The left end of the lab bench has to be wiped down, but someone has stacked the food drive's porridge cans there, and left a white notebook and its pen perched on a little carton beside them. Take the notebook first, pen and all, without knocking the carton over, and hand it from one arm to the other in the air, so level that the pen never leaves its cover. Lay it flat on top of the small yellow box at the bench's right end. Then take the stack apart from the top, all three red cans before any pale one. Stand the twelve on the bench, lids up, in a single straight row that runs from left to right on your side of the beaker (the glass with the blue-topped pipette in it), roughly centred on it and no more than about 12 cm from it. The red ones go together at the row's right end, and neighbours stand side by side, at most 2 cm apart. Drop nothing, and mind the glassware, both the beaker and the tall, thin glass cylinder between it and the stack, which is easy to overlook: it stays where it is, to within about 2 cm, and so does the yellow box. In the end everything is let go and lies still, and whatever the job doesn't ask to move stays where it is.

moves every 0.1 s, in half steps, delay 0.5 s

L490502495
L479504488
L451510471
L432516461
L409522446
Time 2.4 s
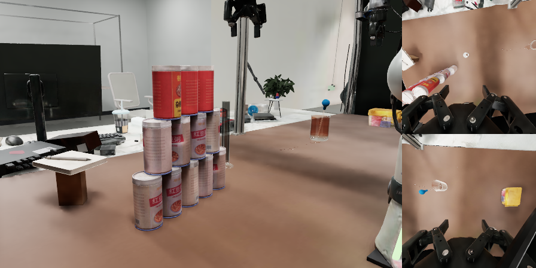C512 R717477641502600494573503569088e796422558 L535480498504600495585499553088e592424399

L398524439
L388526434
L386526434
L390528434508500497500
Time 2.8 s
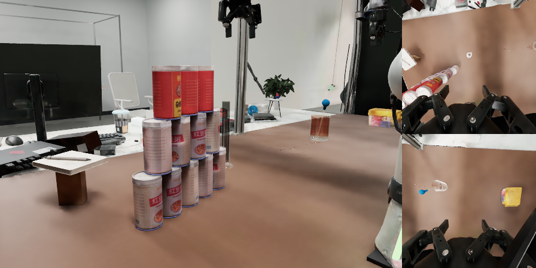C512 R717477641502600494573503569088e796422558 L529481494504600495585499553088e590424398

L390526434515496494500
L394528433532490483500
L398530437543486476500
L404530442553478473500
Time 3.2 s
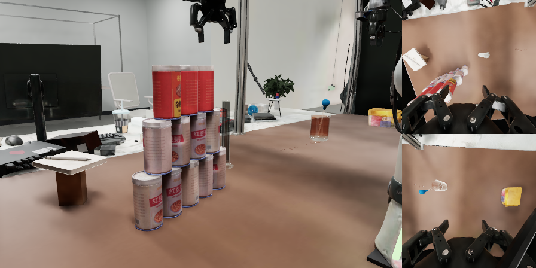C512 R717477641502600494573503569088e796422558 L507487481504600495584499554088e586425397

L409530444553472471500
L421530449553468471460
L423532446551466473460
L427534446551462477461
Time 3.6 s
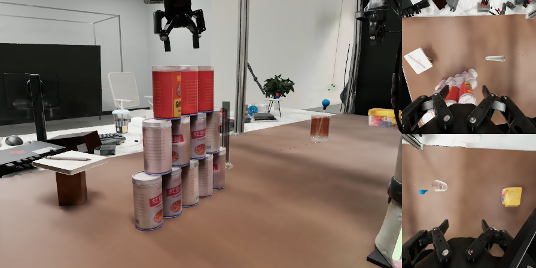C512 R717477641502600494573503569088e796422558 L485492466512599511581484557088e578427396

L433534447549460477470
L441540448548458479480
L443542448548456481489
L453544449548454485500
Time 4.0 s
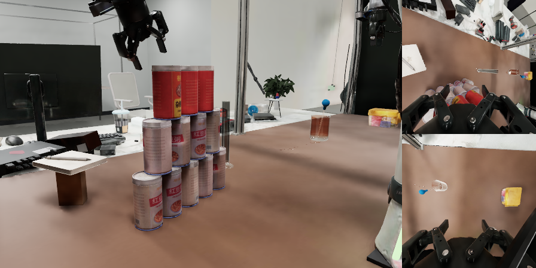C512 R717477641502600494573503569088e796422558 L467499454524583550560447560081e567431392

L455544447546452487500
L461548450545452489500
L463550448545452491500
L464562440545452495500
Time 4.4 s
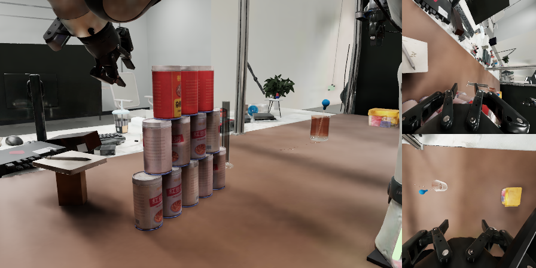C512 R717477641502600494573503569088e796422558 L453507442515556581531419550047e558435386

L463570432543454496500
L469568434530468497500
L474560443520482500500
L480532464508492501500
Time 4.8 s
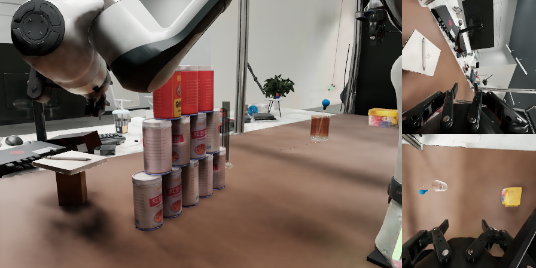C512 R717477641502600494573503569088e796422558 L444517430488526596507404527046e553438380

L488520477
L495506493
hold
hold
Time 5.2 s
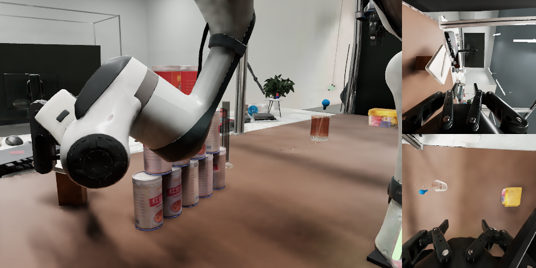C512 R717477641502600494573503569088e796422558 L437532416462503592499400503046e546445376

hold
hold
hold
L502514500
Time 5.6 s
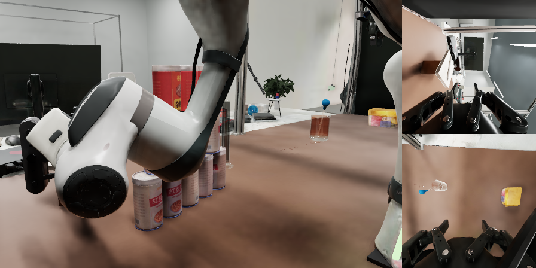C512 R717477641502600494573503569088e796422558 L435535412459500591500400500046e542449374

L500528500
L498560502500500498500
L494580503500498496500
L485588508500494500500
L475582511502494504500
L462554520502496504500
L451534525
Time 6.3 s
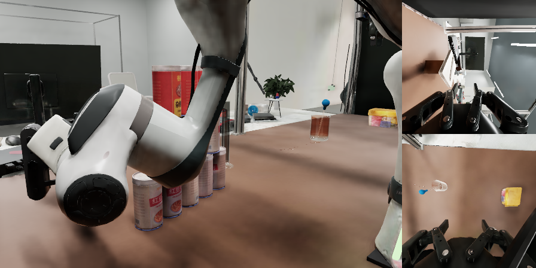C512 R717477641502600494573503569088e796422558 L435540412460501591499400501046e541451374

L454510535
L461504542
L476502536500498500460
L484502522500498500460
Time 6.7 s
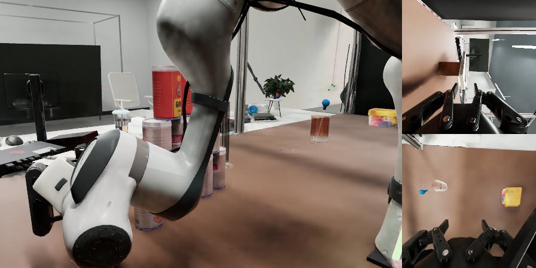C512 R717477641502600494573503569088e796422558 L432557414457501590499400500046e534461374

L493500507500498500460
L496500502500498500466
L498500502498498500476
L498500502498498500485
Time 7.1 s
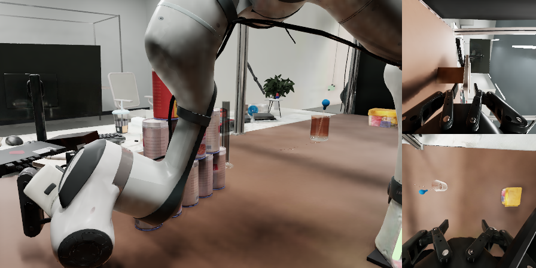C512 R717477641502600494573503569088e796422558 L425560421457500590500400500045e530468376

L500500502498500500487
L500500500500500500487
L500500500500500500487
hold
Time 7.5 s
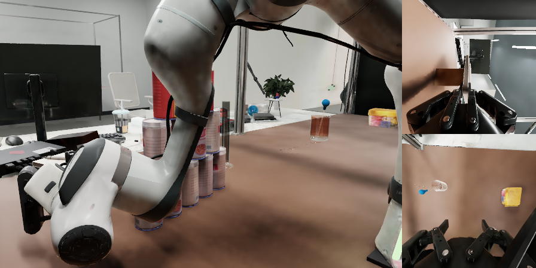C512 R717477641502600494573503569088e796422558 L423560423457500590500400500014e530469377

L500492500
L500482500
L505460507
L511444513
L522422522500504500490
L525410527500506500490
L533392534500514500490
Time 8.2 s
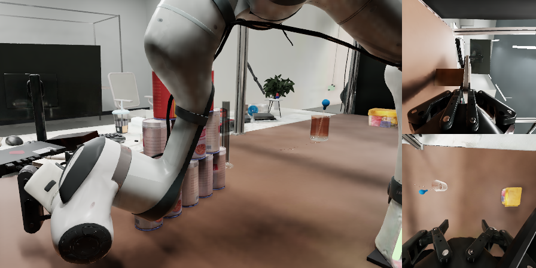C512 R717477641502600494573503569088e796422558 L423559423456500590500400500013e530467377

L538384538500518500490
L546380543500526500490
L550380543500528498490
L554384544500534498490
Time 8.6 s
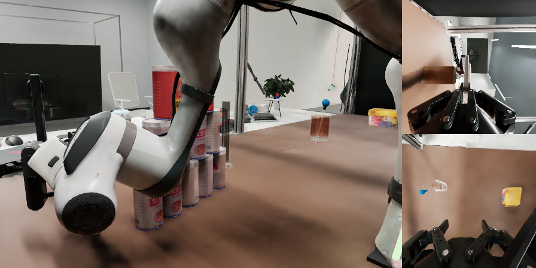C512 R717477641502600494573503569088e796422558 L425547426458500591500400500013e535459378

L555386546500538500490
L561394551500540500490
L565398551500540500490
L575402556500538498490
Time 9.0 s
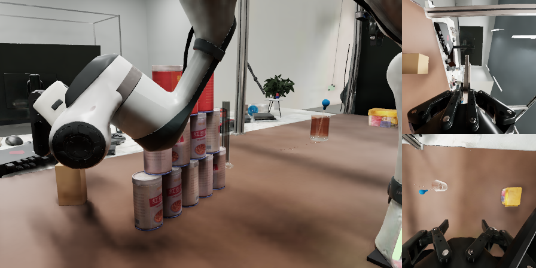C512 R717477641502600494573503569088e796422558 L433523435471500596500400500013e544446380

L579406557500536498490
L584416559500534500490
L590422562500534500490
L594434564498532500490
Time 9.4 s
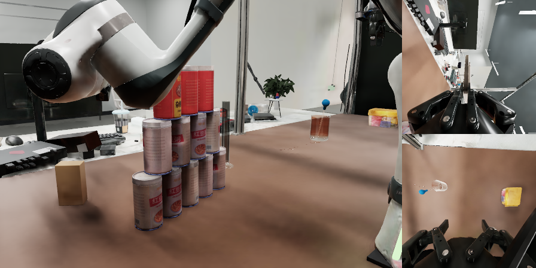C512 R717477641502600494573503569088e796422558 L446500445497500600500400500013e551440381

L598442565498530500490
L604452567500528500490
L608458568500526498490
L610470568500524498490
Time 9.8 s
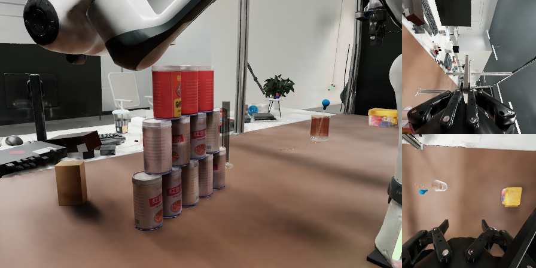C512 R717477641502600494573503569088e796422558 L463481457523500597500400500013e556436383

L612476568500524500490
L613484568500524500490
L611488570500522500490
R491502493 L611492570500518500490
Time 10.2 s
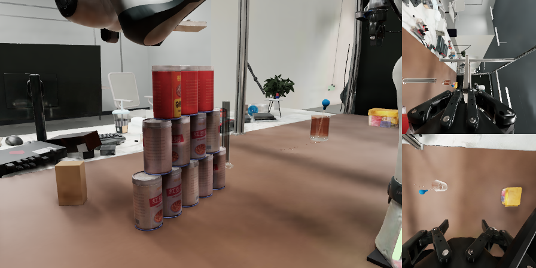C512 R717477641502600494573503569088e796422558 L483470472544500590500400500013e563432386

R482504484 L611498570500516500490
R454512463495500508500 L611504570500512500490
R435516447491498513500 L609508570500510500490
R419520431477498530500 L609514570
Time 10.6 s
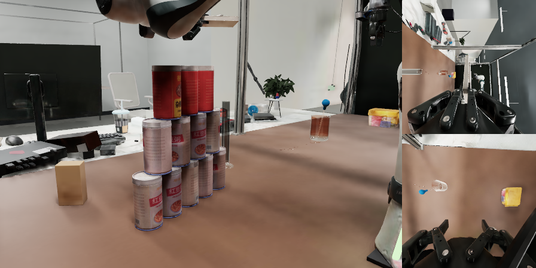C512 R717477641502600494573503569088e796422558 L507465486559500581500400500013e570428389

R407520424465498545500 L611516570500504500490
R411520426456500554500 L609524570
R417520431454500554500 L607526570502502500490
R413518427454502554500 L606530567
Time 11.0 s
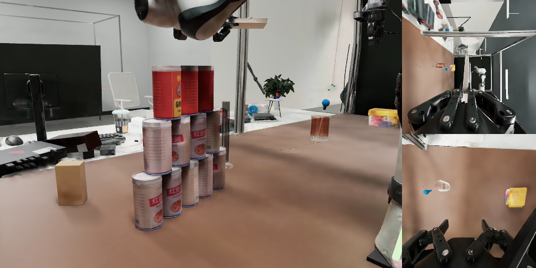C512 R710478636499600492572507569088e796422558 L530466501568500573500400500013e578426391

R411516428454504554500 L608532566
R411518426454508552460 L606538565
R409516428454510552460 L606540565
R407516424456514552460 L602542567
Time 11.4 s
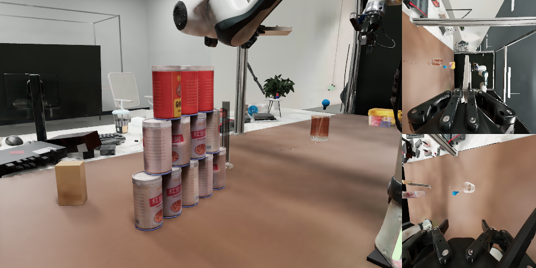C512 R692482620469589466563546562088e797422558 L554470516571501571500400501013e586424393

R405516424456516554470 L602542567
R404520422463516548479 L588540560
R402520419467516543489 L579536553
R411516426479512526500 L558526542
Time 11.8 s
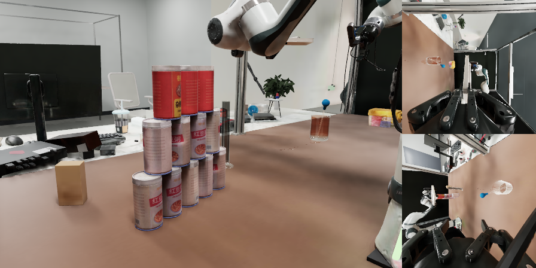C512 R674485605439555443540583538081e795423559 L576478529571501571500400500013e591423395

R426514438491508513500 L548520537
R451504465 L528512523
R468502479 L518506516
R489504493 L505500509
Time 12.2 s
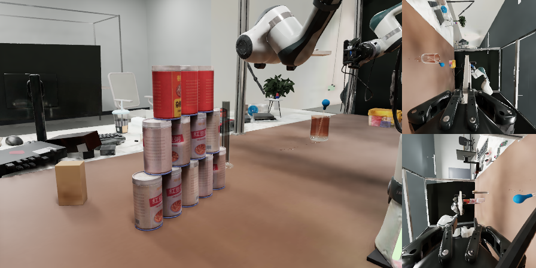C512 R655489589421512440509599507046e790424562 L597488541571501571500400501013e592424400

R496502500 L503496506
L502496504
L500496502
L500496502
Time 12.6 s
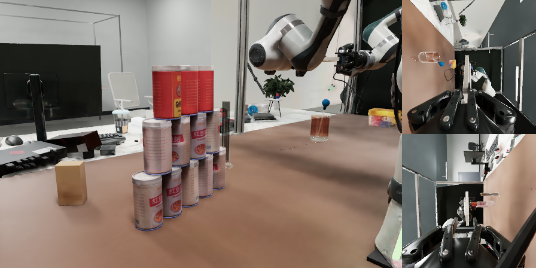C512 R641492577418500443500600500046e783427564 L606492547570501571500400501013e591426405

L500496502
L500496502
hold
hold
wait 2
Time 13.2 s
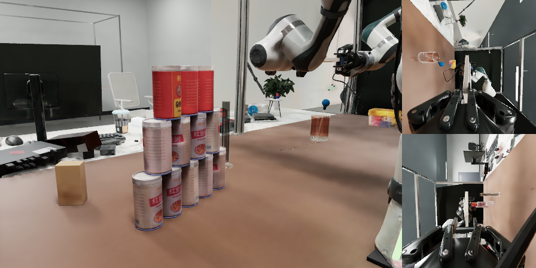C512 R640492577418500443500600500046e783427564 L606492548570501571500400500013e591426405

R492498495
R487498491
R472500483
R464500478
R458500478
R460500478500498500500
R468500483
R473500485
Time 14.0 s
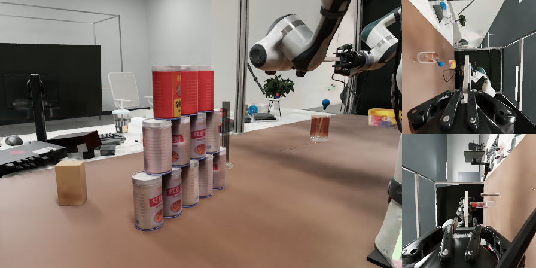C512 R639492576418500443500600500046e782427564 L606492548570500571500400500013e591426405

R485500490500500500460
R491500493500500500460
R496502500500500500460
R496500500500500500466
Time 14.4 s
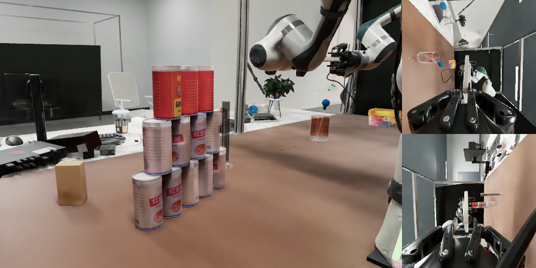C512 R631492571418500442500600500046e778429565 L606492548570500571500400500013e590426405

R498500500500500500475
R500500498500500500485
R500500498500500500487
R500500498500500500487
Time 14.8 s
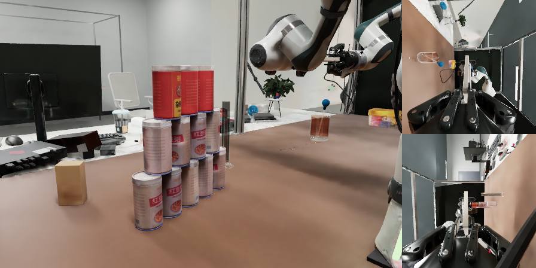C512 R628492569418500442500600500029e776430566 L606492548570500571500400500013e590426405

R500500498500500500487 L500502500500500500533
L500502498500500500533
L500502498500500500532
R500496502 L500502500500500500524
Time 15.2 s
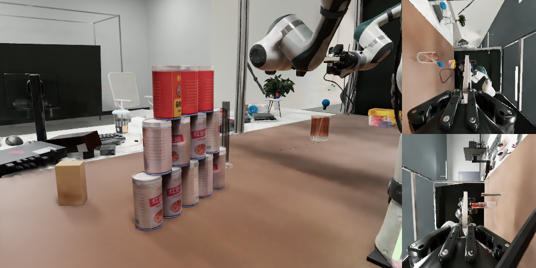C512 R628492570418500442500600500013e776430566 L606492548570500571500400500013e590426405

R500496502 L493500493500500500515
L487500489500500500506
R508500505 L473500471
R515500510 L462500458
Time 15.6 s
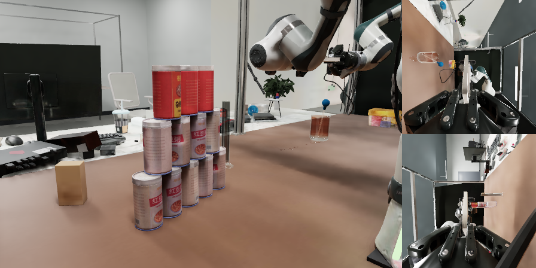C512 R628492569418500442500600500013e776430566 L606492548570500571500400500027e590426405

R532502523 L438494437
R545506531 L423490428500502502500
R566516545 L408486414500508516500
R577524552 L405486412501512530500
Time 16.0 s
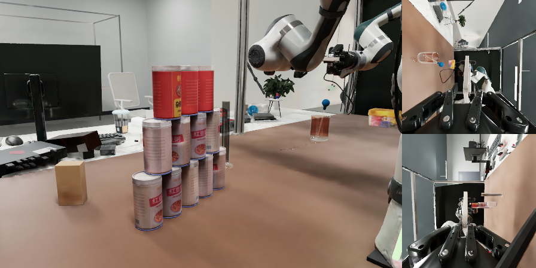C512 R628492569418500442500600500013e776430566 L604492547570500571500400500047e590426404

R590532564 L406484414499516548500
R595534568 L414488419500520558500
R601538571 L421490425498524562540
R601538569 L421494427496524562540
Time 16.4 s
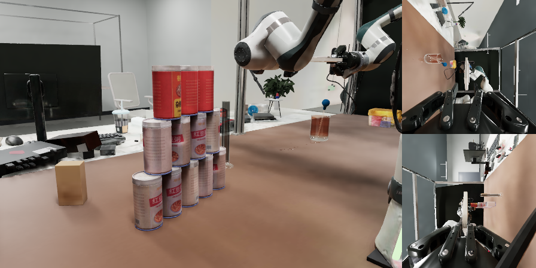C512 R634493575418500443500600500013e779429566 L591491535571501571503400499046e591424399

R599538569500504500490 L417498425493522564539
R597538571500510500490 L418494423491522563530
R597538569500516500490 L418494421489524563522
R599534569500518500490 L414494421488526561513
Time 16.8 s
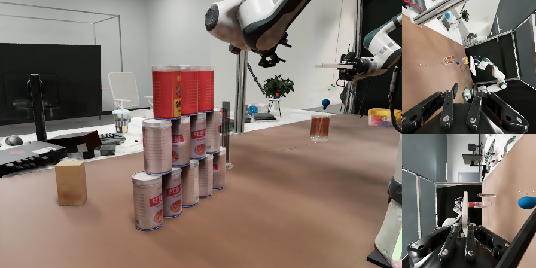C512 R652500589418500443500600500013e784428569 L572488517574527562538407496048e593422392

R599534569500522500490 L410496418484526559500
R599536569500526502490 L410496416484526559500
R599538569500530502490 L408496416482530558500
R599536569500534502490 L408498416482532558500
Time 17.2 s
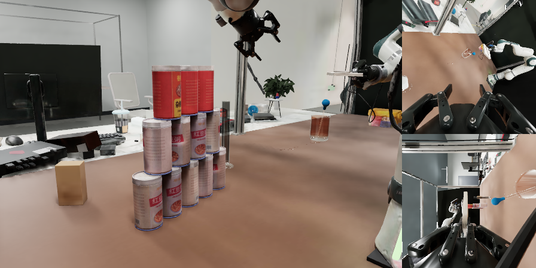C512 R672508604415500448500600500013e789428573 L554487502562562548574434489079e597421387

R597532571500536500490 L405502414483530548500
R597532569500536500490 L401506409486526541500
R597536571500536500490 L405514406491518525500
R597536571500538502490 L413518412494510515500
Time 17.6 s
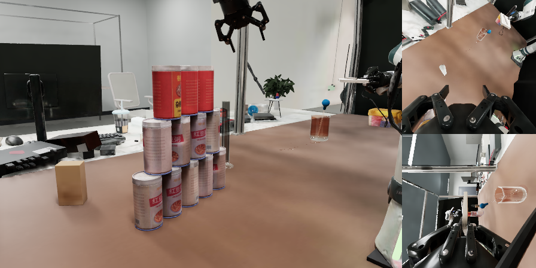C512 R693516620407500464500600500013e795427574 L535487485537588530592469477088e600421385

R597536571500540502490 L433520431497504506500
R595536568500540500490 L447520448
R595534568500540500490 L471520473
R595534568500540500490 L482520484
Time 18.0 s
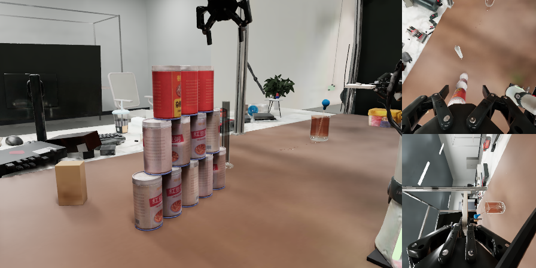C512 R714523636400500490500600500013e801426575 L515487467510598515591496460088e602421382

R594534564500540500490 L494510497
R592534564500540500490 L498502500
R590532564502542500490
R590532562502542500490
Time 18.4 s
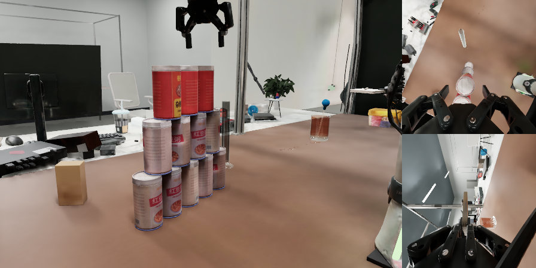C512 R735531651402500520500600500013e805427578 L502491453507599513590499457088e601421381

R592532562500540502490
R598530565500538502490
R599532569502532500490
R598534567502526500490
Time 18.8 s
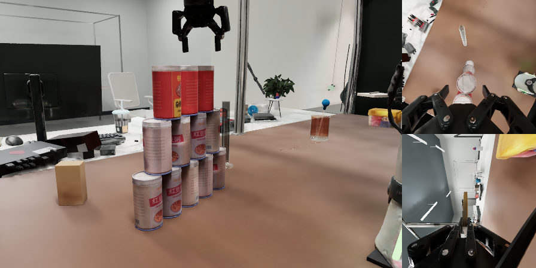C512 R755538665413501548500600500013e808429582 L501493452507599513590500457088e600421382

R586532559500516500490
R577528552500510502490
R556522540
R543522531500502500490
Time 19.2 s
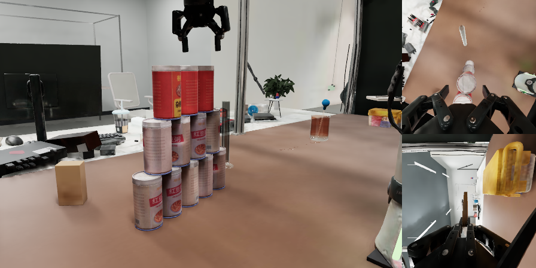C512 R776544679430500572500600500013e810433588 L501493452506599513590500457088e600421382

R525522515
R511516507
R502508502
R500504500
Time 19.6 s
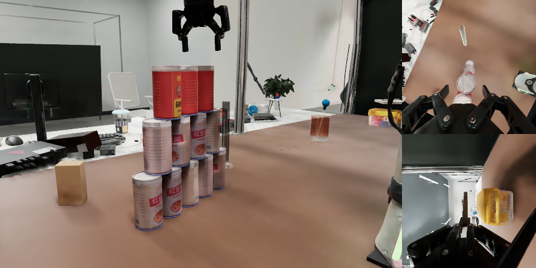C512 R793550691440500580500600500013e813439596 L501493452506599513590500457088e600421381

hold
hold
hold
R500506498
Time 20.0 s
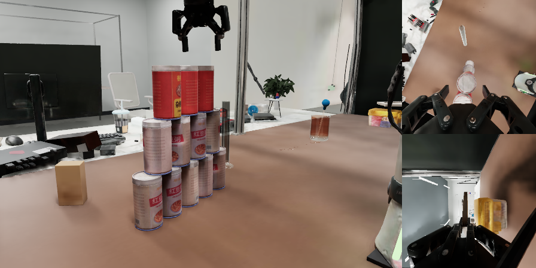C512 R798554694441501580500600500013e814443601 L501493452506599513590500457088e600421381

R500514498
R502524500
R504530502
R504526504
R502520504
R500512504
R500508502
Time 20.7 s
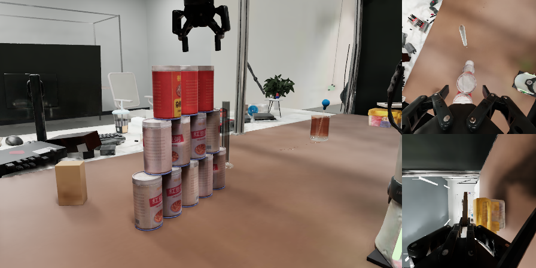C512 R798556694440500580500600500013e814444602 L501493452506599513590500457088e600421381

R500504500
R500504500
R500502500500500500526
R500502500500500500526
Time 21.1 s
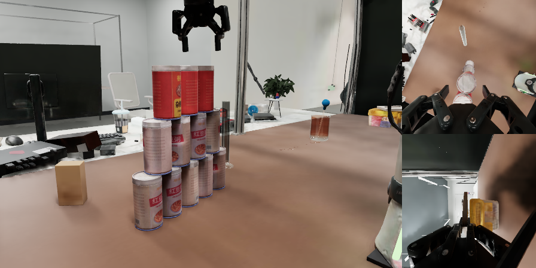C512 R799561694440500580500600500013e815448606 L501493452506599513590500457088e600421381

R500502500500500500525
R500502500500500500517
R505504492500500500508
R509504487
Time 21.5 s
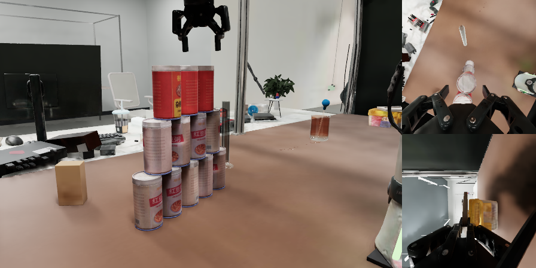C512 R799561694440500580500600500013e815449606 L501493452506599513590500457088e600421381

R519502472
R526500465
R531492457
R531486455
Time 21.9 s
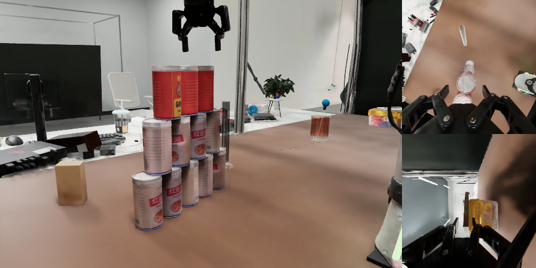C512 R799561694440500580500600500039e815449606 L501493452506599513590500457088e600421381

R526474461
R521466468
R512460479
R508462485
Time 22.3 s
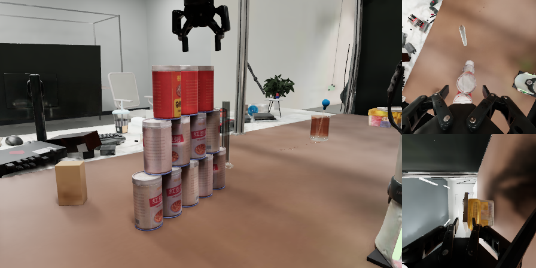C512 R803562689440500580500600500039e817448606 L501493452506599513590500457088e600421381

R505474490
R503484494
R500496498
hold
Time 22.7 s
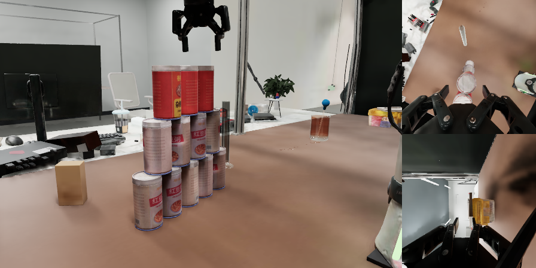C512 R809557682440500580500600501039e820444601 L501493452506599513590500457088e600421381

hold
hold
L500512500
L500522500
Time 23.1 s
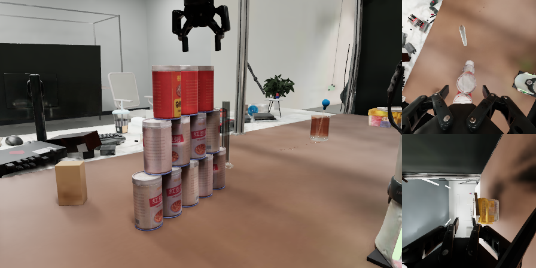C512 R810551681440500580500600500039e820440597 L501493452506599513590500457088e600421381

L500544502
L500556502
L500558502
L498550502
L498530502502500500460
L500520502502500500460
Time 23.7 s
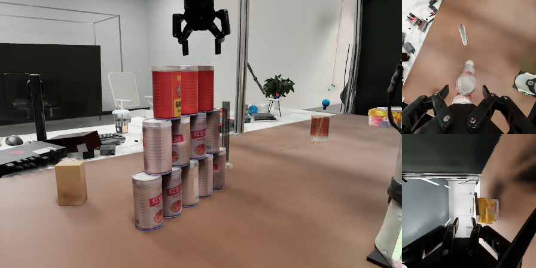C512 R810552680440500580500600500039e820440597 L501496452506599512590500457088e600421381

L500508502502502500460
L500502502500502498469
L500498502500500498479
L500498502500500498480
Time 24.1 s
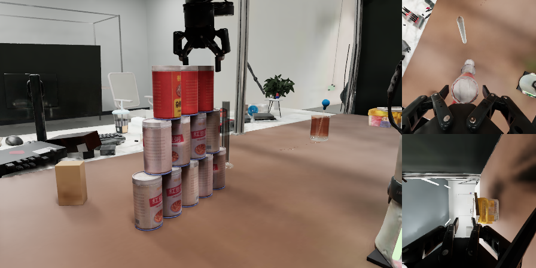C512 R810552680440500580500600500039e820440596 L501507452506599512590500457087e599421382

L502486502500500500480
L502474504500500500480
L514462518
L527460529
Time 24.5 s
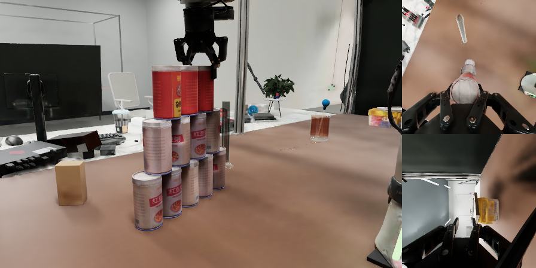C512 R810552680440500580500600500039e820440596 L501509452506599513590500457066e599421382

L553470554
L567478571
L587496590
L594512596
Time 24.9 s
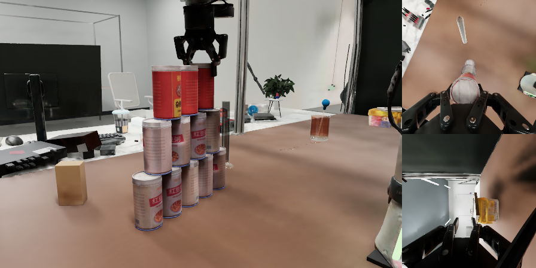C512 R810552680440500580500600500039e820440596 L502506453506599513590500457066e600421382

L597534595
L595544590
L594556584
L594560584502498500490
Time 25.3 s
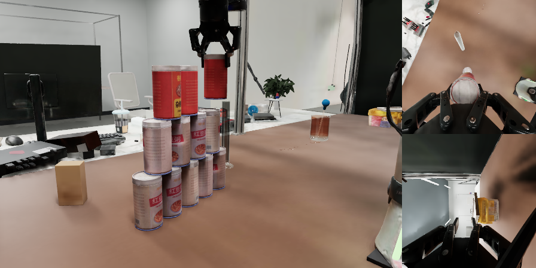C512 R810552680440500580500600500039e820440596 L513501465506599512590500457066e603420382

L596566578502492500490
L597566575502488500490
L599568569502484500490
L600568567500482500490
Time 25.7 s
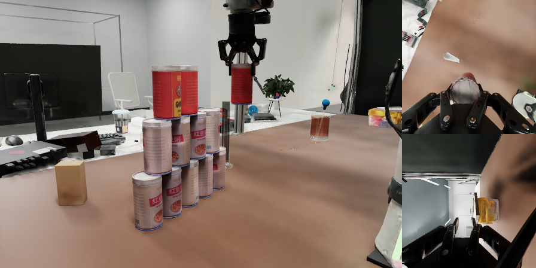C512 R810552680440500580500600500039e820440596 L534509484506599512590500456066e605421384

L602568559500476502490
L607568555500472502490
L612566548502468502490
L612566544502464500490
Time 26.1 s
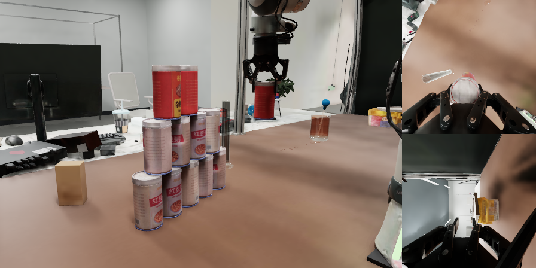C512 R810552680440500580500600500039e820440596 L555523499506599513593500462066e604421388

L615562538502460500490
L619562535500458502490
L620558527500466502490
L620554525502474502490
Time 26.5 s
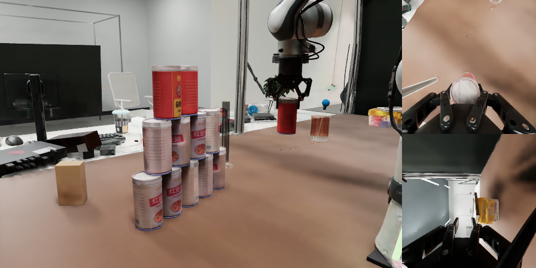C512 R810552680440500580500600500039e820440596 L578538510503599513598499480066e601422396

L601546519502486500490
L581538515502494502490
L541528512
L519522510
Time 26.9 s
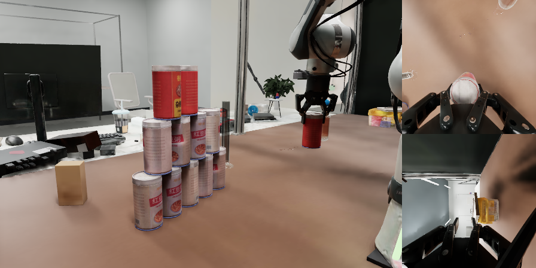C512 R810552680440500580500600500039e820439596 L603551516500599513600499508066e599425406

L503510506
L499500506
L501494506
L500496504
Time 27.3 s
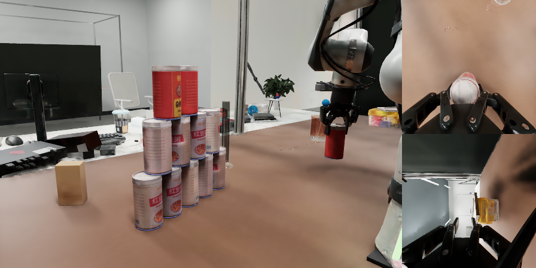C512 R810552680440500580500600500039e820439596 L623561519498599513599500517066e599429415

hold
hold
hold
hold
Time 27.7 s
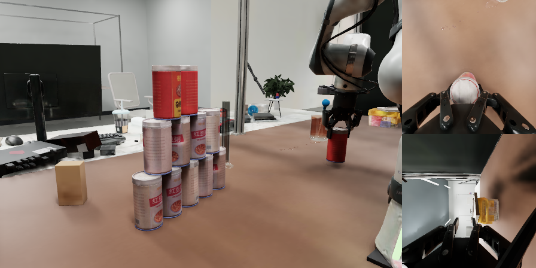C512 R810552680440500580500600500039e820439596 L624564519498599514599500517066e598431418

R489500493 L500506500
R477502486 L500514500
R449504469 L502522500
R432506459500498498500 L504526502
R406508440495492493500 L502518502
R394508433489486487500 L502510502
R385506426486474478540 L502504502500500498523
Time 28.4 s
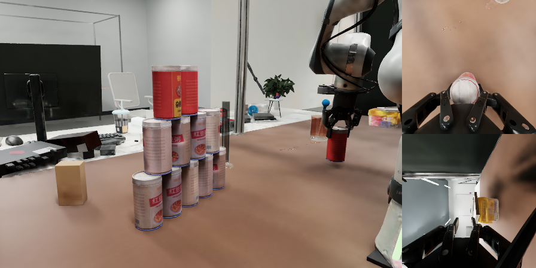C512 R808552679440500580500600500039e819439596 L624564519497599514599501517066e598431418

R383506425483466474540 L502504502500500498523
R391508428479456470540 L502504502500500498523
R393506426477452465538 L500506498498500500515
R397506429478446463529 L503494494498500500506
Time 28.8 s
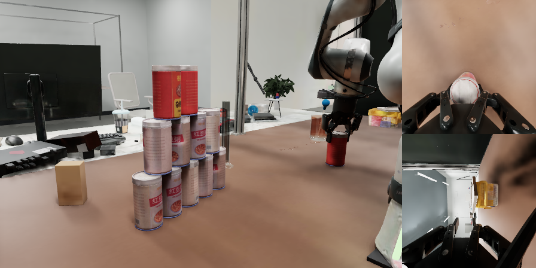C512 R793554669436504577503600497039e815435591 L624568519497599514599500517066e598432420

R401506431478446463520 L503480490
R401508429481444466511 L490452481
R397506425483442466500 L475436469
R396504419487444467500 L442432458
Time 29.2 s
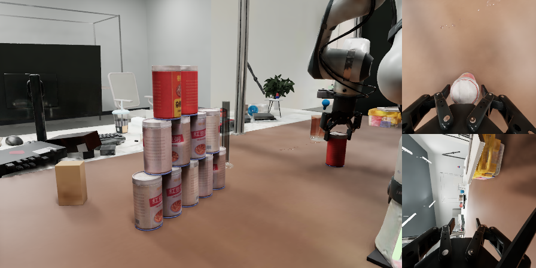C512 R769555653421527555525596489063e810426575 L624567520497599514598500517085e598432420

R396504423492446465500 L423434452498504498500
R394502416495448469500 L399436445494506497500
R396502417497450470500 L393434445492508499500
R398502419501456472500 L391436442488510499500
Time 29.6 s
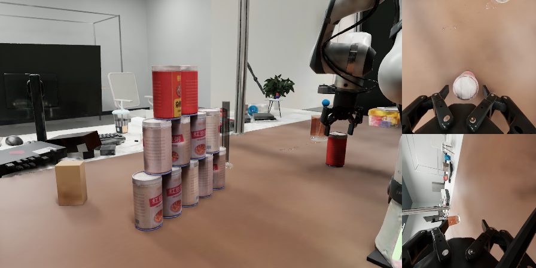C512 R747557637417554515553584493088e806422562 L623561518497599514598500518088e600429415

R398504419505460472500 L391440442488512499500
R396502417509464475500 L390442440488516497500
R398500417513466475500 L391440442488516497500
R398498417517470476500 L392440440490516497500
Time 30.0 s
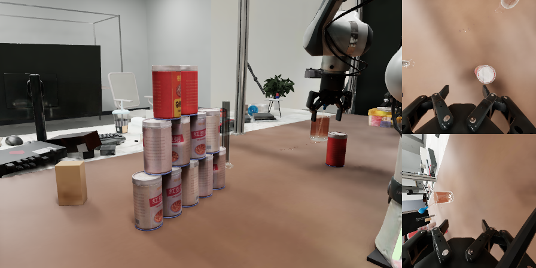C512 R725557619432571482570570515088e801422559 L605547508497599512599501515088e605423398

R401500413519474474500 L390440440492516497500
R401500411521480472500 L392442436496518498500
R403498413523484472500 L392442434496518498500
R403498413527488475500 L392442434500516498500
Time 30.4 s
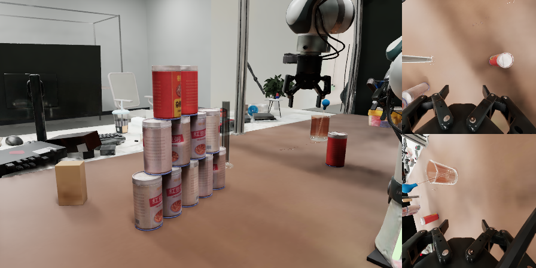C512 R703557601455583469574555540088e794423558 L582534497498600504600502505088e609421386

R405498412527494477500 L392444434502516496500
R405498410522498478500 L390444432504518496500
R405496410520502480500 L393446430504518496500
R405496412516502484500 L393448430508518497500
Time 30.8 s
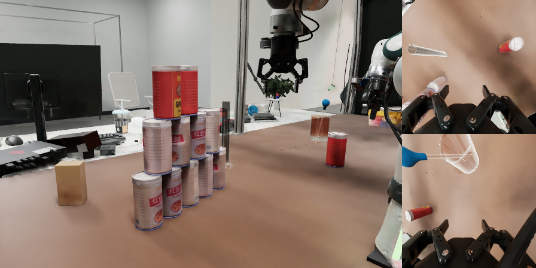C512 R683556582476594475572534560088e785425557 L559521484500600500600500493088e610421380

R403496407513502487500 L395450429510516497500
R406496404507504491500 L393456426512514497500
R407496406505504494500 L395460427510514497500
R409498406 L397472427508510497500
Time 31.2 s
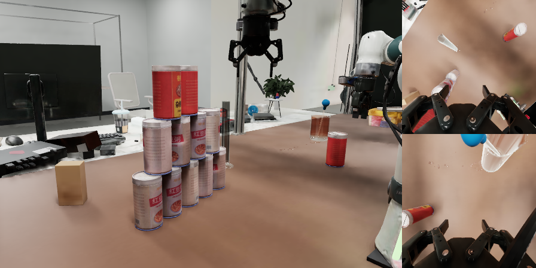C512 R664554562492599491573512567088e772430556 L536509470501600503598499481088e609421375

R413498406 L399478427504506496500
R428502424 L421488443
R442504442 L440492458
R465510468 L466506478
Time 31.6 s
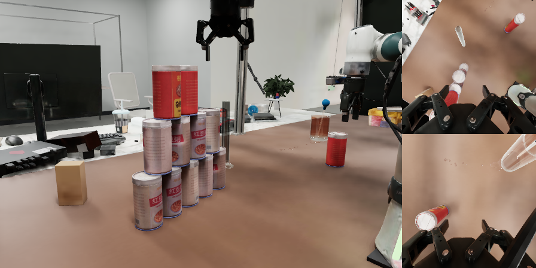C512 R644553542499600499574502567088e756440553 L514498455503599510596500471088e606421374

R478514482 L478514484
R493512493 L492514495
R496506500 L496506502
hold
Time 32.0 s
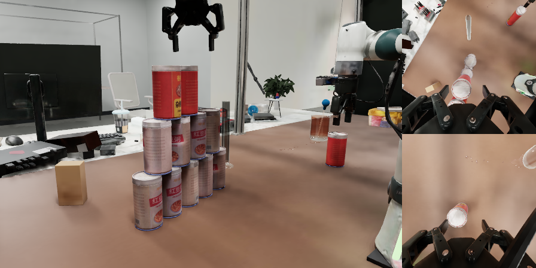C512 R628553523499600500574501567088e744453546 L495494441504599513595500467088e599421376

hold
hold
hold
hold
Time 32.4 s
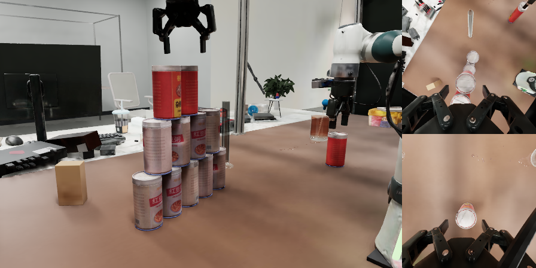C512 R624555520499600500575501567088e740459544 L491495438505599513594500467088e597421377

hold
hold
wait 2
R500510498 L498510500
R500520500 L498520502
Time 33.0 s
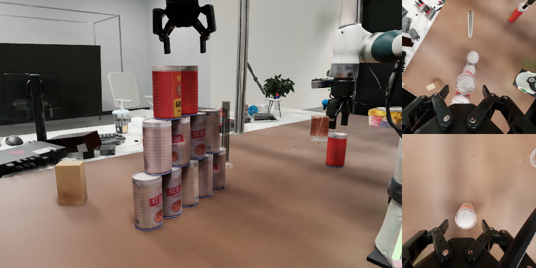C512 R624555520500600500575500566088e739459544 L491495438505599513594500467088e597421377

R498540500 L500540504
R496552502 L500550504
R496552504 L500550502
R496542502 L500542502
R498524500502500500460 L500524500502502500460
R498514500502500500460 L500516500502502500460
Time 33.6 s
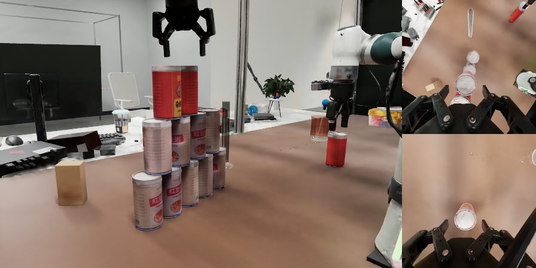C512 R624558520500600500575500566088e739460544 L491498438505599513594500467088e596421378

R498506502502500500460 L500506498502500500460
R498502502500500502469 L500502500500500500469
R500500502500500502478 L500500500500500500479
R500500500500498502479 L500498500500500500480
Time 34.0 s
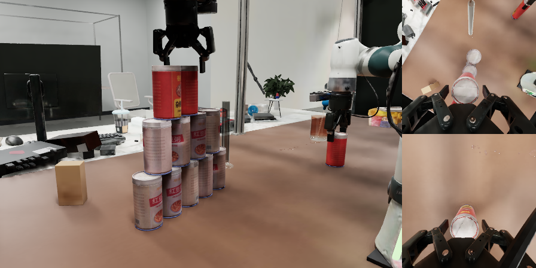C512 R624567520500600499575500566087e737464544 L491507439505599513594500467087e595421379

R500490502500500500479 L502488500500500500480
R500478502 L502476502500500500480
R510464517 L519464512
R523456531 L536458522
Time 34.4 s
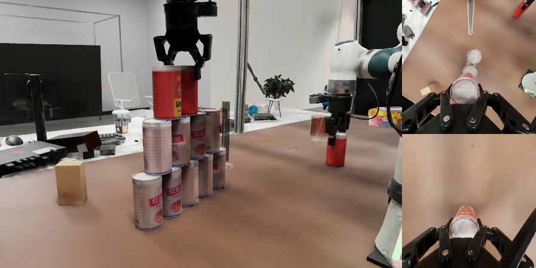C512 R624568520500600500575500566066e736465544 L491509439505599514594500466066e595421379

R544462559 L566466539
R555472574500502502490 L579474549
R569478594500508502490 L602486567
R580478603500512502490 L611492574
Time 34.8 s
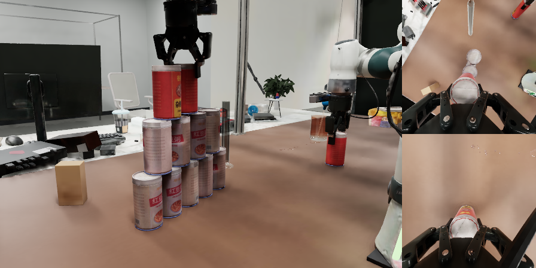C512 R624567521500600500575500566066e737463545 L491507439505599514594500466066e596421378

R585480607498518500490 L614508580
R583482607498522502490 L612518580
R583488605500528502490 L606532580
R583488605500532502490 L606536580500496502490
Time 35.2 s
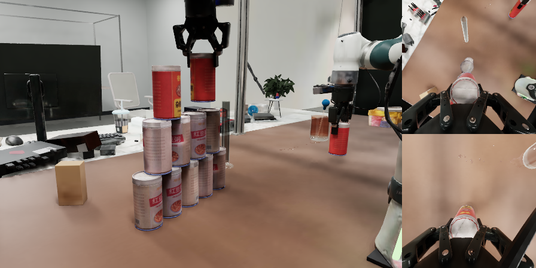C512 R632560534500600501576499565066e744453550 L505501448506599514594499466066e602421375

R588488604500534502490 L602544579500492502490
R584488603500534502490 L602548579502490500490
R588490604502534502490 L601554577502488500490
R588492604500534500490 L599560575502486500490
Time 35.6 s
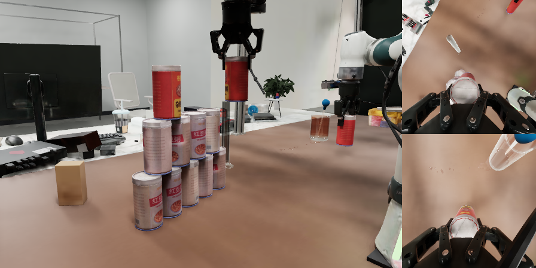C512 R649557556501600500585499553066e757440556 L528504465505599513594499466066e609421372

R588492602500532502490 L599562573500484502490
R586492602500532502490 L599562573500482502490
R588494600502534502490 L599564569500480502490
R590494600500534500490 L600564567502476502490
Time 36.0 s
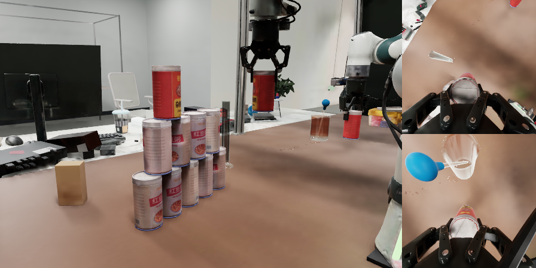C512 R667556579500600500596500529066e770432559 L550514481505599513596499471066e611421374

R590496600500534500490 L600566559502474502490
R590496600500534502490 L602566559502472502490
R590498596502534502490 L605566555500472502490
R592500596502532502490 L607566555500472502490
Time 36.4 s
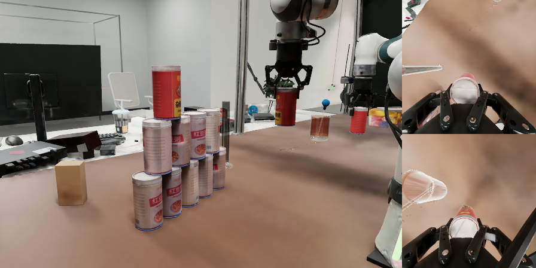C512 R685555601500600500600500505066e779428560 L571527496503599513598499482066e609421381

R592504596500528500490 L607564549500478502490
R592508598500524500490 L608564547502484502490
R590514596500516500490 L591556538502490502490
R589520594502512502490 L573548532
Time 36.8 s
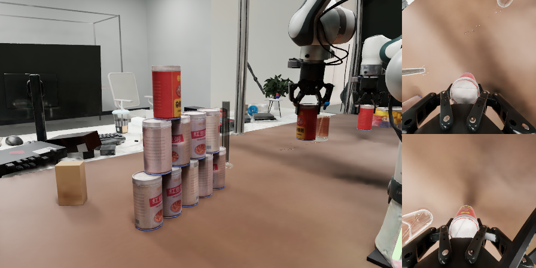C512 R704555622500600500598499479066e786426563 L593542507500599514600499502066e605422393

R574520580500506502490 L538532520
R561520569 L519522514
R532516544 L501508506
R517514526 L499500506
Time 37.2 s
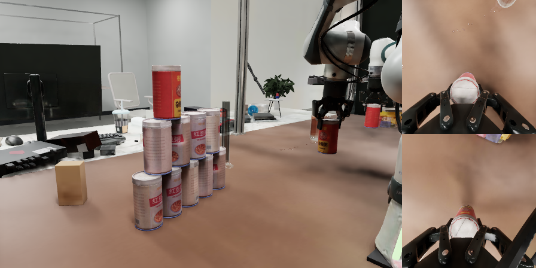C512 R724557642501600500592499460066e789426567 L616556516499599513599499516066e601426409

R503506508 L502494504
R500498504 L500496504
R498494502 L500496502
R500494502 L498496502
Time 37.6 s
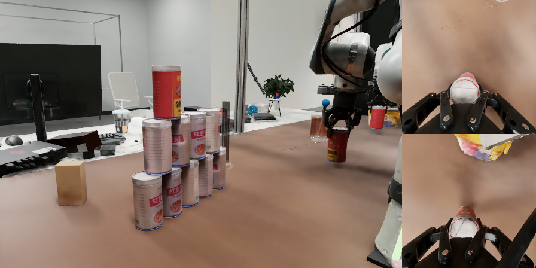C512 R739562658500600500590499456066e789428573 L624564519498599513599500517066e599431418

R500496500
R500496500
hold
hold
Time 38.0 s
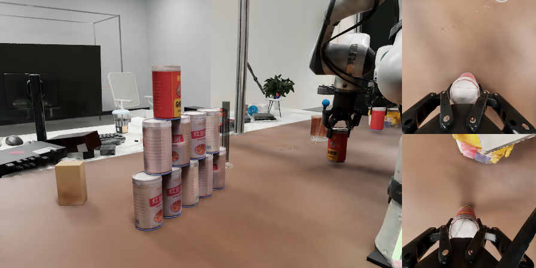C512 R741564660500600500590499456066e789429575 L624564519498599513599500517066e599431418

hold
R503508508 L500508500
R506514517 L500516500
R506522521 L502522500
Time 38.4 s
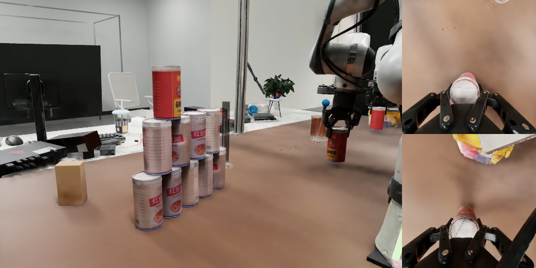C512 R741563660500600500590500456066e789429575 L624563520497599514599500517066e599431418

R502524520 L502524502
R499518510 L502518502
R499510506 L502512502
R500504504502502500522 L502506502500500498523
R498504504502502500522 L502504502500500498523
R498504502500500500522 L502502502500500498523
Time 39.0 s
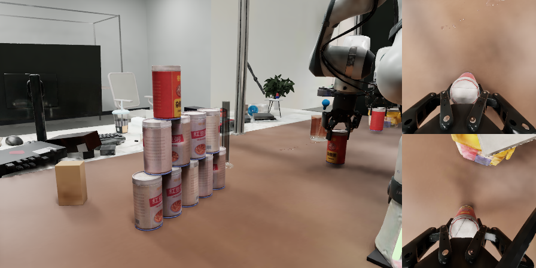C512 R742566662500600499590500456066e788430577 L624566519497599513599501517066e599432419

R500506500500500500515 L502504500500500500515
R499492494500500500506 L503492494500500500506
R495480489 L501478490
R483462472 L488454477
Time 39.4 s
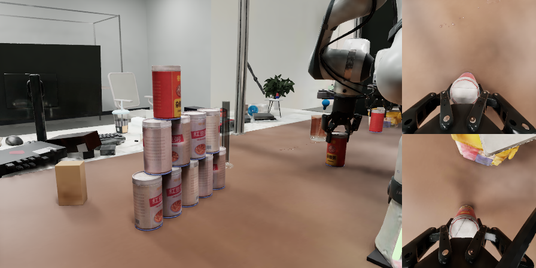C512 R742567663500600500590500456069e787431579 L624568520497599514599500517070e599432420

R470454457 L475440467
R449464434 L444434456
R436476421500498498500 L423436448496502498500
R419488407499492494500 L400438441492506497500
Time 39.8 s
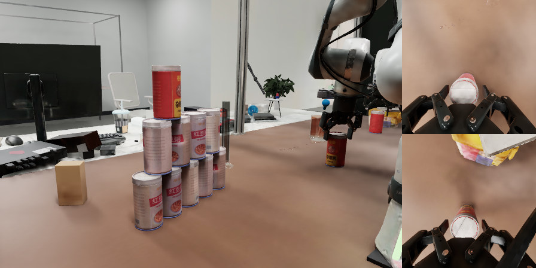C512 R742566663500600500590500456088e787430577 L624567520497599514599500517088e599431419

R412490400497488494500 L394440439492508497500
R408492398497482492500 L392442438490508497500
R412494400497478492500 L390444436488510497500
R414496400495474491500 L390446436486514495500
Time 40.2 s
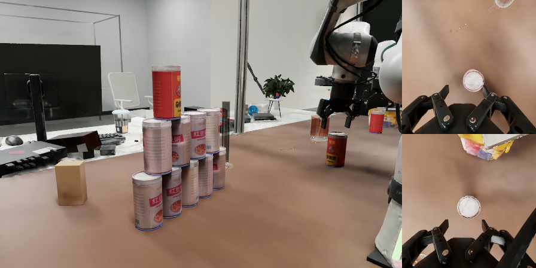C512 R733558653499600500590501456088e790427570 L617554514497599514599501517088e603426406

R410498400495472491500 L390444436488516495500
R410500400495470491500 L390446434490516495500
R410500400495470493500 L392446432492516497500
R410498398494470495500 L392448432492516497500
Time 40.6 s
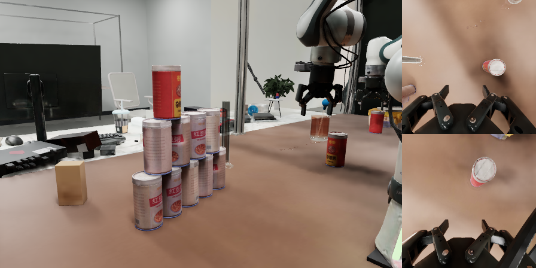C512 R715555632504600498594496467088e787426565 L594541501498600508599501512088e608421390

R412498400494470497500 L390450432494516497500
R410498398496470500500 L390448432498514496500
R412500398496470500500 L393448428500514496500
R412500398498470502500 L393448426502516496500
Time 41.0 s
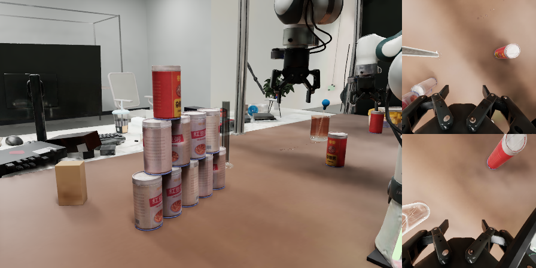C512 R696554610510599496599490489088e781427562 L571529488501600501600499501088e609421381

R412500396498472504500 L395450429504516498500
R412500396499472506500 L393452428506516499500
R414500396499470506500 L393454424506516499500
R412500396501472506500 L394456422510516499500
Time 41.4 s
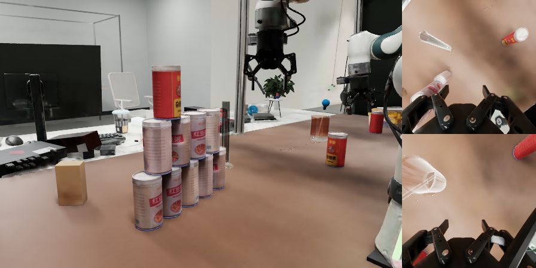C512 R678553588511599495599490512088e772431561 L548518474503600499600497491088e609421377

R413502394503474508500 L394458422512516499500
R413502394503476508500 L396464421510514497500
R415502393503480506500 L396466421508510497500
R416504397504488504500 L397472423506508499500
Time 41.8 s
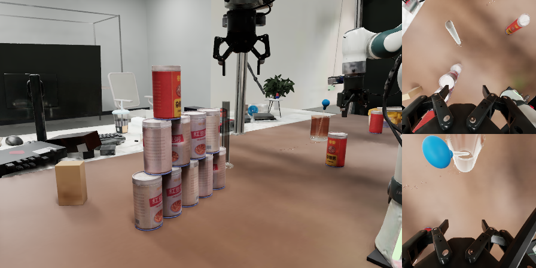C512 R660552566508600496594494533088e763436558 L525507459503600502598497480088e608421373

R420504399502492504500 L401478423506506499500
R436508419 L424488438
R450508440502498500500 L439494451
R469514469 L464506476
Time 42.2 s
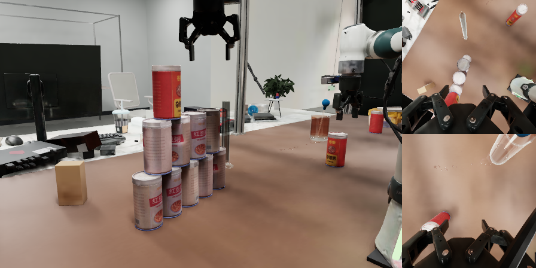C512 R642552543502600499586499551088e753443553 L503498441504599510595499470088e603421372

R480518478 L478512484
R493516493 L491512493
R496506504 L496506500
L498502502
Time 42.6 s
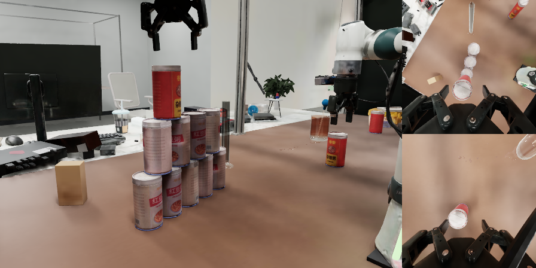C512 R628552523500600499583501556088e743454547 L485494426505599513595500467088e596421376

L498504502
R500504500 L498504502
R500504500 L498504502
R500504500
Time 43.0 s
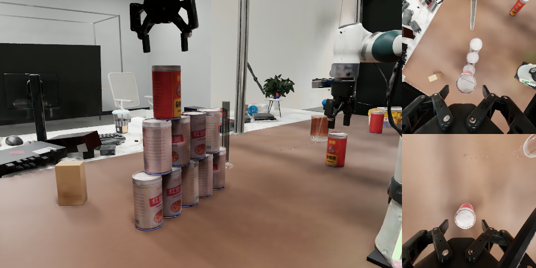C512 R625555520500600500583500556088e740459544 L481495423505599513594499467088e593421378

hold
hold
hold
hold
R498510500 L500510500
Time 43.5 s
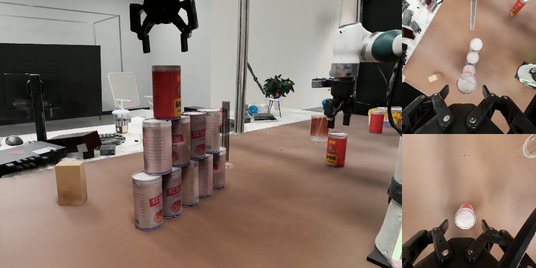C512 R625555520500600500583500556088e739459544 L481495423505599513594499467088e592421378

R498520498 L502518500
R498538498 L502538502
R498548498 L502550502
R498548500 L500552502
R498542500 L500544502
R498524500500500500460 L500526500502500502460
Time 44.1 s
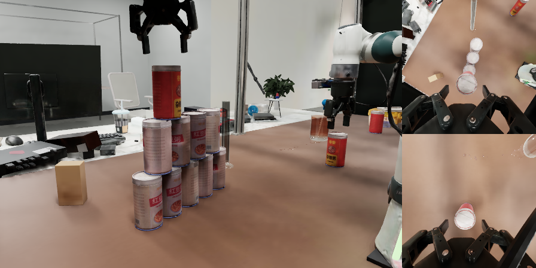C512 R624556520500600500583500556088e739460544 L481496423505599513594499467088e592421378

R498514502500500500460 L502516500502500502460
R498504502500500500460 L502506498500500500460
R500502502500500500469 L504500498500500500469
R500500500500500500478 L502498500500500500479
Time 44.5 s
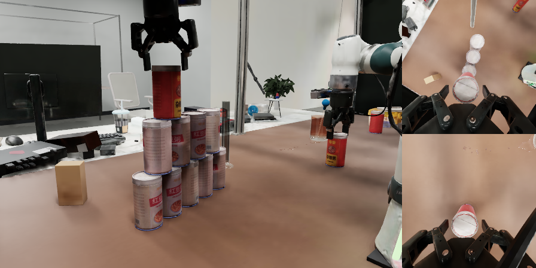C512 R624565519500600500583500556088e737463544 L481506424505599513594499467088e592421378

R500500500500500500479 L502498500500500500480
R500490502500500500479 L502486500500500500480
R502478502 L504476502500500500480
R510466517 L521462512
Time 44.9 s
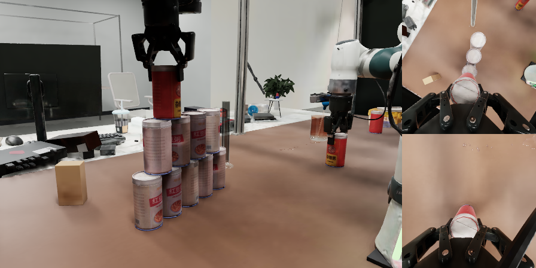C512 R624568519500600500583500556066e736465544 L481509424505599513594500467066e592421378

R523456531 L538458520
R542464559 L566464537
R551472572498502500490 L584472547
R567480591498508502490 L606484563
R576480602498514502490 L615490570
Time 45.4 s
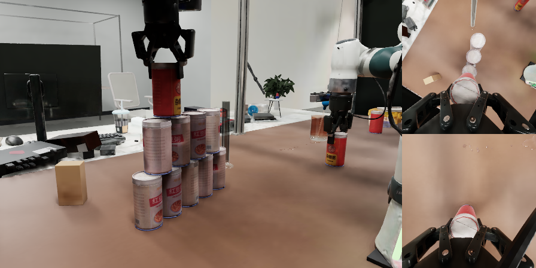C512 R624566520500600500583500556066e737463545 L482507424505599514594500467066e593421378

R583482609500520500490 L619502575
R581482607500524500490 L614510578
R580486603500530502490 L608524580
R584488603500534502490 L608530582502502500490
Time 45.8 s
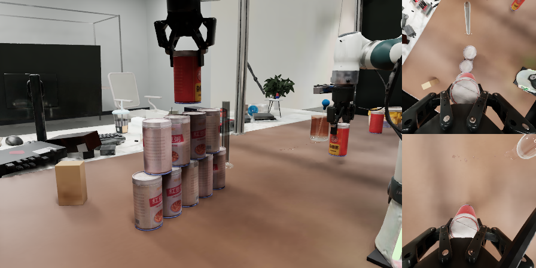C512 R632560532501600500584499554066e744453549 L496500433505599514594500467065e601421373

R585488605500534502490 L604536581502500500490
R582488603500532502490 L602538583
R582490603500532502490 L600546585500494502490
R586492604500534500490 L600550585500492502490
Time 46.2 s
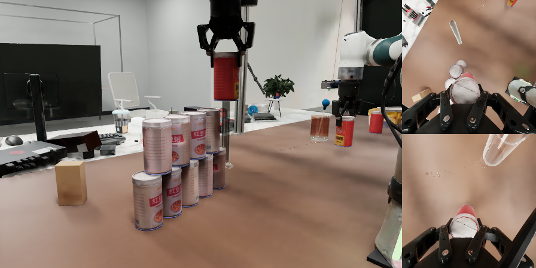C512 R648558555501600500592499540066e756441556 L520502449505599513594499466065e611422367

R586492602500534500490 L596556584502488502490
R586492602500534502490 L594556584502486500490
R586492600500534502490 L594560580502484500490
R588494600500534502490 L596560580500482500490
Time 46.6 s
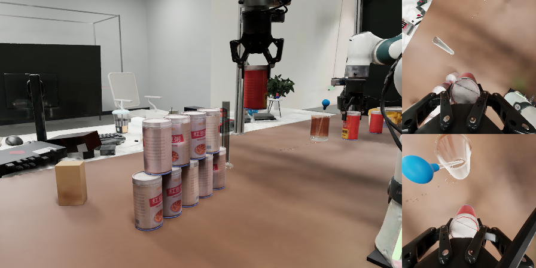C512 R665556577500600500599500516066e768432559 L542510466505599513594499467065e614422366

R586496598500534500490 L596562578502478500490
R586498598500532502490 L599562575500476500490
R588502598500528502490 L599562573500472502490
R590506598500522502490 L601562571500470502490
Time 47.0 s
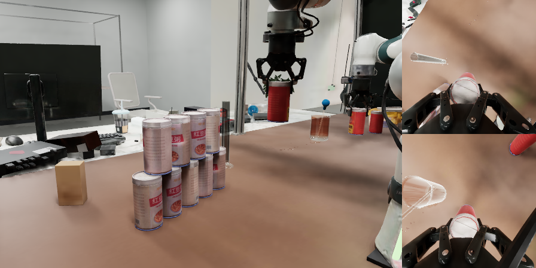C512 R683555599500600500600500490066e778428560 L562522483504599513597500475065e613421372

R589512594500514500490 L604560567502472502490
R585516593500510500490 L604562563502474502490
R570520580 L604562559500478502490
R559520569 L606562559500484502490
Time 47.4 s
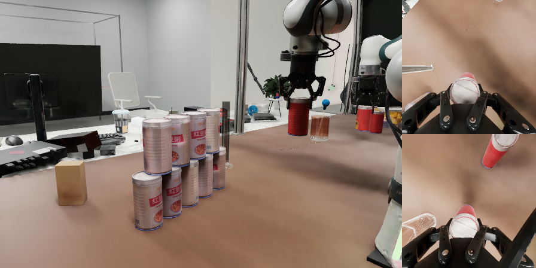C512 R701556620500600500594500466066e784426563 L583536498502599514600499491065e609421384

R530516539 L588554547502490502490
R516512524 L574546540
R501506508 L540530522
R500500504 L521524514
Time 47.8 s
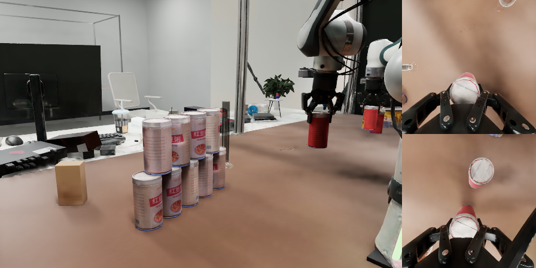C512 R720559640501600500590499456066e787426567 L605550510499599514599499511065e604423399

R500494502 L501508508
R500494502 L499500506
R500494502 L502494504
R502496500 L500496502
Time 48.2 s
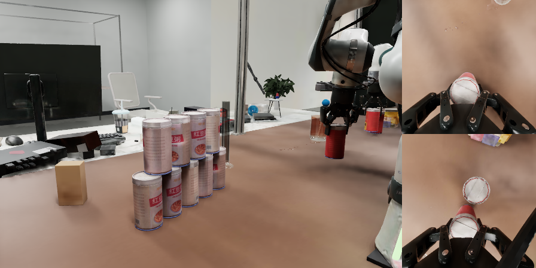C512 R726563648501600500590499456066e787428571 L623561518498599514599499517065e599429415

hold
hold
hold
hold
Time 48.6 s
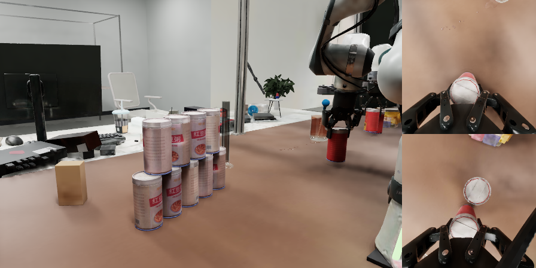C512 R726563648501600500590500456066e786428571 L624564520498599514599500517065e599431418

hold
hold
R503508508 L500508500
R506516515 L500514498
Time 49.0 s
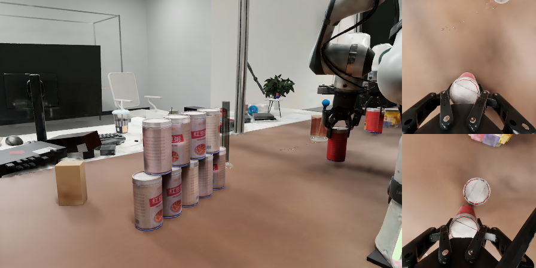C512 R726563648500600500590500456066e787428571 L624563520498599514599500517065e599431418

R506524519 L502522498
R502526518 L502524502
R499518510 L502518502
R499512506 L502512502
R498506504500500502522 L502504502500500500523
R498504504500500502522 L502504502500500500523
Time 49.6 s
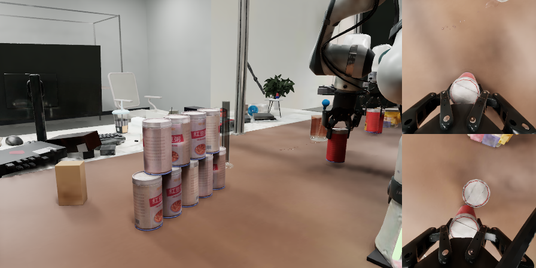C512 R728564649501600500590499456066e786428572 L624565519497599514599501517065e599431418

R498504504500500500522 L502504502500500498523
R500506500500500500515 L500506500498500498515
R497494494500500498506 L501494494498500498506
R495480489 L501478492
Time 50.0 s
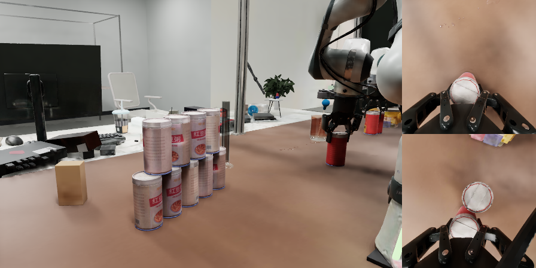C512 R728567651500600500590500456066e785430575 L624568519497599514599500517065e599432420

R483460474 L492454483
R476450459 L479440472
R454460437 L448442462
R442472422 L426448458
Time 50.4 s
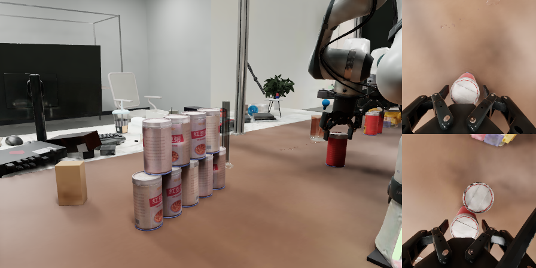C512 R728567651500600500590500456088e785430574 L624567520497599514599500517088e599432419

R425484406498492496500 L399454451496506500500
R420484399499488494500 L387452446492510501500
R414486398499482492500 L379454443490514501500
R416488399499478492500 L379458445488518499500
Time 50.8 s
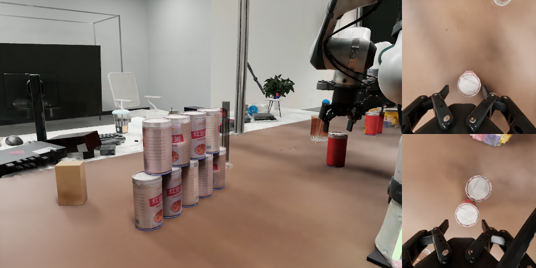C512 R723559645500600500590500456088e787427569 L621558517497599514599500517088e601428411

R416492399497476492500 L381464443490520497500
R416494401495472491500 L381462443492520497500
R414496398495472493500 L381462441494520497500
R414496398496472496500 L382464439496522498500
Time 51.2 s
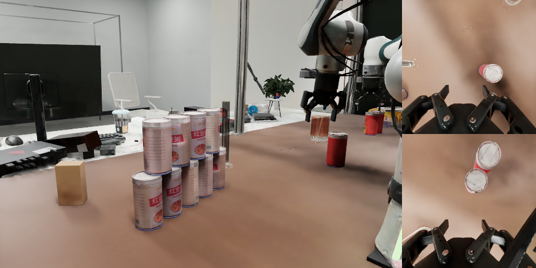C512 R707555625503600499593497463088e786426564 L600547507496599511599502512088e604423397

R416496399496472498500 L381466441500522496500
R416496397496472498500 L381466441502520496500
R414496398498472500500 L384468438504520496500
R414498398498472500500 L384468438507522495500
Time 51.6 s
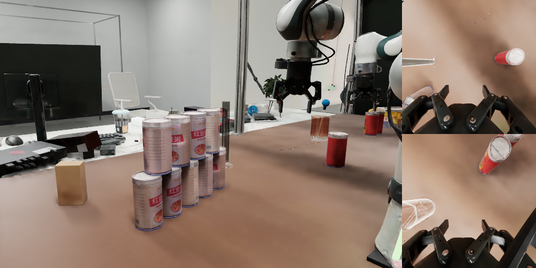C512 R690553603508600498598492482088e780427561 L574539496498600505600502498088e606421389

R414498396498472502500 L384472436509520495500
R414500398498472504500 L382474435509518495500
R414500400501472506500 L390482438508514497500
R416502397501472508500 L394486441506510497500
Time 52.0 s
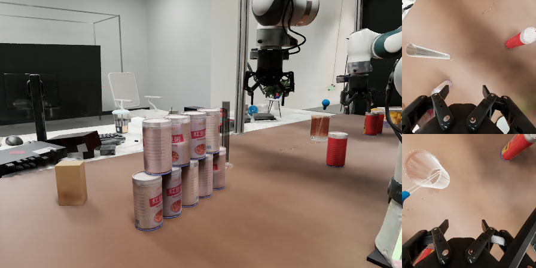C512 R672552581510600497599491504088e771431559 L548531483500600505599501483088e605421383

R415502395501476508500 L416496455504506498500
R416504397501480508500 L437500465
R418506401502486504500 L467510485
R422506401502490502500 L479516490
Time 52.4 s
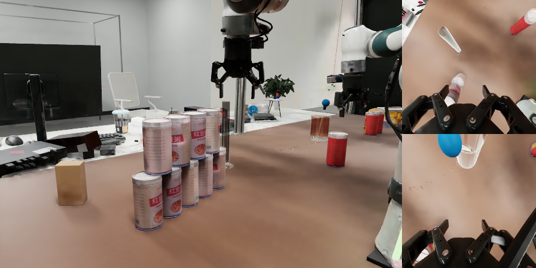C512 R654551559507600498597494525088e761437557 L524525470503599511595501470088e602420381

R436506423 L492514497
R450508442 L496508502
R471514471
R482516484
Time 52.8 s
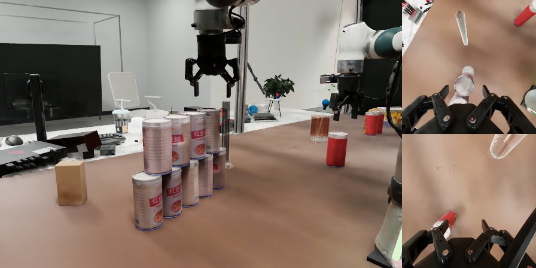C512 R638552537501600499591499541088e750446551 L508523460504599513594501467088e597421382

R494514495
R496504500
hold
hold
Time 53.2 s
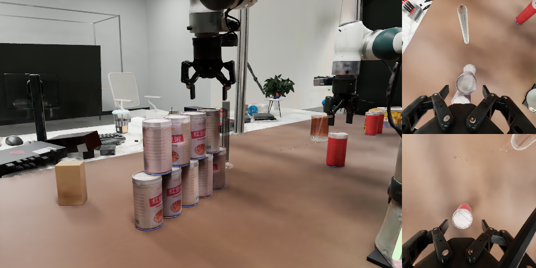C512 R626553521500600500590500544088e741457545 L506525459504599513594500467088e596421383

hold
hold
hold
hold
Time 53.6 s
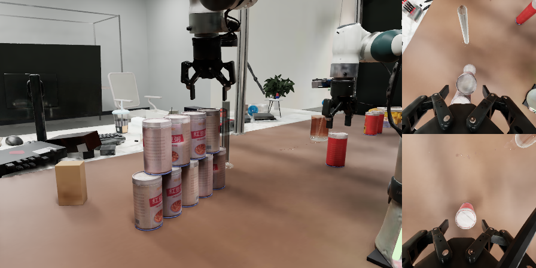C512 R624555520501600500590500544088e739460544 L506525459504599513594500467088e595421383

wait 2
R500510500 L500508500
R500520500 L500518500
R498540500 L502538502
R496552500 L502550502
R498550500 L500550502
R498542500 L500540502
R500522500500500502460 L500524502500500500460
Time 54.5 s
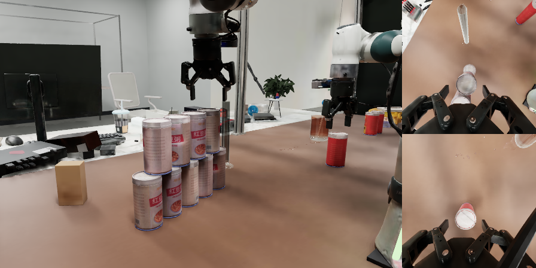C512 R625556520501600500590499544088e739460544 L506526459504599513594500466088e595421383

R498514500500500502460 L502514502500500500460
R500506500500500502460 L500506502500500500460
R500502500500500500469 L500500500500500500469
R500500500500500500478 L500500500500500500479
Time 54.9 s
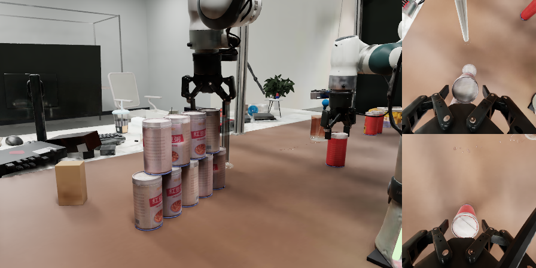C512 R624566520501600500590499544088e737464544 L506536460504599513594500467088e593422386

R500500500500500500479 L500500500500500500480
R502488500500500500479 L502488502500500500480
R502476502 L502476502500500500480
R514464518 L517462512
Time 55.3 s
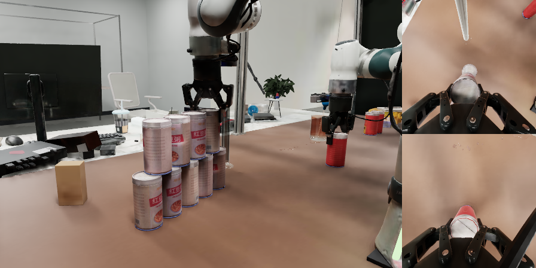C512 R624568520500600500590500544066e736464544 L506538460504599513594500467066e591422387

R525458533 L530456519
R548464563498502500490 L558466538
R558470580498504502490 L573478552
R576478600498512502490 L598492567500496500490
R583478607498518502490 L607500574500492500490
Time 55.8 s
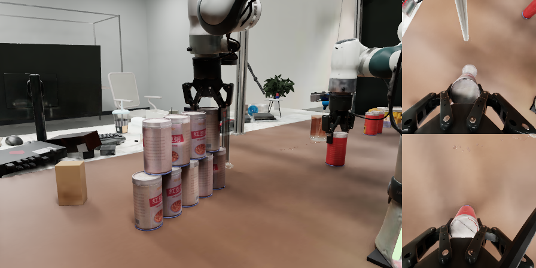C512 R624566520500600500590500544066e737463545 L506536460505599513594500467066e592422386

R587482612500524502490 L613514574500488500490
R585484611500530502490 L613522574500486502490
R585488607500534502490 L611528570502482502490
R585488607498534502490 L612532568502482502490
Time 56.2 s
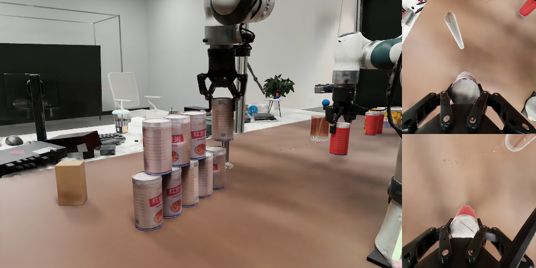C512 R633560534500600501591499541066e745452550 L519531469505599513594500467066e597421384

R587490610500534502490 L610536566500480500490
R587490610500534500490 L610536566500480500490
R587494608500534500490 L612534562500480502490
R585494605500534502490 L614534560500478502490
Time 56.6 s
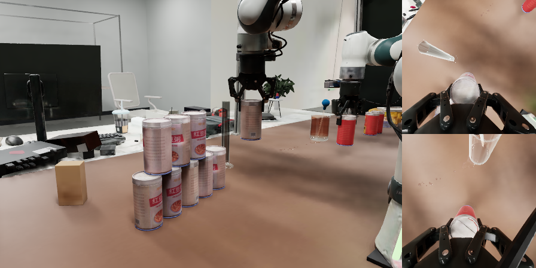C512 R651557558500600501598499522066e759439556 L542535484504599513597499475066e601421385

R587496608500532502490 L617534555500476502490
R589496606500532502490 L617536556502476502490
R587500606500532502490 L617534553502478502490
R587504608500530502490 L620534549500478502490
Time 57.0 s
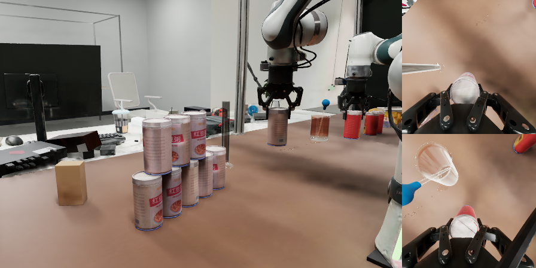C512 R669556582501600501600499496066e770431559 L566543498503599514599499489066e602421391

R588510604500522502490 L618532547500482502490
R586514604500516502490 L616530546500488502490
R573518588500508502490 L593526536502494502490
R563520575 L570522527
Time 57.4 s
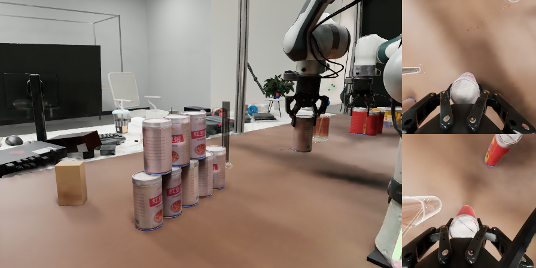C512 R687556605501600500596499471066e779428561 L592552508500599514600499505066e601423400

R533520546 L535518516
R517516528 L519516512
R501506508 L503508508
L499498506
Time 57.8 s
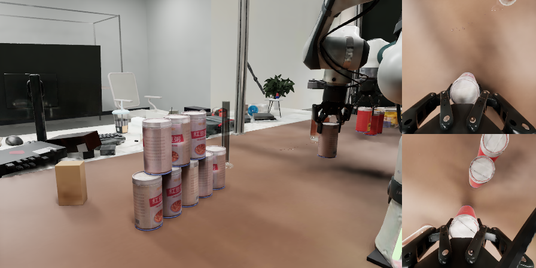C512 R706559627501600500590500457066e783427565 L617559517499599514599499516066e601427411

R498496500 L500492504
R498496500 L498494502
R498496500 L498494502
L498494502
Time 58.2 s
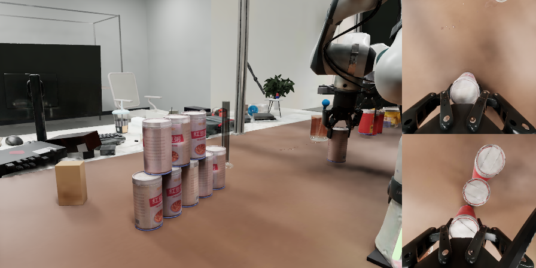C512 R713563636500600500590500456066e783428569 L625564519498599514599499516066e601430417

L500496500
hold
hold
hold
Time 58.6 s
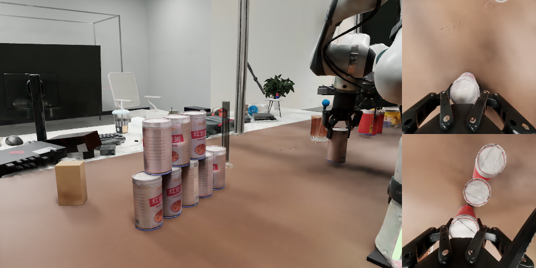C512 R713563636500600500590500456066e783428569 L625564520498599514599499516066e601431418

hold
hold
hold
R503508508 L500506500
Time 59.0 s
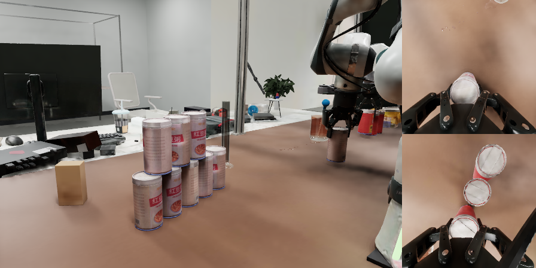C512 R713563636500600500590500457066e783429570 L625563520498599514599500517066e601431418

R506514517 L500514500
R508522521 L500522500
R504524519 L502526502
R499518510 L500518502
R497512506 L502510502
R500506504500502500522 L500504502500500500523
R500504502500502500522 L502504502500500500523
R500502502502500500522 L500504502500500500523
R500504500500500498515 L500506500498500500515
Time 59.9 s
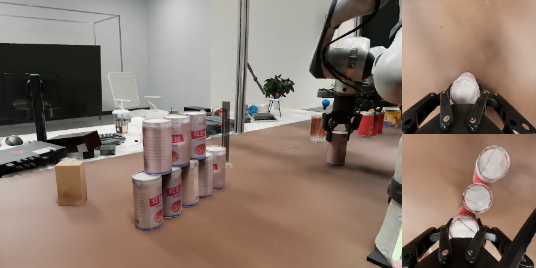C512 R714567639500600500590500457066e782430572 L624567519497599514599500517066e601432419

R499494494500500498506 L501494494498500500506
R497482492 L501480490
R486462476 L492454479
R480450462 L477440469
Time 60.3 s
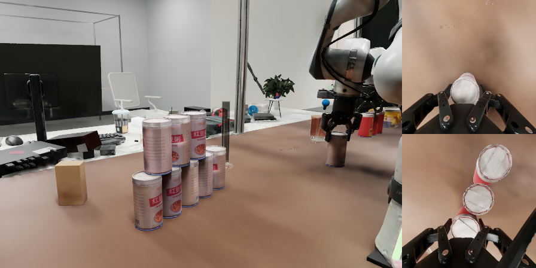C512 R714567640500600500590500456077e781430572 L624567520497599514599500517078e601432420

R461458436 L446440458
R448470420500498498500 L427448452
R434484403500490496500 L399454443494506497500
R428484396501486494500 L390454440492510497500
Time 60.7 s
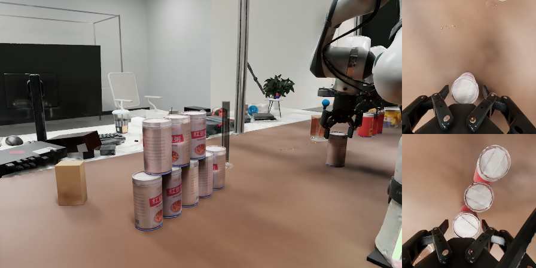C512 R713565639500600500590500456088e782429571 L624564519497599514599501517088e601430417

R425486394499480492500 L382456437490512497500
R424488396499476492500 L382462437488514497500
R422492397499474492500 L384468434488518497500
R423496395499472494500 L382468437490518497500
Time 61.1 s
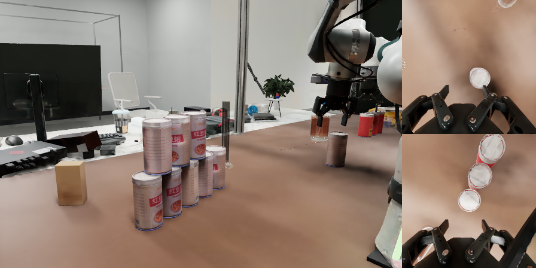C512 R704556625500600500591500458088e784427564 L612552511497599514599501516088e603424403

R421496395498472496500 L384468436494518495500
R420496399498472496500 L385470432496518496500
R418498399498472498500 L385472432498520496500
R416500399498474500500 L385472432500520498500
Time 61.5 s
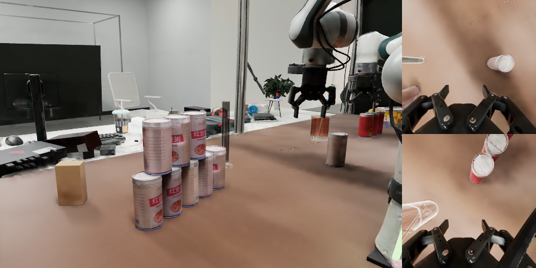C512 R688553602505600500596495473088e780427560 L587543499499600507600501507088e606421390

R416502399498474502500 L385472432502518498500
R418502399500474502500 L385472432504518496500
R414502398500474504500 L385474430506520497500
R414504398500474504500 L385474432508520497500
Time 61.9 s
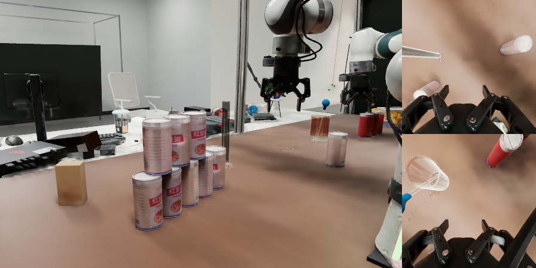C512 R672551580507600500600493494088e772430558 L562536486501600503600499494088e605421383

R414506400500478504500 L387476430510516499500
R414506398502482504500 L387478428510514499500
R420508401502488504500 L393484430506512499500
R424508404502492502500 L396488435504510496500
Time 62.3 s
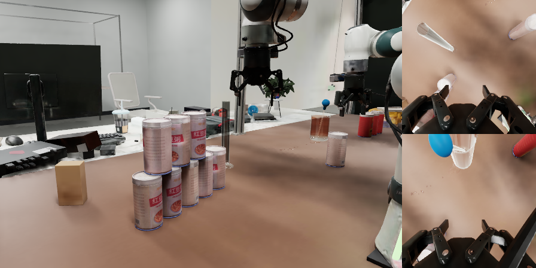C512 R654551557505600499599495514088e762436556 L538530471503600505598498480088e604420378

R439512427 L419494451502506498500
R450514444 L436500461
R471516471 L468510481
R483518486 L479516490
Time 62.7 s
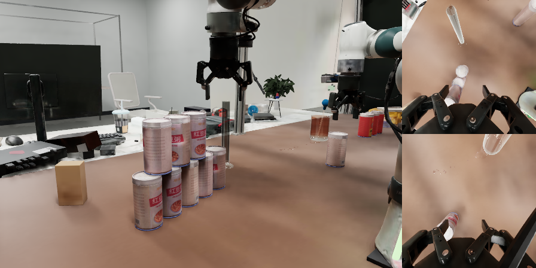C512 R637551536501600500596500529088e750446551 L514525456503599512595501470088e601421377

R494514497 L494514497
R498508500 L496506500
R498504500
R500506500
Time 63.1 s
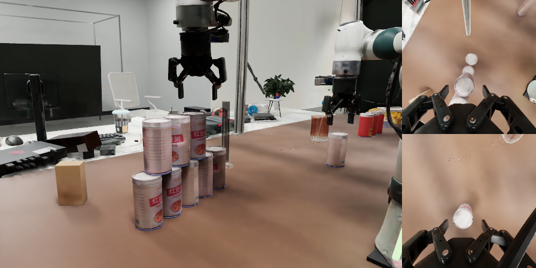C512 R626553521500600500595500532088e741456545 L498523446504599513594501467088e595421379

R500506502
R500506502
R500504500
hold
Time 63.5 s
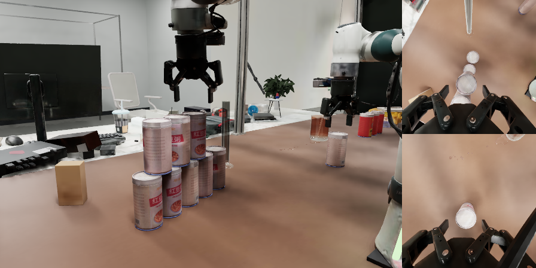C512 R625554520500600500595500532088e739459544 L496525445504599513594500467088e593421380

hold
hold
hold
hold
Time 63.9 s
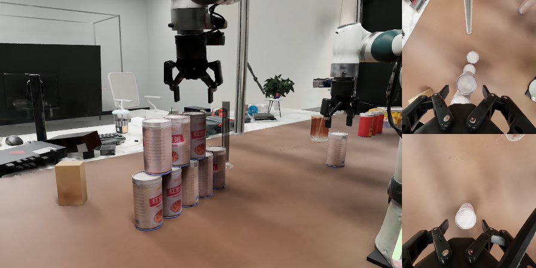C512 R625555520500600500595500532088e739459544 L496525445504599513594500466088e593421380

hold
R500510500 L500510500
R500520500 L500518500
R498540500 L498538502
R498550500 L498550504
R498550500 L498550502
R500542500 L500542502
R500524500500500500460 L500524502502500500460
R500514500500500500460 L500516502502500500460
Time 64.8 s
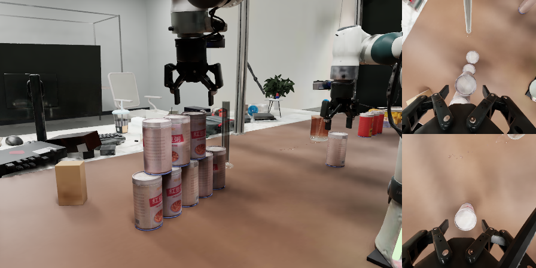C512 R625558520500600500595500532088e739460544 L496528445505599513594500466088e593421381

R500504500500500500460 L498506502500500500460
R500500500500500500469 L500502500500500500469
R500500500500500500479 L500500500500500500479
R500500500500500500479 L500500500500500500480
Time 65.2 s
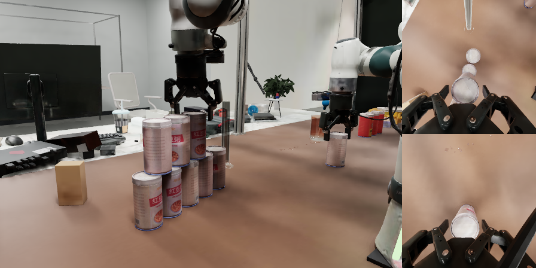C512 R624567520500600500595500532087e737464544 L496537445505599513594500466087e590422384

R502488502500500500479 L500488500500500500480
R502476502 L502476502500500500480
R512462517 L517462512
R525456531 L530456521
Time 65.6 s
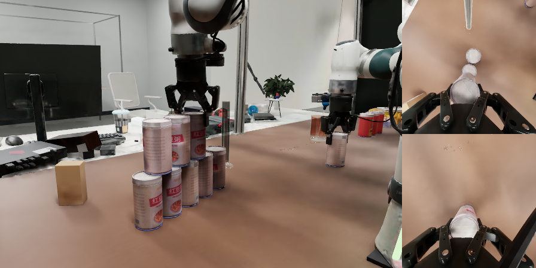C512 R624568520500600500595500532066e737464544 L496538445505599513594500466066e589422384

R546464559498502500490 L558466542
R558474577498504500490 L573476554
R574480596498512502490 L597486571500496502490
R583478605500518502490 L604490577500492502490
R589478608500524502490 L610502578500488502490
R589482608500528500490 L610510578500488502490
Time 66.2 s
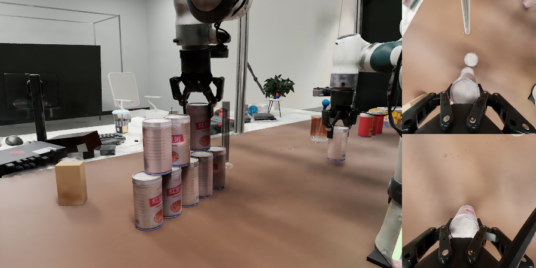C512 R627562524500600501595499531066e740458546 L500532449505599514594499466066e593421382

R583486605498532500490 L608518578502486502490
R583488607498532502490 L611520576502484502490
R585488607500532502490 L611526574502482502490
R585490607500532502490 L611528572500482502490
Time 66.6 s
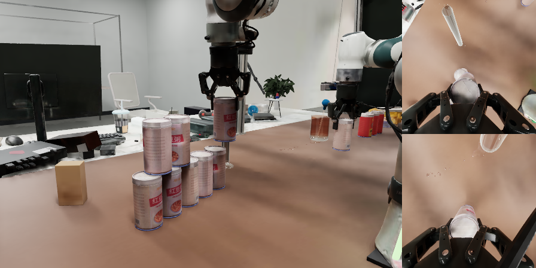C512 R642559545500600501598500521066e752445553 L521531463505599513595499469066e599421379

R583494607500534500490 L611532574500482500490
R579496609500534502490 L609532572502480500490
R581500611500532500490 L609532570502480502490
R579502609500530502490 L612534566502480502490
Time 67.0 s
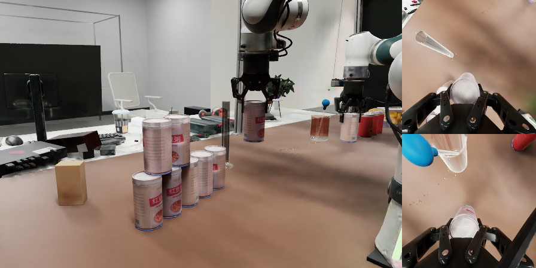C512 R659557568500600500600500498066e764435557 L544535479503599513598499479066e603420380

R577508611500524500490 L614536564500478502490
R573514610500518502490 L612534564502478502490
R563518593500510500490 L614534560500482502490
R550520578 L616534560502482502490
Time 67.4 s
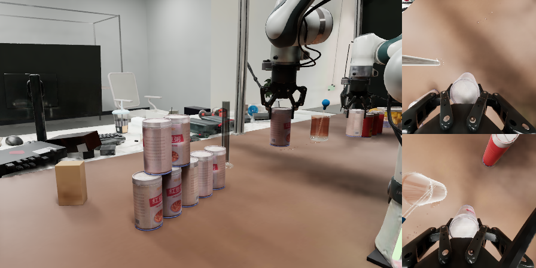C512 R676556592500600500596500473066e774430560 L568543493502599514600499493066e604421387

R527520545 L615534556500486502490
R513516528 L613534556502490502490
R503506508 L592528544
L571524536
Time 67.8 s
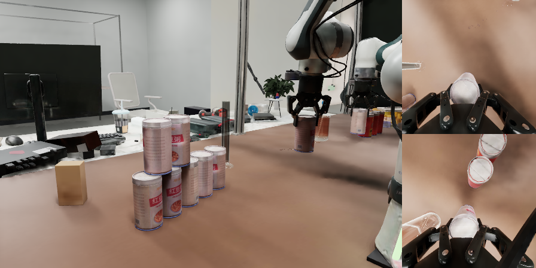C512 R693559615501600501590500457066e779428564 L592551505500599514600499508066e603423397

R498494500 L538520522
R498494500 L521518514
R500496500 L503508508
L499498506
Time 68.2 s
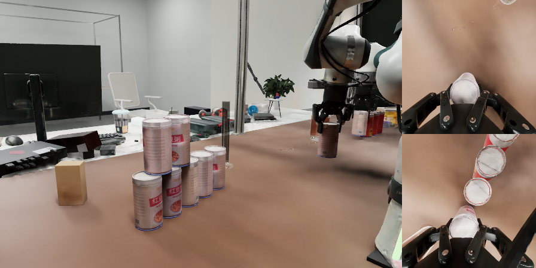C512 R699563625501600501590500456066e779430568 L616559516499599513599499516066e601427410

L499492506
L500494502
L500494502
L500494502
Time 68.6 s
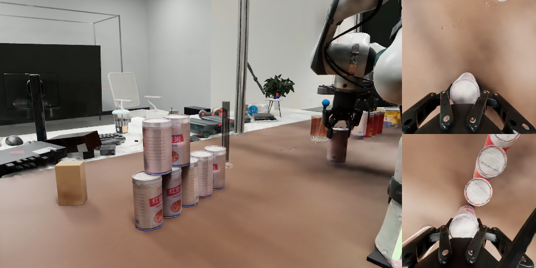C512 R698563625500600501590500456066e778430568 L624564519498599513599500517066e601430417

L500494502
hold
hold
hold
hold
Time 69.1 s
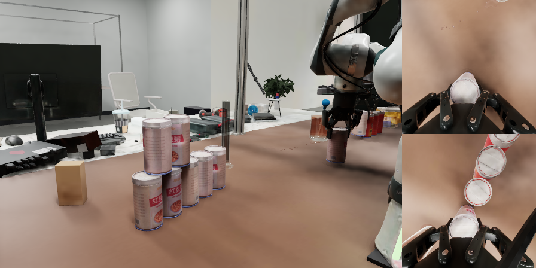C512 R699563625500600501590500456066e779430568 L625564520498599514599500517066e601431418

R503506506 L500508500
R507514513 L500516500
R506522515 L500524500
R503526514 L502524502
R499518508 L500516502
R497510506 L502510500
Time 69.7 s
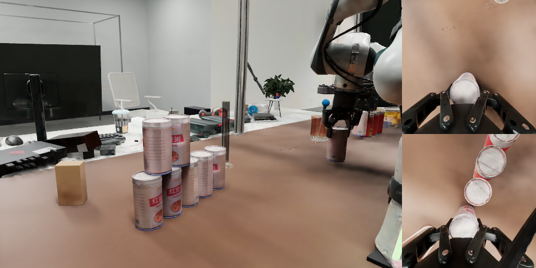C512 R699563625500600501590500457066e779430568 L624563520498599514599500517066e602431418

R498504504500502502522 L502506500500500500523
R498506502500502500522 L502506500500500500523
R500506502500500500522 L502504502500500498523
R500506500500500500515 L500506500500500498515
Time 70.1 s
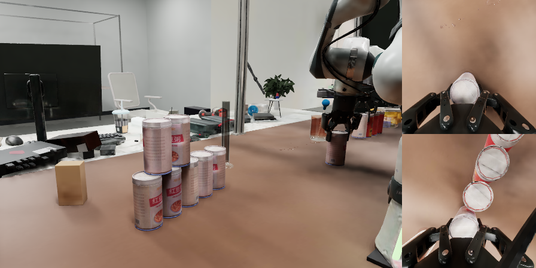C512 R700567627501600500590500457066e778431569 L624567519497599513599500517066e601432420

R498494496500500500506 L501494494500500498506
R497484492 L501480490
R489464475 L490454479
R482452460 L479440468
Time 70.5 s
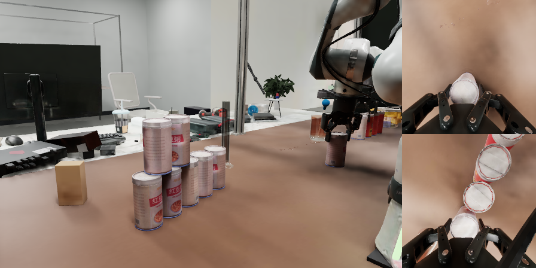C512 R700567627500600500590500456077e777431570 L624567520497599514599501517078e601432420

R469458434 L448440454
R462472422500498498500 L427446448496502500500
R448486400500490496500 L400454439494504497500
R441488393501486494500 L390454434492508495500
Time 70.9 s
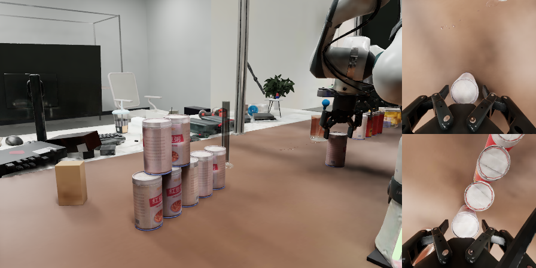C512 R699565626499600500590501456088e778430568 L624565519498599514599500517088e602430417

R433488388501480492500 L385460430490512495500
R433492392501474492500 L385466430488514495500
R429498394501472492500 L387472432486514495500
R428498396501472494500 L385474432489516493500
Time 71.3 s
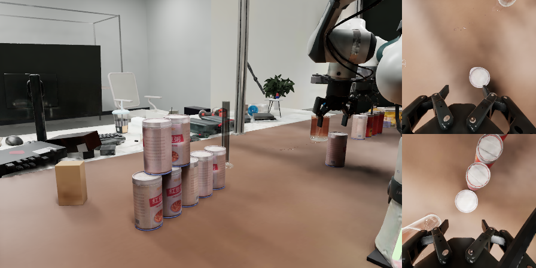C512 R692557612500600500591500458088e780428563 L612552511497599513599501516088e604424402

R424496398500474496500 L385474430491518493500
R422498399500474496500 L387472430495518493500
R418500401500476498500 L387474428496516496500
R414500400498476500500 L385476428498516496500
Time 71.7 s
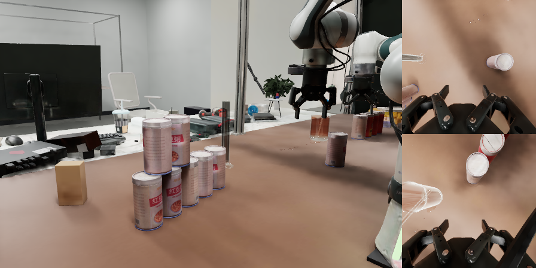C512 R678554589504600501597496474088e776429558 L588544497500600506600499508088e606421389

R416500403498476502500 L385476426500516498500
R416500403498476504500 L385476428502518498500
R416502401500480504500 L387476426504518498500
R416502401500484504500 L389476424506516499500
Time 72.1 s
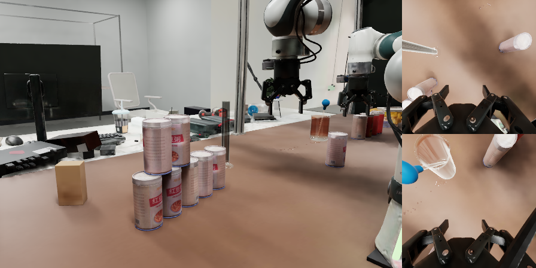C512 R662553566506600502600494494088e767433556 L563538482505600500600495496088e605421383

R419504407500490504500 L387476424510516501500
R423504411500494502500 L387476424512518501500
R441508433 L389478424512516501500
R453508447 L389480426512512501500
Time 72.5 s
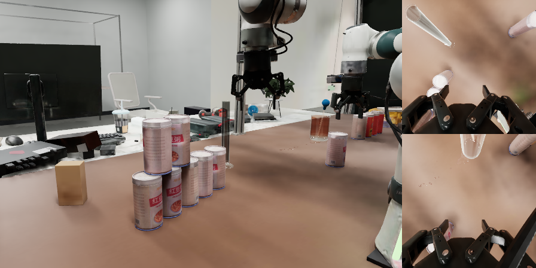C512 R645552545503600500599497512088e755441553 L539533467506600501599494484088e603420378

R472516475 L393486426508508501500
R485520488 L397488429506506501500
R496516498 L419494445504504498500
R498508500 L436498459
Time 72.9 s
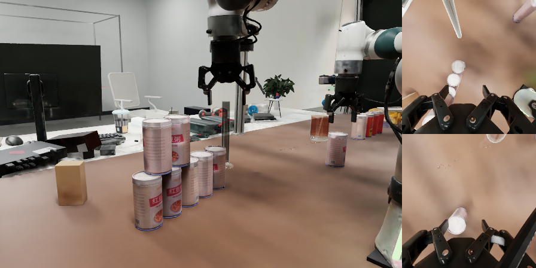C512 R630552525500600499598500519088e745452547 L515527451505600507596497473088e601421376

L464508478
R500504502 L477514486
R500504502 L494512495
L496506500
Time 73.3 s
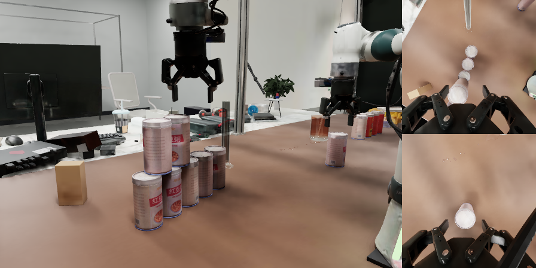C512 R625554520501600500598499519088e739459544 L494524436504599513595500468088e595421377

hold
hold
hold
hold
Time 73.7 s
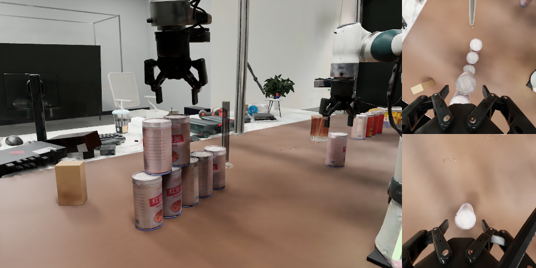C512 R625554520501600500598499519088e739459544 L486525431505599513594500467088e591422380

hold
hold
hold
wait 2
R498510498 L500510500
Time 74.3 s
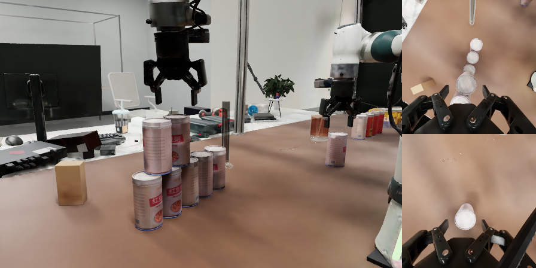C512 R625555520501600500598499519088e739460544 L486525431505599513594500467088e590422380

R498520498 L500520500
R498540498 L500538500
R498550498 L500550502
R498548500 L500550502
R498542500 L500542502
R500524500500498502460 L500524500500502500460
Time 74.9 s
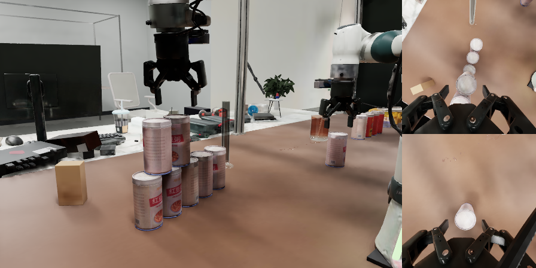C512 R625556520501600500598499519088e739460544 L486526431505599513594500467088e590422381

R500516500500498502460 L502516500500502500460
R502504500500500500460 L500506500500500500460
R502498500500500500469 L500502500500500502469
R502498500500500500478 L500500500500500500479
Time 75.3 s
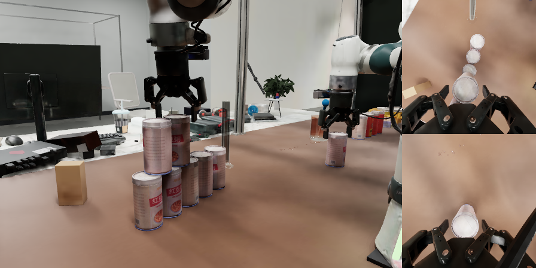C512 R624566519501600500598499519088e737464544 L486536431505599513594500467088e587422383

R502498500500500500479 L500500500500500500479
R502486500500500500479 L502488500500500500479
R502474502 L504478502
R514462516 L517464514
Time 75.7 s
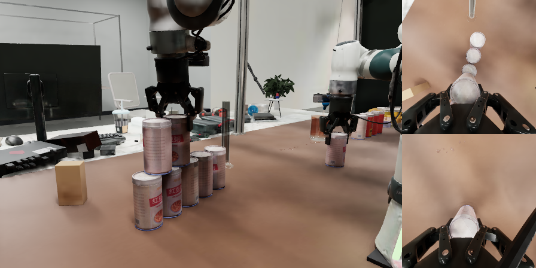C512 R624569519500600500598500520066e737464544 L486538431505599513594500466066e586423384

R525458529 L532456523
R548466557498502498490 L558462544
R559472573498504500490 L575472556
R579478593498514500490 L597482575500496502490
R586476600498522502490 L606486584500494502490
R591478606500528502490 L612494584500492502490
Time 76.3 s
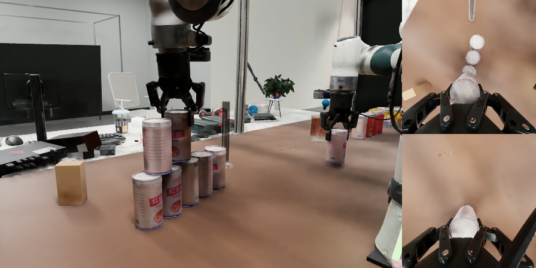C512 R625564521500600501598500519066e739461545 L488534433505599514594500466066e588422382

R587482606500530502490 L608502582500490500490
R588488604500530500490 L604510581500488502490
R584490603498530502490 L608514582500486502490
R581492607500532502490 L610518582500484502490
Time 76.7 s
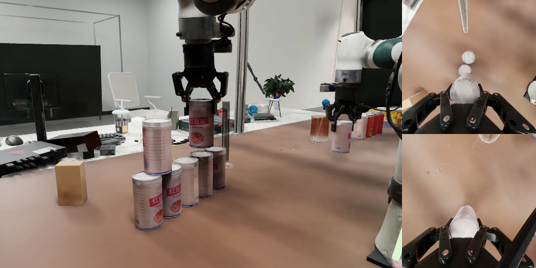C512 R638559538501600501599499512066e748448551 L504530446505599514595499467066e596421378

R579494609500532502490 L610522580502484500490
R575498610500530500490 L608526578502484500490
R568502614498530502490 L610530578502484500490
R562510617500524502490 L611532576500482502490
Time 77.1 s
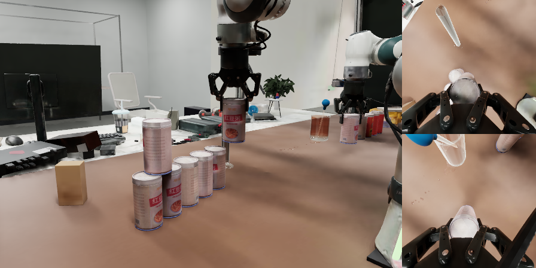C512 R656557561501600501599499490066e762436555 L527532463504599513597499474066e603420375

R556516618500518500490 L611532576500482502490
R544520599500508500490 L609532572500482502490
R531520586 L609532572502480500490
R515518550 L611532570500480500490
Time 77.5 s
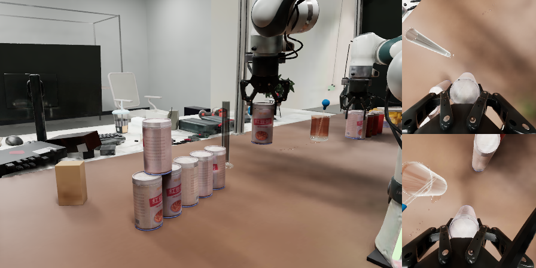C512 R672557584500600500594500466066e772431559 L550537479503599514599499485066e605420378

R507516529 L614534566500480502490
R497506506 L614534566500482502490
L614534564502484502490
R498494500 L612536560500488502490
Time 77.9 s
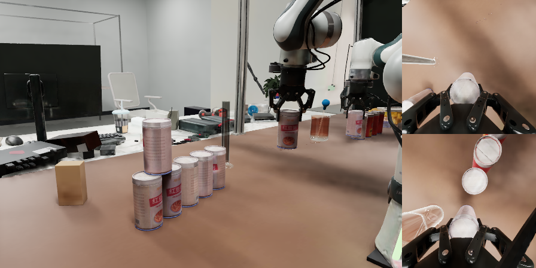C512 R683560608501600501590500456066e774430564 L574545494501599514600499499066e605421387

R500496500 L612534560500492502490
R500496500 L593530550
L570526540
L536520522
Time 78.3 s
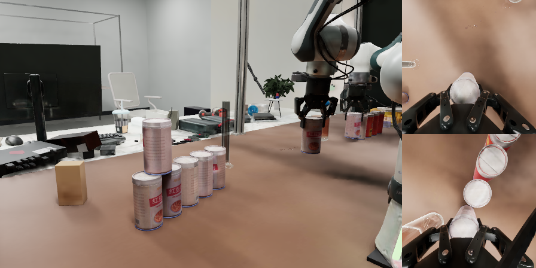C512 R685564613500600501590500456066e773432566 L599553507499599514599499512066e603423399

L519516514
L503506506
L499498506
L500494504
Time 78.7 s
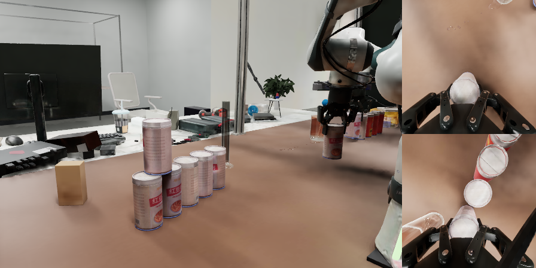C512 R684563613500600501590500456066e773432566 L621560517499599513599499516066e601428413

L500496502
hold
hold
hold
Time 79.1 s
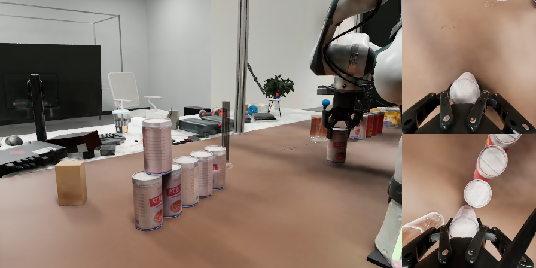C512 R685563613500600500590500457066e773432566 L624564519498599513599499517066e601431418

hold
hold
hold
R502508504 L500508500
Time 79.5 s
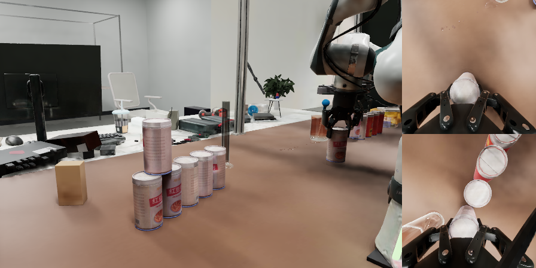C512 R685563613500600500590500457066e773432567 L624563520498599513599500517066e601431418

R505514511 L500514500
R505522513 L502522500
R503524512 L502524502
R499518506 L502518502
R500512504 L500510504
R500506504500502500522 L502506504502500500522
R500504504500502500522 L502504502502500500522
R500504502500500500522 L502504502500500500522
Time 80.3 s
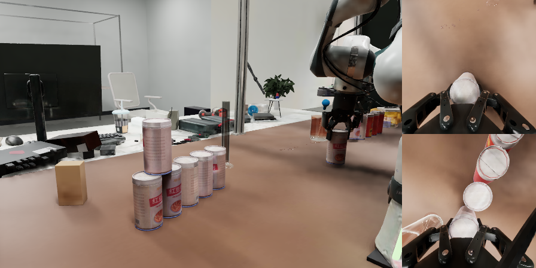C512 R686566615500600500590500456066e772432568 L624566519498599513599500517066e601431419

R500504500500500500515 L500504498498500500515
R501494494500500500506 L501492494498500500506
R495480489 L503478490
R487458468 L488454479
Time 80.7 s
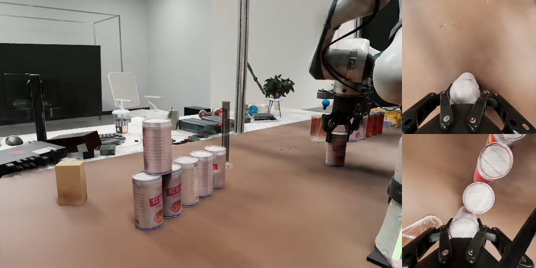C512 R686567615500600500590500456069e772433568 L624568519497599514599500517070e601432420

R485446450 L473442469
R475450417 L440442461
R470462398 L420448457498502496500
R458476379502506500500 L395454451495506491500
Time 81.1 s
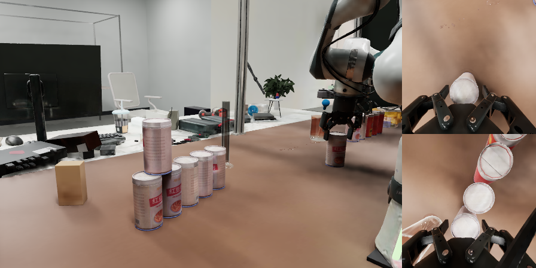C512 R685567615500600500590500456088e772433568 L625567519497599514599500517088e601431418

R453480376502510502500 L383456445493510487500
R444484378502512504500 L379460441492514483500
R438486381500512504500 L382466439492518481500
R425492388498514504500 L384472436494520479500
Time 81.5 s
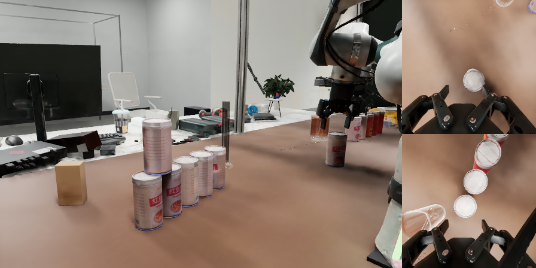C512 R681556603500600500590500456088e775429562 L616555514497599514599501517088e603426407

R419498387496514504500 L384474438496520479500
R415502393493514505500 L384476434498518480500
R413500394491516505500 L384476434500516482500
R408502396489516505500 L387476430506516485500
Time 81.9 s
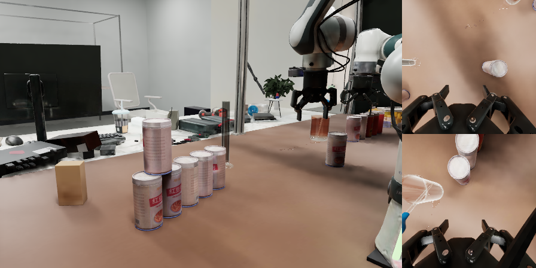C512 R670552576497600500587503450088e774429555 L592546503506599509599493509088e604422394

R404504395487516505500 L387476428509514487500
R408508398488514503500 L389476424513512489500
R412508402490510503500 L389478424515512494500
R428510422494506501500 L392478422519512496500
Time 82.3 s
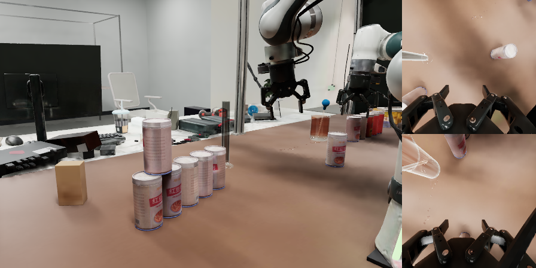C512 R654551552493600497581504441088e766433552 L567540489520598505598480497088e601421389

R442512440 L392478422522510498500
R467514472 L392476418526508503500
R479516488 L394476416528508505500
R494514499 L398478417531508509500
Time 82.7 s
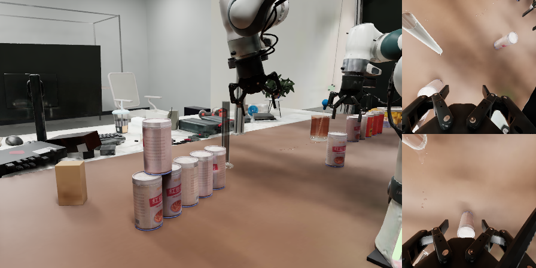C512 R635551531489599489574501433088e754442549 L542535474528595510595474486088e597421386

R496506502 L396480415533508512500
L397484411529506511500
L399486411525504511500
L403486411519504508500
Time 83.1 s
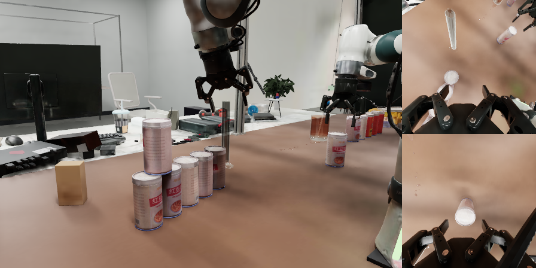C512 R625554519488598487573500432088e746450546 L519530457528593524594478476088e595421382

L407490410515502508500
L427494426508502503500
L441500446504502500500
L465508472
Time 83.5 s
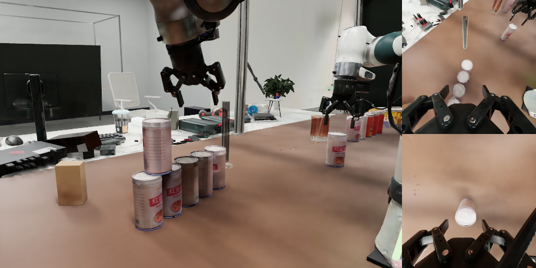C512 R624554519488598487573500432088e745451546 L497525438521588542595493468088e591422379

L476516481
L493514491
L496506498
hold
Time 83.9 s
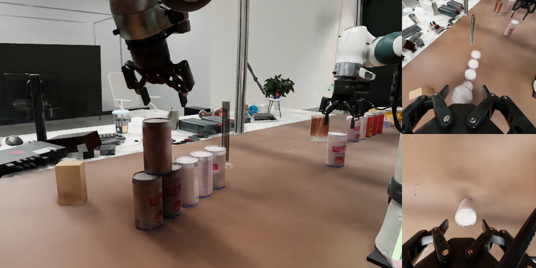C512 R624555520488599487573500431088e745451545 L481523421517585550595500467088e582423380

hold
hold
hold
hold
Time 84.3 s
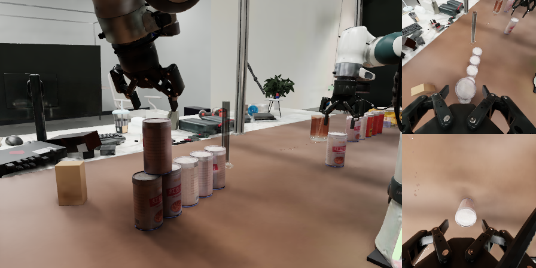C512 R624555520488599487573500431088e745451545 L477525417518585550594499467088e578425382

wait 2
R500510498 L500510502
R500518498 L500518502
R500538500 L500538502
R500550502 L500552502
R500548502 L500552502
R498540500 L498544502
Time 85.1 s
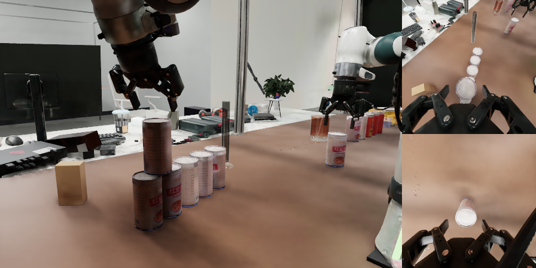C512 R624555520488599487573500431088e745452545 L476525417518585550594500467088e577425382

R500522498500500500460 L498524500500500502460
R500514500500500500460 L500516498500500502460
R500506500500500500460 L500506500500500500460
R500500500500500500469 L500502500500500500470
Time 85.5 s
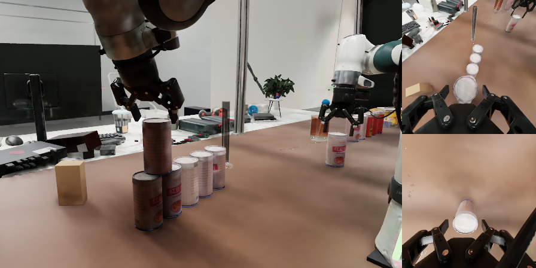C512 R624563520488599488573500431088e743454545 L477533417518585550594499466088e575426384

R500498500500498500478 L500500500500500500479
R500500500500500500479 L500502500500500500480
R502488502500500500479 L502492502500500500480
R502476502 L502482502500500500480
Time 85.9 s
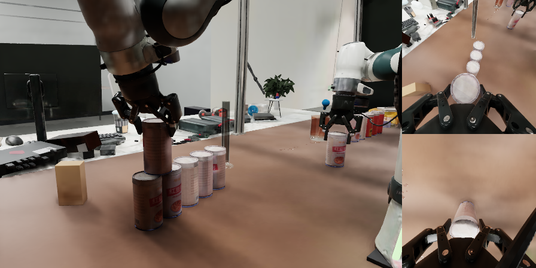C512 R624568519488599488573500431071e741456545 L477538417518585550594500466071e573427385

R511464513 L514468518
R522458524 L527456531
R543466553498502500490 L547460553
R555472568498506500490 L558472564
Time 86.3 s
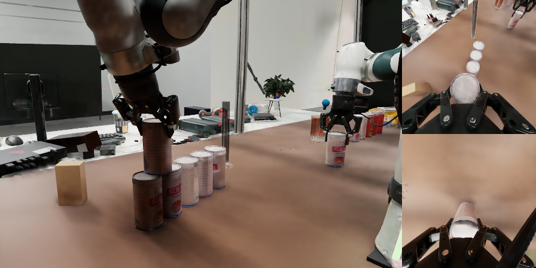C512 R624568519488599488573500431066e741456545 L477538418518585550594500466065e573427385

R571478590500516500490 L572482584
R580480599500526502490 L583480595
R583484605500532502490 L588484600
R581486607500534502490 L588490598500500502490
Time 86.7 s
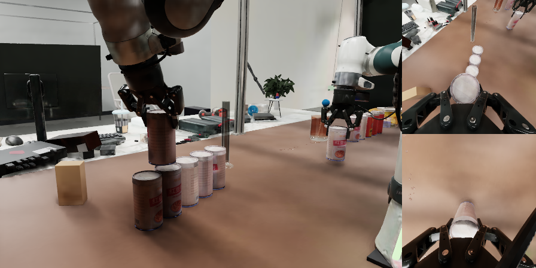C512 R627562523488599488572500431066e745452546 L480533422519584550594499466065e577425384

R575490608500532500490 L588498598500502502490
R571492608500532502490 L590500602
R568496614500530502490 L590504600502502502490
R564498615500528502490 L590508596
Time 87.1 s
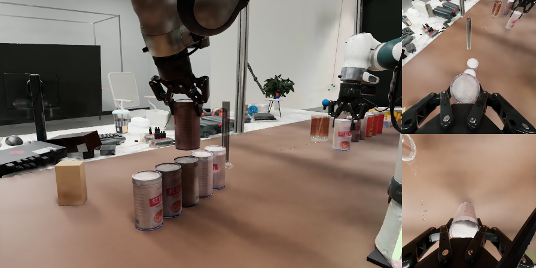C512 R641558543487599490561500421066e756441551 L495529440519585550594499466065e588422380

R554506616498520502490 L589510594
R546510619500512502490 L588510596
R534516602 L576508582500500500490
R525516585 L563508567
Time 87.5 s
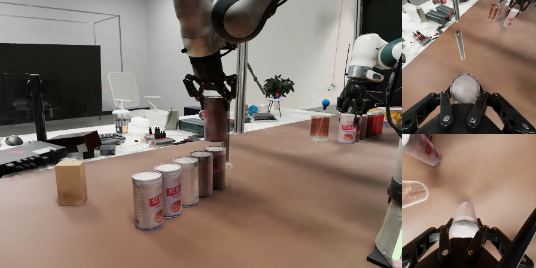C512 R656557566485599494540500408066e767433555 L514529461520585549593499464065e597421378

R509516545 L536504542
R505514529 L523500529
R499506506 L509496511
L502496504
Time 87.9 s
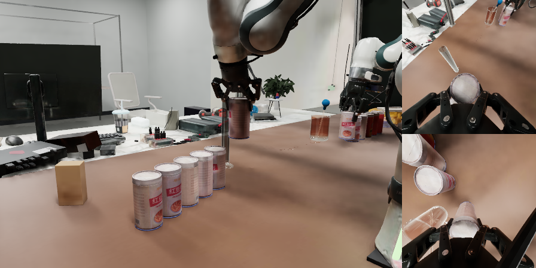C512 R667559591484599496528500404066e771431559 L532532480520585549593500463065e600421379

R498496500 L500496502
R498496500 L500496502
L500496502
L500496502
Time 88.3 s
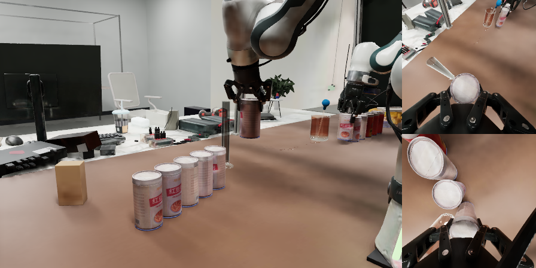C512 R670563601484599496527500404066e770432563 L540534488520585549593499462065e600421382

L500496502
hold
hold
hold
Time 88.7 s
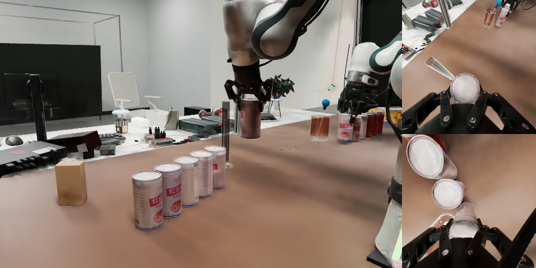C512 R670563601483599496528501404066e770432563 L540534488520585549593499463065e600421382

hold
hold
hold
R503508506 L511502507
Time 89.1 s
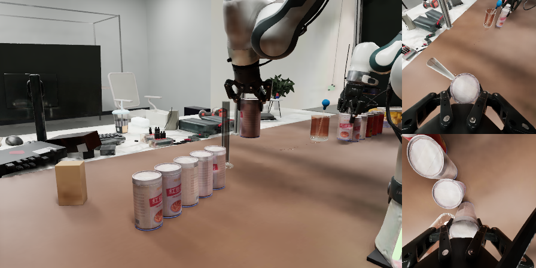C512 R670563601483599496528500404066e770432563 L540533489520585549593500463065e600421382

R507514511 L520504518
R506522515 L544510543
R501524512 L560514561
R497518506 L582524583
R496510502 L591524594
R496504502500502500522 L598524601502496500490
R498504502500502500522 L598524599
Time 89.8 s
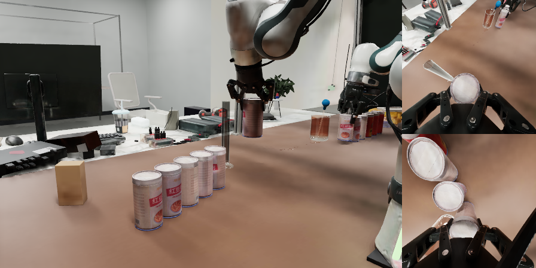C512 R671564602484599495528500404066e770433563 L543534491520585549593500463065e600421382

R498504502500500500522 L599526595500494502490
R500506500500500500515 L596526597500494500490
R508494501500500500506 L598526597500494502490
R514484503 L599528593500494500490
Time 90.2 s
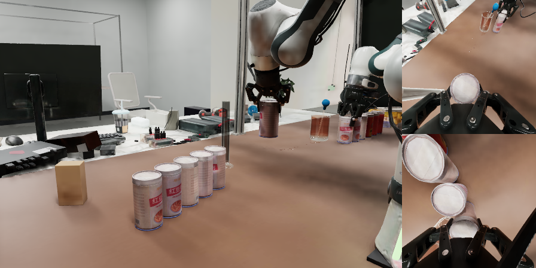C512 R671567603483599496528500404066e769434565 L561537507520585549593499463065e600421389

R523452508 L601528591500492502490
R529432511 L603526591500492500490
R525420515500490498500 L603528591500490502490
R518422516502482496500 L603530589500490502490
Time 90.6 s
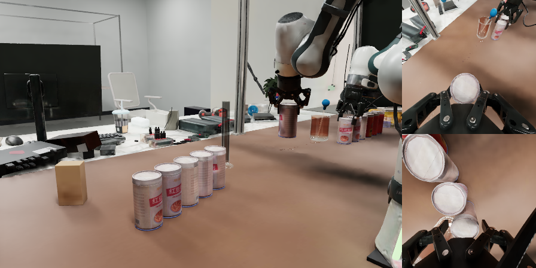C512 R671567603483598496527500404088e769433564 L583542526518585550594500466065e599424402

R531436515506466497500 L603530589500490502490
R551444515509452495500 L605530587500492500490
R573456514509440495500 L601530591500492502490
R577460514511434495500 L601532593500490502490
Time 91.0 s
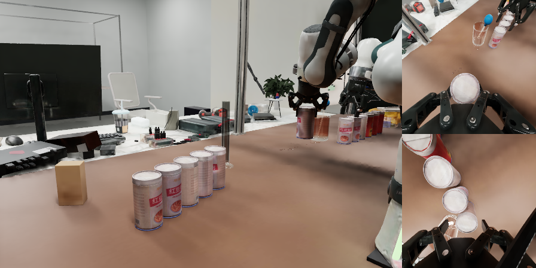C512 R675556605483598496528501404088e776429562 L605548544516585551596499471065e602431417

R579466512509434493500 L598530599500492502490
R581468511509434493500 L594528600
R579468512509432493500 L573528592500496502490
R581470513509432493500 L560526581
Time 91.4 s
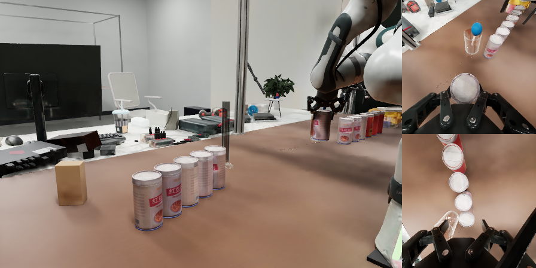C512 R682542608486599496555504416088e786425558 L628553562513585552597499477065e613441431

R587470511507434491500 L537524552
R589468511505434490500 L519520534
R591468514503454492500 L497512514
R589472511502472496500 L495506506
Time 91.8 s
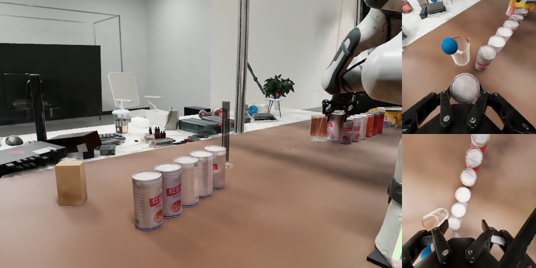C512 R698534611492600497588506454088e797422553 L649559580510585552598500481065e627456442

R563482509500486498500 L498504500
R542488504 L498504500
R514498503 L498504500
R504502502 L498504500
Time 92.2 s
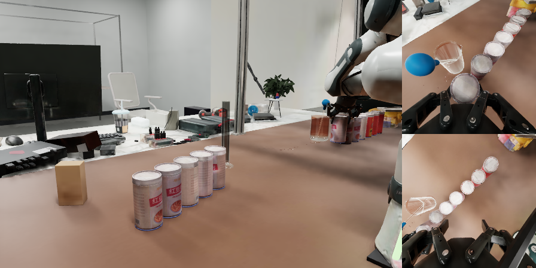C512 R715527613499600500600501499088e808420547 L656563589509585553598500482065e631468448

L498504502
hold
hold
hold
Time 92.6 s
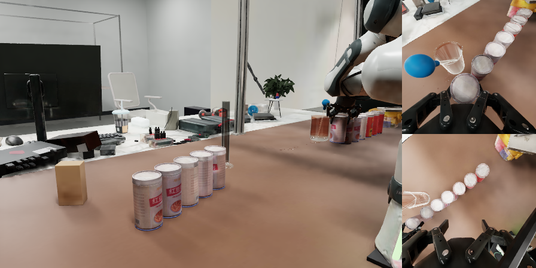C512 R727523615500600500600501509088e817421542 L656563590509585553598500483065e631469448

hold
hold
hold
hold
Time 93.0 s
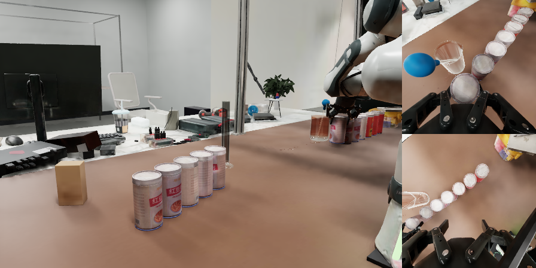C512 R727523615500600500600500509088e817421542 L656563590509585552598500483065e631469448

hold
L501506506
L505514513
L505520513
L505522511
L501512506
L500506504
L500502500498500500523
L500502498498500500523
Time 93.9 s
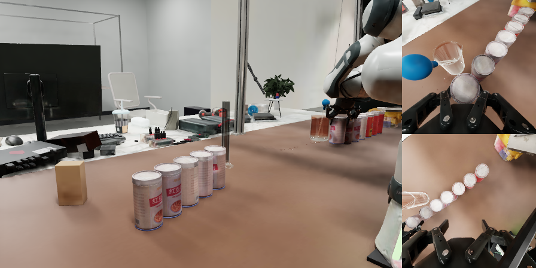C512 R727523615500600500600500509088e816421542 L656565591509585553598501482065e631471449

L502502498500500500523
L500506496498500500515
L497496488498500500506
L496484483
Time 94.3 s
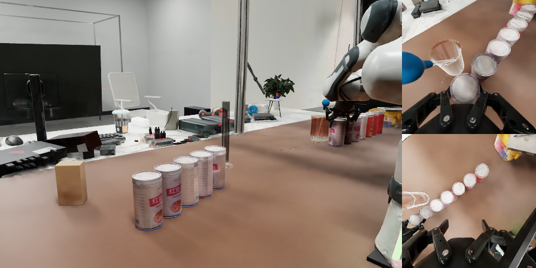C512 R727523615500600500600500509088e816421542 L657568593509585553598501483065e631474450

L484468464
L475460449
L451470429
L436480419
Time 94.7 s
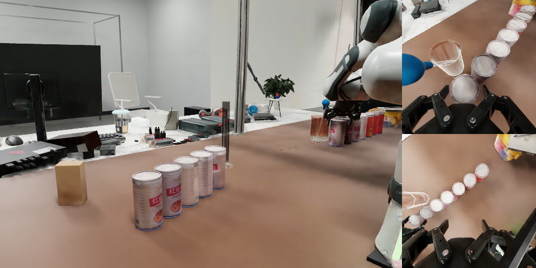C512 R727523615500600500600500509088e816421542 L657567593509584553598500482088e631473450

L415494407496502500500
L406496402492502499500
L400496397490504501500
L402496399488504501500
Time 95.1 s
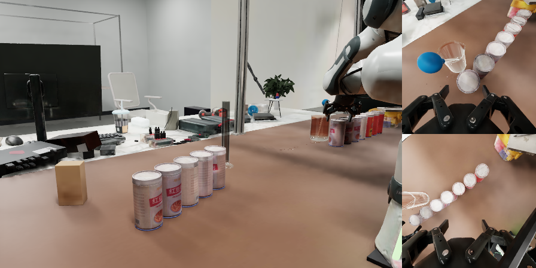C512 R727523615500600500600500509088e816421542 L653560586509585552598500483088e629464446

L406502400486506499500
L404502401486506501500
L402500401486506501500
L406500400486506501500
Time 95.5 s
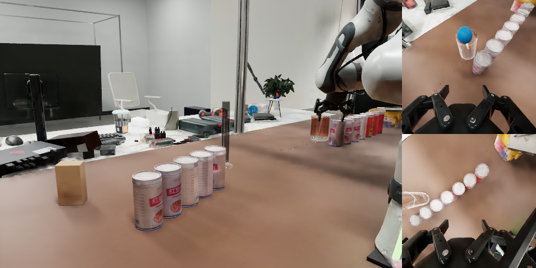C512 R727523615500600500600500509088e816421542 L635558569509587549598500482088e620447437

L408500402488508499500
L404500403490508499500
L406500402490508499500
L406500402490508501500
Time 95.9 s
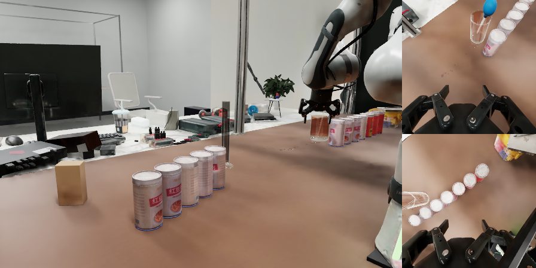C512 R727523615500600500600500509088e816421542 L614557550510591541598499479088e608436426

L405498406492508501500
L403498405494508499500
L403498407496508500500
L401496407498510500500
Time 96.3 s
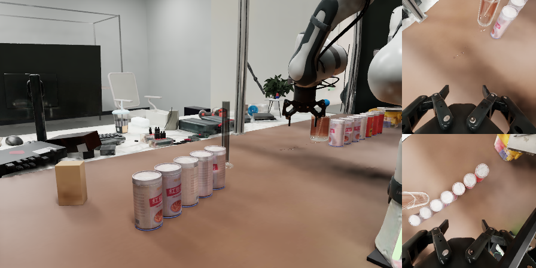C512 R727523615500600500600500509088e816421542 L594557531511594533596498474088e601429415

L401496411500510500500
L401496411500510498500
L400496415500510500500
L400496417502508500500
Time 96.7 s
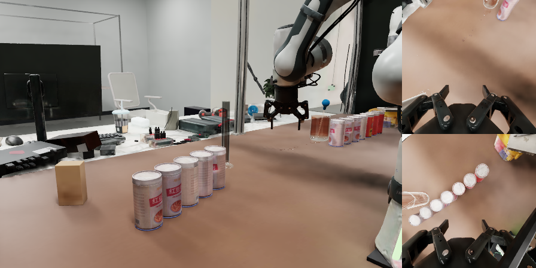C512 R727523615500600500600500509088e816421542 L573556512512595528595498469088e597425405

L398496421502506500500
L398496421502506498500
L401494429502506498500
L402496435
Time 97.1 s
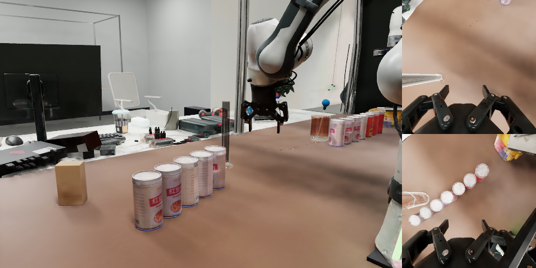C512 R727523615500600500600500509088e816421542 L550555494512596527593499462088e594423397

L425502450
L442506462
L470512479
L483518488
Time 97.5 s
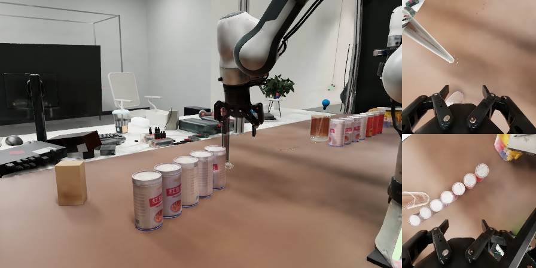C512 R727523615500600500600500509088e816421542 L528553478513595528591500458088e590423393

L496514496
L500506500
hold
L504502498
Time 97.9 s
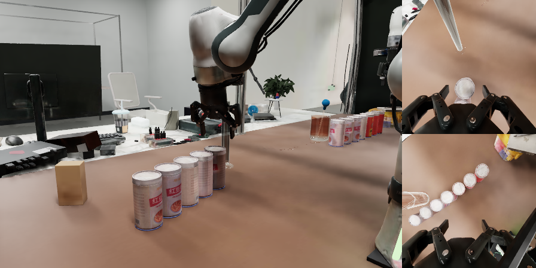C512 R727523615500600500600500509088e816421542 L512553468513595528591500458088e586424393

L506502499
L506502499
L504500498
hold
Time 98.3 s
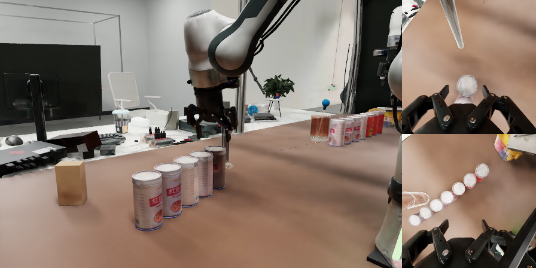C512 R727523615500600500600500509088e816421542 L511555467513595528590500457088e584425395

hold
hold
hold
hold
hold
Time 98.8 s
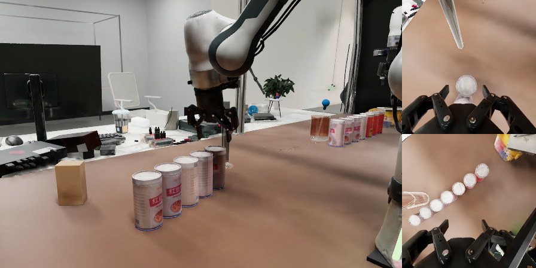C512 R727523615500600500600500509088e816421542 L511555467514595528590500457088e584425395

L500510502
L500520502
L500542502
L498554504
L500554504
L498544504
L498526502502500502460
L496518502500500502460
L498508502500500500460
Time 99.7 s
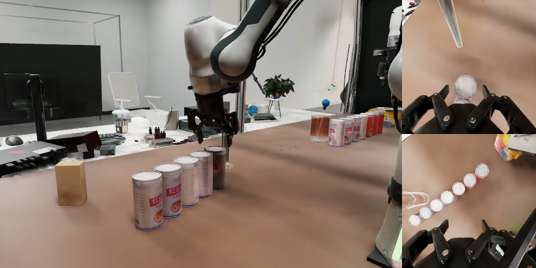C512 R727523615500600500600500509088e816421542 L512560467514595528590499457088e583426397

L498504502500500500470
L498502500500500500479
L498502500500500500480
L500492500500500500480
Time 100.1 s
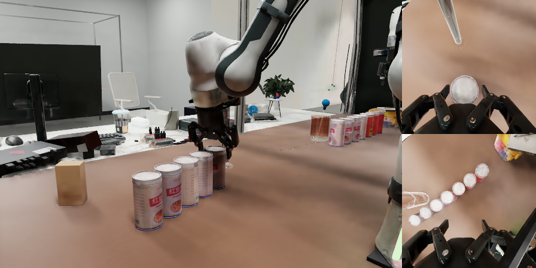C512 R727523615500600500600500509088e816421542 L512567467513595528590500457081e580428402

L502480500500500500480
L517466512
L532458521
L562466541
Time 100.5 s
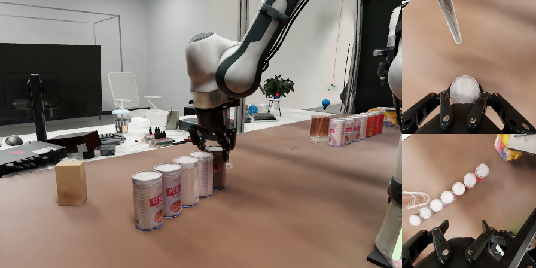C512 R727523615500600500600500509088e816421542 L512568467513595528590500457065e580428402

L577476550
L597480569
L605480575
L610482582
L608484582
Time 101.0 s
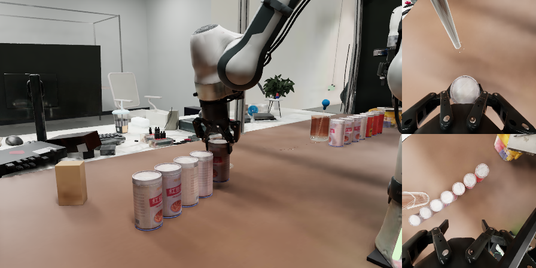C512 R727523615500600500600500509088e816421542 L516562471514595528590500457065e584426399

L604486585
L603486587
L601488593
L599494595
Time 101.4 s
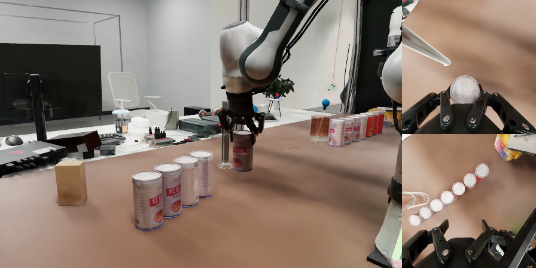C512 R727523615500600500600500509088e816421542 L537559485514595528590500457065e590424397

L598494597
L596494597
L596492599
L596494601
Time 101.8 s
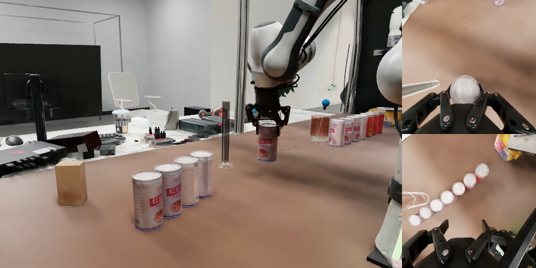C512 R727523615500600500600500509088e816421542 L560556502514595528590500457065e595424400

L596496603
L596498601
L596500599
L598500599
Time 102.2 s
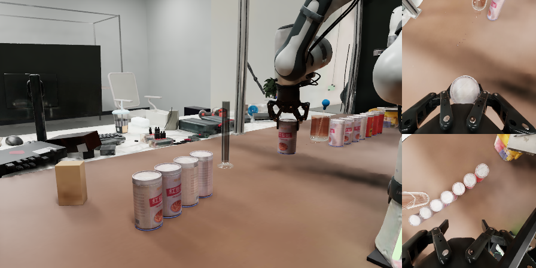C512 R727523615500600500600500509088e816421542 L581555521514595528590500457065e597427409

L600504601500502500490
L598506601
L596512599
L598516597
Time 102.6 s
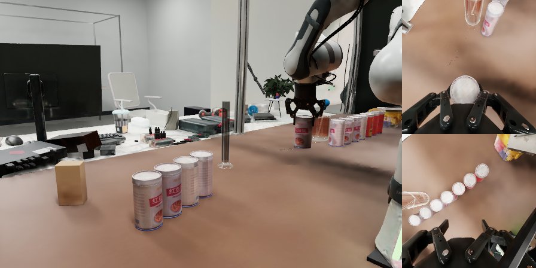C512 R727523615500600500600500509088e816421542 L602555540514595528590500457065e601433422

L586518583
L569520574
L535516548
L519512532
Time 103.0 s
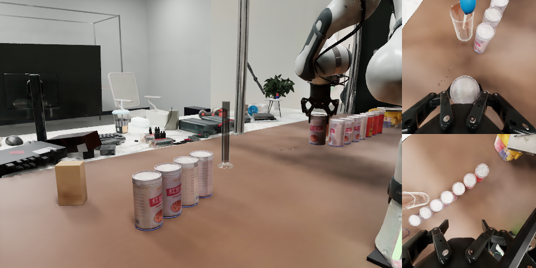C512 R727523615500600500600500509088e816421542 L623557560514595528590499456065e607444435

L505504515
L501496508
L500494502
L498494502
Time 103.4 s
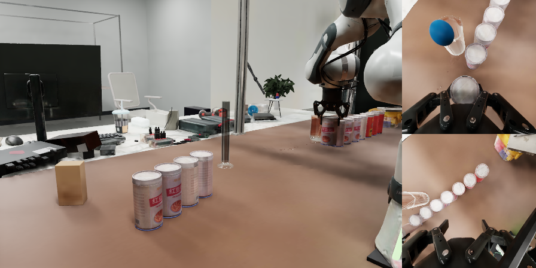C512 R727523615500600500600500509088e816421542 L640562575514595528590499456065e613457446

L498496502
L500496502
hold
hold
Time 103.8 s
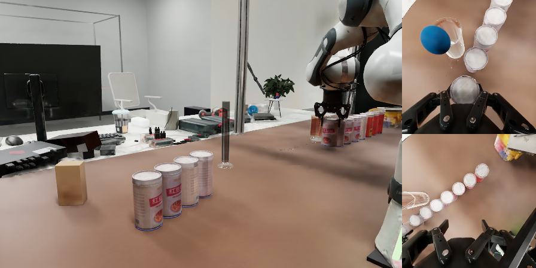C512 R727523615500600500600500509088e816421542 L642564577514595528590499456065e614461448

hold
hold
hold
hold
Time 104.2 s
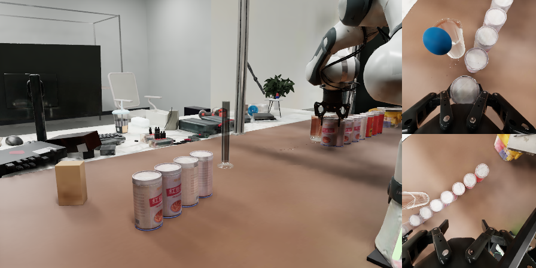C512 R727523615500600500600500509088e816421542 L642563578514595528590500456065e614461448

L501506506
L503514512
L505522515
L505524513
L503514506
L501506506
L500502502500500500523
L500504502500500500523
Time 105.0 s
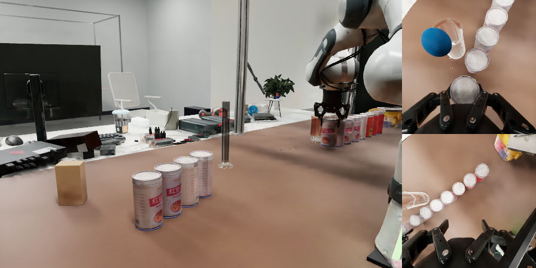C512 R727523615500600500600500509088e816421542 L642565579514595528590500456065e615463449

L500504500500500500523
L500506498500500500515
L497496494500500500506
L495482491
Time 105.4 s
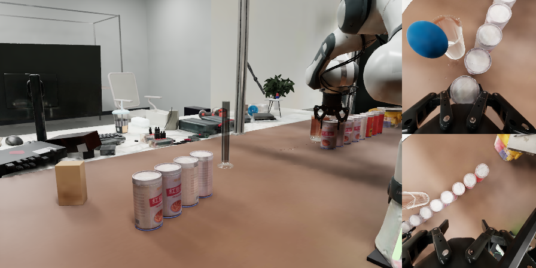C512 R727523615500600500600500509088e816421542 L642567580514595528590500456065e615466451

L482462478
L472454465
L450464442
L439478431
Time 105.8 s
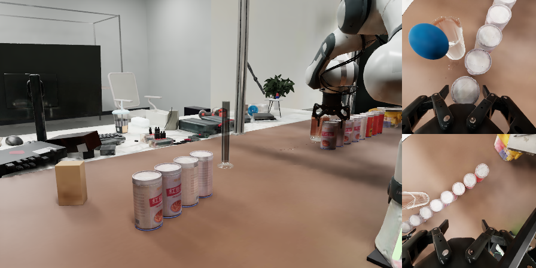C512 R727523615500600500600500509088e816421542 L642567580514595528590500456088e615465450

L420490415496500498500
L411492406
L404492401494498499500
L404496399494498499500
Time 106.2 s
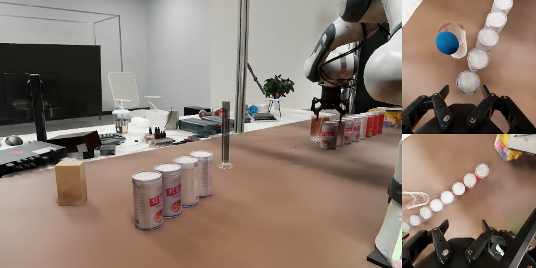C512 R727523615500600500600500509088e816421542 L638559576513595528590501456088e613457446

L410500400490498497500
L408500402490496497500
L406500402490496499500
L410498402492498499500
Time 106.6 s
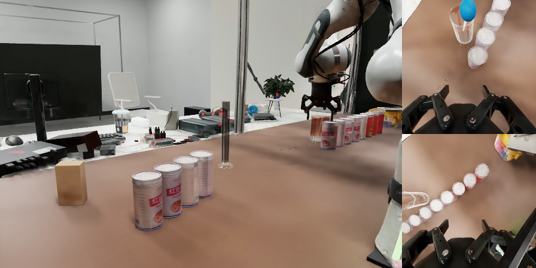C512 R727523615500600500600500509088e816421542 L621556559513596526590499457088e605444435

L410500400492498499500
L406500400494496499500
L408500402496496502500
L408500404496498500500
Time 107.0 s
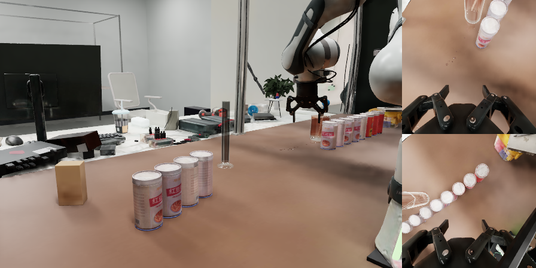C512 R727523615500600500600500509088e816421542 L601555539513597520591496460088e599434423

L406498404496498500500
L403498405496498502500
L405498408
L405500408500500502500
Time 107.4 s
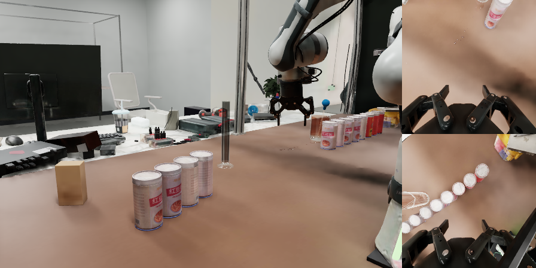C512 R727523615500600500600500509088e816421542 L581555520512598515593494463088e596428411

L399500409502498502500
L399500411
L402498415504500502500
L400498417504500504500
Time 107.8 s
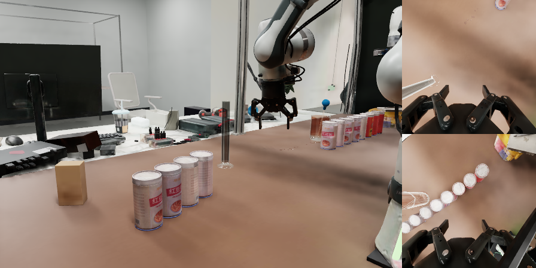C512 R727523615500600500600500509088e816421542 L561554501511599512593494465088e594424401

L398498415
L398500417504500502500
L400500421
L403502427
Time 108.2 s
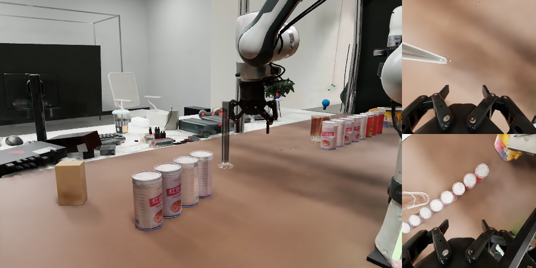C512 R727523615500600500600500509088e816421542 L539553482509599513594496466088e593423394

L425504444
L440508458502500500500
L468512477
L479518486
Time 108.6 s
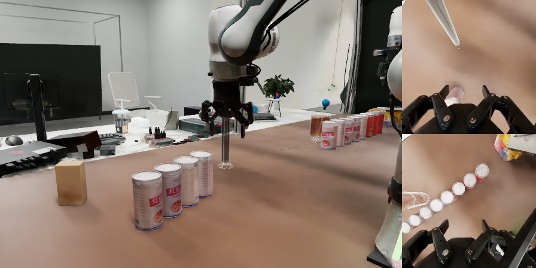C512 R727523615500600500600500509088e816421542 L517553465506599516594500467088e590423390

L492514495
L496508500
hold
hold
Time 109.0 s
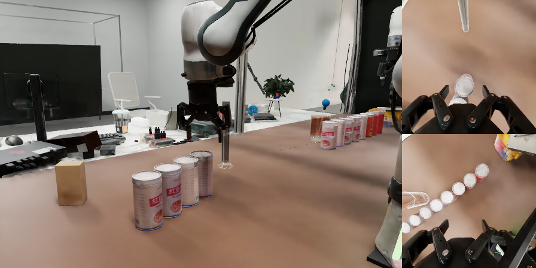C512 R727523615500600500600500509088e816421542 L503553453506599516594500467088e585424391

hold
L502512500
L502520502
L500540504
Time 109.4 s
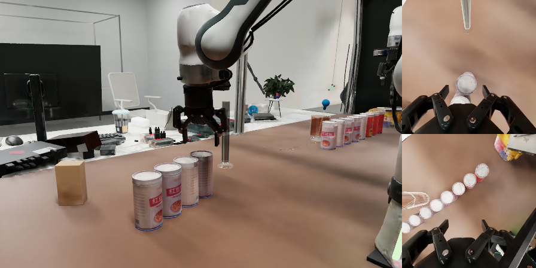C512 R727523615500600500600500509088e816421542 L501555452506598516594500467088e584424392

L500552504
L498552504
L498544502
L498526502500500500460
L498518502500500500460
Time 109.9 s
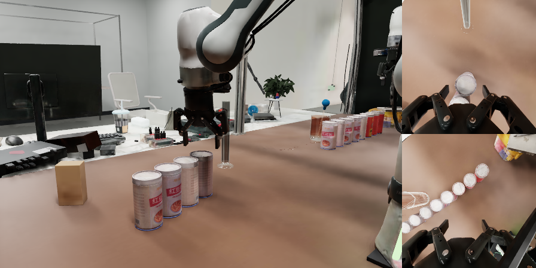C512 R727523615500600500600500509088e816421542 L501557452506598517594500467088e583425393

L500506502500500500460
L500502502500500500469
L500500500500500500479
L500502500500500500480
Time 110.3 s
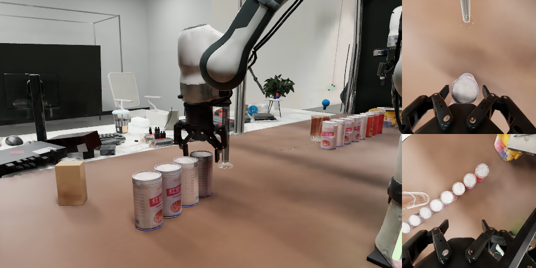C512 R727523615500600500600500509088e816421542 L501567452506598516594500467087e579427398

L500490502500500500480
L502478502500500500480
L517466514
L530460525
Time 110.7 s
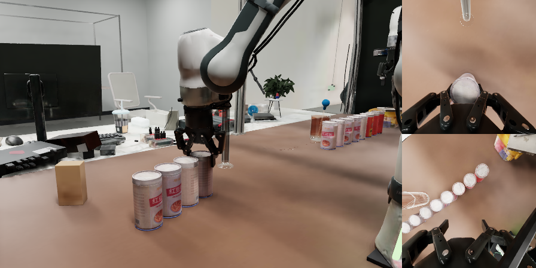C512 R727523615500600500600500509088e816421542 L501568453506598516594500467065e578427399

L555468546
L570474558
L591478574500502500490
L600478583
L605482587500502502490
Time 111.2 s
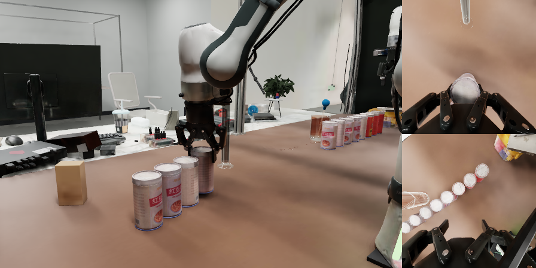C512 R727523615500600500600500509088e816421542 L503564454506598517594500467065e580426398

L603484587500504502490
L602486585
L601486587500504500490
L601486591
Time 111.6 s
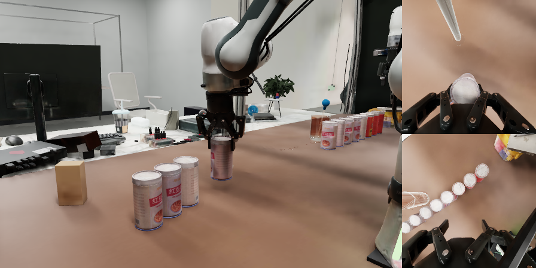C512 R727523615500600500600500509088e816421542 L519559467507598516594499466065e587424395

L601488593500504502490
L597492593
L597492595500502500490
L596494597500504500490
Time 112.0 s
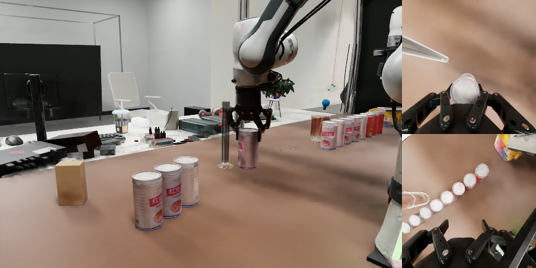C512 R727523615500600500600500509088e816421542 L541557485507598516593499463065e592423396

L596496597
L598496597
L596496597500502500490
L594498596
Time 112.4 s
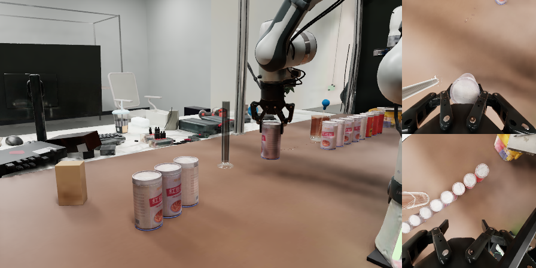C512 R727523615500600500600500509088e816421542 L563555504507598516592500460065e595425402

L594502598500502502490
L598506599
L598508599
L594514596
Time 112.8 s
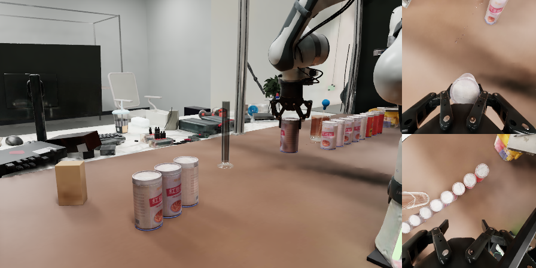C512 R727523615500600500600500509088e816421542 L584555523508598516591500458065e597429413

L592516596500502500490
L582518585
L567516573
L535514548
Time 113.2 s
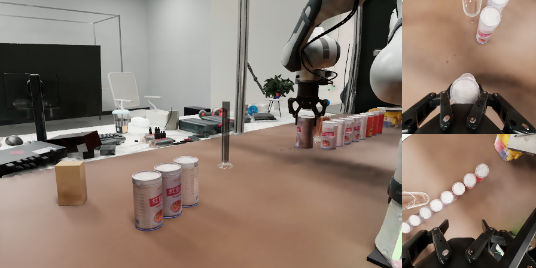C512 R727523615500600500600500509088e816421542 L605556542508598516590500456065e600437426

L519512530
L503504512
L501496506
L500492502
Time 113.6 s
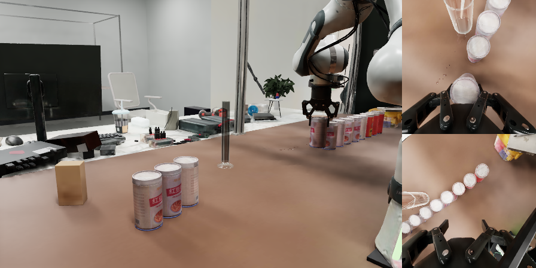C512 R727523615500600500600500509088e816421542 L623561560509598516589499455065e605448440

L500494500
L500496500
L500496500
L500496500
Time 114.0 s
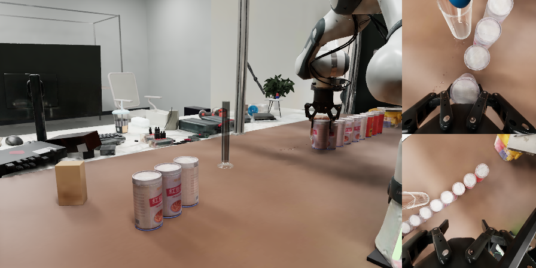C512 R727523615500600500600500509088e816421542 L627564565509598516589499455065e606454445

hold
hold
hold
hold
L503508506
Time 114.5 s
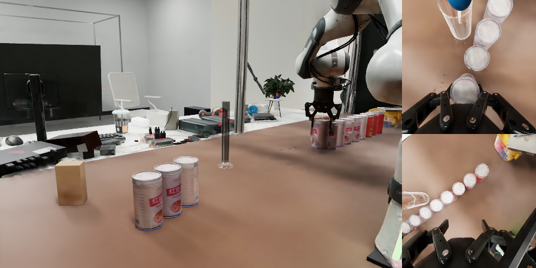C512 R727523615500600500600500509088e816421542 L627563565508598516589500455065e607454445

L505516513
L504524517
L505526515
L501516510
L501508506
L500504504500498500523
L500504502500498500523
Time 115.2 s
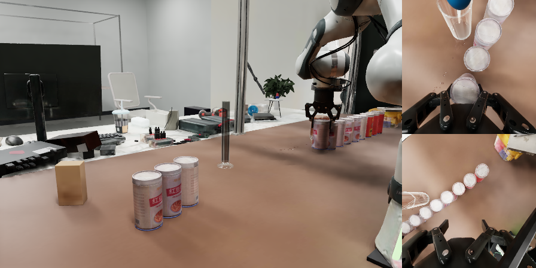C512 R727523615500600500600500509088e816421542 L628565566508598516590500455065e607455445

L502504502500500500523
L500504502500500500515
L497494494500500500506
L493482487
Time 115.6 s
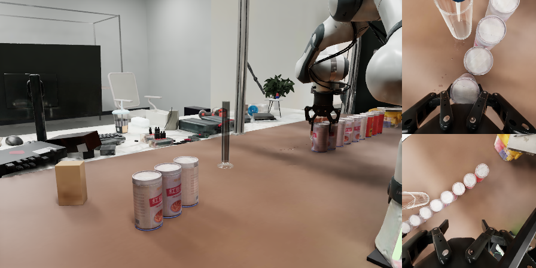C512 R727523615500600500600500509088e816421542 L628568567508598516590500456065e607458447

L479466466
L465458450
L439466427
L426476418498502498500
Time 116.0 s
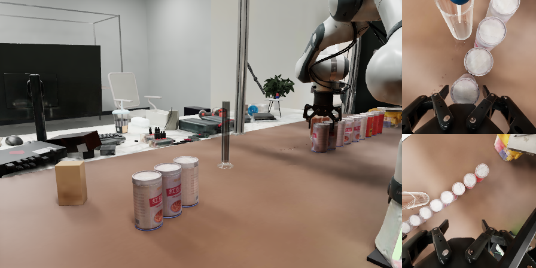C512 R727523615500600500600500509088e816421542 L628567568508598516590500456088e607457446

L412490402496500498500
L408492400496498498500
L404494397494498497500
L406496398494498495500
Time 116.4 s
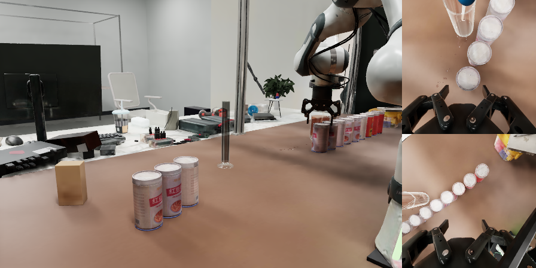C512 R727523615500600500600500509088e816421542 L622560561507599516590501456088e605449440

L406496400492498495500
L408498398492498495500
L406496400494498497500
L406498402496498498500
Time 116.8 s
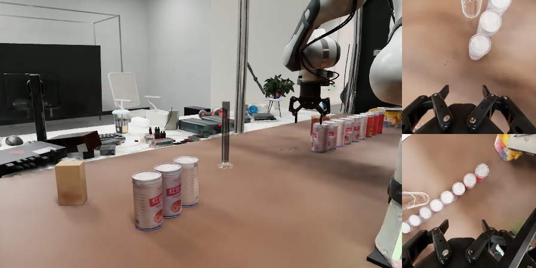C512 R727523615500600500600500509088e816421542 L603557542507599513591499458088e599437427

L404498401496496500500
L406498402
L404496403500498498500
L402498403500498498500
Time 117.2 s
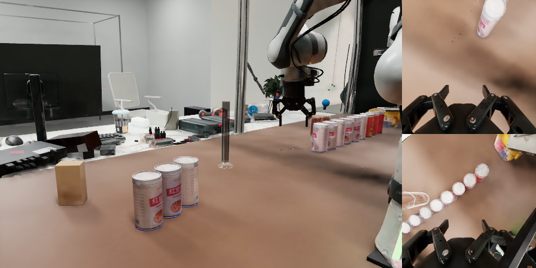C512 R727523615500600500600500509088e816421542 L583556521509599508591495460088e595430415

L399498405502498500500
L401498407504498500500
L401498407506498501500
L399498409506498501500
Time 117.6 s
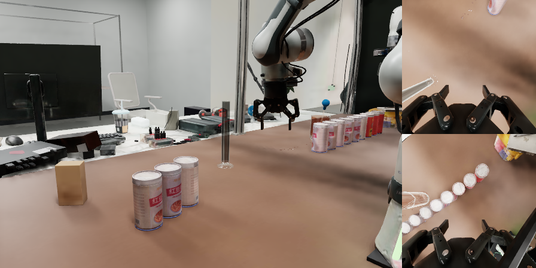C512 R727523615500600500600500509088e816421542 L562555501509599505592494463088e593425404

L399498413508498503500
L397498413510498503500
L397498409510500503500
L399498409508500501500
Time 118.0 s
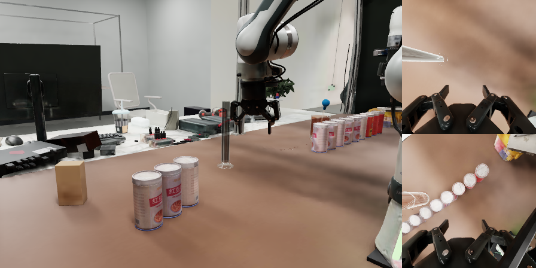C512 R727523615500600500600500509088e816421542 L540554481509599507593494465088e592423395

L402498417
L402502419504500500500
L420504435
L441506450
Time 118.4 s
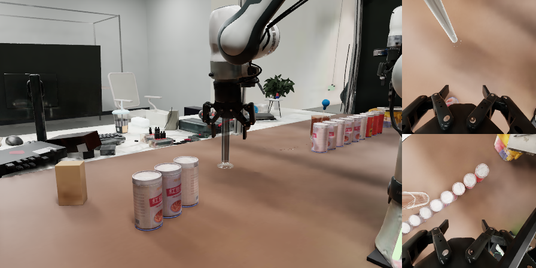C512 R727523615500600500600500509088e816421542 L518553462507599513594498466088e590422390

L467512472
L477518486
L492514495
L496506502
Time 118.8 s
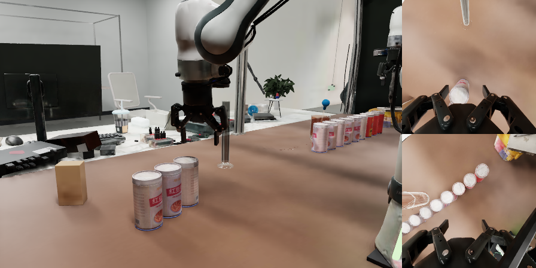C512 R727523615500600500600500509088e816421542 L498553444505599516594500467088e585423388

hold
hold
hold
L500512500
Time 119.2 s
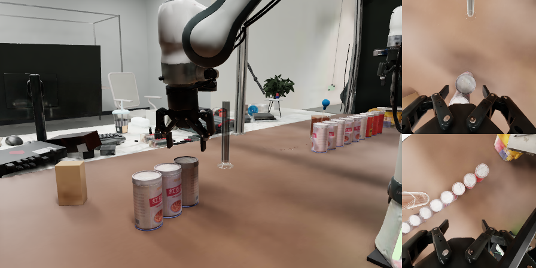C512 R727523615500600500600500509088e816421542 L492555438506599516594500467088e581424390

L500522500
L498540502
L496552504
L496552502
L496546502
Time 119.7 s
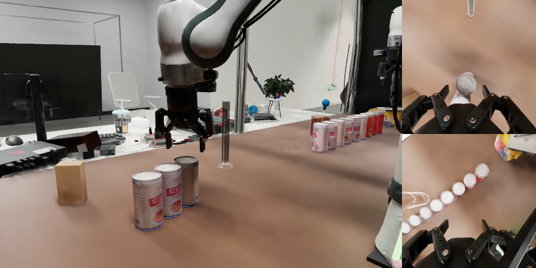C512 R727523615500600500600500509088e816421542 L491555438506598516594500467088e581425391

L498526502502500500460
L500516502500500500460
L500506500500500500460
L498504500500500500469
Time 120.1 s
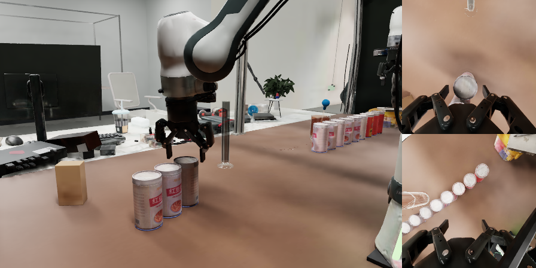C512 R727523615500600500600500509088e816421542 L491563438506599516594500467088e577426394

L498502500500500500479
L498502500500500500480
L500492500500500500480
L500480502500500500480
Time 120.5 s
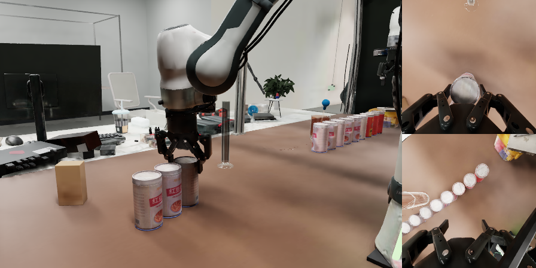C512 R727523615500600500600500509088e816421542 L491568438506598517594500467071e574428397

L515468514
L527458527
L553464548
L566472561
L586478577500502502490
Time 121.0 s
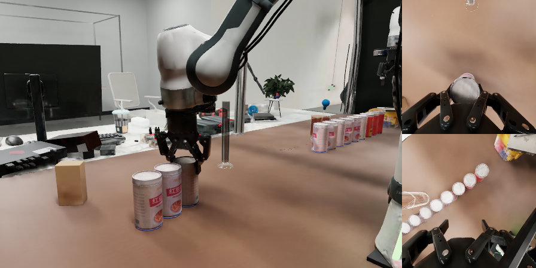C512 R727523615500600500600500509088e816421542 L491568438506598517594500467066e575428396

L595476588
L601478591500504502490
L599480591500506500490
L595484588
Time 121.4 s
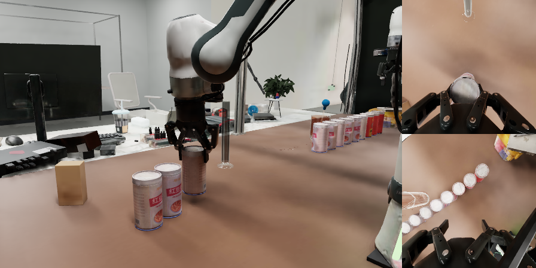C512 R727523615500600500600500509088e816421542 L498561445507598517594499467066e580425393

L597484591500504502490
L599484593500506502490
L599486593
L595490592500502500490
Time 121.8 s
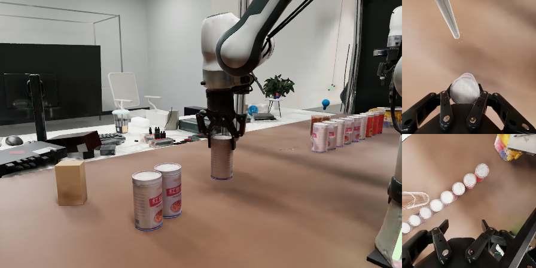C512 R727523615500600500600500509088e816421542 L518558463507598516593500464066e588423392

L595492594500504502490
L594494596
L594494596500502502490
L594496596
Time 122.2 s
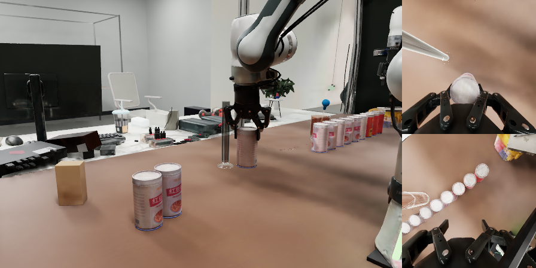C512 R727523615500600500600500509088e816421542 L539555482508598516592499460066e593423394

L594498598500502500490
L596500599
L594502596
L592506596
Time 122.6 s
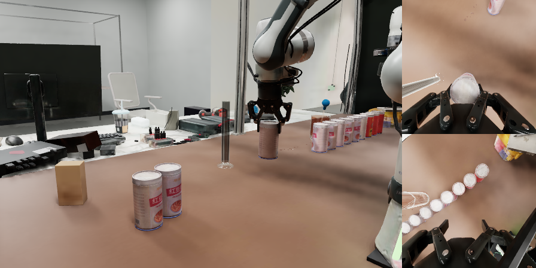C512 R727523615500600500600500509088e816421542 L560554501508598516591500458066e595424401

L594510598
L592516598
L592518596
L578518583500502502490
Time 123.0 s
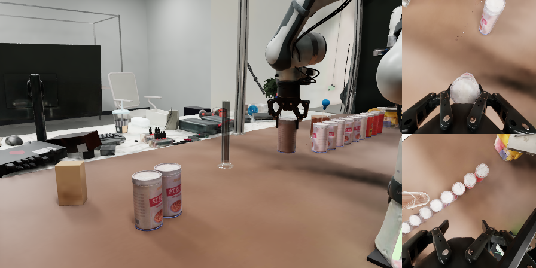C512 R727523615500600500600500509088e816421542 L581555521508598516590499456066e595428412

L563516571
L533514546
L517514530
L503504512
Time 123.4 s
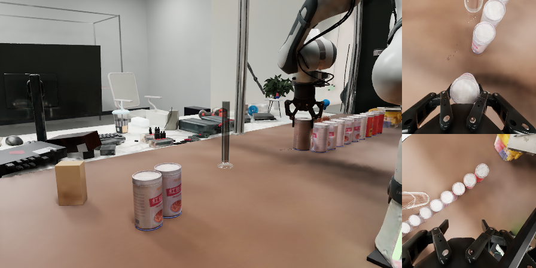C512 R727523615500600500600500509088e816421542 L601558540508598515590499456066e597436426

L499496506
L500492502
L500494500
L500494500
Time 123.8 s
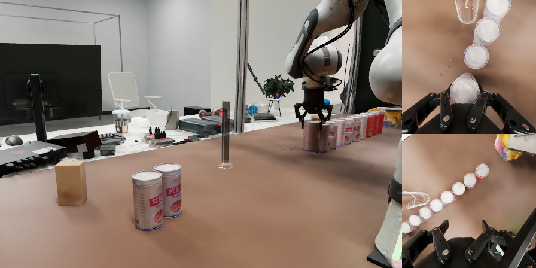C512 R727523615500600500600500509088e816421542 L613563552508599515589499455066e600444436

L500494500
hold
hold
hold
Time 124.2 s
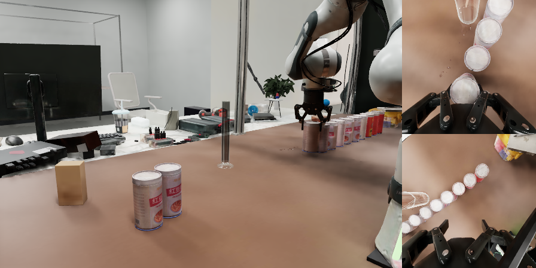C512 R727523615500600500600500509088e816421542 L613564553508599515589499455066e600445437

hold
hold
L501508506
L503516510
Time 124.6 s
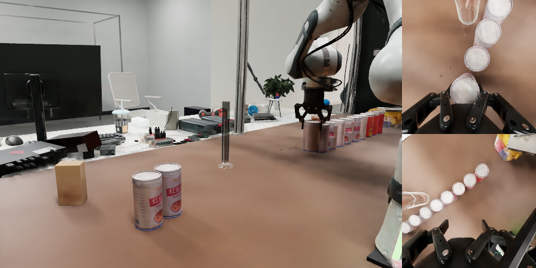C512 R727523615500600500600500509088e816421542 L613563553508599515590500455066e600445437

L505524513
L505526515
L501516508
L499510506
L500504504502500500523
L500504504502500500523
L500504502500498500523
L500506498498500500515
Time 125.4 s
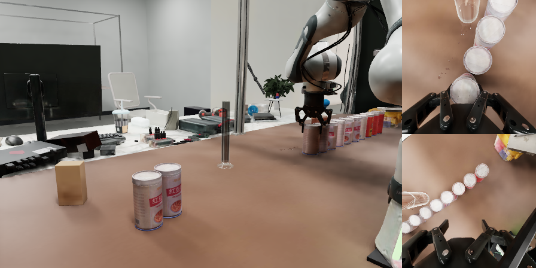C512 R727523615500600500600500509088e816421542 L614567555508599515590500455066e600448439

L497494492498500500506
L495480489
L479462468
L467454448
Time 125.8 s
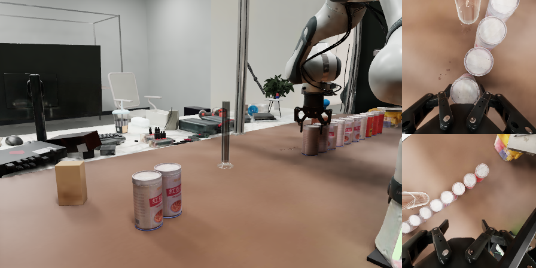C512 R727523615500600500600500509088e816421542 L614568556507598516590500456078e600448440

L442462423
L425472412
L412482402498500496500
L410484400
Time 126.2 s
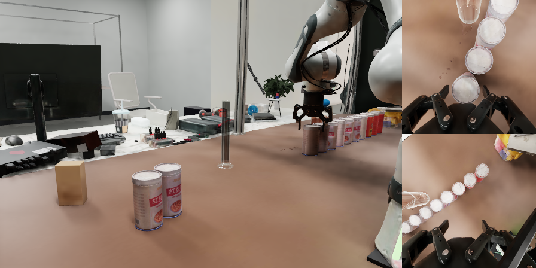C512 R727523615500600500600500509088e816421542 L613565554507599516590501456088e600446437

L410488398496498496500
L410490398494498495500
L408492398492498495500
L406490400492498495500
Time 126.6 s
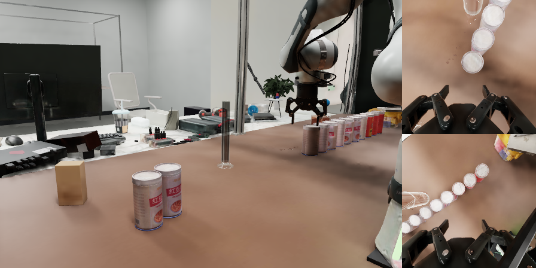C512 R727523615500600500600500509088e816421542 L599557539507599515590500456088e597436425

L408492400492498495500
L408494400494496495500
L406496402496496498500
L406496402
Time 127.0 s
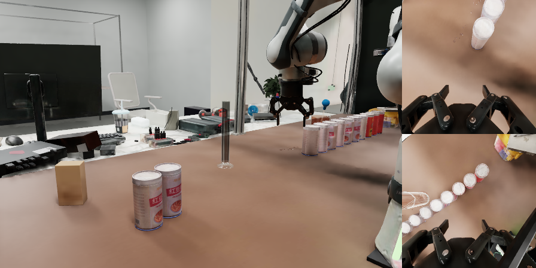C512 R727523615500600500600500509088e816421542 L580555519509599512590497458088e594428411

L406496402498498500500
L404496403498496498500
L404498403500496500500
L403500405
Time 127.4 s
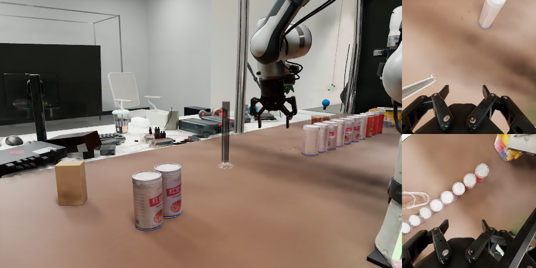C512 R727523615500600500600500509088e816421542 L559553498511599507591493460088e594424401

L404500403504498502500
L401500405506498503500
L401500405508498503500
L403502409508496503500
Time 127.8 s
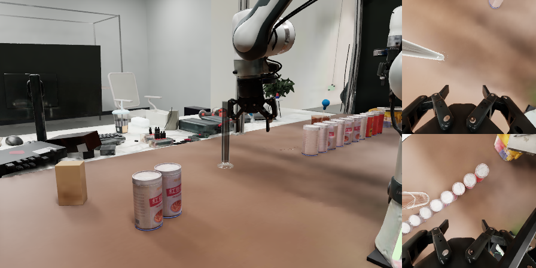C512 R727523615500600500600500509088e816421542 L539552478511599506592492463088e593423393

L401504409508496503500
L399506409508498503500
L403508411506500503500
L406506414506500501500
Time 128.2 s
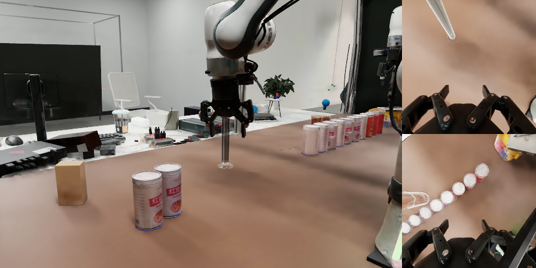C512 R727523615500600500600500509088e816421542 L518551458509599509593495464088e591422389

L426508434
L441510448
L469514473
L482518484
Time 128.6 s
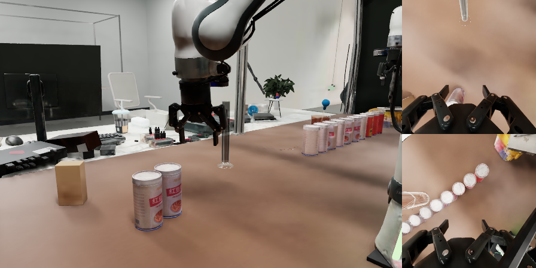C512 R727523615500600500600500509088e816421542 L497552438506599515594499467088e586423387

L494512495
L496506500
hold
hold
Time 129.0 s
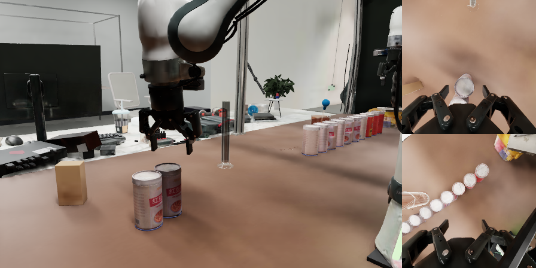C512 R727523615500600500600500509088e816421542 L483553425506598516594500467088e578425388

hold
L500512502
L498522502
L496540502
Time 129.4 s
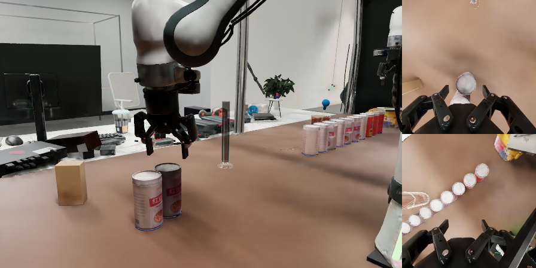C512 R727523615500600500600500509088e816421542 L481555423506598516594500467088e576426389

L496552502
L498552502
L498544502
L498526502500500502460
L498516500500500502460
L500506500502500500460
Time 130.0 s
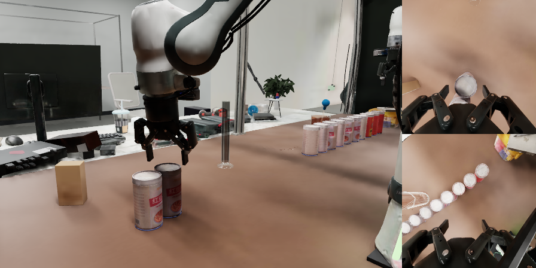C512 R727523615500600500600500509088e816421542 L481560424507598516594499466088e574427391

L500502500502500500469
L500502500500500500479
L500502500500500500480
L500490502500500500480
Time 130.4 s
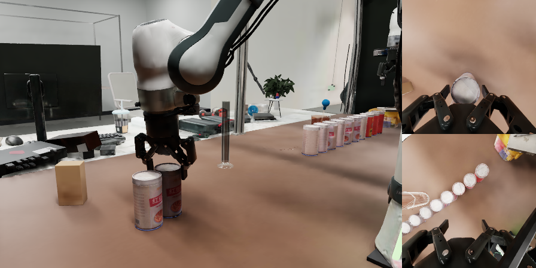C512 R727523615500600500600500509088e816421542 L481568424506599516594500466081e570430394

L502480502500500500480
L514466516
L525458527
L549466549
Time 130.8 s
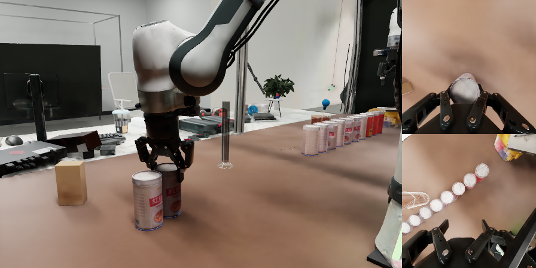C512 R727523615500600500600500509088e816421542 L481568424506598517594500466066e570430394

L562474561
L582480581
L589478592500502502490
L596482597500504502490
L595484594500504502490
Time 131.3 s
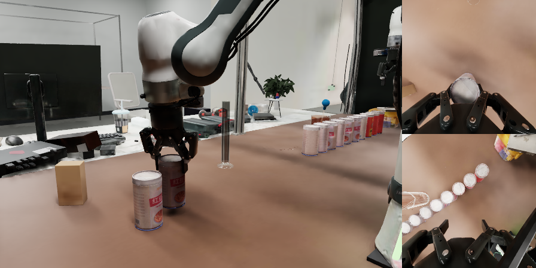C512 R727523615500600500600500509088e816421542 L484562428506598517594500466066e574427392

L593486592500504500490
L593486592500504500490
L593488594500504502490
L595490594500504502490
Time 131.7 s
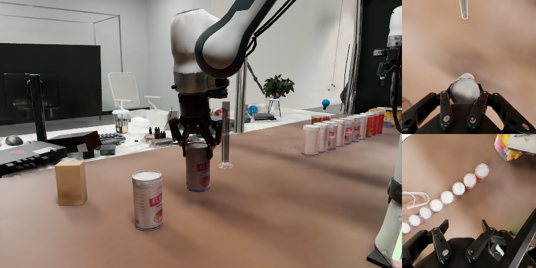C512 R727523615500600500600500509088e816421542 L501559445507598517594500465066e583424391

L595492594
L593492594500504500490
L590494596
L592498598500502502490
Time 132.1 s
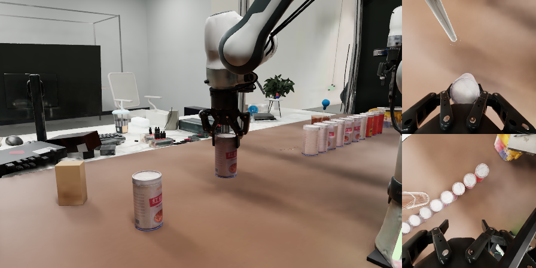C512 R727523615500600500600500509088e816421542 L521557465508598516592499461066e590423391

L590498598
L590498596500502500490
L590500598
L592502598
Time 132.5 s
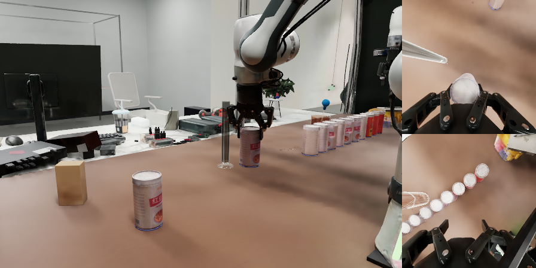C512 R727523615500600500600500509088e816421542 L542556484508598516591499458066e593423395

L594504598
L592506598500500502490
L588512598
L588516596
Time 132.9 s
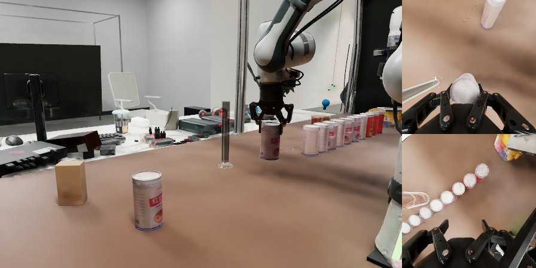C512 R727523615500600500600500509088e816421542 L562556504508598516590500456066e594425403

L576516582
L561514571
L531514546
L515514530
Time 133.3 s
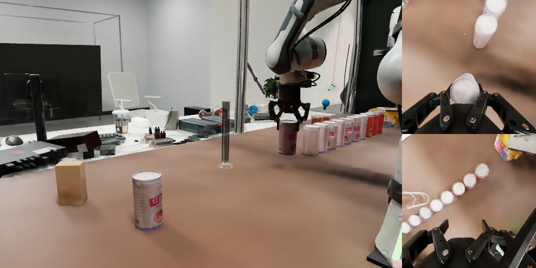C512 R727523615500600500600500509088e816421542 L582558523508598516590500456066e594430414

L501506510
L500496504
L500492502
L500494502
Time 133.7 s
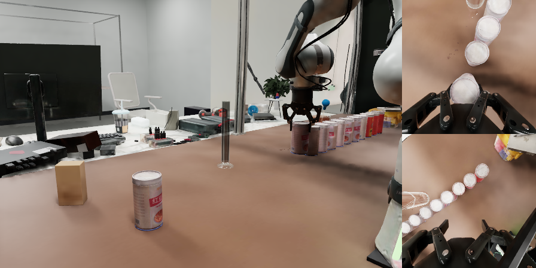C512 R727523615500600500600500509088e816421542 L597562539508598516590500456066e595436426

L498496502
L498496502
L500496502
hold
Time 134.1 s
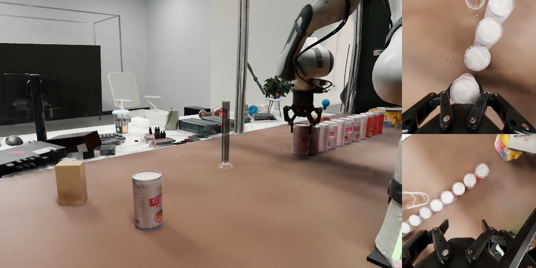C512 R727523615500600500600500509088e816421542 L599564541508598516590500456066e595439429

hold
hold
hold
hold
hold
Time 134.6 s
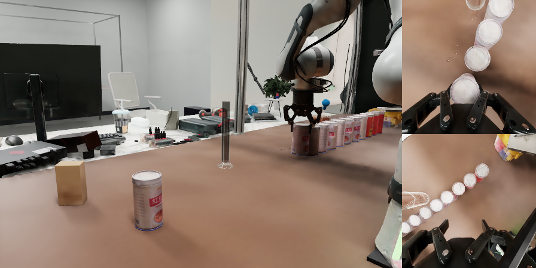C512 R727523615500600500600500509088e816421542 L599563541508598516590500456066e595439429

L502508504
L505514511
L505522515
L505524515
L501518508
L500512504
L500504502500500500523
L500504502500500500523
L500504502500502500523
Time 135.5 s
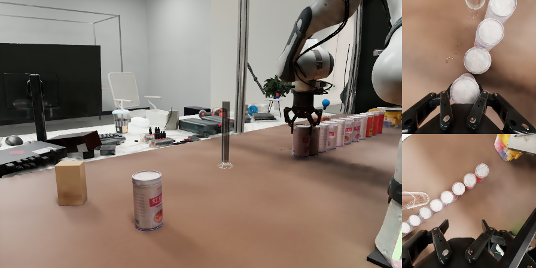C512 R727523615500600500600500509088e816421542 L599566543508599515590500456066e595440431

L500506500500502500515
L497496492500500500506
L493484487
L479466466
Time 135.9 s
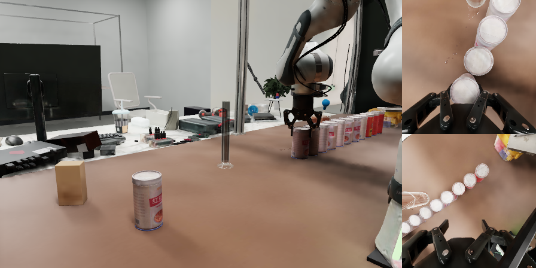C512 R727523615500600500600500509088e816421542 L599568544508598516590500456070e595441432

L469456449
L446462424
L431474412
L416488399498500496500
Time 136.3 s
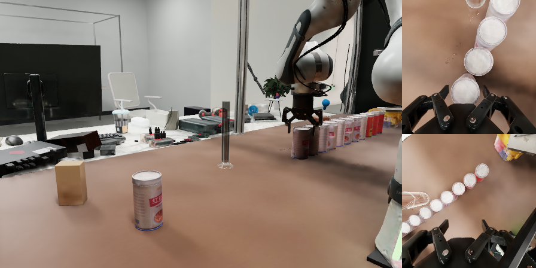C512 R727523615500600500600500509088e816421542 L599567543507598516590500456088e595440431

L412490398498500496500
L412492396494500495500
L412492396494498495500
L412494398493498493500
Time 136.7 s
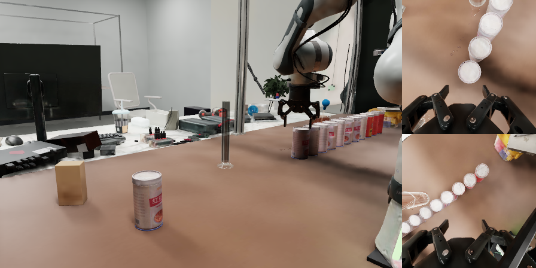C512 R727523615500600500600500509088e816421542 L590559533507599515590501456088e595433421

L408496396495498493500
L410496398494498495500
L408494400496498498500
L410496400496498498500
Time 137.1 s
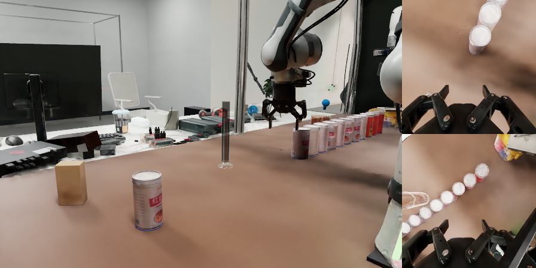C512 R727523615500600500600500509088e816421542 L571556512509599513590497457088e593427408

L406498402496498498500
L404498401498498498500
L406498404498498500500
L406498402500498500500
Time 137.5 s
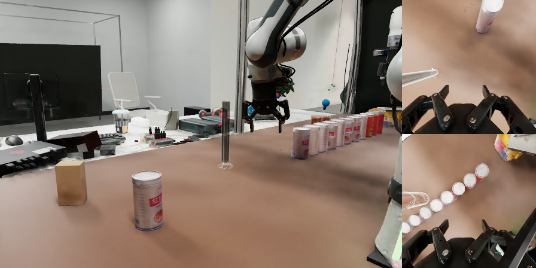C512 R727523615500600500600500509088e816421542 L552555491512599509591493460088e593424398

L406498404502498502500
L404498403504498502500
L404498403506498503500
L406500404506498503500
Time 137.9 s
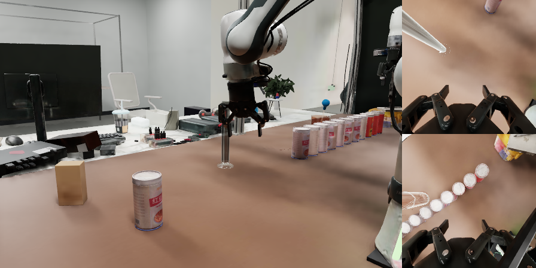C512 R727523615500600500600500509088e816421542 L532554470513599507592491462088e591423392

L405502406508498505500
L405502408508498505500
L403502405508498505500
L407504406
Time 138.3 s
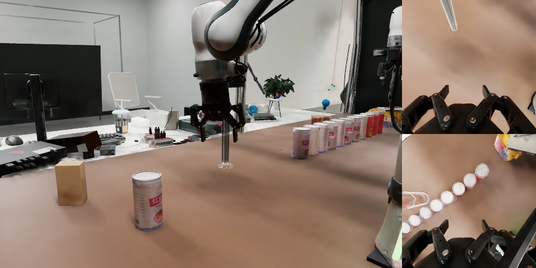C512 R727523615500600500600500509088e816421542 L511553450511599509593493465088e588423388

L411504412504502500500
L431506432
L444508444
L469514471
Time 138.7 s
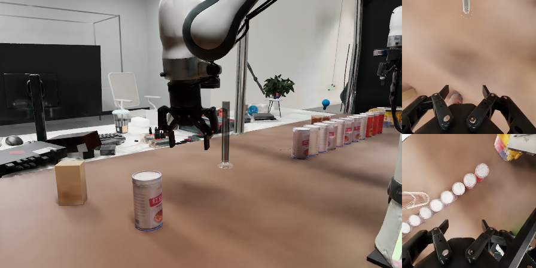C512 R727523615500600500600500509088e816421542 L491552430507599514594498467088e583424387

L480518484
L494514495
L498508498
hold
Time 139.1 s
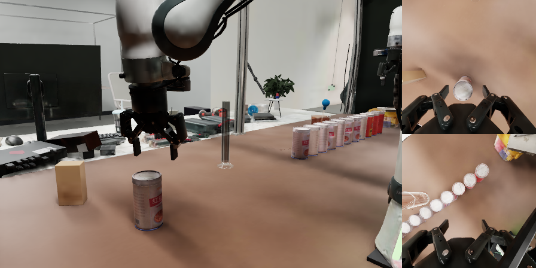C512 R727523615500600500600500509088e816421542 L475553412506599516594500467088e574427388

hold
hold
L500512502
L500520502
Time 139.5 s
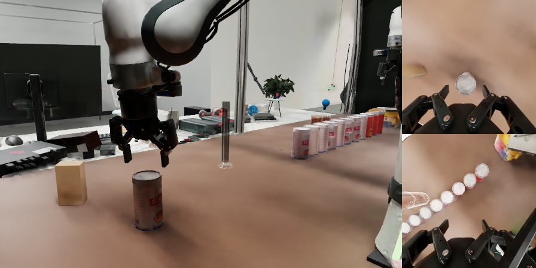C512 R727523615500600500600500509088e816421542 L471555409506599516594500466088e570428389

L498540502
L498554504
L496554502
L496544502
L498526500502500500460
L498518500502500500460
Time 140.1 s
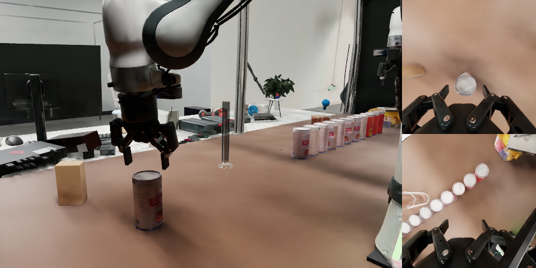C512 R727523615500600500600500509088e816421542 L471557409506598516594500466088e569429389

L498510500500500500460
L498504502500500500469
L498502502500500500479
L500502500500500500480
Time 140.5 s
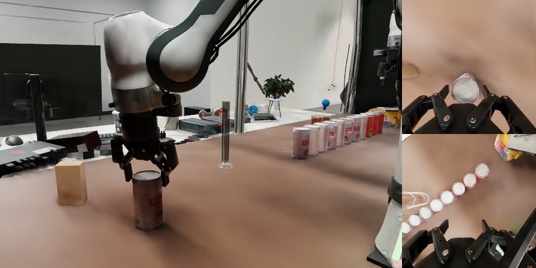C512 R727523615500600500600500509088e816421542 L471567409506598516594500466087e565432392

L500490502500500500480
L502480502500500500480
L514468516
L525460527
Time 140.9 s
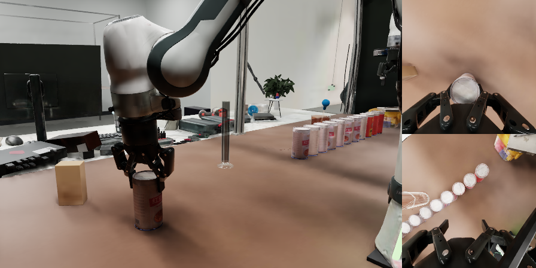C512 R727523615500600500600500509088e816421542 L471568409506598517594500466066e564432392

L549466547
L562474561
L580480579
L587482590498502502490
L595484594498504502490
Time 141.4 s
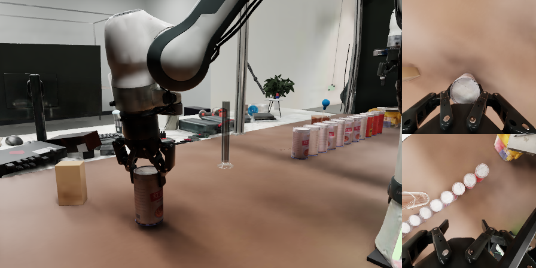C512 R727523615500600500600500509088e816421542 L472564411506598517594500466066e566431391

L593484594500504502490
L591486594500504502490
L591486594500504502490
L592488596500504502490
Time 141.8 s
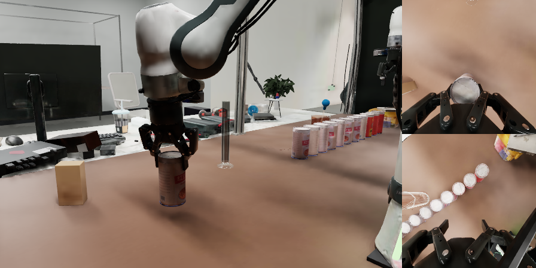C512 R727523615500600500600500509088e816421542 L486560425507598517594499466066e576426390

L591490594500504502490
L591492594500504500490
L590492596
L590492598502502500490
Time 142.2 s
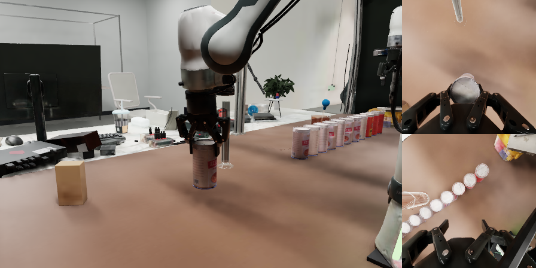C512 R727523615500600500600500509088e816421542 L506557446507598516593499462066e586423389

L590492600
L588496600500502502490
L586500602
L586502602500502500490
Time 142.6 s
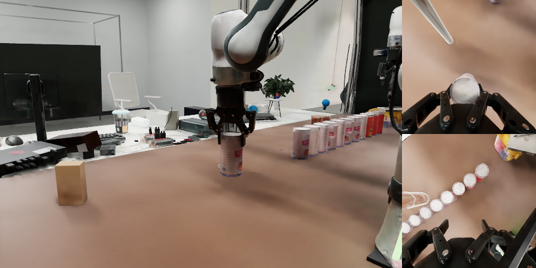C512 R727523615500600500600500509088e816421542 L525556465508598516591499459066e592422390

L586502602
L586506600
L588510602
L586516602
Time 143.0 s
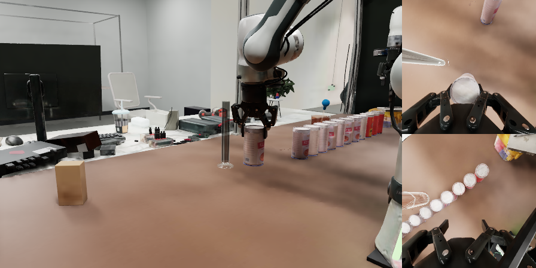C512 R727523615500600500600500509088e816421542 L545555486508598516590500457066e594423394

L582518601
L567520586
L557520572
L531516546
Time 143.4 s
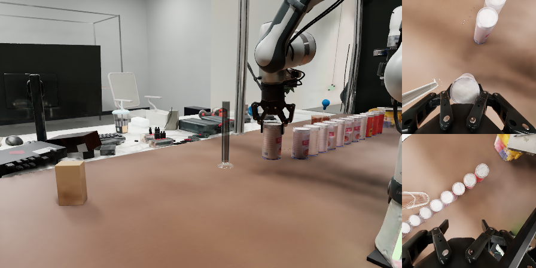C512 R727523615500600500600500509088e816421542 L564556506509598516590499456066e593425404

L515514530
L501506512
L497500506
L500494504
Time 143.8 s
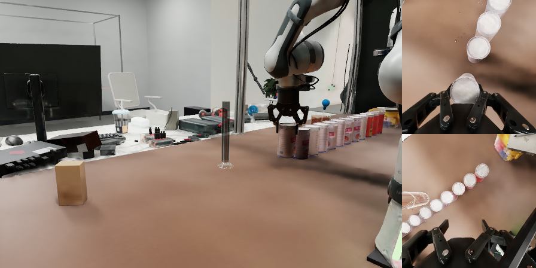C512 R727523615500600500600500509088e816421542 L581561524509598516590499456066e592431416

L500496502
hold
hold
hold
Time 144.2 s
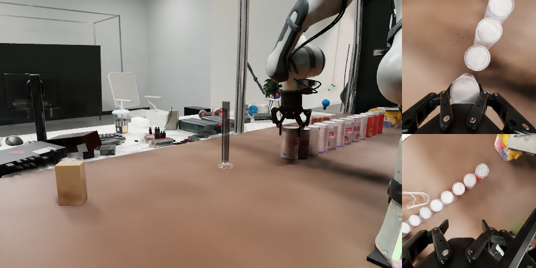C512 R727523615500600500600500509088e816421542 L584564529508598516590499456066e592434421

hold
hold
hold
hold
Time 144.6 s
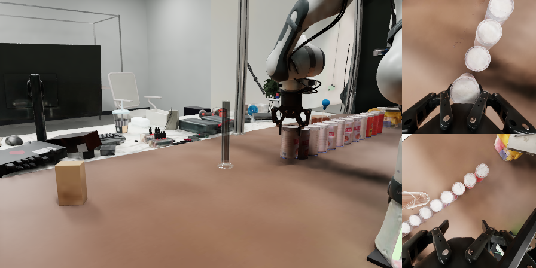C512 R727523615500600500600500509088e816421542 L584563529508598516590500457066e592434422

L501506506
L505514513
L505522515
L503526514
L499518508
L499510506
L502504504500502500523
L502504504500502500523
L500504504500502500523
L500506502500500500514
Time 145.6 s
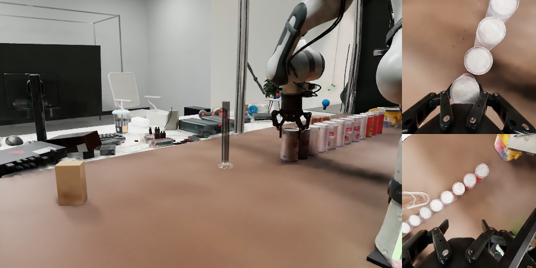C512 R727523615500600500600500509088e816421542 L585567531508598516590500457066e591436424

L499494494500500500506
L497480490
L498440480
L501414470
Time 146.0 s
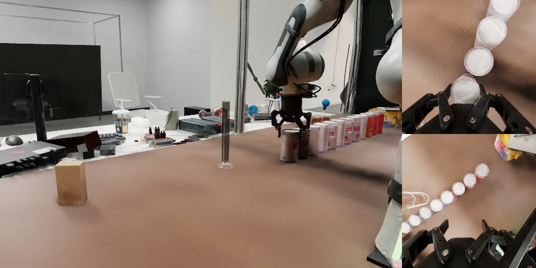C512 R727523615500600500600500509088e816421542 L585567532508598516590500456078e591436425

L522386464
L542378460498498498500
L550388465
L542404468
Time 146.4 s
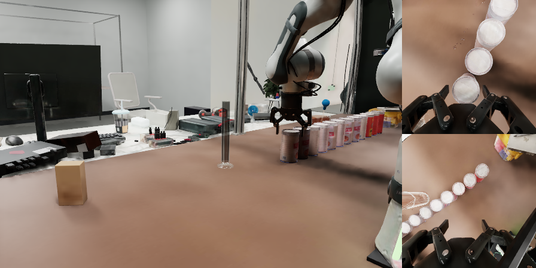C512 R727523615500600500600500509088e816421542 L585564531507598516590501456088e592434422

L524444480
L517468488
L509492495
L504500498
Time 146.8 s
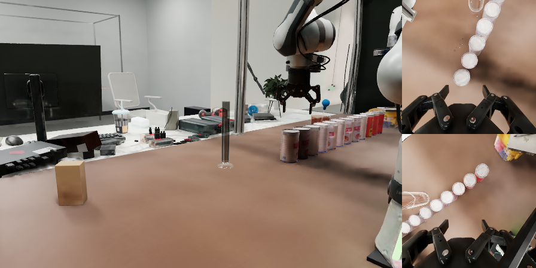C512 R727523615500600500600500509088e816421542 L590541525507598516590500457088e598426407

hold
hold
hold
hold
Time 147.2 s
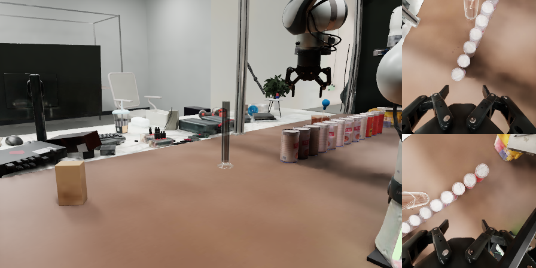C512 R727523615500600500600500509088e816421542 L594529521507598516590500457088e602423398

hold
hold
hold
hold
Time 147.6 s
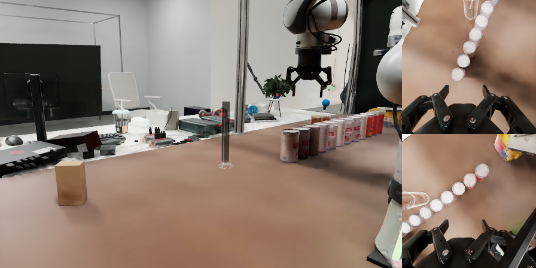C512 R727523615500600500600500509088e816421542 L595528521508598516590500457088e602423398

hold
hold
hold
hold
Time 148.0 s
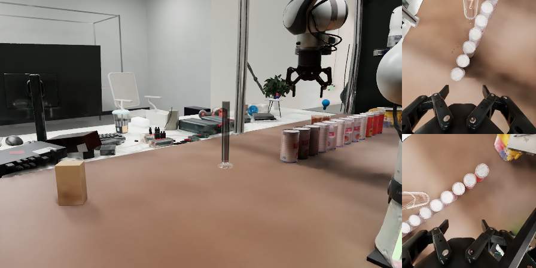C512 R727523615500600500600500509088e816421542 L595529521508598516590500457088e602423398

hold
hold
hold
hold
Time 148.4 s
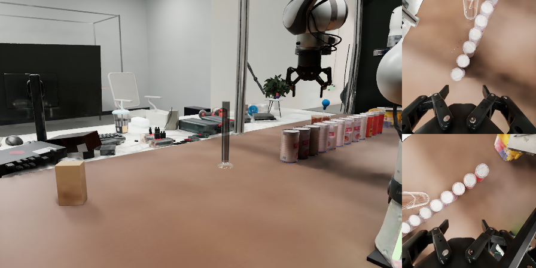C512 R727523615500600500600500509088e816421542 L595529521508598516590500457088e602423398

done
